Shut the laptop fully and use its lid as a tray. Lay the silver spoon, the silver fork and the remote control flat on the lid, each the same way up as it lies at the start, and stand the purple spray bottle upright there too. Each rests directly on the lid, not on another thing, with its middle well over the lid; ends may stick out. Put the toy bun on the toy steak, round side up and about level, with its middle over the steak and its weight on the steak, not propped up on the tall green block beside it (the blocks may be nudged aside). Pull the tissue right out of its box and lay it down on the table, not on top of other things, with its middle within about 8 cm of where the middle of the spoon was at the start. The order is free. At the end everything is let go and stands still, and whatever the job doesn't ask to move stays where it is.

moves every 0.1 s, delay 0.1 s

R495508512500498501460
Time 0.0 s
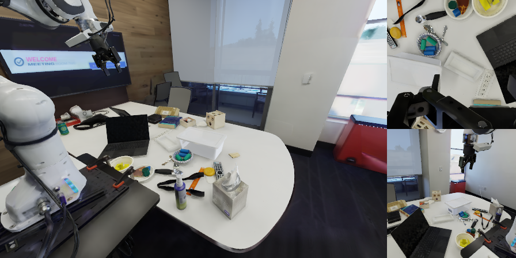C526 R399519441524597507410519539088e353451320

R489515523501496501460
R480529544501493502460
R472540559501491503460
R467548571501490504463
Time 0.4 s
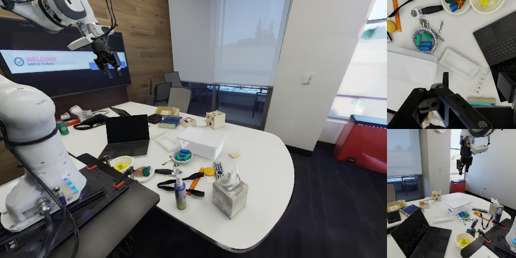C526 R393527452523597511407518532053e357448329

R464552578501490505473
R464551583501490506482
R464550585501489506491
R466549586501489505500
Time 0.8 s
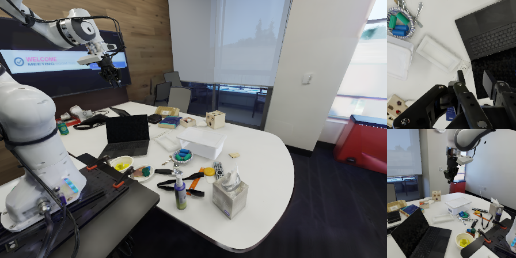C526 R383540470518597515403514522030e363445345

R466550587501489505500
R465550588501489505500
R465551589501489505500
R465552590501490505500
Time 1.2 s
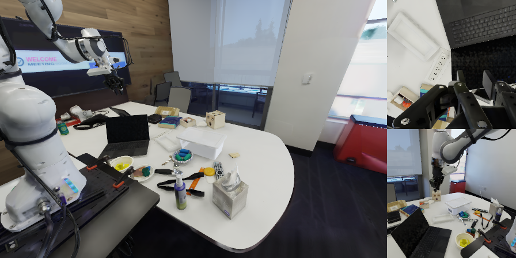C526 R371557495511598518401510507030e374450373

R465552590501490505500
R465553591502490505500
R465553591502490505500
R467554591502490504500
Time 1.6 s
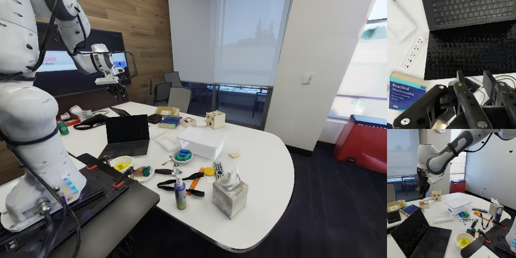C526 R360570515505598520400506496030e380461395

R468554590502489504500
R473559582502490503500
R479563573502491502500
R487567557501493500500
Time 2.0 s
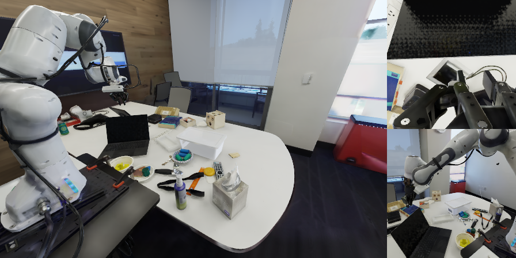C526 R349590538497597522401500486030e380483415

R493567545501495499500
R498564533501497499500
R500561526
R502551521
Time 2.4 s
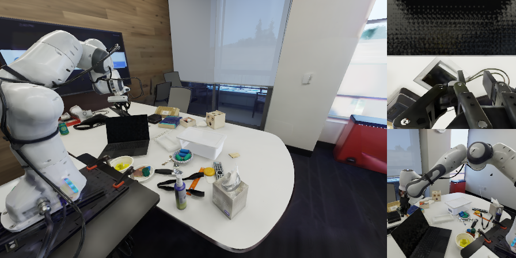C526 R346610544495598521401499483030e378500424

R503543518502499498500
R503525515502499498500
R503511513502499498500
R503501511502499497500
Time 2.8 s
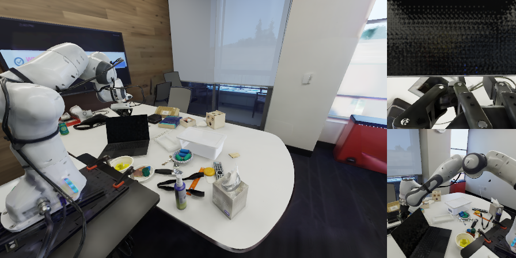C526 R346619547495597522401499484030e376508427

R504497509502498497500
R504497506501498497500
R504499505
R504501503
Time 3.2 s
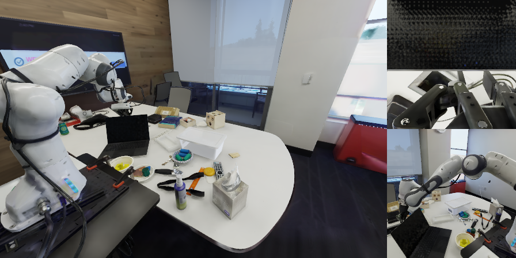C526 R346618548496597523402500483030e376510427

R503502501
R501502500
hold
hold
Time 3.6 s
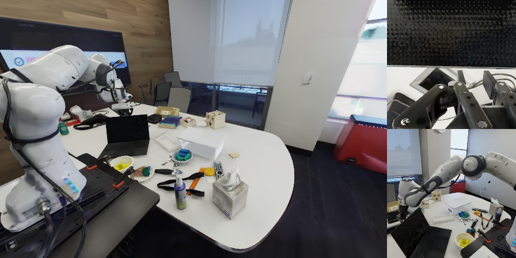C526 R347618549497597523402501482030e375510427

hold
hold
hold
hold
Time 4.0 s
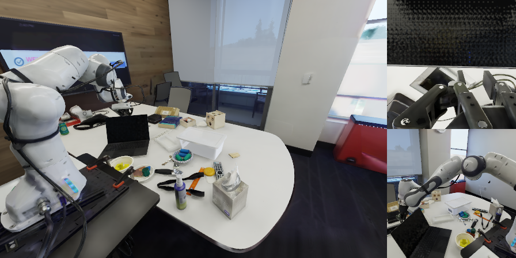C526 R347619548497597522402502482030e375509427

R502499486498501500500
R504499472496501500500
R506498457493501500500
R509494445492501500500
R512487436490502500500
R514486425488502500500
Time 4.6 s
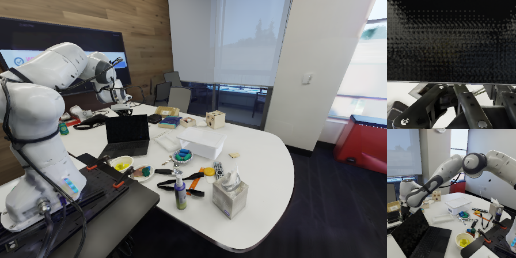C526 R348618540498598518402502481030e377503425

R515487415485502500500
R516488407483502499500
R517492402484502499500
R517496400487502499500
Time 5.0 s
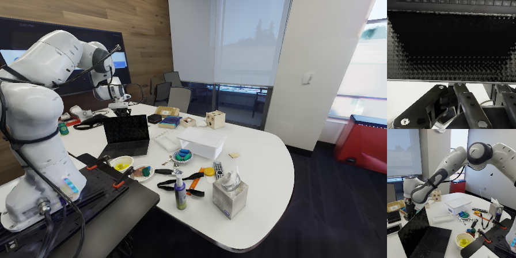C526 R351615526499600508402501480030e380493421

R516503400491502500500
R515507402494503501500
R513514406496503501500
R512520408497503501500
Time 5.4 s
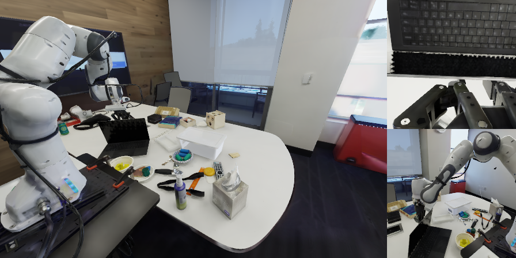C526 R355618505500600502402500480030e383482415

R511528413498503500500
R510533419
R509537427
R508539435
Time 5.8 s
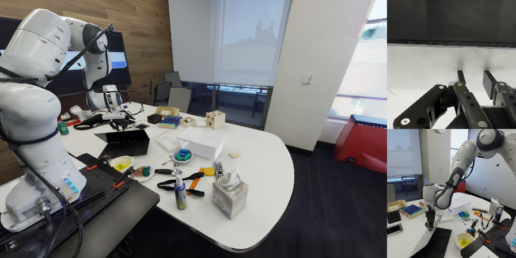C526 R359630484500600500402500481030e385479413

R505541445
R502544454
R498544464
R497544471
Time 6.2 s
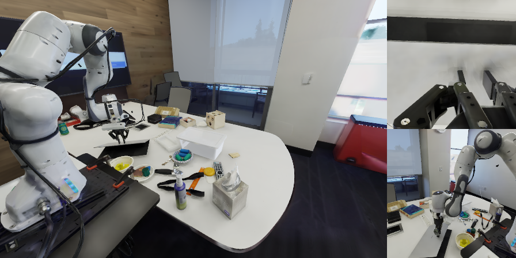C526 R362641474501600500402501481030e383482415

R495540479
R495536484
R495524491
R495513496501502502500
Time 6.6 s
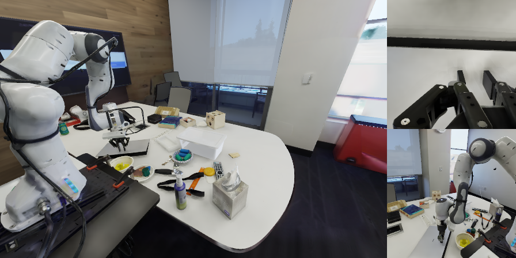C526 R363652469501600499402501480030e381488419

R494505498501502502500
R494501499501502502500
R495499499502502502500
R495499498501502502500
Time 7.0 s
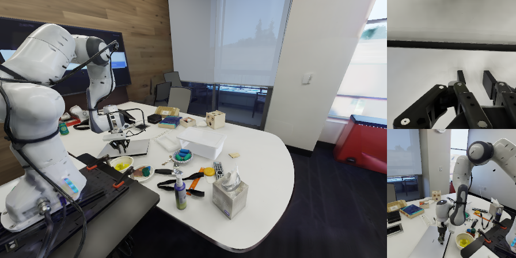C526 R362654469501600499402501480030e380491420

R495499498501502502500
R496499497
R497499497
R498499496
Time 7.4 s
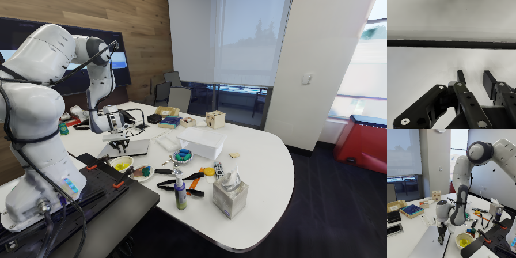C526 R361654469500600500402500482030e380491420

R499499497
R499498497
R500498498
R500498499
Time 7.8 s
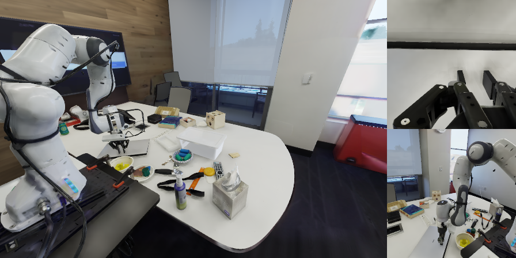C526 R361654468499600500402499482030e381491420

R501498499
R501498500
R501498500
R501498500
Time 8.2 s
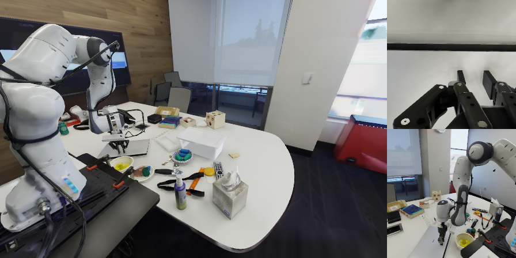C526 R361654468499600500402499482030e381491420

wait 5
R500501500
R500503500
R500506500
R500508500
R500510500
R500512500
R500514501
R500515501
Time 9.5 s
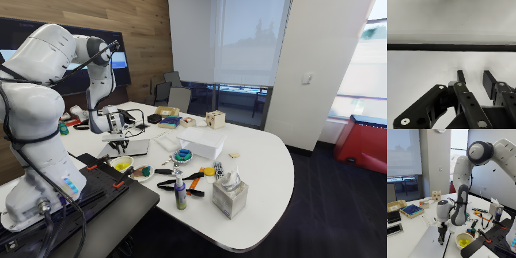C526 R361654468499600499402499482030e381491420

R501516502
R501517503
R501519503
R501520504
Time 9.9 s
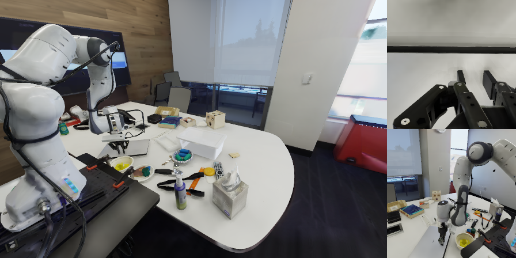C526 R361655467499600499402499482030e381491421

R501521504
R500522505
R500522505
R500522505
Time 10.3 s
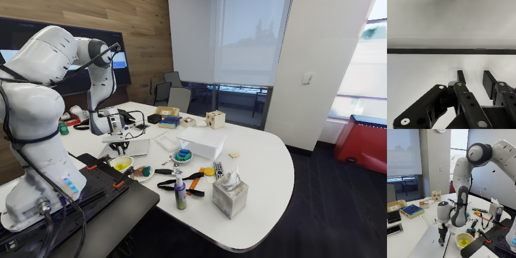C526 R361656467498600499402498483030e381492421

R500500500500500500500
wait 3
R500487500
R500474500
R503454499
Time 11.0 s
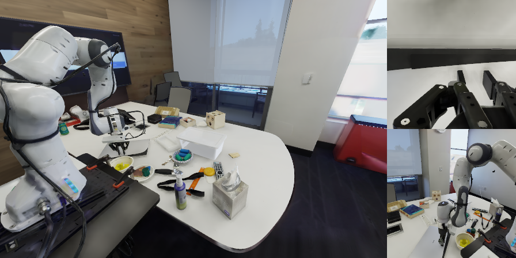C526 R360653468498600500402498483030e383488419

R507439497499501499500
R528437490499507499493
R546440484498512499493
R567460476498517499494
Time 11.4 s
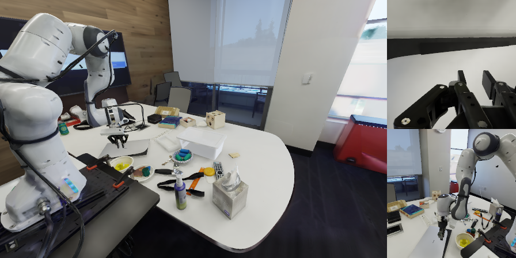C526 R365638468498600501401498488023e387479412

R580477472498521499500
R585491470498523500500
R586498472499524500500
R585500476500525500500
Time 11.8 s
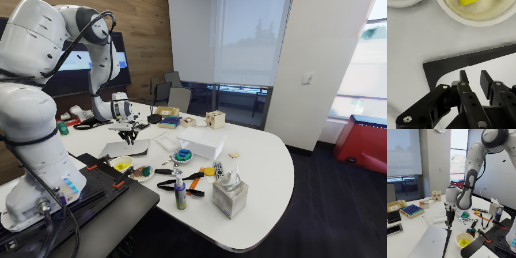C526 R392633460499600499401499511023e397472403

R584500480501525500500
R583500482501525500500
R584499483501525500500
R585500485501525500500
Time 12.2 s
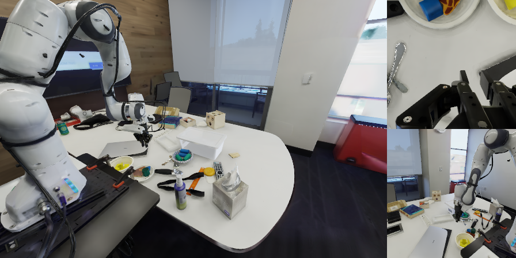C526 R421632452499600499409500540023e408471396

R587500487501524500500
R576515490501521500500
R564530493500518500500
R539541499499511501500
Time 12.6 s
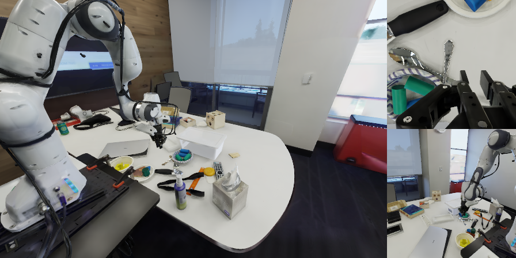C526 R443632447501600501419500558023e416473392

R520548506499506501500
R508539511
R505527512
R505517512
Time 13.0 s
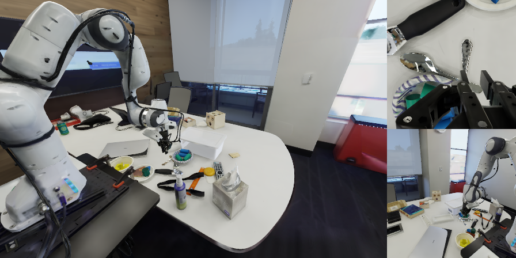C526 R446641446499600499421499561023e420479394

R506510511
R506508510
R506508509
R504508507
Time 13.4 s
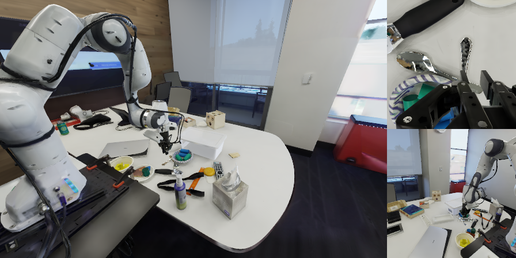C526 R447642448499600500421500562023e421481396

R502507505
R501505502
R501502500
hold
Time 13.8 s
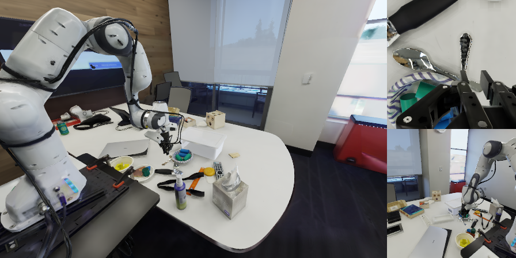C526 R447644449500600500422500562023e421483397

hold
R500498499
R499498499
R499498499
R499498499
R499498499
R499498499
R499498499
R499498499
R499498499
R499498499
R499498499
R499498499
R499498499
R499499499
R499499499
hold
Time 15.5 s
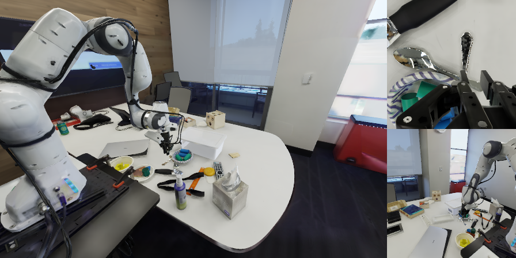C526 R448644448500600500422500562023e421483397

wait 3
R501508500
R502516500500499500500
R502522500
R503527501
R505529502
R507528504
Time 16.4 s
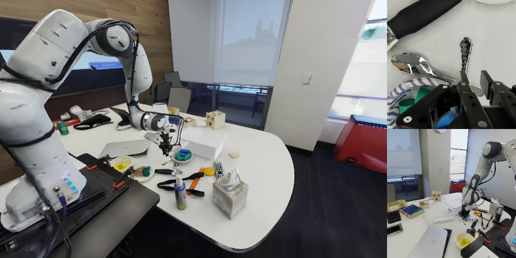C526 R446648447499600500422499563023e422485398

R508527505
R508525506
R508525505
R508524505
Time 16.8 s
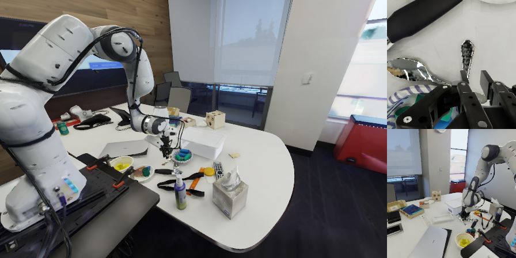C526 R446652447498600500422499563023e423489399

R507524504500497498500
R506523504500497498500
R506522503500497498500
R505521503500497498500
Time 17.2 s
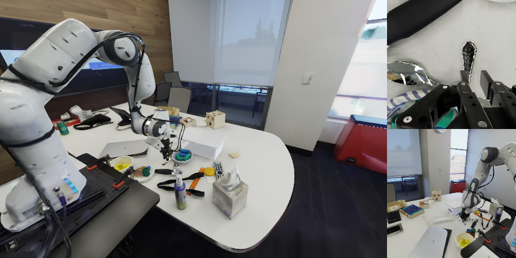C526 R446655447498600500422498563023e424491400

R506518503500497498500
R506515503500497498500
R507513503500497498500
R507511503499497498500
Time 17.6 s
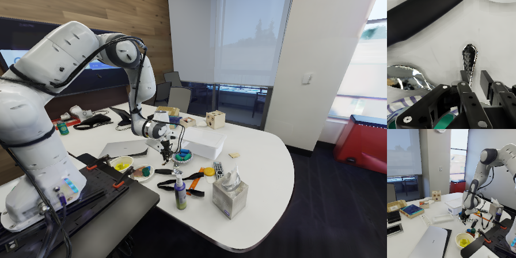C526 R446657447498600501423498563023e425493401

R507511503499497498500
R507511503499497498500
R505510503499497498500
R503508502
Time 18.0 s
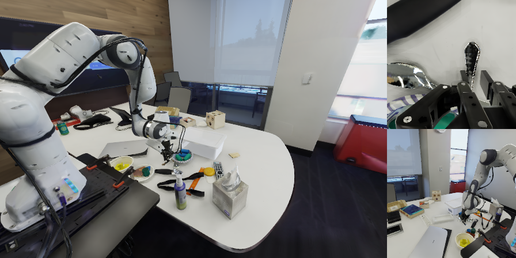C526 R447658447499600500422499562023e425494402

R501505502
R501501501
hold
R501498499
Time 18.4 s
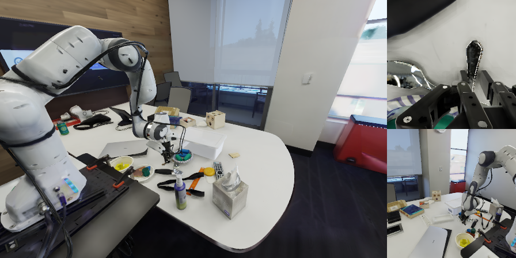C526 R448660448500600500421500561023e424496403

R500498499
R499498499
R499498499
R499498499
R499498499
R499498499
R499498499
R499498499
R499498499
R499498499
R499498499
R499498499
R499498499
R499498499500501500477
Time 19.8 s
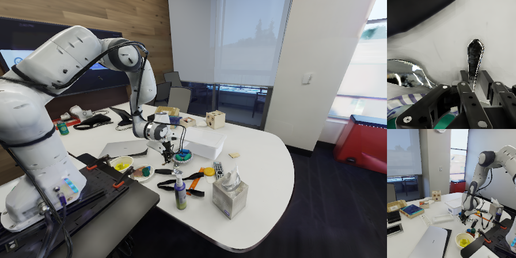C526 R448660448500600500421500561022e424496403

R499498499500501500477
R499498499500501500480
R500499500500501500486
R500499500500501500486
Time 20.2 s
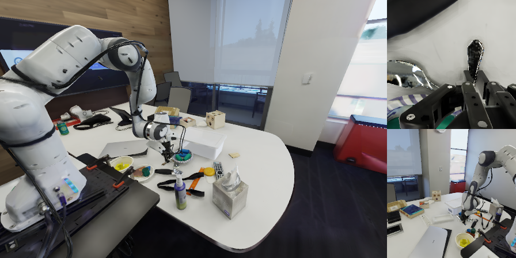C526 R447660448500600500421500561014e424496403

R500500500501501500486
hold
hold
hold
hold
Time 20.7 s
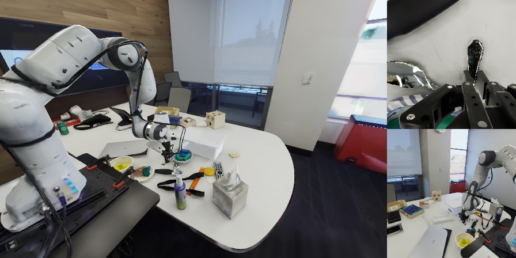C526 R447660447500600501420500560014e424495403

R495498499500494500490
R490496498500487500490
R486490496500481500490
R484485496500479500490
R485476497500481500490
R488468498500484500490
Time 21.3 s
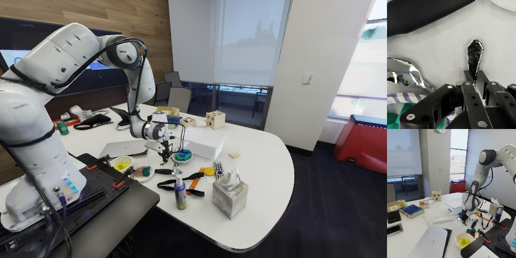C526 R443657446500600501412499547014e423492402

R490465499499487500490
R492464498499489500490
R494474496498492500490
R496484495498494500490
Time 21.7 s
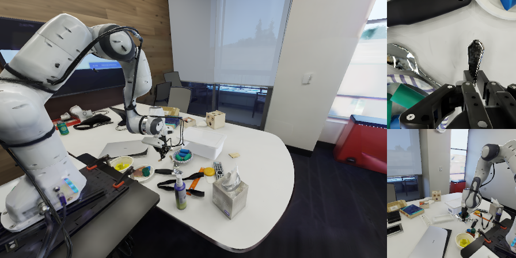C526 R441648448500600502408499539014e421486399

R498493494498496501490
R499498495498496501490
R500500496498497501490
R501500497498497500490
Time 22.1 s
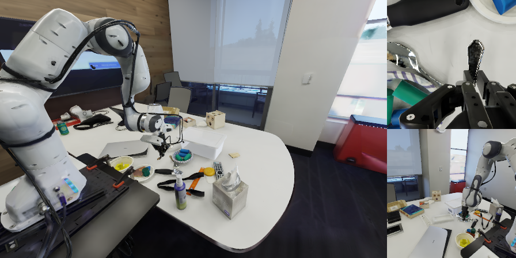C526 R440646446500600502407499538014e420483397

R501499499498497500490
hold
R501499502
R502500502
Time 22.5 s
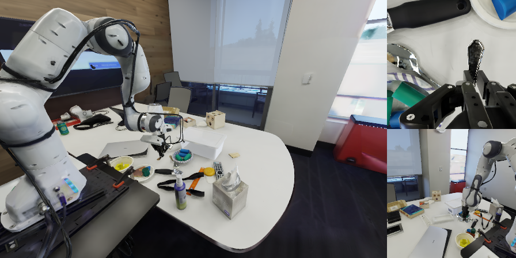C526 R440646446499600500406500535014e421483397

R502501502
R502501502
R501501501
R501502501
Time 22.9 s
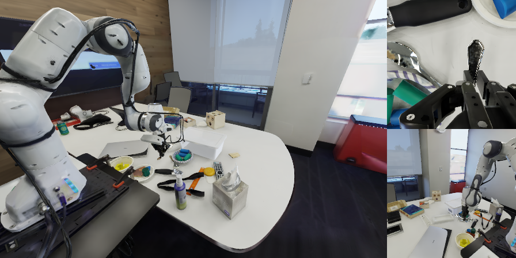C526 R440646446500600500406500535014e420483397

hold
hold
R500502500
R500502500
R500502500
R500502500
R500502500
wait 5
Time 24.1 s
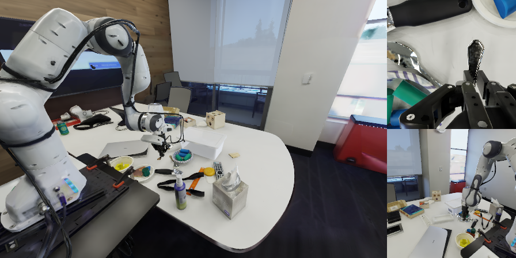C526 R440646447500600500406500535014e420482397

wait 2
R496488502
R492476504501499500490
R470476515501494500490
R449478522500489500490
R428483527499484500490
R416488531498483499490
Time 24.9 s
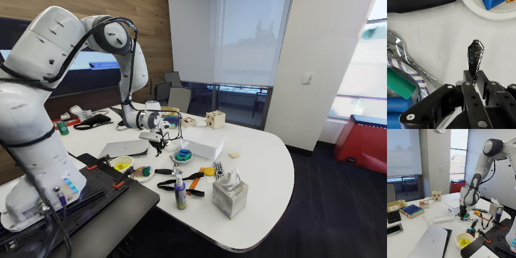C526 R430642453498600502403498526014e416481399

R412490533498483499490
R414490533498483498490
R418491532498483498490
R422491533499483498490
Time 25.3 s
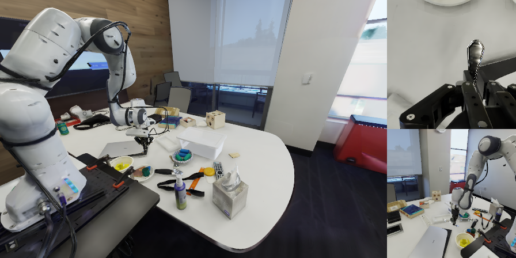C526 R402642464497600501400497505014e404480407

R427492534499484498490
R430494535499485498490
R442503530499488498490
R452512525500491498490
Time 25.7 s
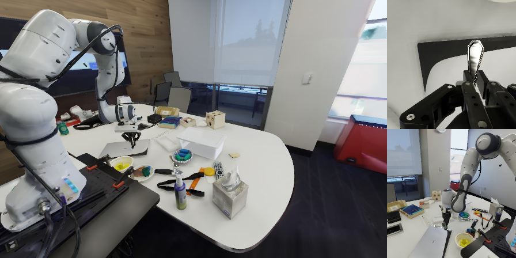C526 R379639474498600501401498487014e394481412

R471524515500495498490
R486532508
R497533504
R502531503
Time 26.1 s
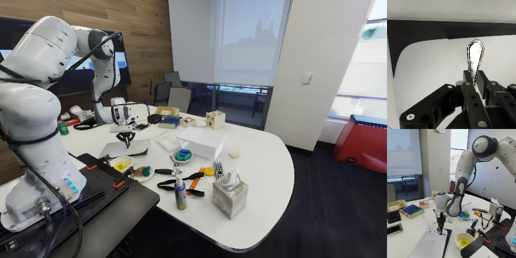C526 R372646477498600499402498481014e389486416

R501525504
R499519505
R497514505
R496511505
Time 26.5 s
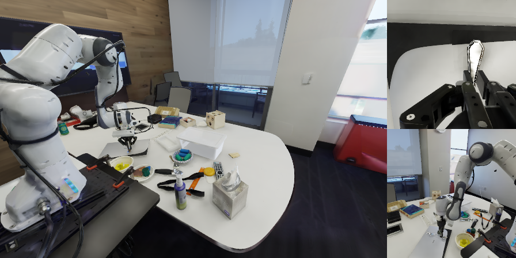C526 R373652477498600499402498481014e389492419

R496509504
R497508504
R497505503
R498503503
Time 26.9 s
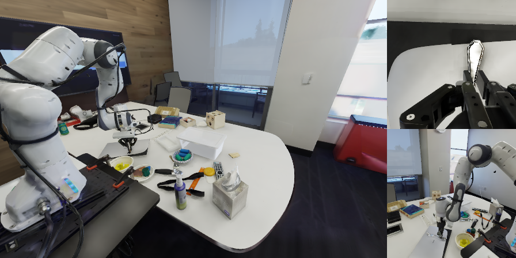C526 R373654477498600499402498481014e389493420

R498502503
R497501502
R497501502
R497501501
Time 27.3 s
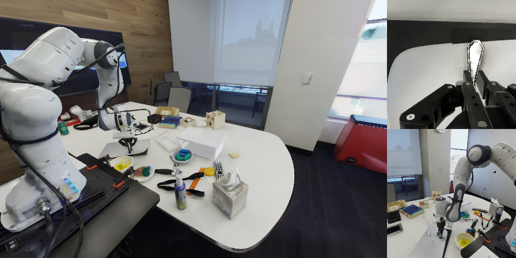C526 R372655478499600500402499482014e388494421

R498501500500501499516
R499501500500500500516
R501500500500500500516
R502500500500500500509
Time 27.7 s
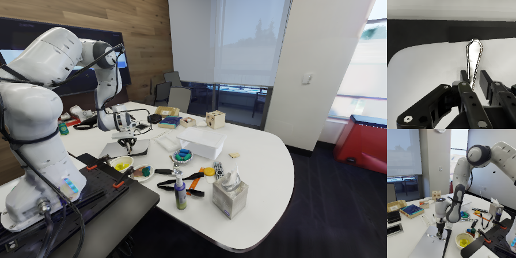C526 R372655478500600500402500482030e387494421

hold
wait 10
R499487500
R499473500
R506453498
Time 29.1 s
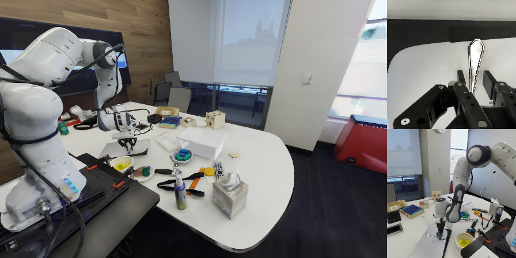C526 R371653479499600501402500482030e388491419

R513437494499499500500
R538439483498496500500
R559447474497493500500
R577465467497491500500
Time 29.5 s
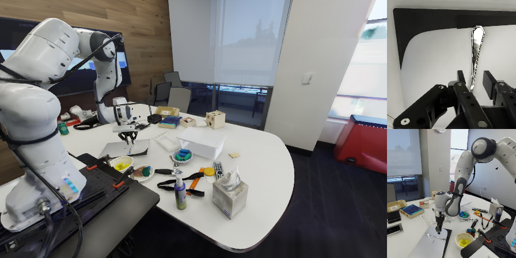C526 R382639480500600502402500479030e395484413

R585480464497490500500
R585490465498489501500
R581494468498488501500
R578495471498487501500
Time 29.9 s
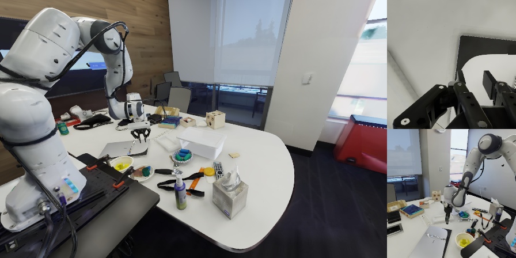C526 R408636473500600502404500471030e407480405

R577495474498487501500
R578495478498487501500
R580496481499487501500
R568511486499489501500
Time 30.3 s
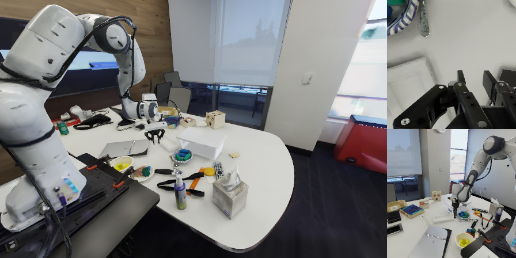C526 R434635466500600501408501460030e419481397

R556527489499491501500
R530537496499493502500
R511541501499495502500
R501531504499497502500
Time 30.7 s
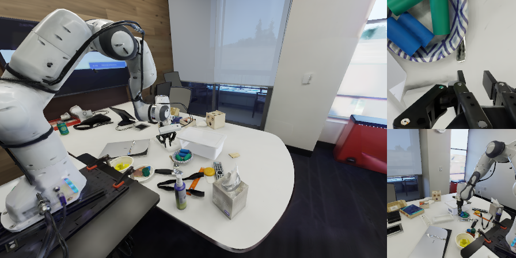C526 R448643462499600500411499455030e427487394

R499518506
R501507506
R502501505
R501499503
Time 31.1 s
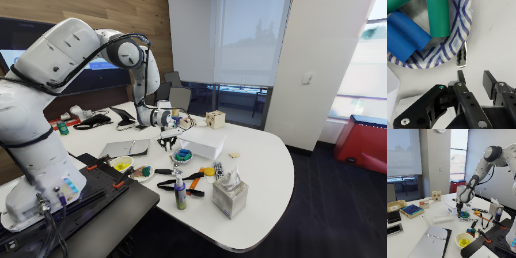C526 R448646463498600500411499455030e429491395

R500500502
hold
hold
hold
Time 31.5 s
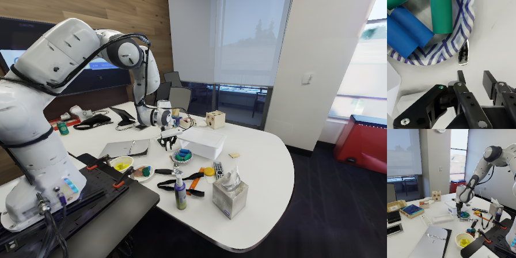C526 R448646464499600500412499453030e429492395

hold
hold
hold
hold
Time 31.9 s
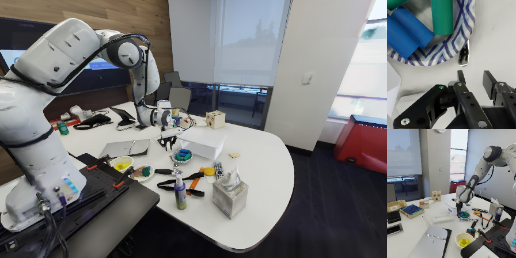C526 R449646463499600500412499453030e428492396

hold
hold
R501503501500499500495
R503507501500499500495
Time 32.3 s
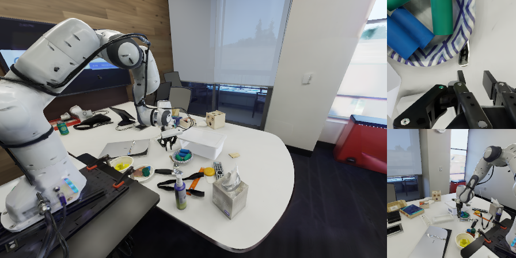C526 R449647464499600500412499453028e428492396

R504510501
R505513501500499500500
R504515501
R503516502
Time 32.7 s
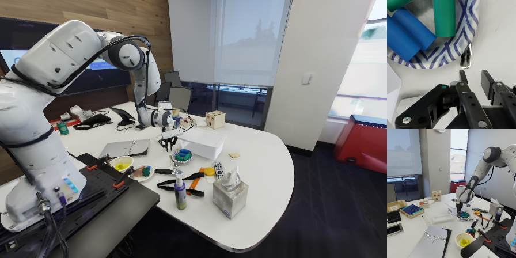C526 R450649463499600499412499452025e429494396

R502515503
R502515503
R501515503
R501515503
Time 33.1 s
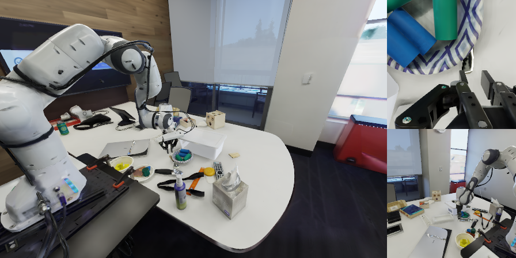C526 R450653463499600499412498452025e429497398

R501515503
R501514503
R501513502
R501513502
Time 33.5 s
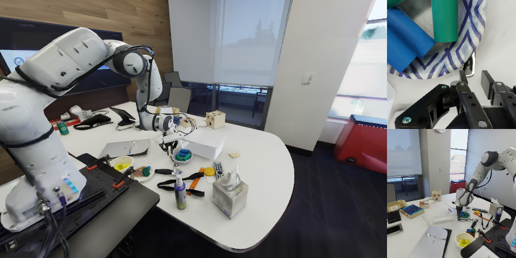C526 R450657463499600499412498452025e430500399

R500512501
R500511501
R500508501
R500505502
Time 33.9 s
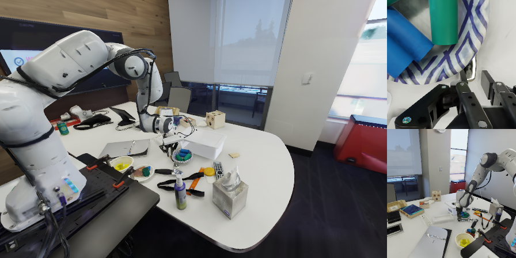C526 R450659463498600499412498452025e430501400

R501503502
R501502502
R501502502
R501502501
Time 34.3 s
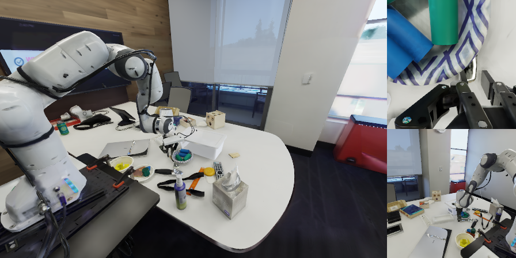C526 R450659463499600499412499452025e430502400

hold
hold
hold
hold
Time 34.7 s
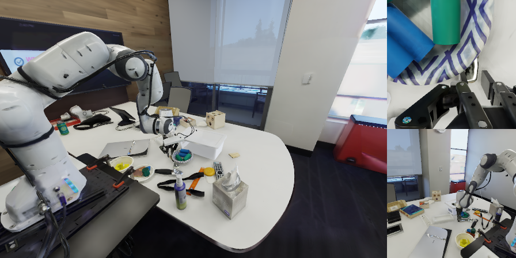C526 R450660463499600500413499451025e430503400

hold
hold
R499499500500500500475
R499499500500500500475
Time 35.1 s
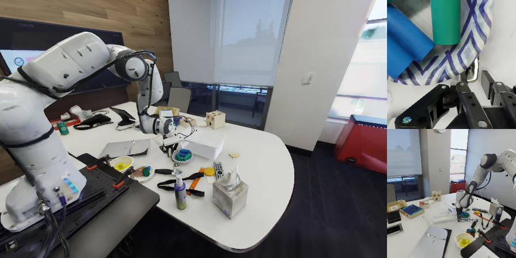C526 R450660463499600500412499452023e430503400

R499499500500500500477
R499499500500500500483
R499500499500499500484
R499500499500499500484
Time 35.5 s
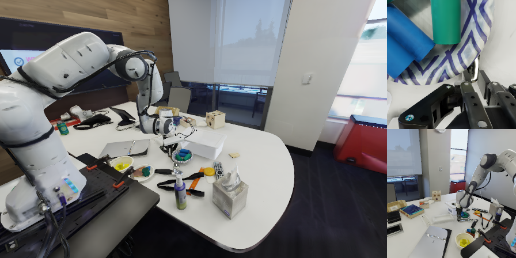C526 R450659464500600500412500452011e430503400

R499501498499500500489
R499501498
hold
hold
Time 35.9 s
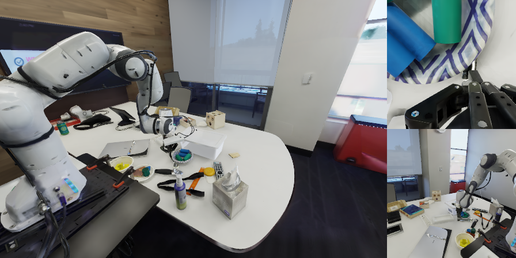C526 R450660464500600500412500452000e430502400

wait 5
R494500499500501500500
R489500500500503500500
R484499501500505500500
R480499501500505500500
R478495501500505501500
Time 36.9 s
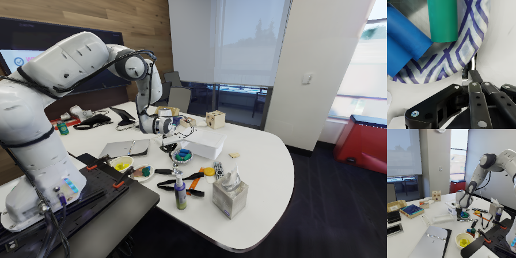C526 R448660464500600499411500455000e429502401

R478492500501505501500
R481484500501505501500
R485475499501505501500
R490468500501505500500
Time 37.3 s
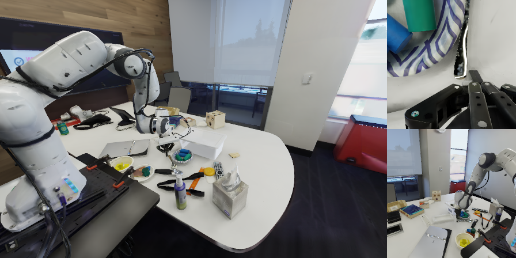C526 R442659464500600498409499459000e426500403

R492462501502504500500
R493468500502503500500
R494475499
R494483499
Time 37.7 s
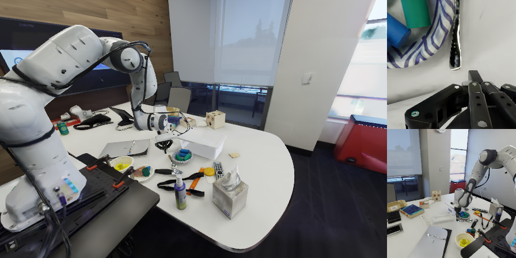C526 R442653464501600499408500461000e425495402

R495488499
R496490500
R496490501
R497490502
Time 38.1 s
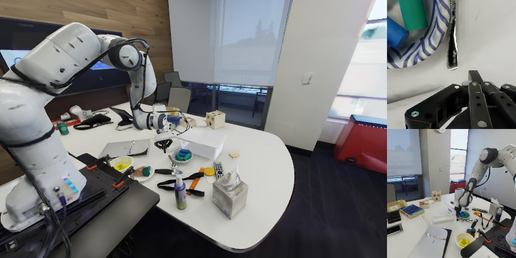C526 R441651464500600499407500463000e424493401

R498492502
R499495501
hold
hold
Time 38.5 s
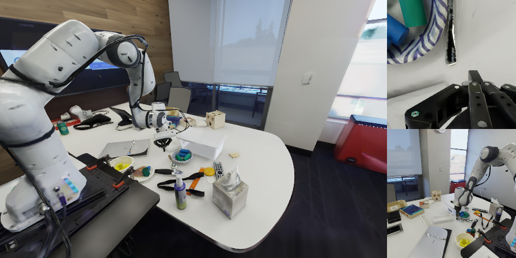C526 R440649464500600500407500463000e423492401

R501502499
R501502500
R502502500
R501502501
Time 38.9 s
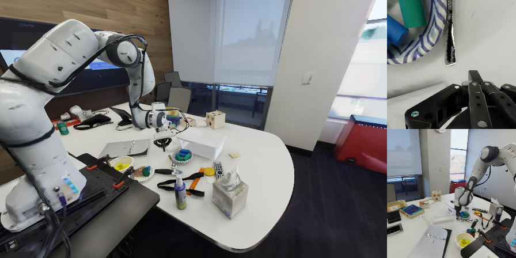C526 R440649464500600500407500463000e424492401

R500502501
R500502501
R500502501
R500502501
R500502501
R500502501
R500502501
R500502501
R501502501
R501501501
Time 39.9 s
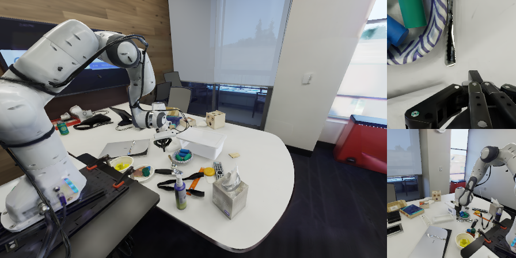C526 R440650464499600500407500462000e424492401

R501501502
R501500502
R501500502
hold
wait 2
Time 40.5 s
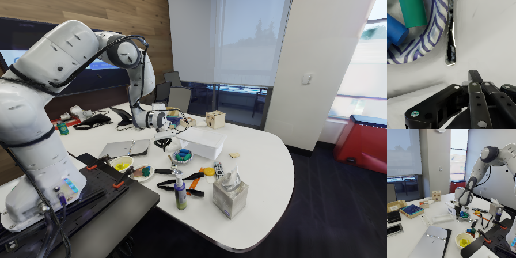C526 R440650464500600500407500462000e424492401

hold
hold
R504501499499499500526
R508502498499499500526
R512503497499499500523
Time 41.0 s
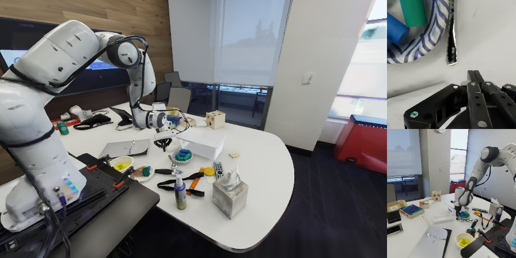C526 R441650465500600501408500462012e424492400

R514504495499499500514
R514504494499498500506
R514504494
R513505495
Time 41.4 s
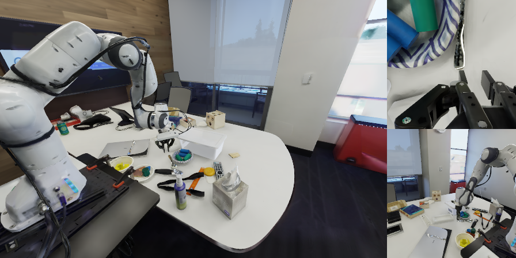C526 R445651464500600501408500461026e426494400

R513505495498498500500
R510507496
R508509497
R505511497
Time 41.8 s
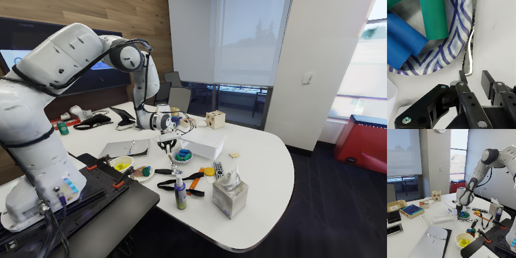C526 R448652463500600501409500460026e428496399

R503512497
R503513497
R503513497
R503512497
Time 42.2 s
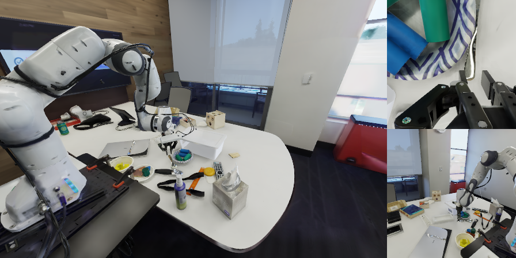C526 R448656463499600501409499460026e429498400

R503512496
R503511495
R503510495
R503506497
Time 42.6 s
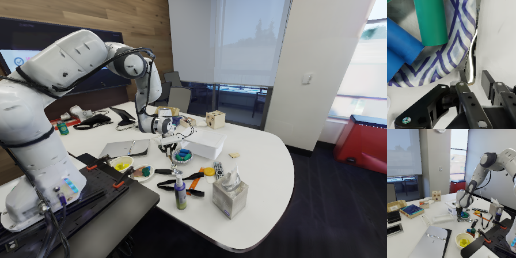C526 R448659462498600500408498460026e429501400

R503504498
R504502499
R504501499
R504500499
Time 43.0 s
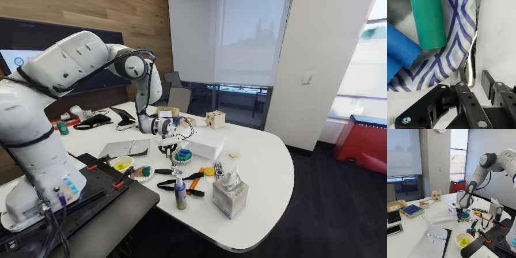C526 R448660462498600500408498460026e429502400

R503500498
R503500499
hold
hold
hold
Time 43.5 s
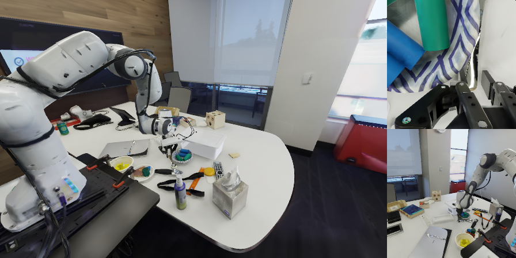C526 R449660462500600499409499458026e429502401

hold
hold
hold
R500499499500500500474
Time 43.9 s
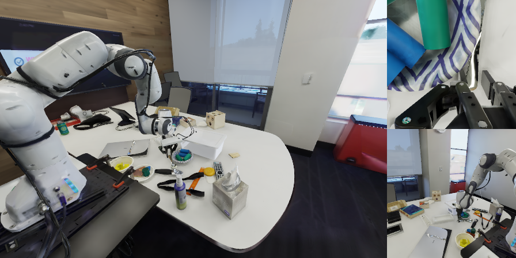C526 R449660462500600499409500458026e429502401

R500499499500500500474
R499499499500500500477
R499499499500500500484
R499499499500500501484
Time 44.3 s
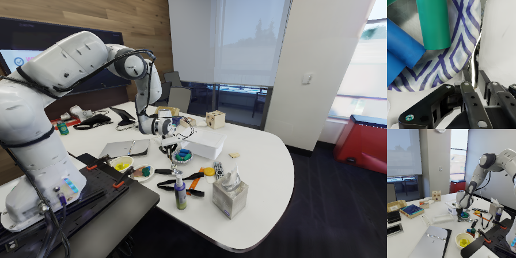C526 R449660462500600499409500458017e429502401

R499499499500500501484
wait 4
R495500500
R490500502
R485500503
R482500503
R481500503
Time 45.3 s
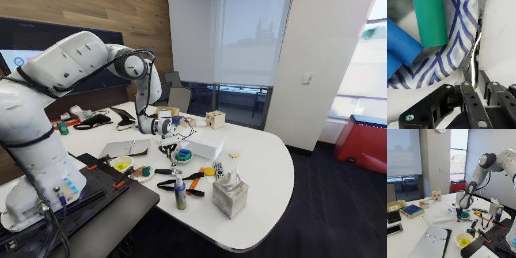C526 R447660463499600500409499458017e428502401

R481500503
R482500503
R483500502
R488499500
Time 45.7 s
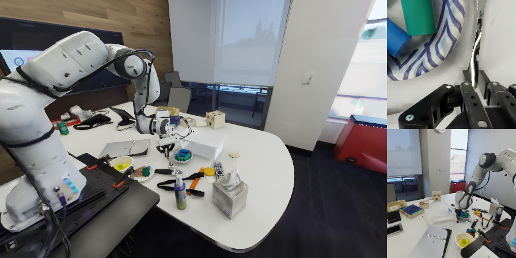C526 R443660464499600500409499458017e427501402

R492499499
R495499498
R496499498
R496499498500500499514
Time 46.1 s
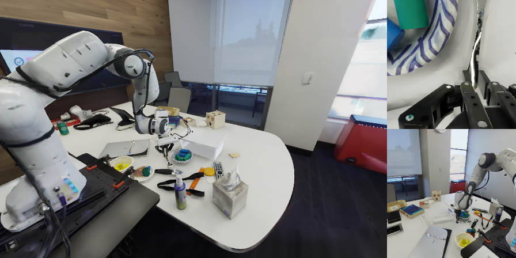C526 R441660464498600500409498458017e426501403

R496499498500500499511
R497499498500500499511
hold
R501499499
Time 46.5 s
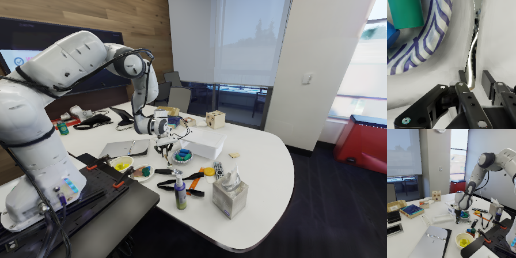C526 R440660464499600500409499458027e426501403

R502499500
R502499500
R502499500
hold
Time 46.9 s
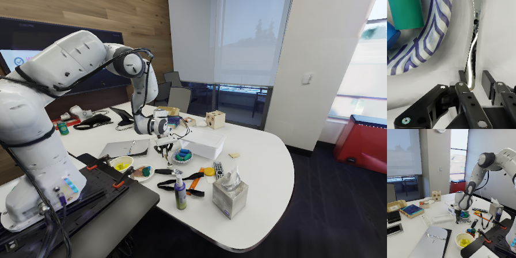C526 R441660464499600500409499458027e425501404

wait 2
R502500495
R504500490
R506499486
R507499483
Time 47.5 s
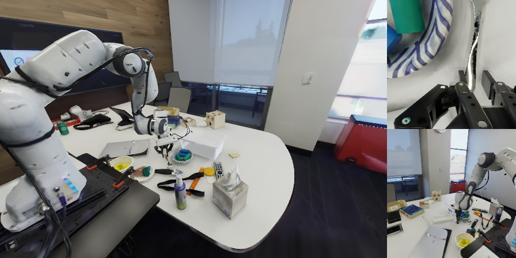C526 R442660462500600500409500458027e426500403

R507498482
R507498482
R507498483
R507498484
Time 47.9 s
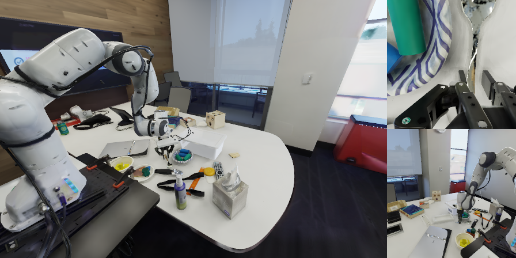C526 R444660457500600499409500459027e427499402

R505498487
R504498489
R502499493
R502499497
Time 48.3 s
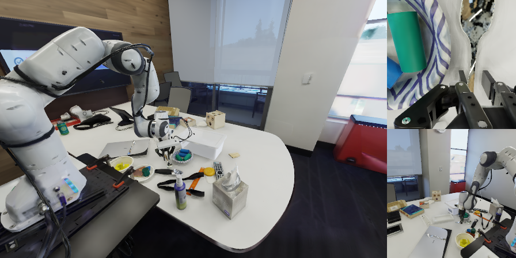C526 R445660453500600499408500460027e428498400

hold
hold
hold
R501500499501498501473
R501500500501498501473
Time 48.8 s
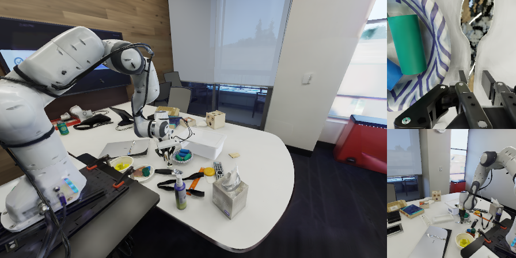C526 R446660453500600499409500459020e428498400

R500500500501499501476
R498500501500500501485
R498500501500500500490
R498500501500500500491
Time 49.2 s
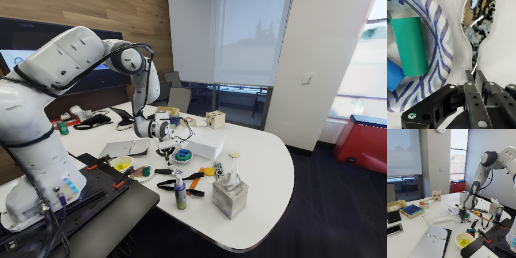C526 R446659453500600500409500458010e429498399

R499500501500500500491
hold
hold
hold
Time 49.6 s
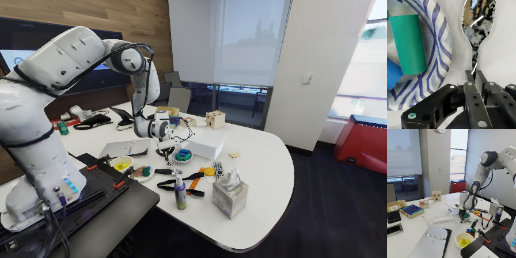C526 R445659453499600500409499458010e428496399

hold
R497493499
R494485499
R494468499
R494452499
R482446509499503500491
R468446517498505500491
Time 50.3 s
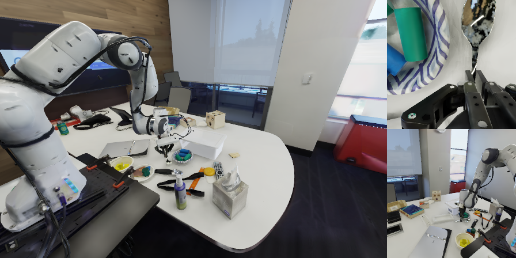C526 R443648456500600502409501458010e425490398

R449462530497508500491
R434478541497510500491
R426491548497511500491
R424499552497511500491
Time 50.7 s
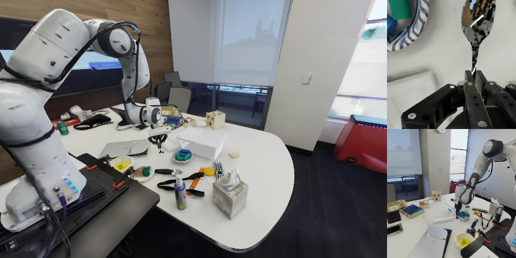C526 R426641467499600503407500463010e417483400

R428501554497511500491
R434502557497512499491
R438505558498512499491
R440508559498512499491
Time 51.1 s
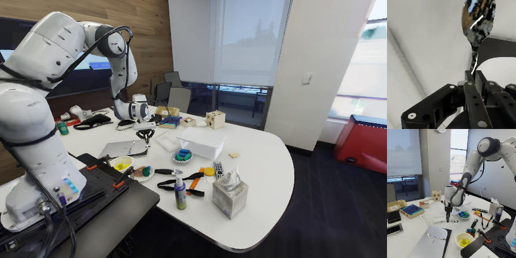C526 R402638482499600502404500471010e404484409

R448514552498511500491
R455518546498510500491
R473528532498508500491
R487537521498506499491
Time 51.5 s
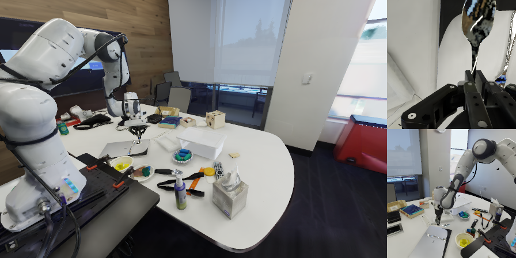C526 R386639494499600502403499477010e396489416

R498539512498505499491
R504539508498504499491
R504533507499504499491
R503527508499503499491
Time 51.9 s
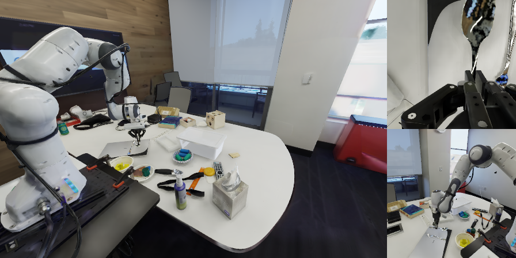C526 R385649495498600500402498479010e395496420

R501522509500503499491
R500519509
R500517508
R501516508
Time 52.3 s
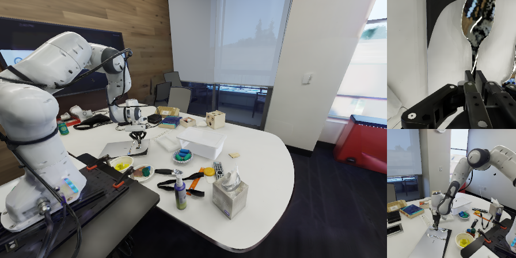C526 R385651495498600500402498480010e395499421

R501514507
R501512507
R501510507
R501509506
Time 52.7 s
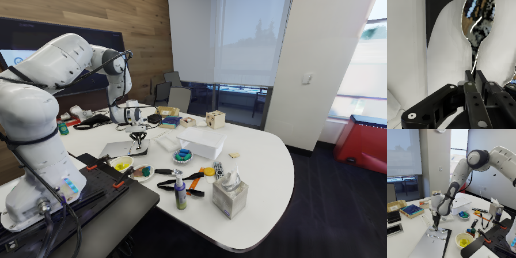C526 R385653495498600500402498480010e395500421

R501509506
R500509505
R499507504500501499521
R499504502500501499521
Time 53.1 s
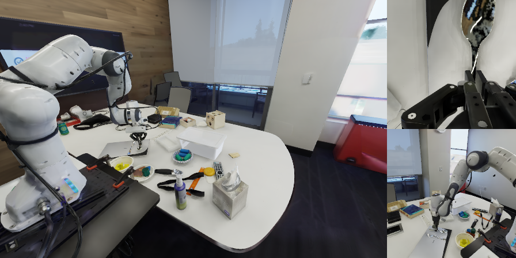C526 R385655497499600500402499481014e394502422

R500501501500500500520
R501499500500500500511
R501498499
R501498498
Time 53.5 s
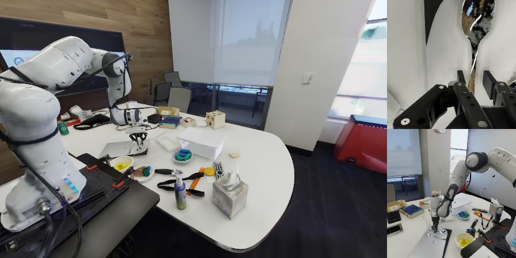C526 R385655497500600501402500481030e393503423

R500499498
R500499498
R500499498
R500499498
R500499498
R500499498
R500499498
R500499498
R500499498
R500499498
R499499498
R499498499
R499498499
R499498500
R499498500
R499498500
R499498500
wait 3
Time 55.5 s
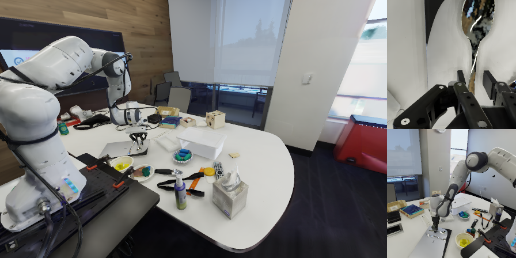C526 R385655497500600500402500481030e393502422

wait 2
R500485499
R500471500
R502450498
R503434496
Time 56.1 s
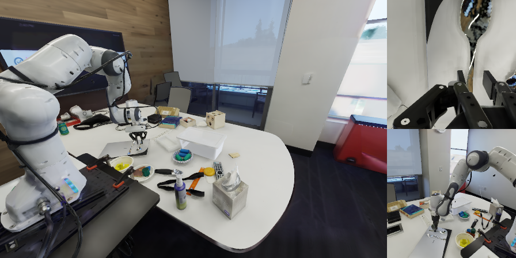C526 R385650498499600502402499481030e394497420

R507424490498501499500
R510420485
R517420478498502499500
R522423472499503499500
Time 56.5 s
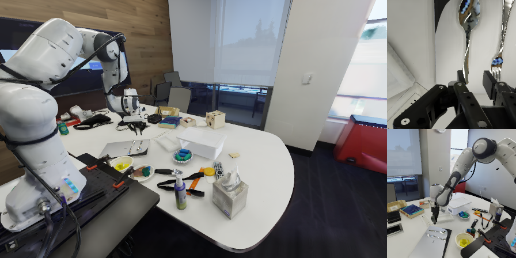C526 R387627498499600501402499482030e395482412

R531428464499504499540
R537432458499505499540
R546441451499507499540
R552448446499508499540
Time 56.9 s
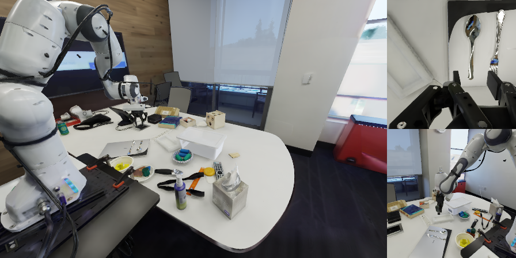C526 R398607488499600501401499487050e396467398

R559460441499509499534
R563468438499509499525
R565479437500510499517
R567486437500510499508
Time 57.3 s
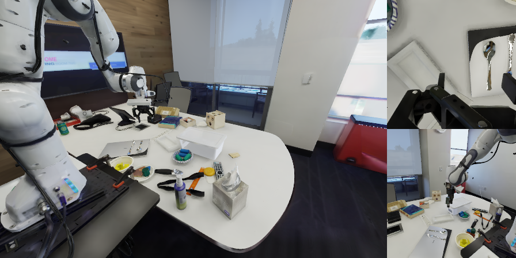C526 R418598471499600500400499497084e396457384

R569492438500511499500
R571494441501511499500
R572496443502511499500
R573496445503511498500
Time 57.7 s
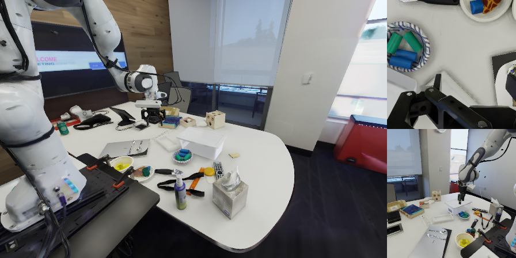C526 R442597447498600498401498510085e399453374

R574496445503510498500
R575496446502510498500
R575496447502510498500
R577497448502511498500
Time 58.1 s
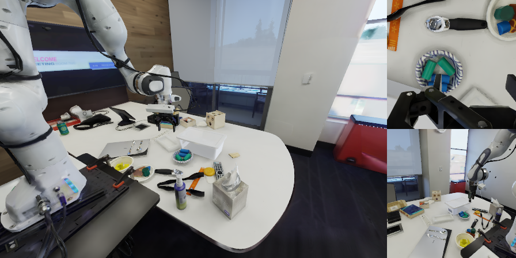C526 R464597427498600499402498521085e403453368

R579497449502511498500
R581498450502511498500
R583501450501510499500
R584504450501510500500
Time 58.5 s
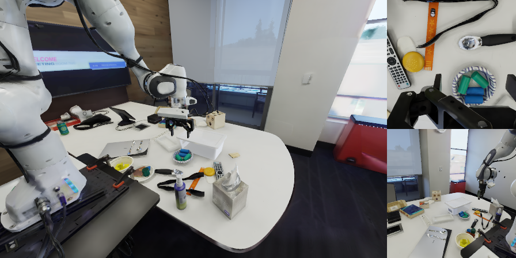C526 R485595409500600500405500532085e408455364

R585505449500510501500
R586507449500510501500
R588507448500510501500
R588508448500510500500
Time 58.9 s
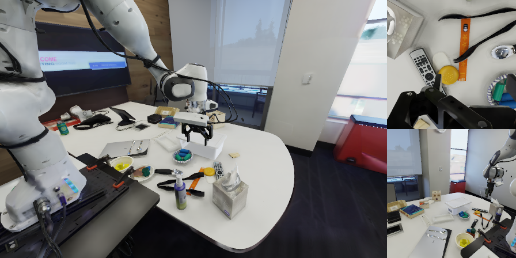C526 R507595390500600501409500542085e418459360

R585508450500510500500
R582509453500509500500
R569509464500507501500
R558509474500506501500
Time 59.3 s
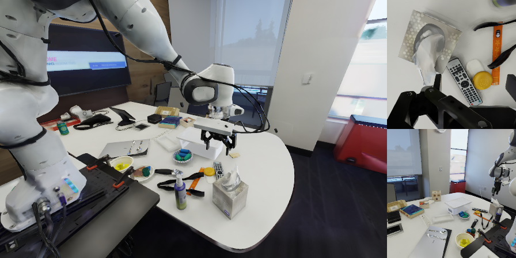C526 R526596375500600501414499551085e427466357

R541508488499503501500
R528507498
R519506503
R515504504
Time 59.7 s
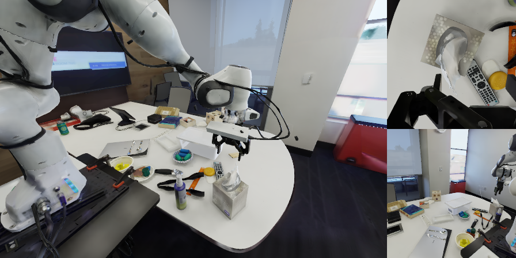C526 R532597372499600501415499552085e431470356

R513503504
R512503504
R512503503
R510503502
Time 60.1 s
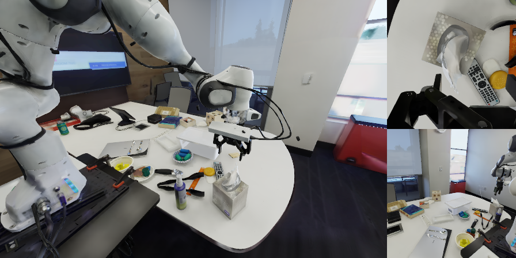C526 R533597373499600501415498552085e433471357

R507501500
R503500498
R500499498
R499498498
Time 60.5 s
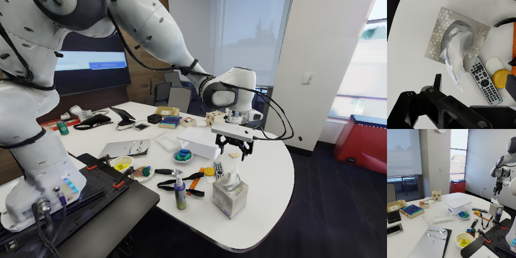C526 R535598374499600500414499552085e434473357

R498498499
R498498499
R498498500
R498498500
R498498500
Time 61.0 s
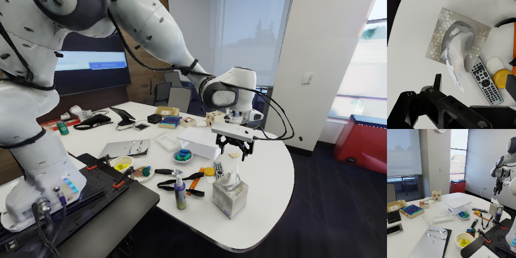C526 R535598374499600500415499552085e434473357

R498498499
R498498499
R498498499
R498498499
R498499499
R498499499
R498500499
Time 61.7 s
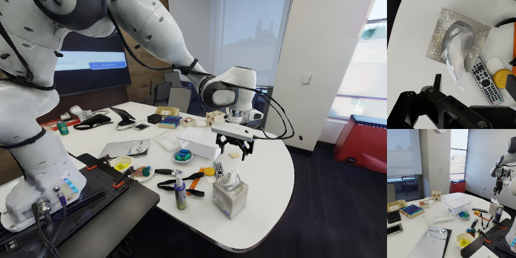C526 R535597374499600500415499552085e434473357

R498500499
R498501500
hold
hold
hold
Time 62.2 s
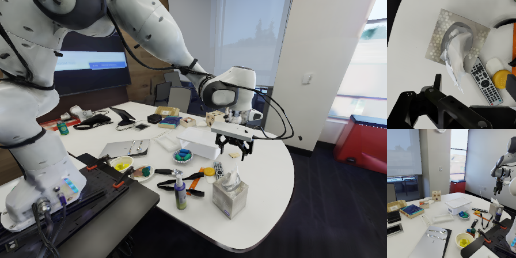C526 R535598373499600500415499552085e434473357

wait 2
R502510499
R504519497
R506528496
R509536496
R511539496
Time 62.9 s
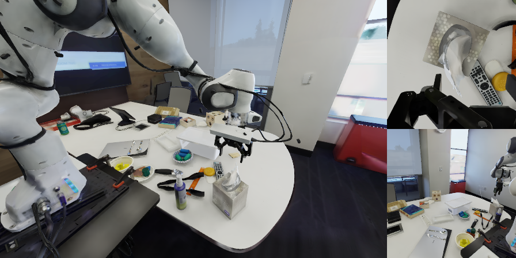C526 R534603373498600500415499553085e435475358

R511540497
R512537498
R513535499
R513531499
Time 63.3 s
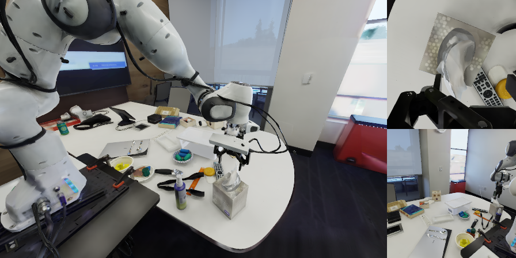C526 R533612372498600499415499553085e438479358

R514528500
R513525500
R512523500
R510520500
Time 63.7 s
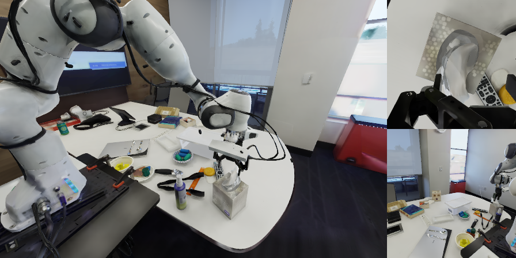C526 R533617372498600499415499553085e440481358

R510518500
R510514500
R511511500
R511509500
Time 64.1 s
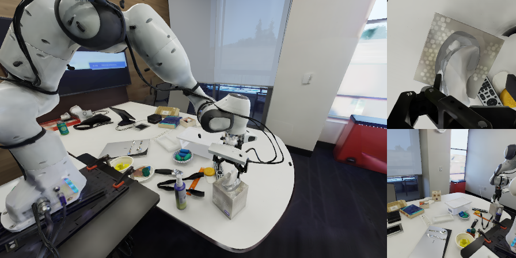C526 R533619372498600499415499553085e441483359

R511508500
R511508500502500498460
R511508500502500498460
R509508500502500498460
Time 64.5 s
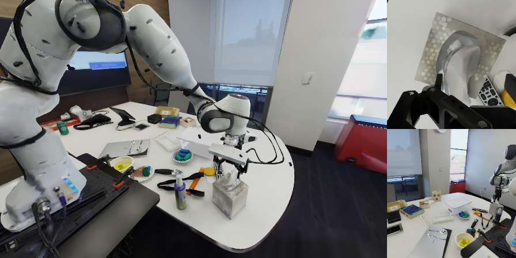C526 R534620371499600499415500553068e441484358

R507507501502500499460
R504504502501499500460
R502501503501499500460
R501499503501499500460
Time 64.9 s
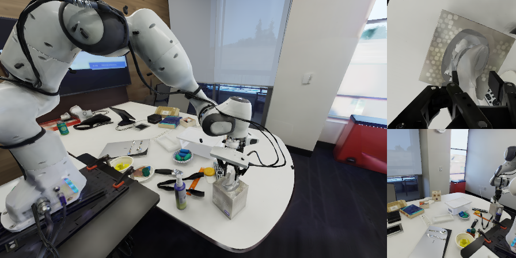C526 R536622371500600500415500553031e442485358

R499498502501500500465
R498498501501500500474
R498498500500500500483
R498499499500500500492
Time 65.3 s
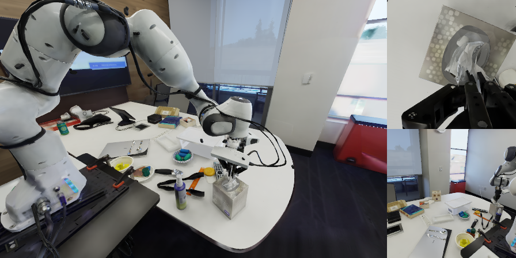C526 R536622372500600501415500553003e443485358

R497499500
R497499500
R497499499
R497499499
R497499499
R497499499
R498498499
R497498499
R498498499
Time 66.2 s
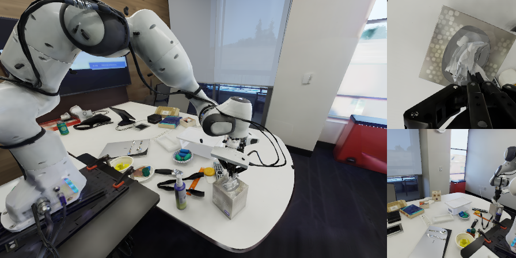C526 R536622372500600501415500553003e443485358

R498499500
hold
hold
hold
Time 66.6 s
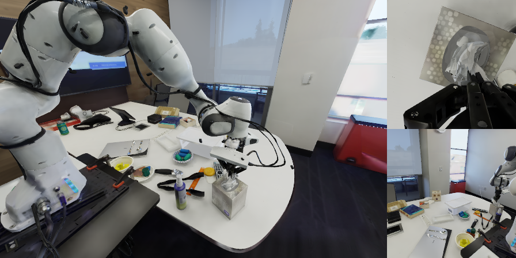C526 R535622372500600501415500553003e442485358

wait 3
R500489498
R500478496
R499467494
R497460492
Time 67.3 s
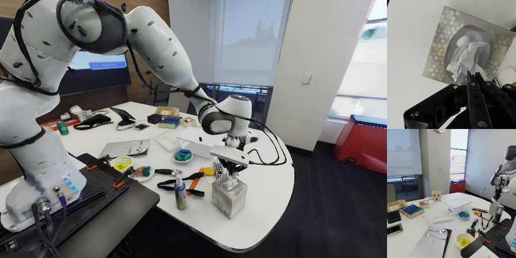C526 R536618372502600501415501553003e441482357

R494452492
R493447493
R492442495
R492439496
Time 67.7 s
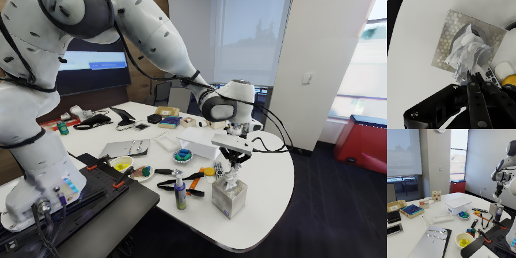C526 R537600370502600501415501553003e434474356

R492438497
R493438497
R482445506499492503497
R471452516499484502497
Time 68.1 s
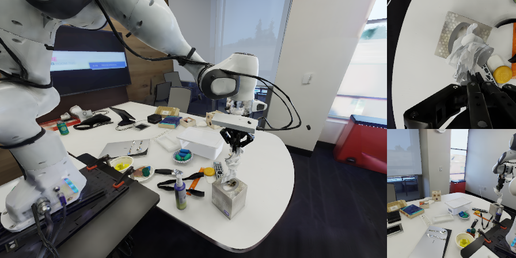C526 R536584371502600501414501551003e428466355

R453476533499472502497
R438498546498462502497
R428514553497456501497
R427521555497454500497
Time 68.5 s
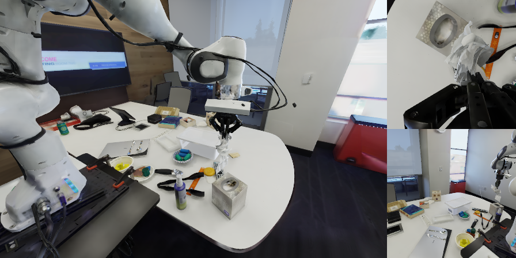C526 R518580386499600502401498514003e417458357

R428521554498453499497
R430519551498453498497
R433518549498453497497
R435518549498454497497
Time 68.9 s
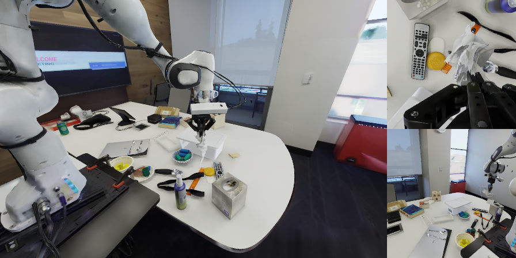C526 R498587401497600502404498472003e411455359

R438520548499457497497
R442523548499459498497
R447527545499463498497
R452531544500467498497
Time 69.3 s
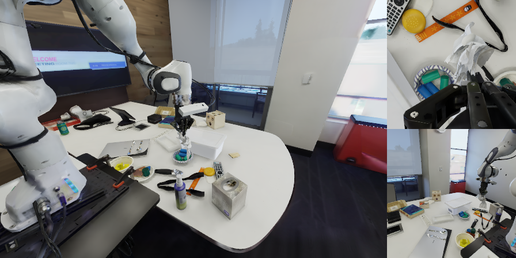C526 R474595417498600500428498431003e406453364

R457536543500471498497
R460541543500474498497
R466544541500478499497
R470545539501482499497
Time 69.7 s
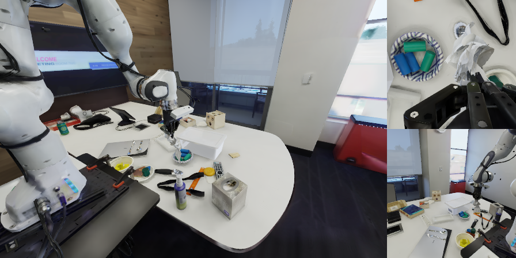C526 R459606428499600499449499414003e408456369

R478539534501487500497
R485534529501491500497
R493526523500494499497
R499521520500497498497
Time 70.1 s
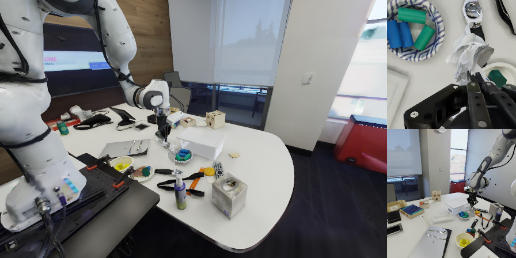C526 R451614433498600499459499409003e412459374

R505514516
R509509514
R511506512
R512504511
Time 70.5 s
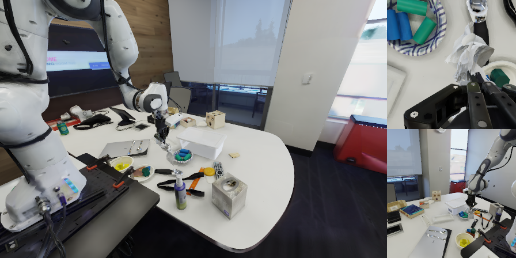C526 R449617435498600499461499408003e413461376

R511504511
R510504511
R508505509
R505504506
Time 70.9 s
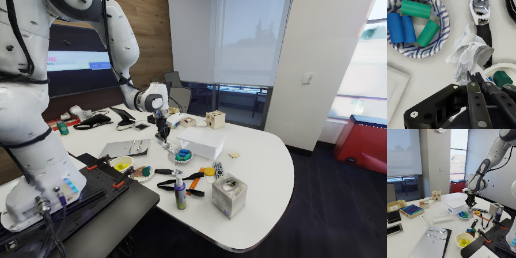C526 R451617437500600500460500408003e414462377

R503503503
hold
hold
R499498499
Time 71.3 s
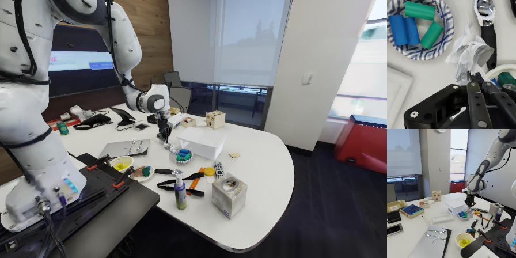C526 R452618438500600500460500408003e415463378

R499498499
R499498499
R499498498
R499498498
R499498498
R499498498
R499498498
R499498498
R499498498
R499498498
R499498498
R499499498
R499499498
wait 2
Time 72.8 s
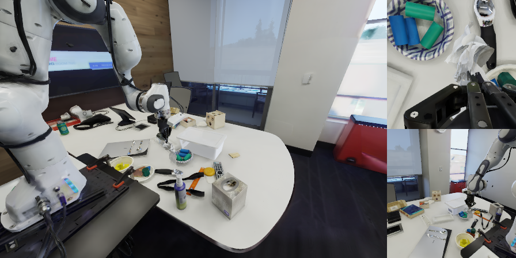C526 R452618438500600500460500408003e415463378

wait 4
R498512502
R496525504
R494538506
R492548510
R493554514
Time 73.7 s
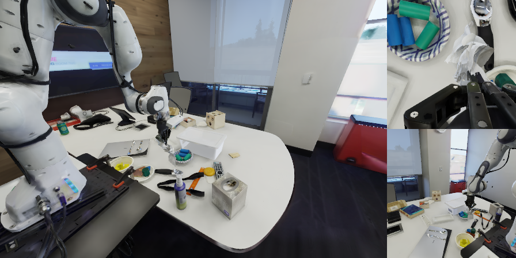C526 R449625436500600498460498408003e417467382

R495555516
R497555517
R498554517
R499552516
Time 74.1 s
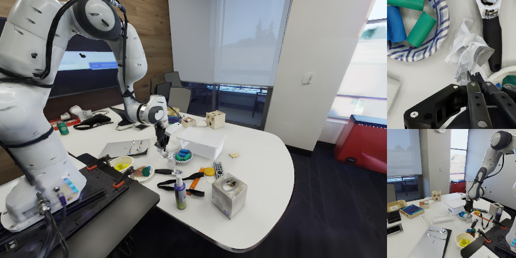C526 R447636438499600498460498408003e420474388

R498551515
R499545514
R499540513
R501533512
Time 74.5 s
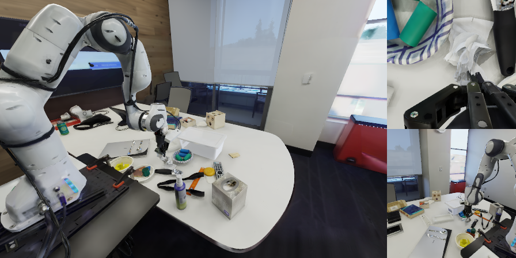C526 R445646439499600498460498408003e422482394

R502528510
R503521509
R503517507
R503513507
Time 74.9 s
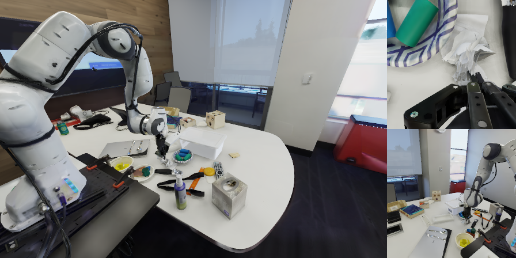C526 R444651440499600498460498408003e423486397

R503512506
R502511506502500500540
R502511506502500500540
R501510505502500500540
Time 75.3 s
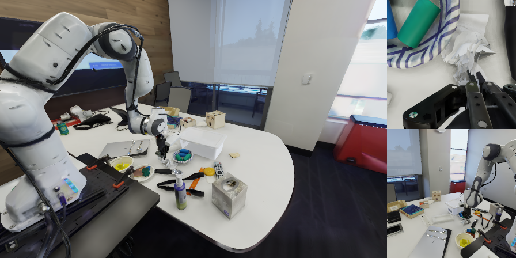C526 R445652441499600499460499408019e424487397

R501508503501500500540
R501505502501500500532
R501501501500500500524
R501499500500500500515
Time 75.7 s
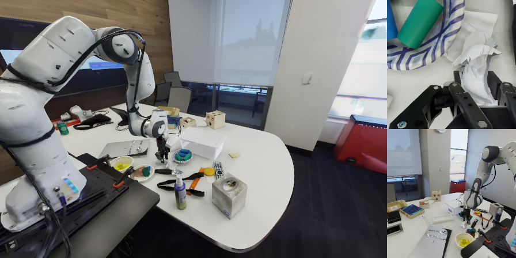C526 R445654442499600500460499408049e425489398

R500497500500500500506
R499497499
R499498499
R499498499
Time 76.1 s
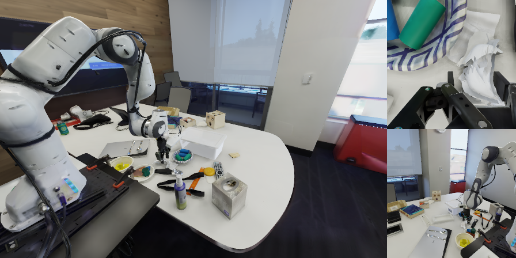C526 R445654442499600500460500408055e425489398

R499498499
R499498499
R499498499
R499498499
R499498499
R499498499
R499498499
R499498499
R499498499
R499498498
R499498498
R499499499
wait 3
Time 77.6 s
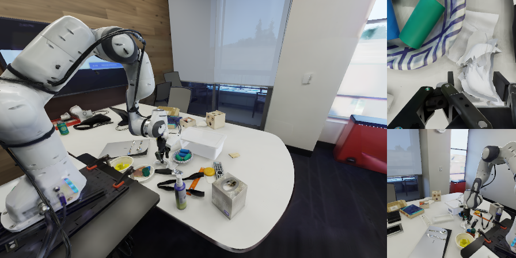C526 R445653442499600500460500408055e424488398

R500487500
R500473500
R500454499
R500439498
R505429493499502500523
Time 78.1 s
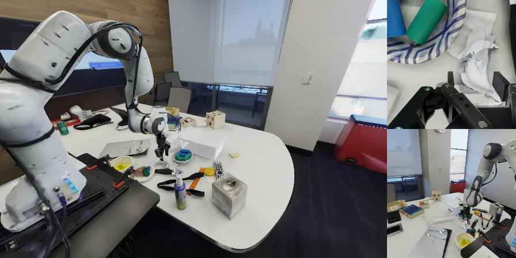C526 R445645444499600500460500408055e423482393

R510426489499504500523
R531438479500512500521
R548453470500519501512
R565474463501524501500
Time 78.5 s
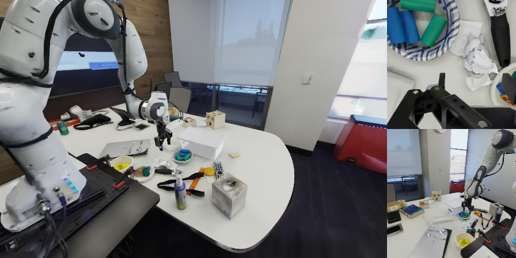C526 R453625440501600499450500414079e420470383

R574490461501527502500
R579500464501529502500
R583505468501530502500
R585508473502531502500
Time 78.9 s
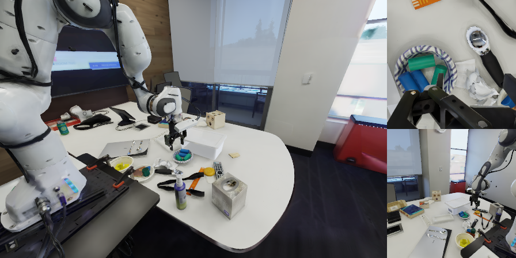C526 R476620425501600499427500432079e423467374

R586511475502532502500
R587513476502533501500
R588514476502533501500
R587520476502532501500
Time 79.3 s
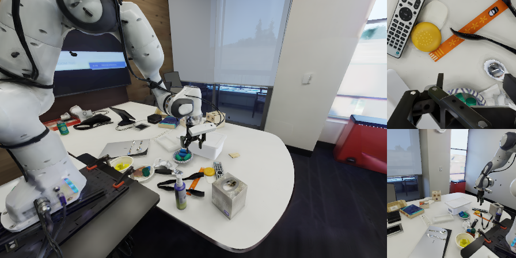C526 R504619413501600499407500464079e431474370

R586525477502531502500
R577541481502528502500
R568555486502524501500
R550570494501517501500
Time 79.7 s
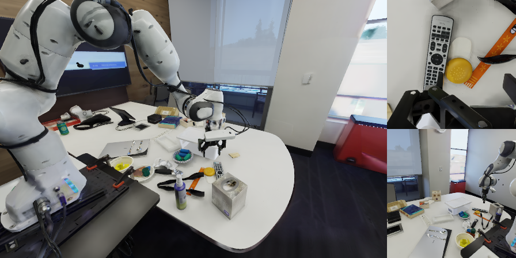C526 R522623405500600499401500489079e439484369

R536579500501512501500
R523572506501507501500
R517562508502504500500
R515541509
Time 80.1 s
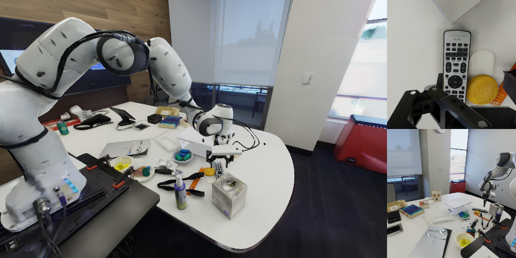C526 R528641403498600498400498498079e446498370

R514525508
R512514508
R510510507
R508510507
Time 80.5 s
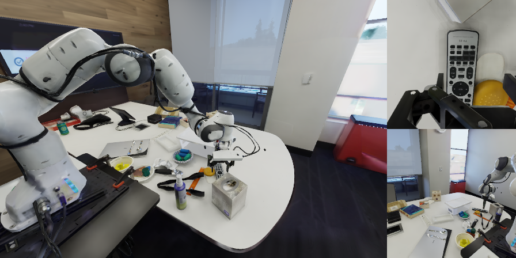C526 R530645404499600500400499499079e448505371

R505511505
R503510504
R502507502
R502503500
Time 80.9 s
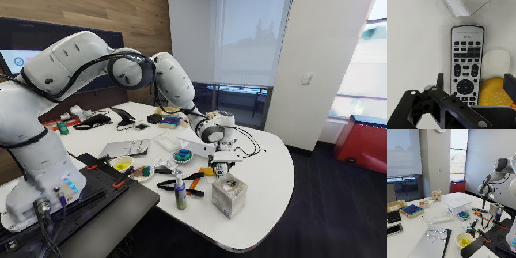C526 R531648406499600501400499500079e448507371

hold
R501497499
R499497499
R498498499
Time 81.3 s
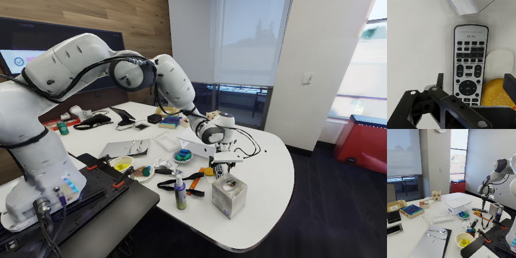C526 R532648406500600501400500499079e448508372

R497498499
R497498499
R497498499
R497498499
R497498499
R497498499
R497498499
R497498499
R498498499
R498498499
R499498499
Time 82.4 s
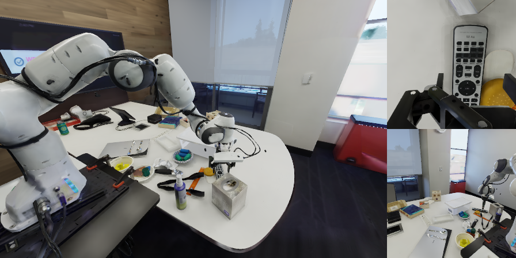C526 R531648406500600500400500499079e448507372

hold
hold
hold
hold
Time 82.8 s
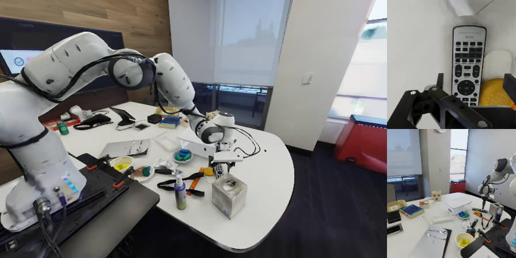C526 R531648405500600500400500499079e448507372

hold
R502504500
R503508500500499501500
R503512500
R504515500
R505518500
R506519501
R508520502
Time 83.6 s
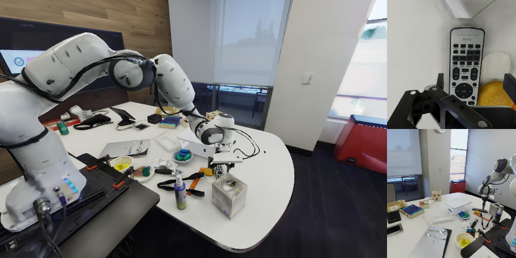C526 R530650405499600500400499498079e448508372

R509520502
R509520502
R509520502
R509520502
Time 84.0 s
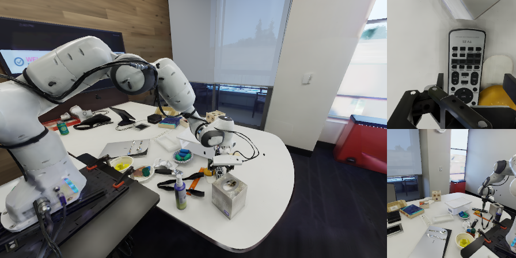C526 R530653405498600500400498498079e449511372

R508519502
R508518502
R508517502
R509514502
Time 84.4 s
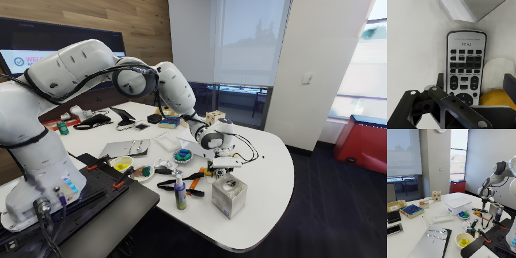C526 R529656404497600499400497499079e449513372

R510512503
R510510503
R511509503
R510509503
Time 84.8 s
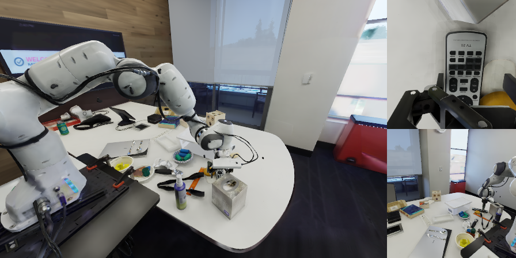C526 R529657404497600499400497499079e449514372

R510509503
R509509502
R506507502
R504504501
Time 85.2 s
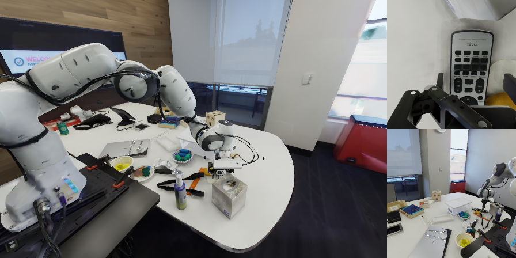C526 R531659405499600500400499498079e450516372

R502501501
R501498500
R500497500
R499498500
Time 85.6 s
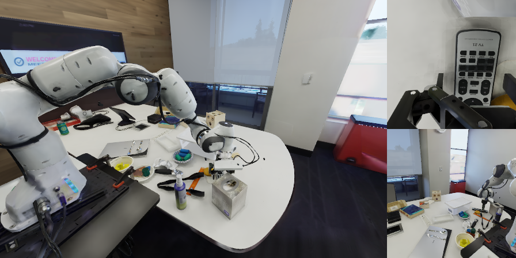C526 R532659405499600500400499498079e450518372

R498498499
R497498499
R497498499
R497498499
R497498499
R497498499
R497499499
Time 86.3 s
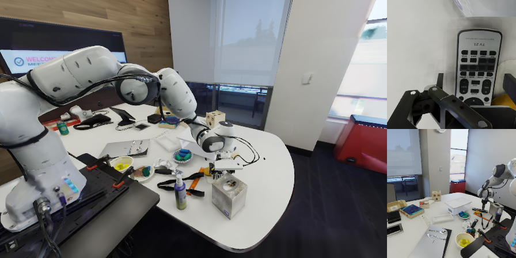C526 R532659405499600501400499498079e450518372

R497499499
R497499500
R498498500
R498498500
R499498499
R499498499
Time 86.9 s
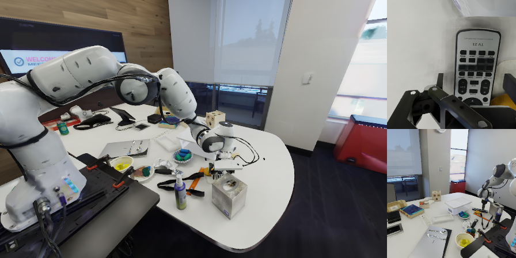C526 R532659405499600501400499498079e450517372

hold
hold
hold
hold
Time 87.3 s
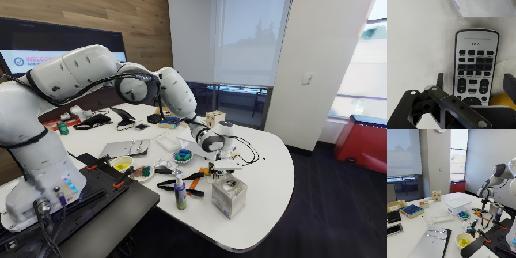C526 R531659405499600501400499498079e450517372

hold
R500500500500500500460
R500500500500500500460
R500500500500500500460
R500500500500500500460
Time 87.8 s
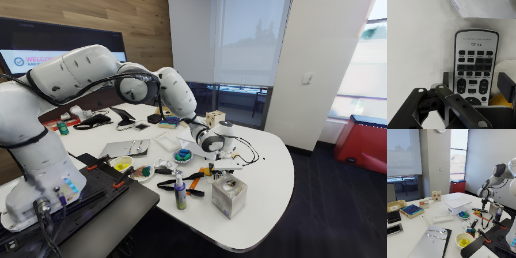C526 R531659405499600500400499498053e450517372

R500500500500500500460
R500500500500500500460
R500500500500500500460
R500500500500500500460
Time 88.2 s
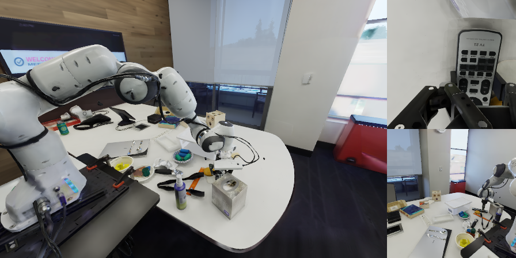C526 R531659405499600500400499498049e450517372

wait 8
R500493500
R500486500
R500477500
R500470500
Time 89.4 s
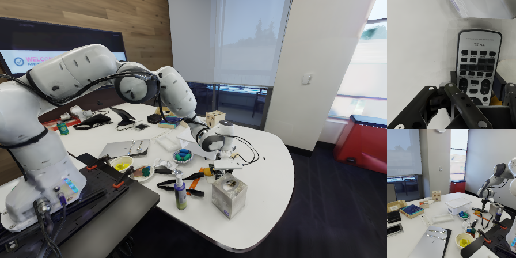C526 R532657405499600500400499498049e449514372

R492464499500497500490
R485461498500494500490
R475461497500491500490
R468461496500489500490
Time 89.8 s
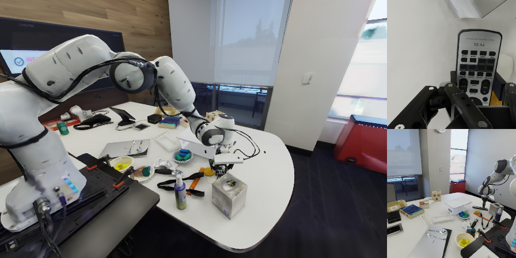C526 R528646404499600499400499492049e447504371

R455460501500489499490
R444460506501490499490
R428461514501493498490
R417461520501495498490
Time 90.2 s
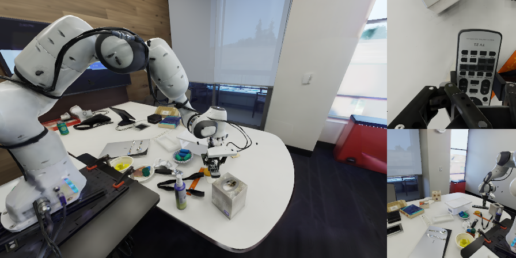C526 R516638406498600499401497484049e442491370

R411465526501498498490
R408468530
R410474533500501497490
R413479535500502496490
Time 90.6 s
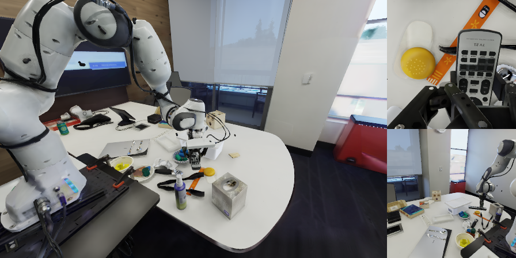C526 R487631414496600499402496480049e432477374

R416484537500502496490
R420487539501503496490
R423489539501503496490
R426491540501503496490
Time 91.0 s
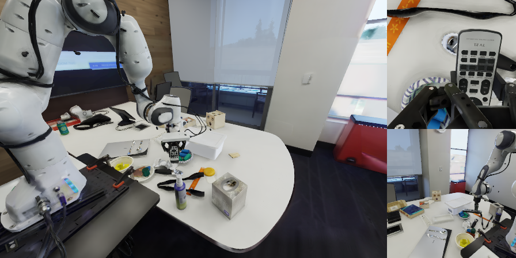C526 R455629426496600498402496480049e419468382

R427491541501503496490
R428491543502503496490
R429491545502503496490
R429492546502503496490
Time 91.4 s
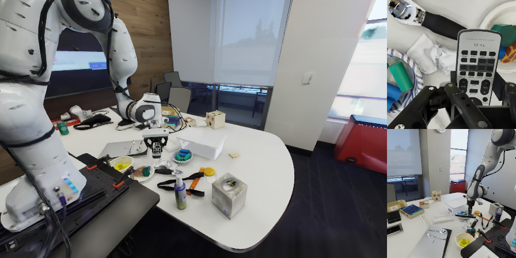C526 R431629436496600498402496480049e408466389

R430492547502503496490
R429493548503503496490
R429493549503503496490
R428494550503503497490
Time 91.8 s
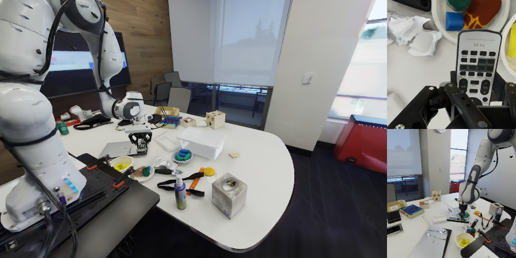C526 R405629446498600497402497479049e395465396

R428494552503504497490
R428495556503504498490
R427496558503504498490
R426499558502504499490
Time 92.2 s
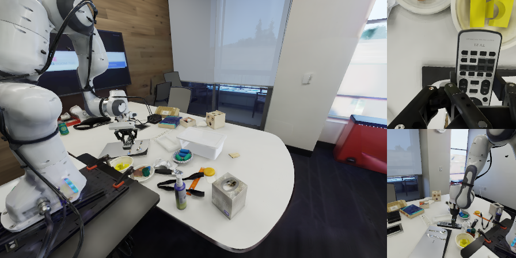C526 R377626458499600499402499479049e380466401

R429511556501504499490
R433523554501504499490
R450541546501504499490
R467555538501504499490
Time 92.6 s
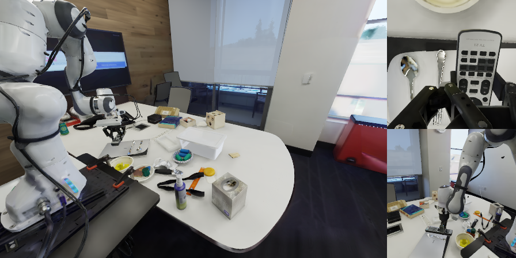C526 R357628467499600499402499479049e371470406

R486559529501504499490
R497557526502504499490
R502548524503504499490
R502539524503503499490
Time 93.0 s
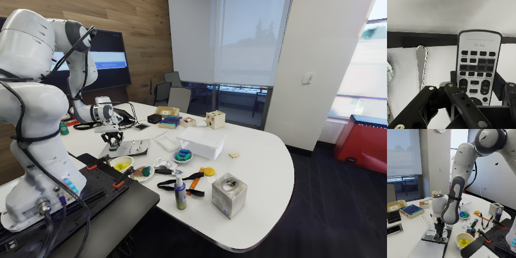C526 R353645469499600497402499480049e367481415

R501530523503503499490
R499524522504502499490
R499519521504502499490
R500517520504502499490
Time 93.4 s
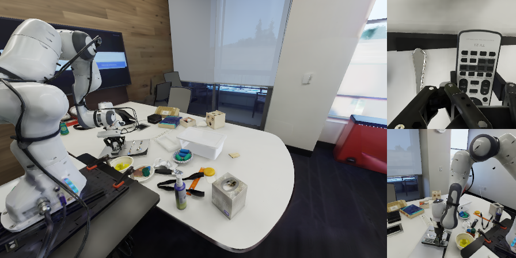C526 R353650470499600496402498480049e367487418

R500514519504502499490
R500513519504502499490
R500511518504502499490
R501509518503502499490
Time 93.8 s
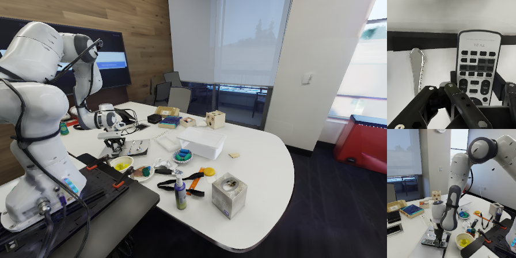C526 R353652470499600497402498480049e366489419

R501507517503502499490
R501506517503502499490
R501506516503502499490
R501506516503502499490
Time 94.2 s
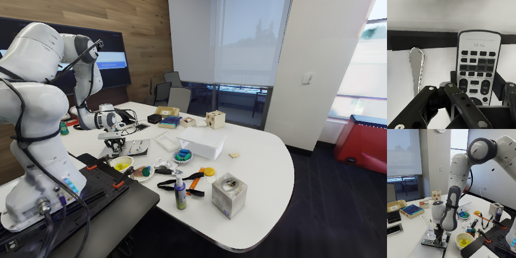C526 R353652471499600497402498480049e366490420

R500506514503502499517
R499505510502502499517
R499504505501501500517
R499502501501501500512
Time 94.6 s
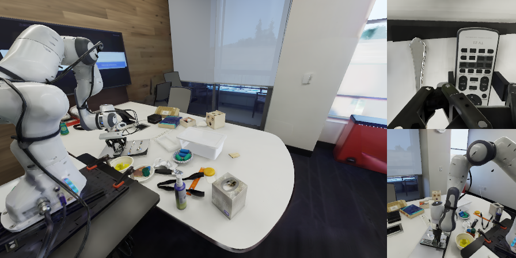C526 R353654475500600500402500482065e365491421

hold
R501500498
R501499497
R501499498
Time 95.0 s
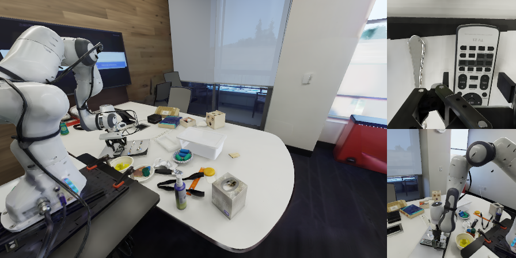C526 R353654475500600500402500482066e365492421

R500499498
R500499498
R500499498
R500499498
R500499498
R500499498
R500498499
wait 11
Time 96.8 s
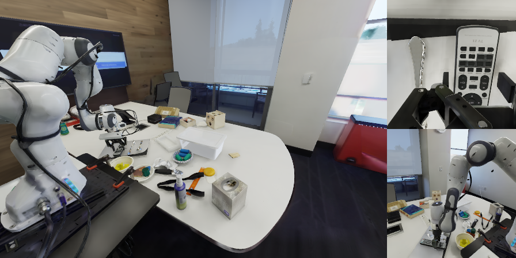C526 R353654474500600500402500482066e365490420

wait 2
R500486499
R500472500
R503451498
R505435496
R523431487498501500522
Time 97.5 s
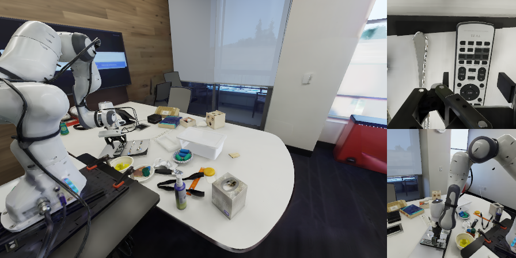C526 R353645476500600502402500482066e366484416

R540433479498502500522
R563453469498504500519
R579472462498504501510
R586487459498504501500
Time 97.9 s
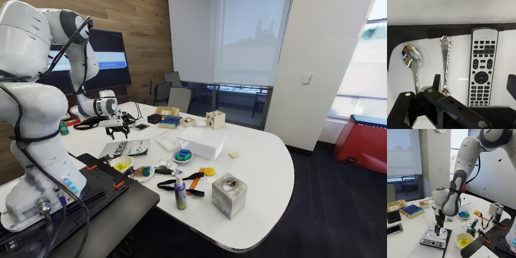C526 R373628469501600500401501489088e376470406

R588496460498504501500
R585498465500504501500
R583499469501504501500
R583498471502503501500
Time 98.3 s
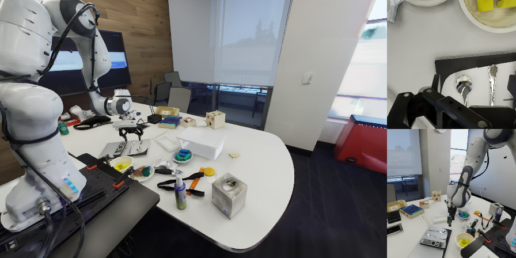C526 R397628459500600498400500495088e388467401

R584498472502503501500
R585497472502503501500
R586497473502504500500
R586498474502504500500
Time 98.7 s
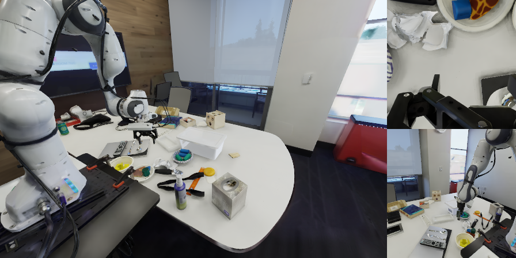C526 R424628448500600498400500502088e401466395

R586498477501503500500
R588500478501503501500
R589502479500503501500
R590505479500503501500
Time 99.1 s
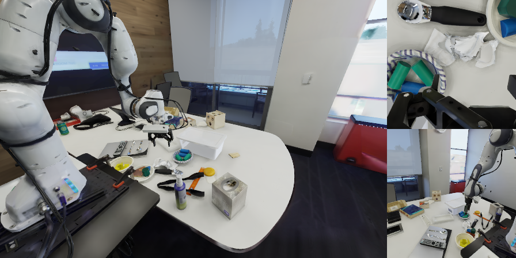C526 R451625438501600500400501508088e411467388

R591508479500504502500
R591510480500504502500
R592511480501504502500
R593512481501504502500
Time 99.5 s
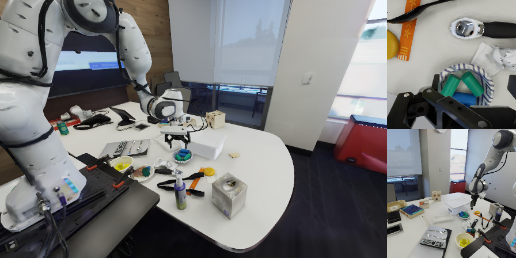C526 R481624427501600499401501516088e423472381

R594513481501504502500
R590523482501503502500
R587533484501503502500
R568552491
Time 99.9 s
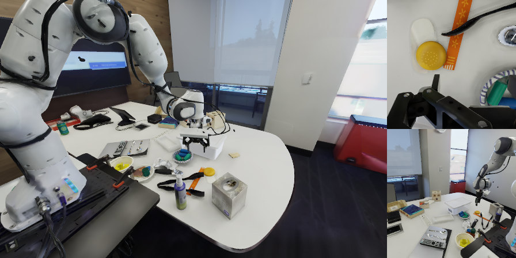C526 R504625420501600499402501521088e432479378

R552568496
R532570503
R520565507501499501500
R514545509
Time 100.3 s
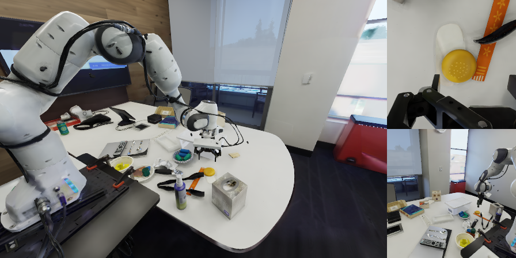C526 R514643417499600499403499523088e441493378

R513527509
R512514508
R511507507
R509507506
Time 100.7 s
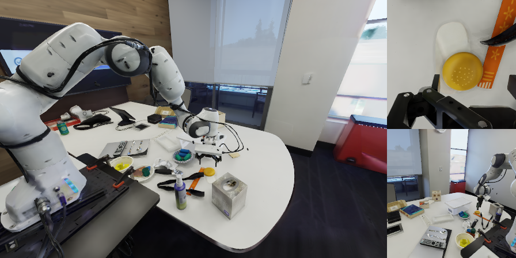C526 R515646418499600499403500523088e443499379

R506508504
R503508502
R501506501
R501503501
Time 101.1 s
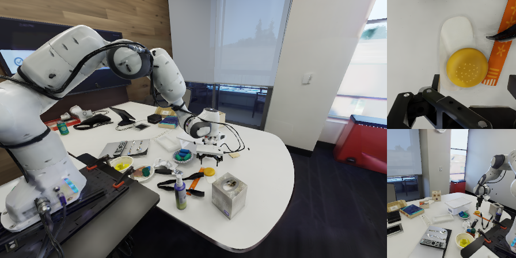C526 R516648419500600500402500521088e443501379

hold
hold
R500498499
R499498499
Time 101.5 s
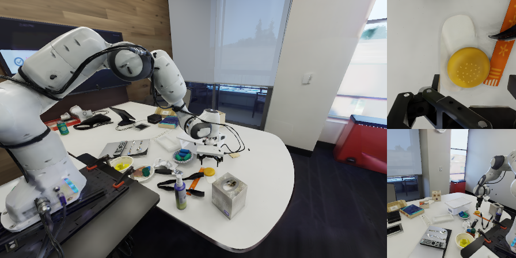C526 R517648419500600500402500521088e444502379

R498498499
R498498499
R498498499
R498498499
R498498499
R498498499
R498498499
R498498499
R498498499
R498498499
R498499499
R499499499
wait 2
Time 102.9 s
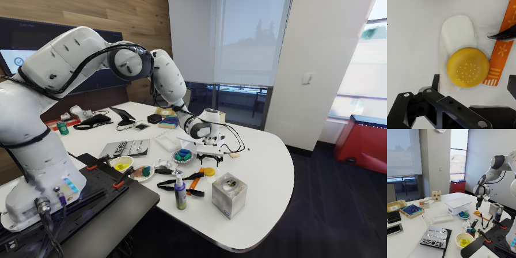C526 R517648419500600500402500521088e443501379

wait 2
R501504501
R501508503
R502512504
R503517505
R503520505
R505522505
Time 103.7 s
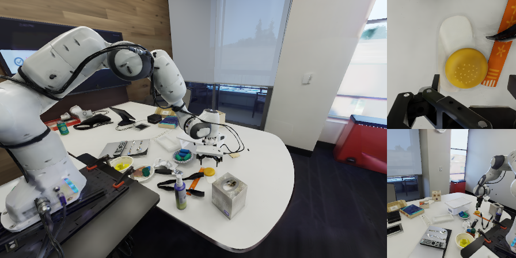C526 R515649419499600500402499521088e444502379

R507523505
R509523506
R509524506
R510524506
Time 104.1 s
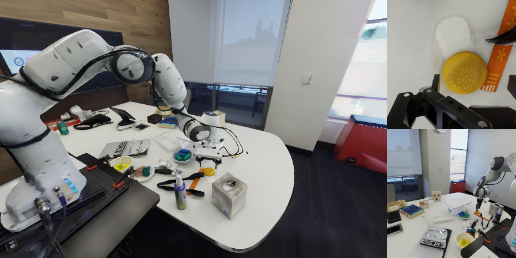C526 R515653419498600500402498521088e444505380

R509523505
R508522505
R508521504
R507519504
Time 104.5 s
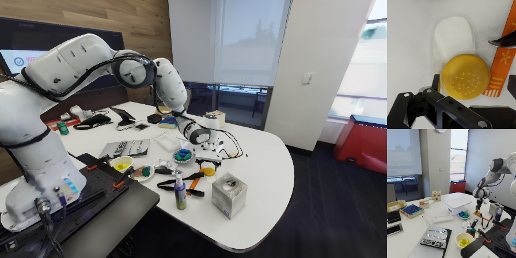C526 R514657419498600500402498521088e445508380

R508516504
R508513504
R508511504
R508510504
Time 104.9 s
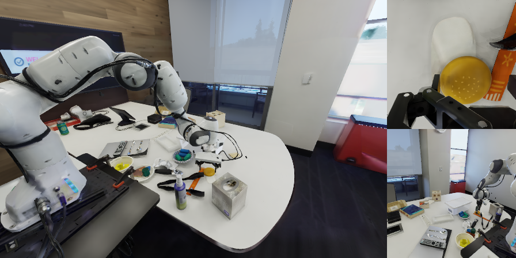C526 R514658419498600500402498521088e445509380

R508510504
R508510504
R507509504
R505507503
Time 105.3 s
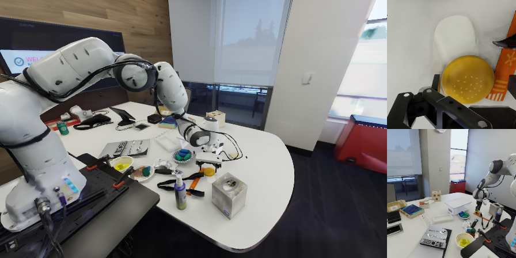C526 R516660420499600500402499522088e446511380

R504504502
R502501501
hold
R500498499
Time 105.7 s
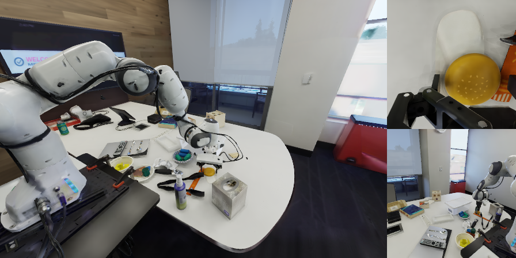C526 R517661421500600501402500521088e446513381

R499498498
R499498497
R499498497
R499498497
R498498498
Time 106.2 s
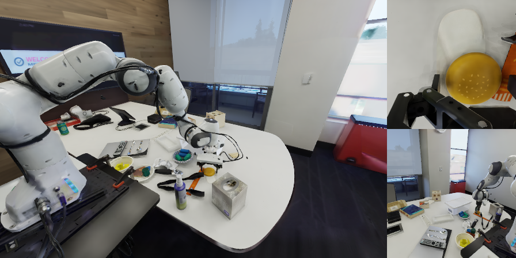C526 R517661420500600500402500521088e446513381

R498498499
R498498499
R498498499
R498498499
R498498499
R498498499
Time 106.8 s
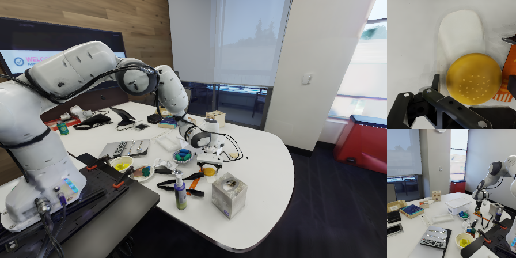C526 R517661420500600500402500521088e446513381

R498498499
R498498499
R498498499
R498499499
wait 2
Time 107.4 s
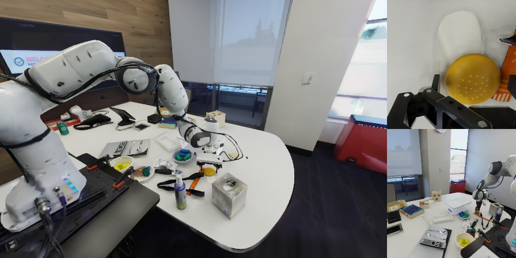C526 R516661420500600500402500521088e446512381

hold
hold
hold
R501500500500500501460
R501500500500500501460
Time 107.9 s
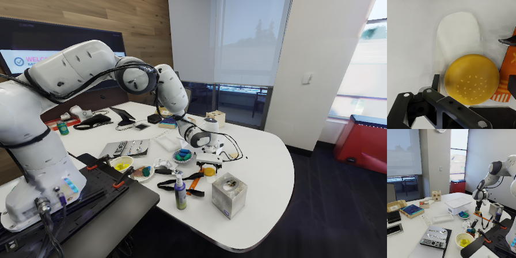C526 R516661420500600500402500521086e446512381

R501500501500500501460
R501500501500500500460
R501500501500500500460
R502501501500500500460
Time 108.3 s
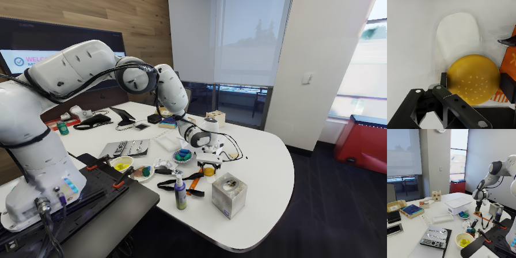C526 R516660420499600500402499521071e446512381

R502501501500500500460
R502501501
R502501501
hold
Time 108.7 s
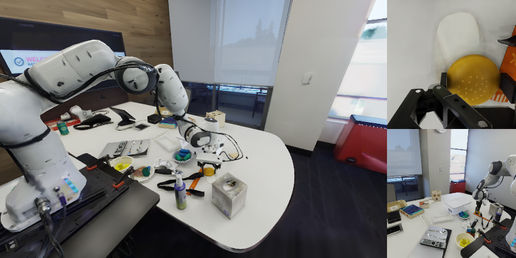C526 R516660420499600500402499521071e445511381

hold
R502493503
R503485504
R502467504
R500450504
R494435502500499501490
R486426500500498501490
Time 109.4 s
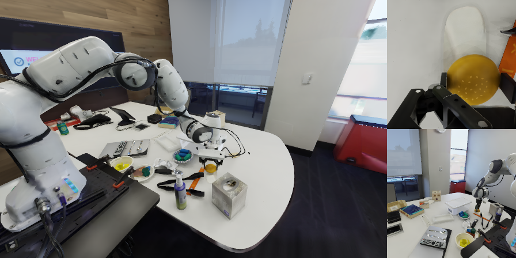C526 R520650422500600500402500521071e444505380

R460432499500488501490
R436442499500478502490
R411463499500468502490
R397479499501461502490
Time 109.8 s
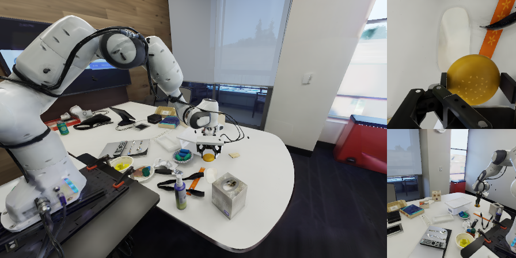C526 R506633424499600498400499501071e437488378

R392489498502458501490
R392493497502456500490
R394492496503455499490
R396489496503455499490
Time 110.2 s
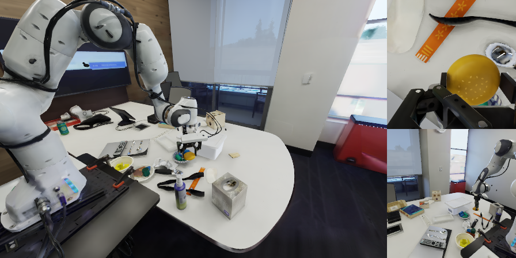C526 R476634424498600497409497458071e430477378

R398487495503455499490
R399486494503456499490
R401486492503456499490
R402486491503456499490
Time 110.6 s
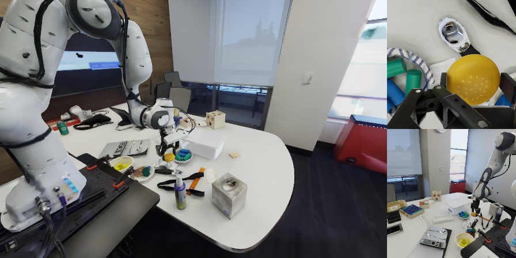C526 R450634422498600497432497427071e422470380

R404487489503456499490
R405487490503456499490
R410493491503458500490
R415499493503461500490
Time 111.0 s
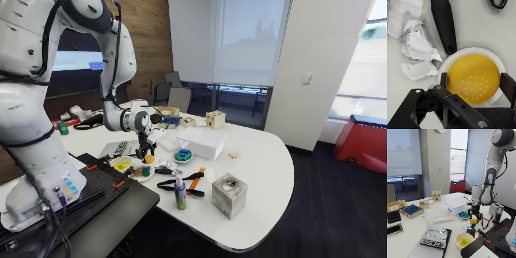C526 R418634417500600496476496403071e408467390

R439514496503472500490
R461528499503482500490
R481536500503491501490
R494539500503496501490
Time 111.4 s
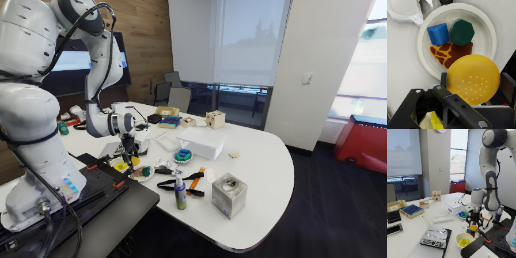C526 R405639416501600497495497400071e396472403

R502530502
R504519504
R503509506
R502502508503500500490
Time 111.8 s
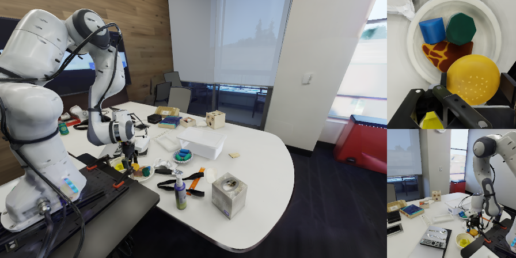C526 R405646414500600496496496400071e394479410

R501499508503500500490
R500498507503500501490
R499499505
R499499503
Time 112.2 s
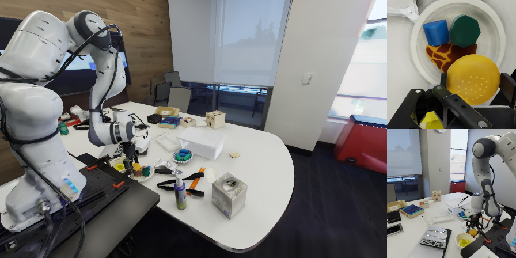C526 R406645416500600498495498400071e394479411

hold
hold
hold
hold
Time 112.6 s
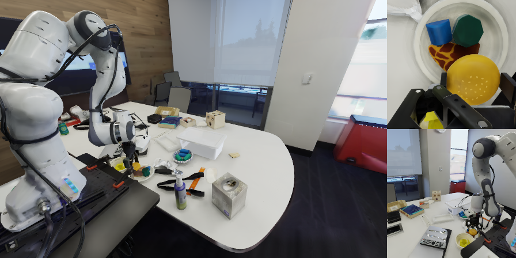C526 R406645417500600499496499400071e394479411

hold
hold
hold
hold
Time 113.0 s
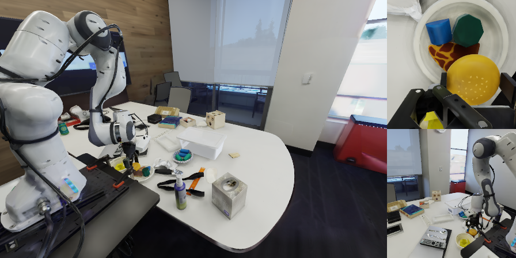C526 R406645417500600499496499400071e394479411

hold
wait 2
R499507500
R499515500
R499521501
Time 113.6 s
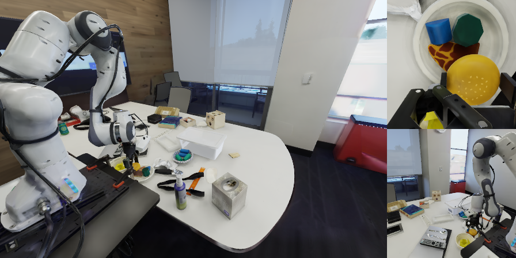C526 R405646416499600499495499400071e395481411

R500526502
R501526505
R502524507
R502519508
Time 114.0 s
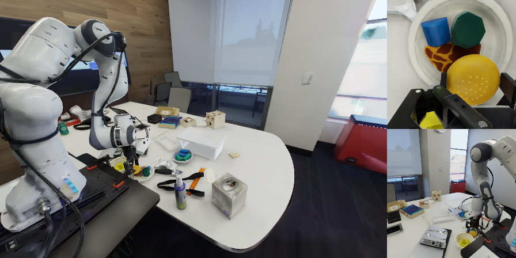C526 R405652416499600499495499400071e395486414

R502515509
R502512508
R502510508
R502508506
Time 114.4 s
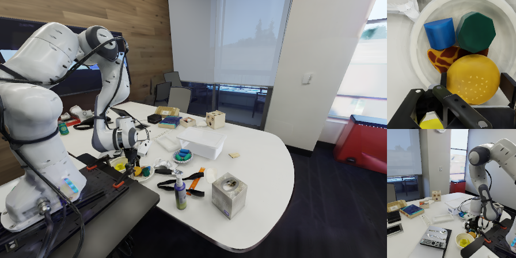C526 R406655418499600499496499400071e395489416

R501506504
R501505503
R501504502
R501504502
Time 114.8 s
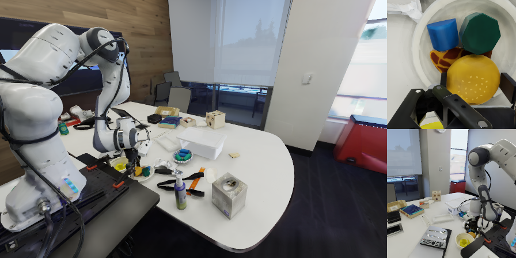C526 R406655419499600499496499400071e395490417

R501504502
R500503502500500499515
R500503501500500499515
R499501501500501499515e498501501
R500500500500501499509e499500500
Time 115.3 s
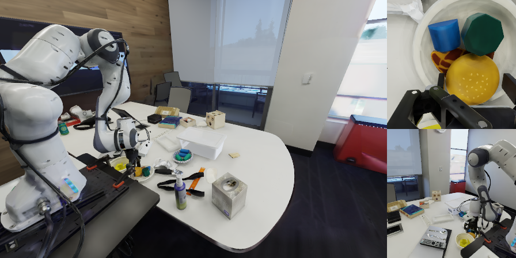C526 R406656419500600499496499400085e395491417

hold
R499498498
R500498497
R499498497
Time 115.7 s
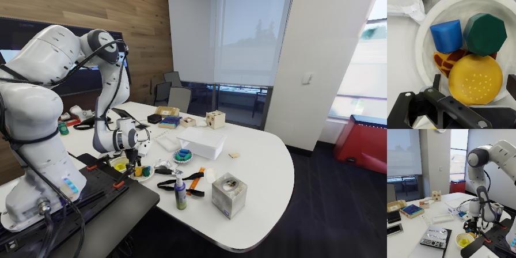C526 R406657419500600499495499400086e394491418

R499498497
R499498499
R499498500
R500498501
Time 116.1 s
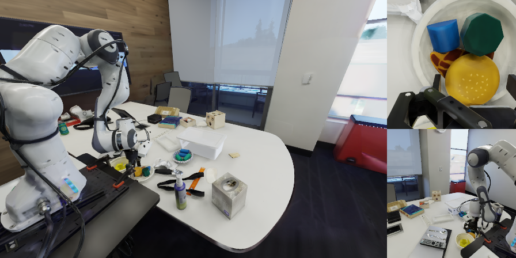C526 R406657419500600499496499400086e394491418

R501498501
R501498501
R501498501
R501498501
R500498500
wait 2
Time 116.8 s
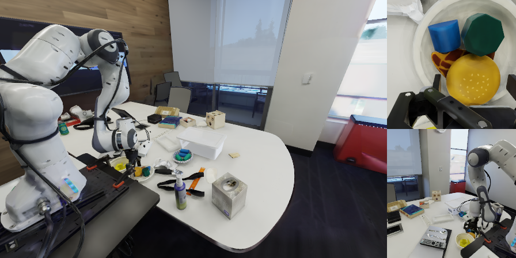C526 R406656419500600499495499400086e395491417

hold
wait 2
R500486500
R501471500
R501450500
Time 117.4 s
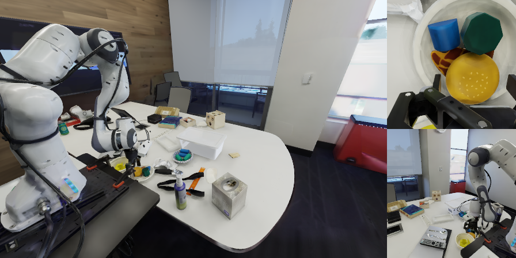C526 R406653419500600500495500400086e396485413

R502434498
R505423495499501500500
R508416491499502500500
R516414484499505499500
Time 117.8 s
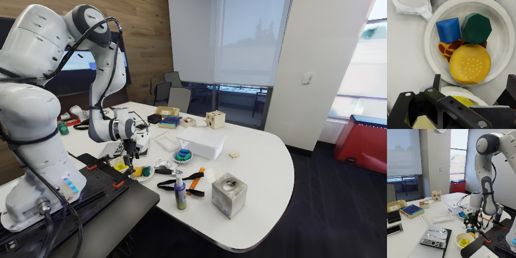C526 R405637420498600500495500400086e398471399

R524414478499507498500
R537420466499512498474e453437395
R543425457498516498474e416449420
R553435446497521498477e410462442
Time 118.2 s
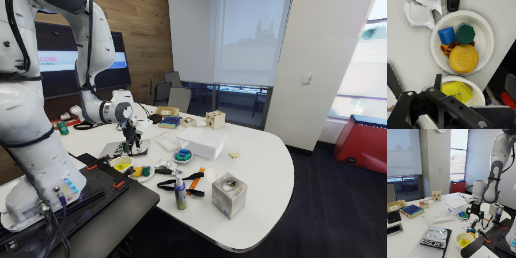C526 R415615416498600501484501401069e395452371

R562441439498525498486e414472455
R573451433499530499500e437481465
R582461430499532498500e463489473
R583476432500532498500
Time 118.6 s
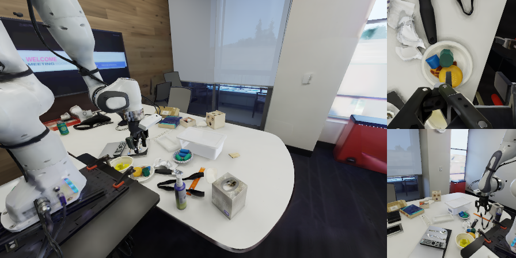C526 R433604400499600500460500408060e385446361

R577490441500531500500
R576499449500531502500
R578504454501531503500
R577508459501531503500
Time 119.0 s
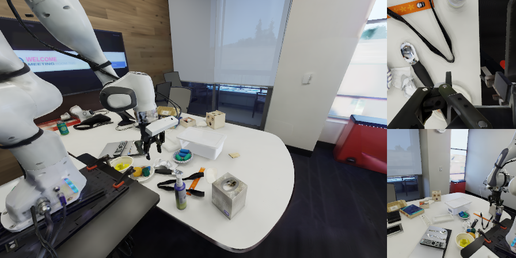C526 R456600379502600499434501425060e386446355

R574510463501530503500
R562512472501524503500
R550512481501519503500
R533511493500512503500
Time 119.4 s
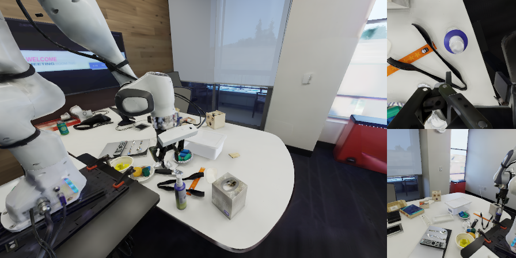C526 R474600366502600500418502443060e397448351

R520509502500508503500
R512507506500505502500
R508506507499503502500
R507505506499503502500
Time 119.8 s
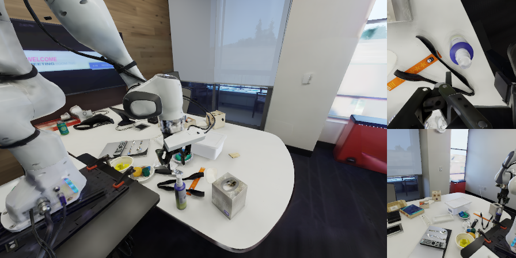C526 R477601365501600501415501447060e402450349

R507505506499503502500
R507504506
R505504506
R503503504
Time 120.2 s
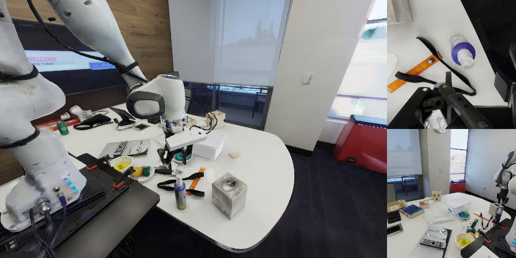C526 R479602367499600500414499449060e404450349

R501502501
hold
R499499498
R499498499
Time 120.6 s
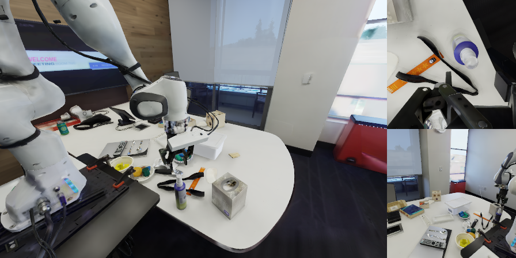C526 R479603367499600500414499449060e405451350

R499498500
R499498500
R499498500
R499498499
R499498499
R499498499
R499498499
R499498499
R499498499
R498499499
R498500499
R498500499
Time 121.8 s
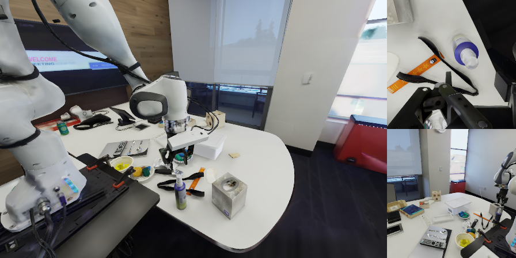C526 R479602367499600500414499449060e405451349

R498500500
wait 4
R501511498
R502521496
R503531495
R505538496
R506542499
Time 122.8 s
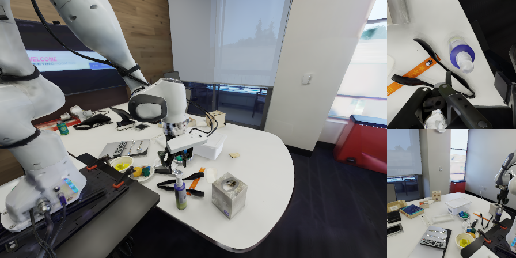C526 R478606364499600499414498448060e408452349

R506542502
R508539505
R510535506
R509530505
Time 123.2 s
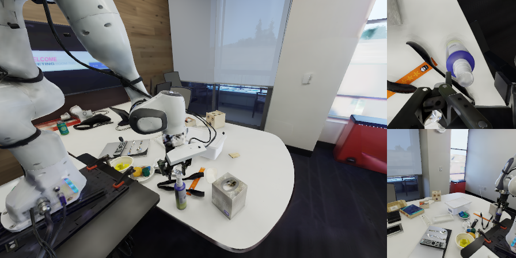C526 R477616364498600499414498448060e415456348

R508527505
R507523504
R506521504
R507516504
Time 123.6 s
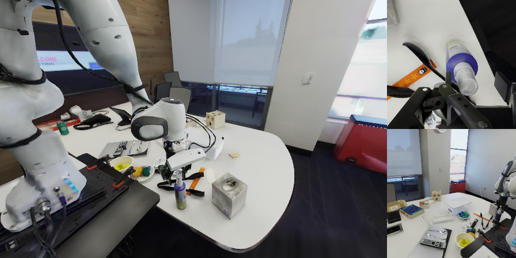C526 R476620364498600499414498448060e420459349

R508513504
R508510503
R508509503
R508509503501501498460
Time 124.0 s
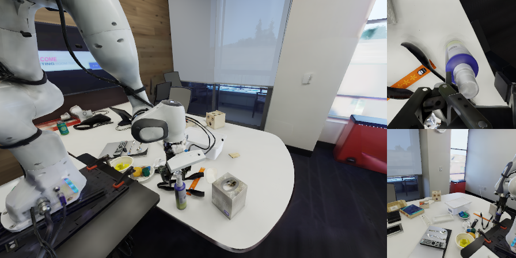C526 R476621364498600499414498448060e421460349

R508509503501501498460
R506509503501501499460
R504507502501500500460
R503504502500500500461
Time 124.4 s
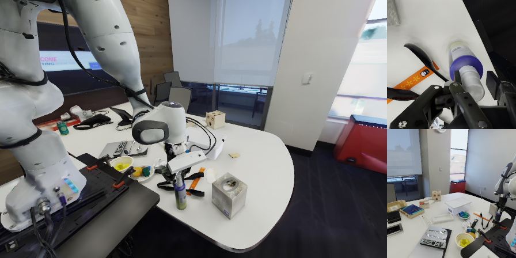C526 R478623365499600500414499449030e422461349

R501501501500500500471
R499501500500500500472
R499501500500500500472
R499501500500500500472
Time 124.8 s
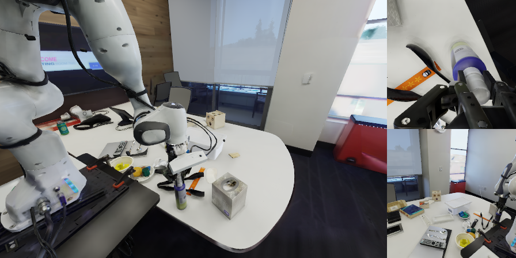C526 R479623365500600500414500449029e421460349

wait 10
R499491500
R499482500
R499462500
R498442500
R490425507
R481415514
R460430533
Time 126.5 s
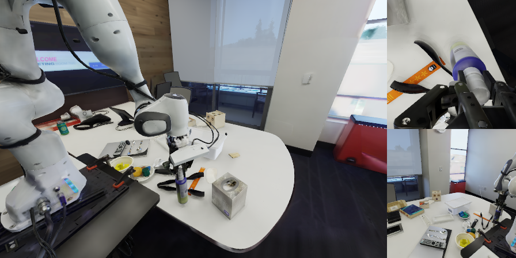C526 R479609370500600501413500450029e411455350

R441449549
R428469560
R423482565
R424486564
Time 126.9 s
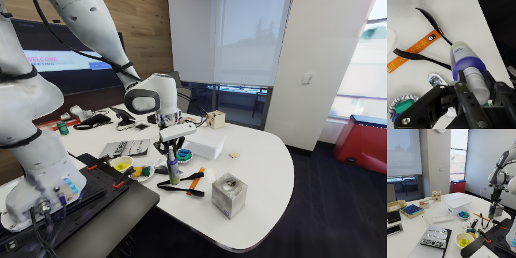C526 R464602387499600501414499448029e398449355

R428487561
R431487558
R432487555499501497490
R431487553499501497490
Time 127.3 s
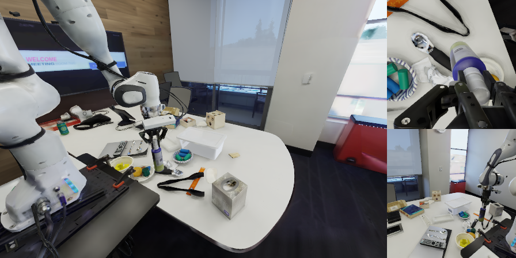C526 R441601409497600501415497448029e389447361

R430488550499502497490
R428489548499502496490
R428490546499502496490
R427490544499501496490
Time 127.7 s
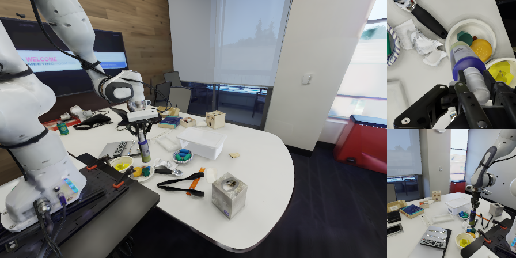C526 R417601427497600500415497448029e381446364

R428491544499501497490
R430491546500501497490
R430492549
R429495552
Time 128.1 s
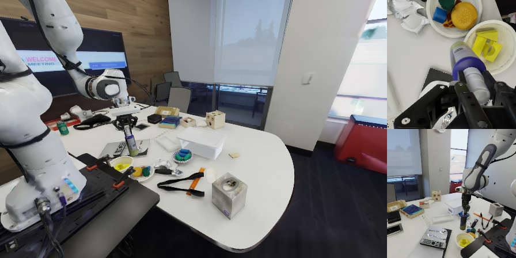C526 R392599441500600501415500448029e378447368

R427497554
R426499555
R425499555497502502490e524520543
R427500556497502501490e515523548
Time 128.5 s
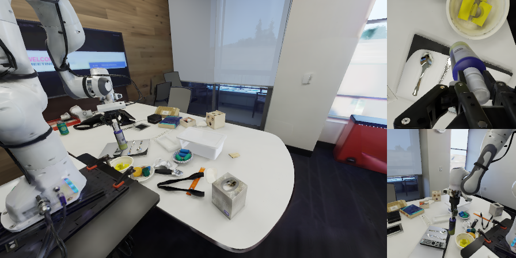C526 R364599458499600503414501448029e384451378

R428499557497501500490
R429499557497501499490
R430499557497501499490
R444512549497501498490
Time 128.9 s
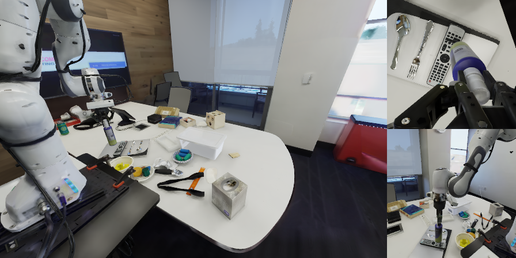C526 R340599473498600502414499448029e384460392

R458525541498501498490
R478535526
R493539516
R502532510
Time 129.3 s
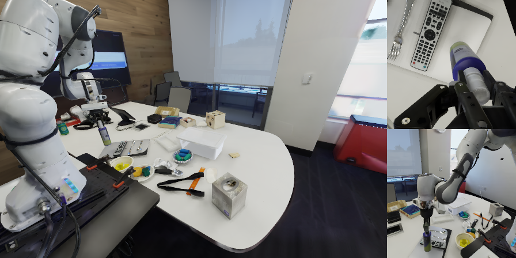C526 R331609479498600500414499449029e383468404

R504523510
R503513510
R502507509
R501502508
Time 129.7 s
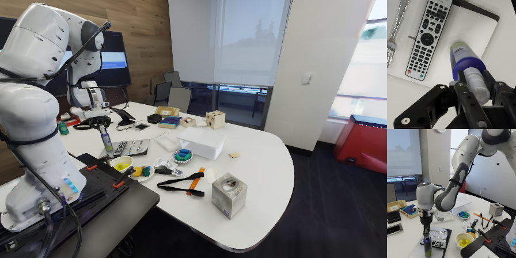C526 R332619480498600499414498449029e383474410

R501499507
R502497507
R502499505
R503499504
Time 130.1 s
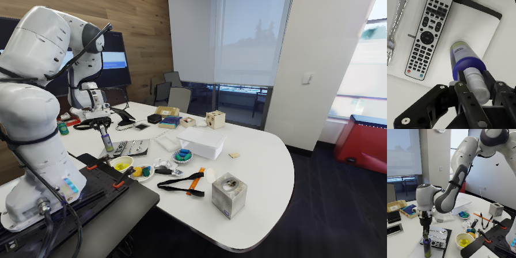C526 R331620480499600499414499449029e383476411

R503499504
R503499504
R503499504
R503499504
R503499504
R503499504500500499532
R503499503500500499532
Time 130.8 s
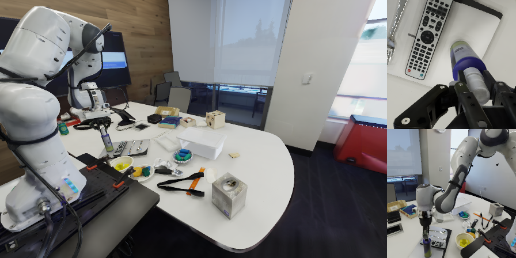C526 R331620480499600500414499449033e382476411

R503499503500500499532
R502498504501500499524
R502495504501499499515
R501494503501499499506
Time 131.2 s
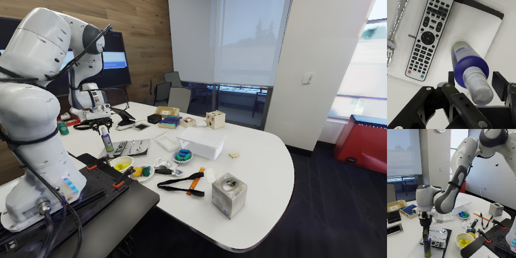C526 R332621481499600500414499449061e382477411

R501495501
R502496499
R502496498
R502496498
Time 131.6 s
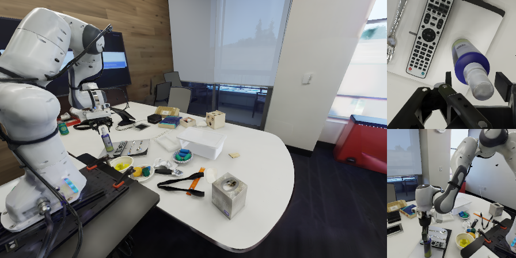C526 R331620482499600500414499449060e382476411

R502496498
R502497497
R502498497
R502499496
R502500496
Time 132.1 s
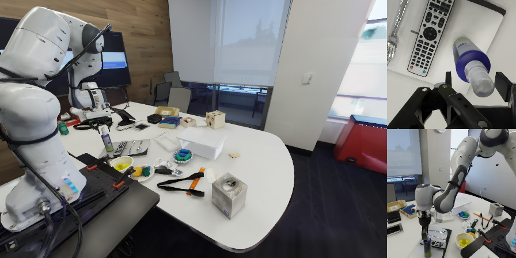C526 R332619482499600501414500449060e382476411

R501500496
R501500498
hold
hold
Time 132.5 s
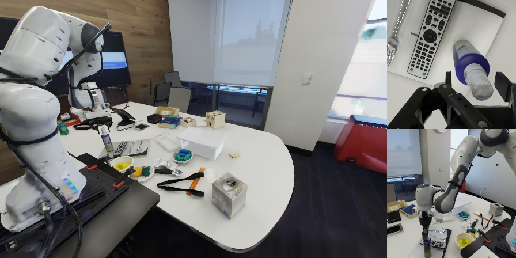C526 R332619482500600500414500449060e382474410

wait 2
R500491500
R500482500
R499470500
R499460498
R500449497
R502442496
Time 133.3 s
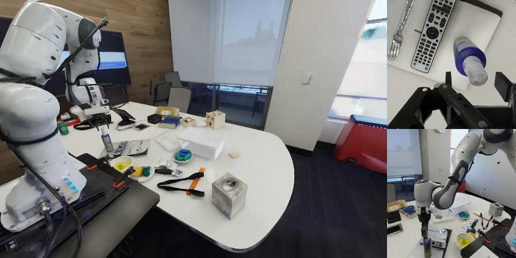C526 R331610482500600501414501448060e382470406

R502447496
R503455495
R502473495
R501487496
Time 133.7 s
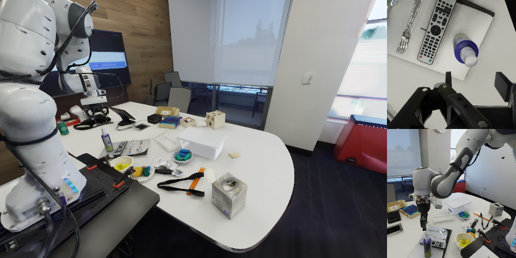C526 R332595482501600501414502448060e382463399

R500496497
R499500498499501503500
R499500500499501503500
R498499501499501503500
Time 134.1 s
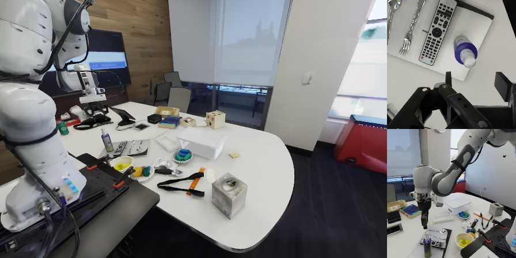C526 R332595481502600500414502448060e381462397

R498499502
R498500502
R498500501
R498501501
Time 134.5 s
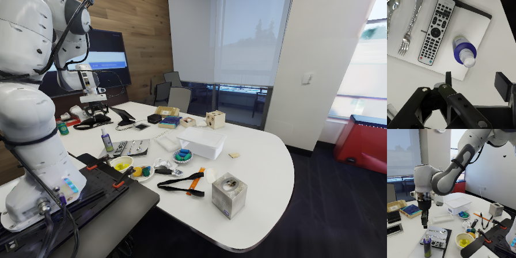C526 R332594481500600500414500449060e382462397

R498501501
R498502501
R499502501
R499502502
R499501502
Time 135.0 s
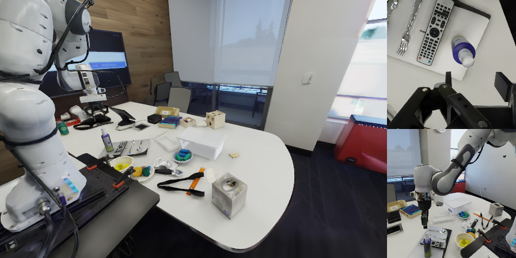C526 R332594481500600500414499449060e382462397

R500500502
R500499503
R500499503
R500499502
hold
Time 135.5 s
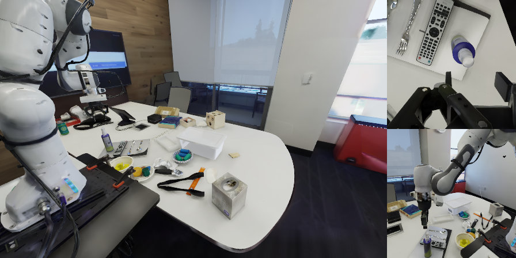C526 R332594481499600500414499449060e382462397

hold
hold
hold
hold
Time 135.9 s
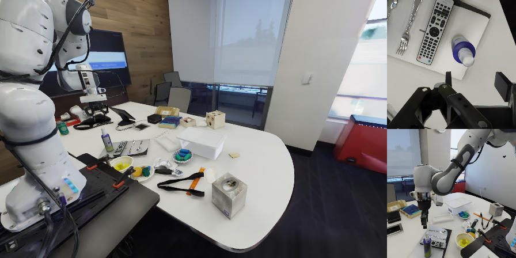C526 R332594481499600500414499449060e382462397

hold
hold
hold
hold
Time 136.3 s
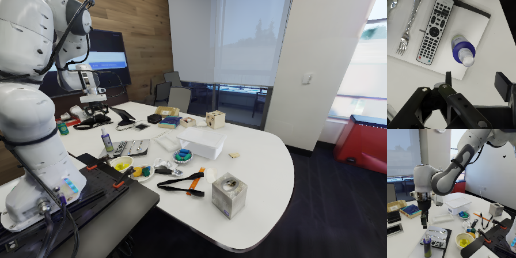C526 R332594481499600500414499449060e382462397

hold
hold
hold
hold
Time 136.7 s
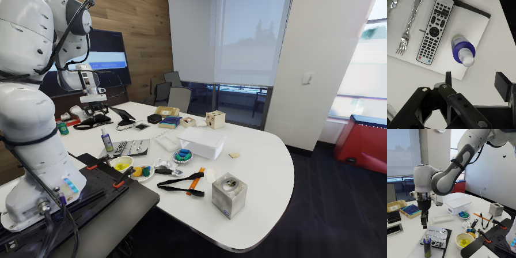C526 R332594481499600500414499449060e382462397

done
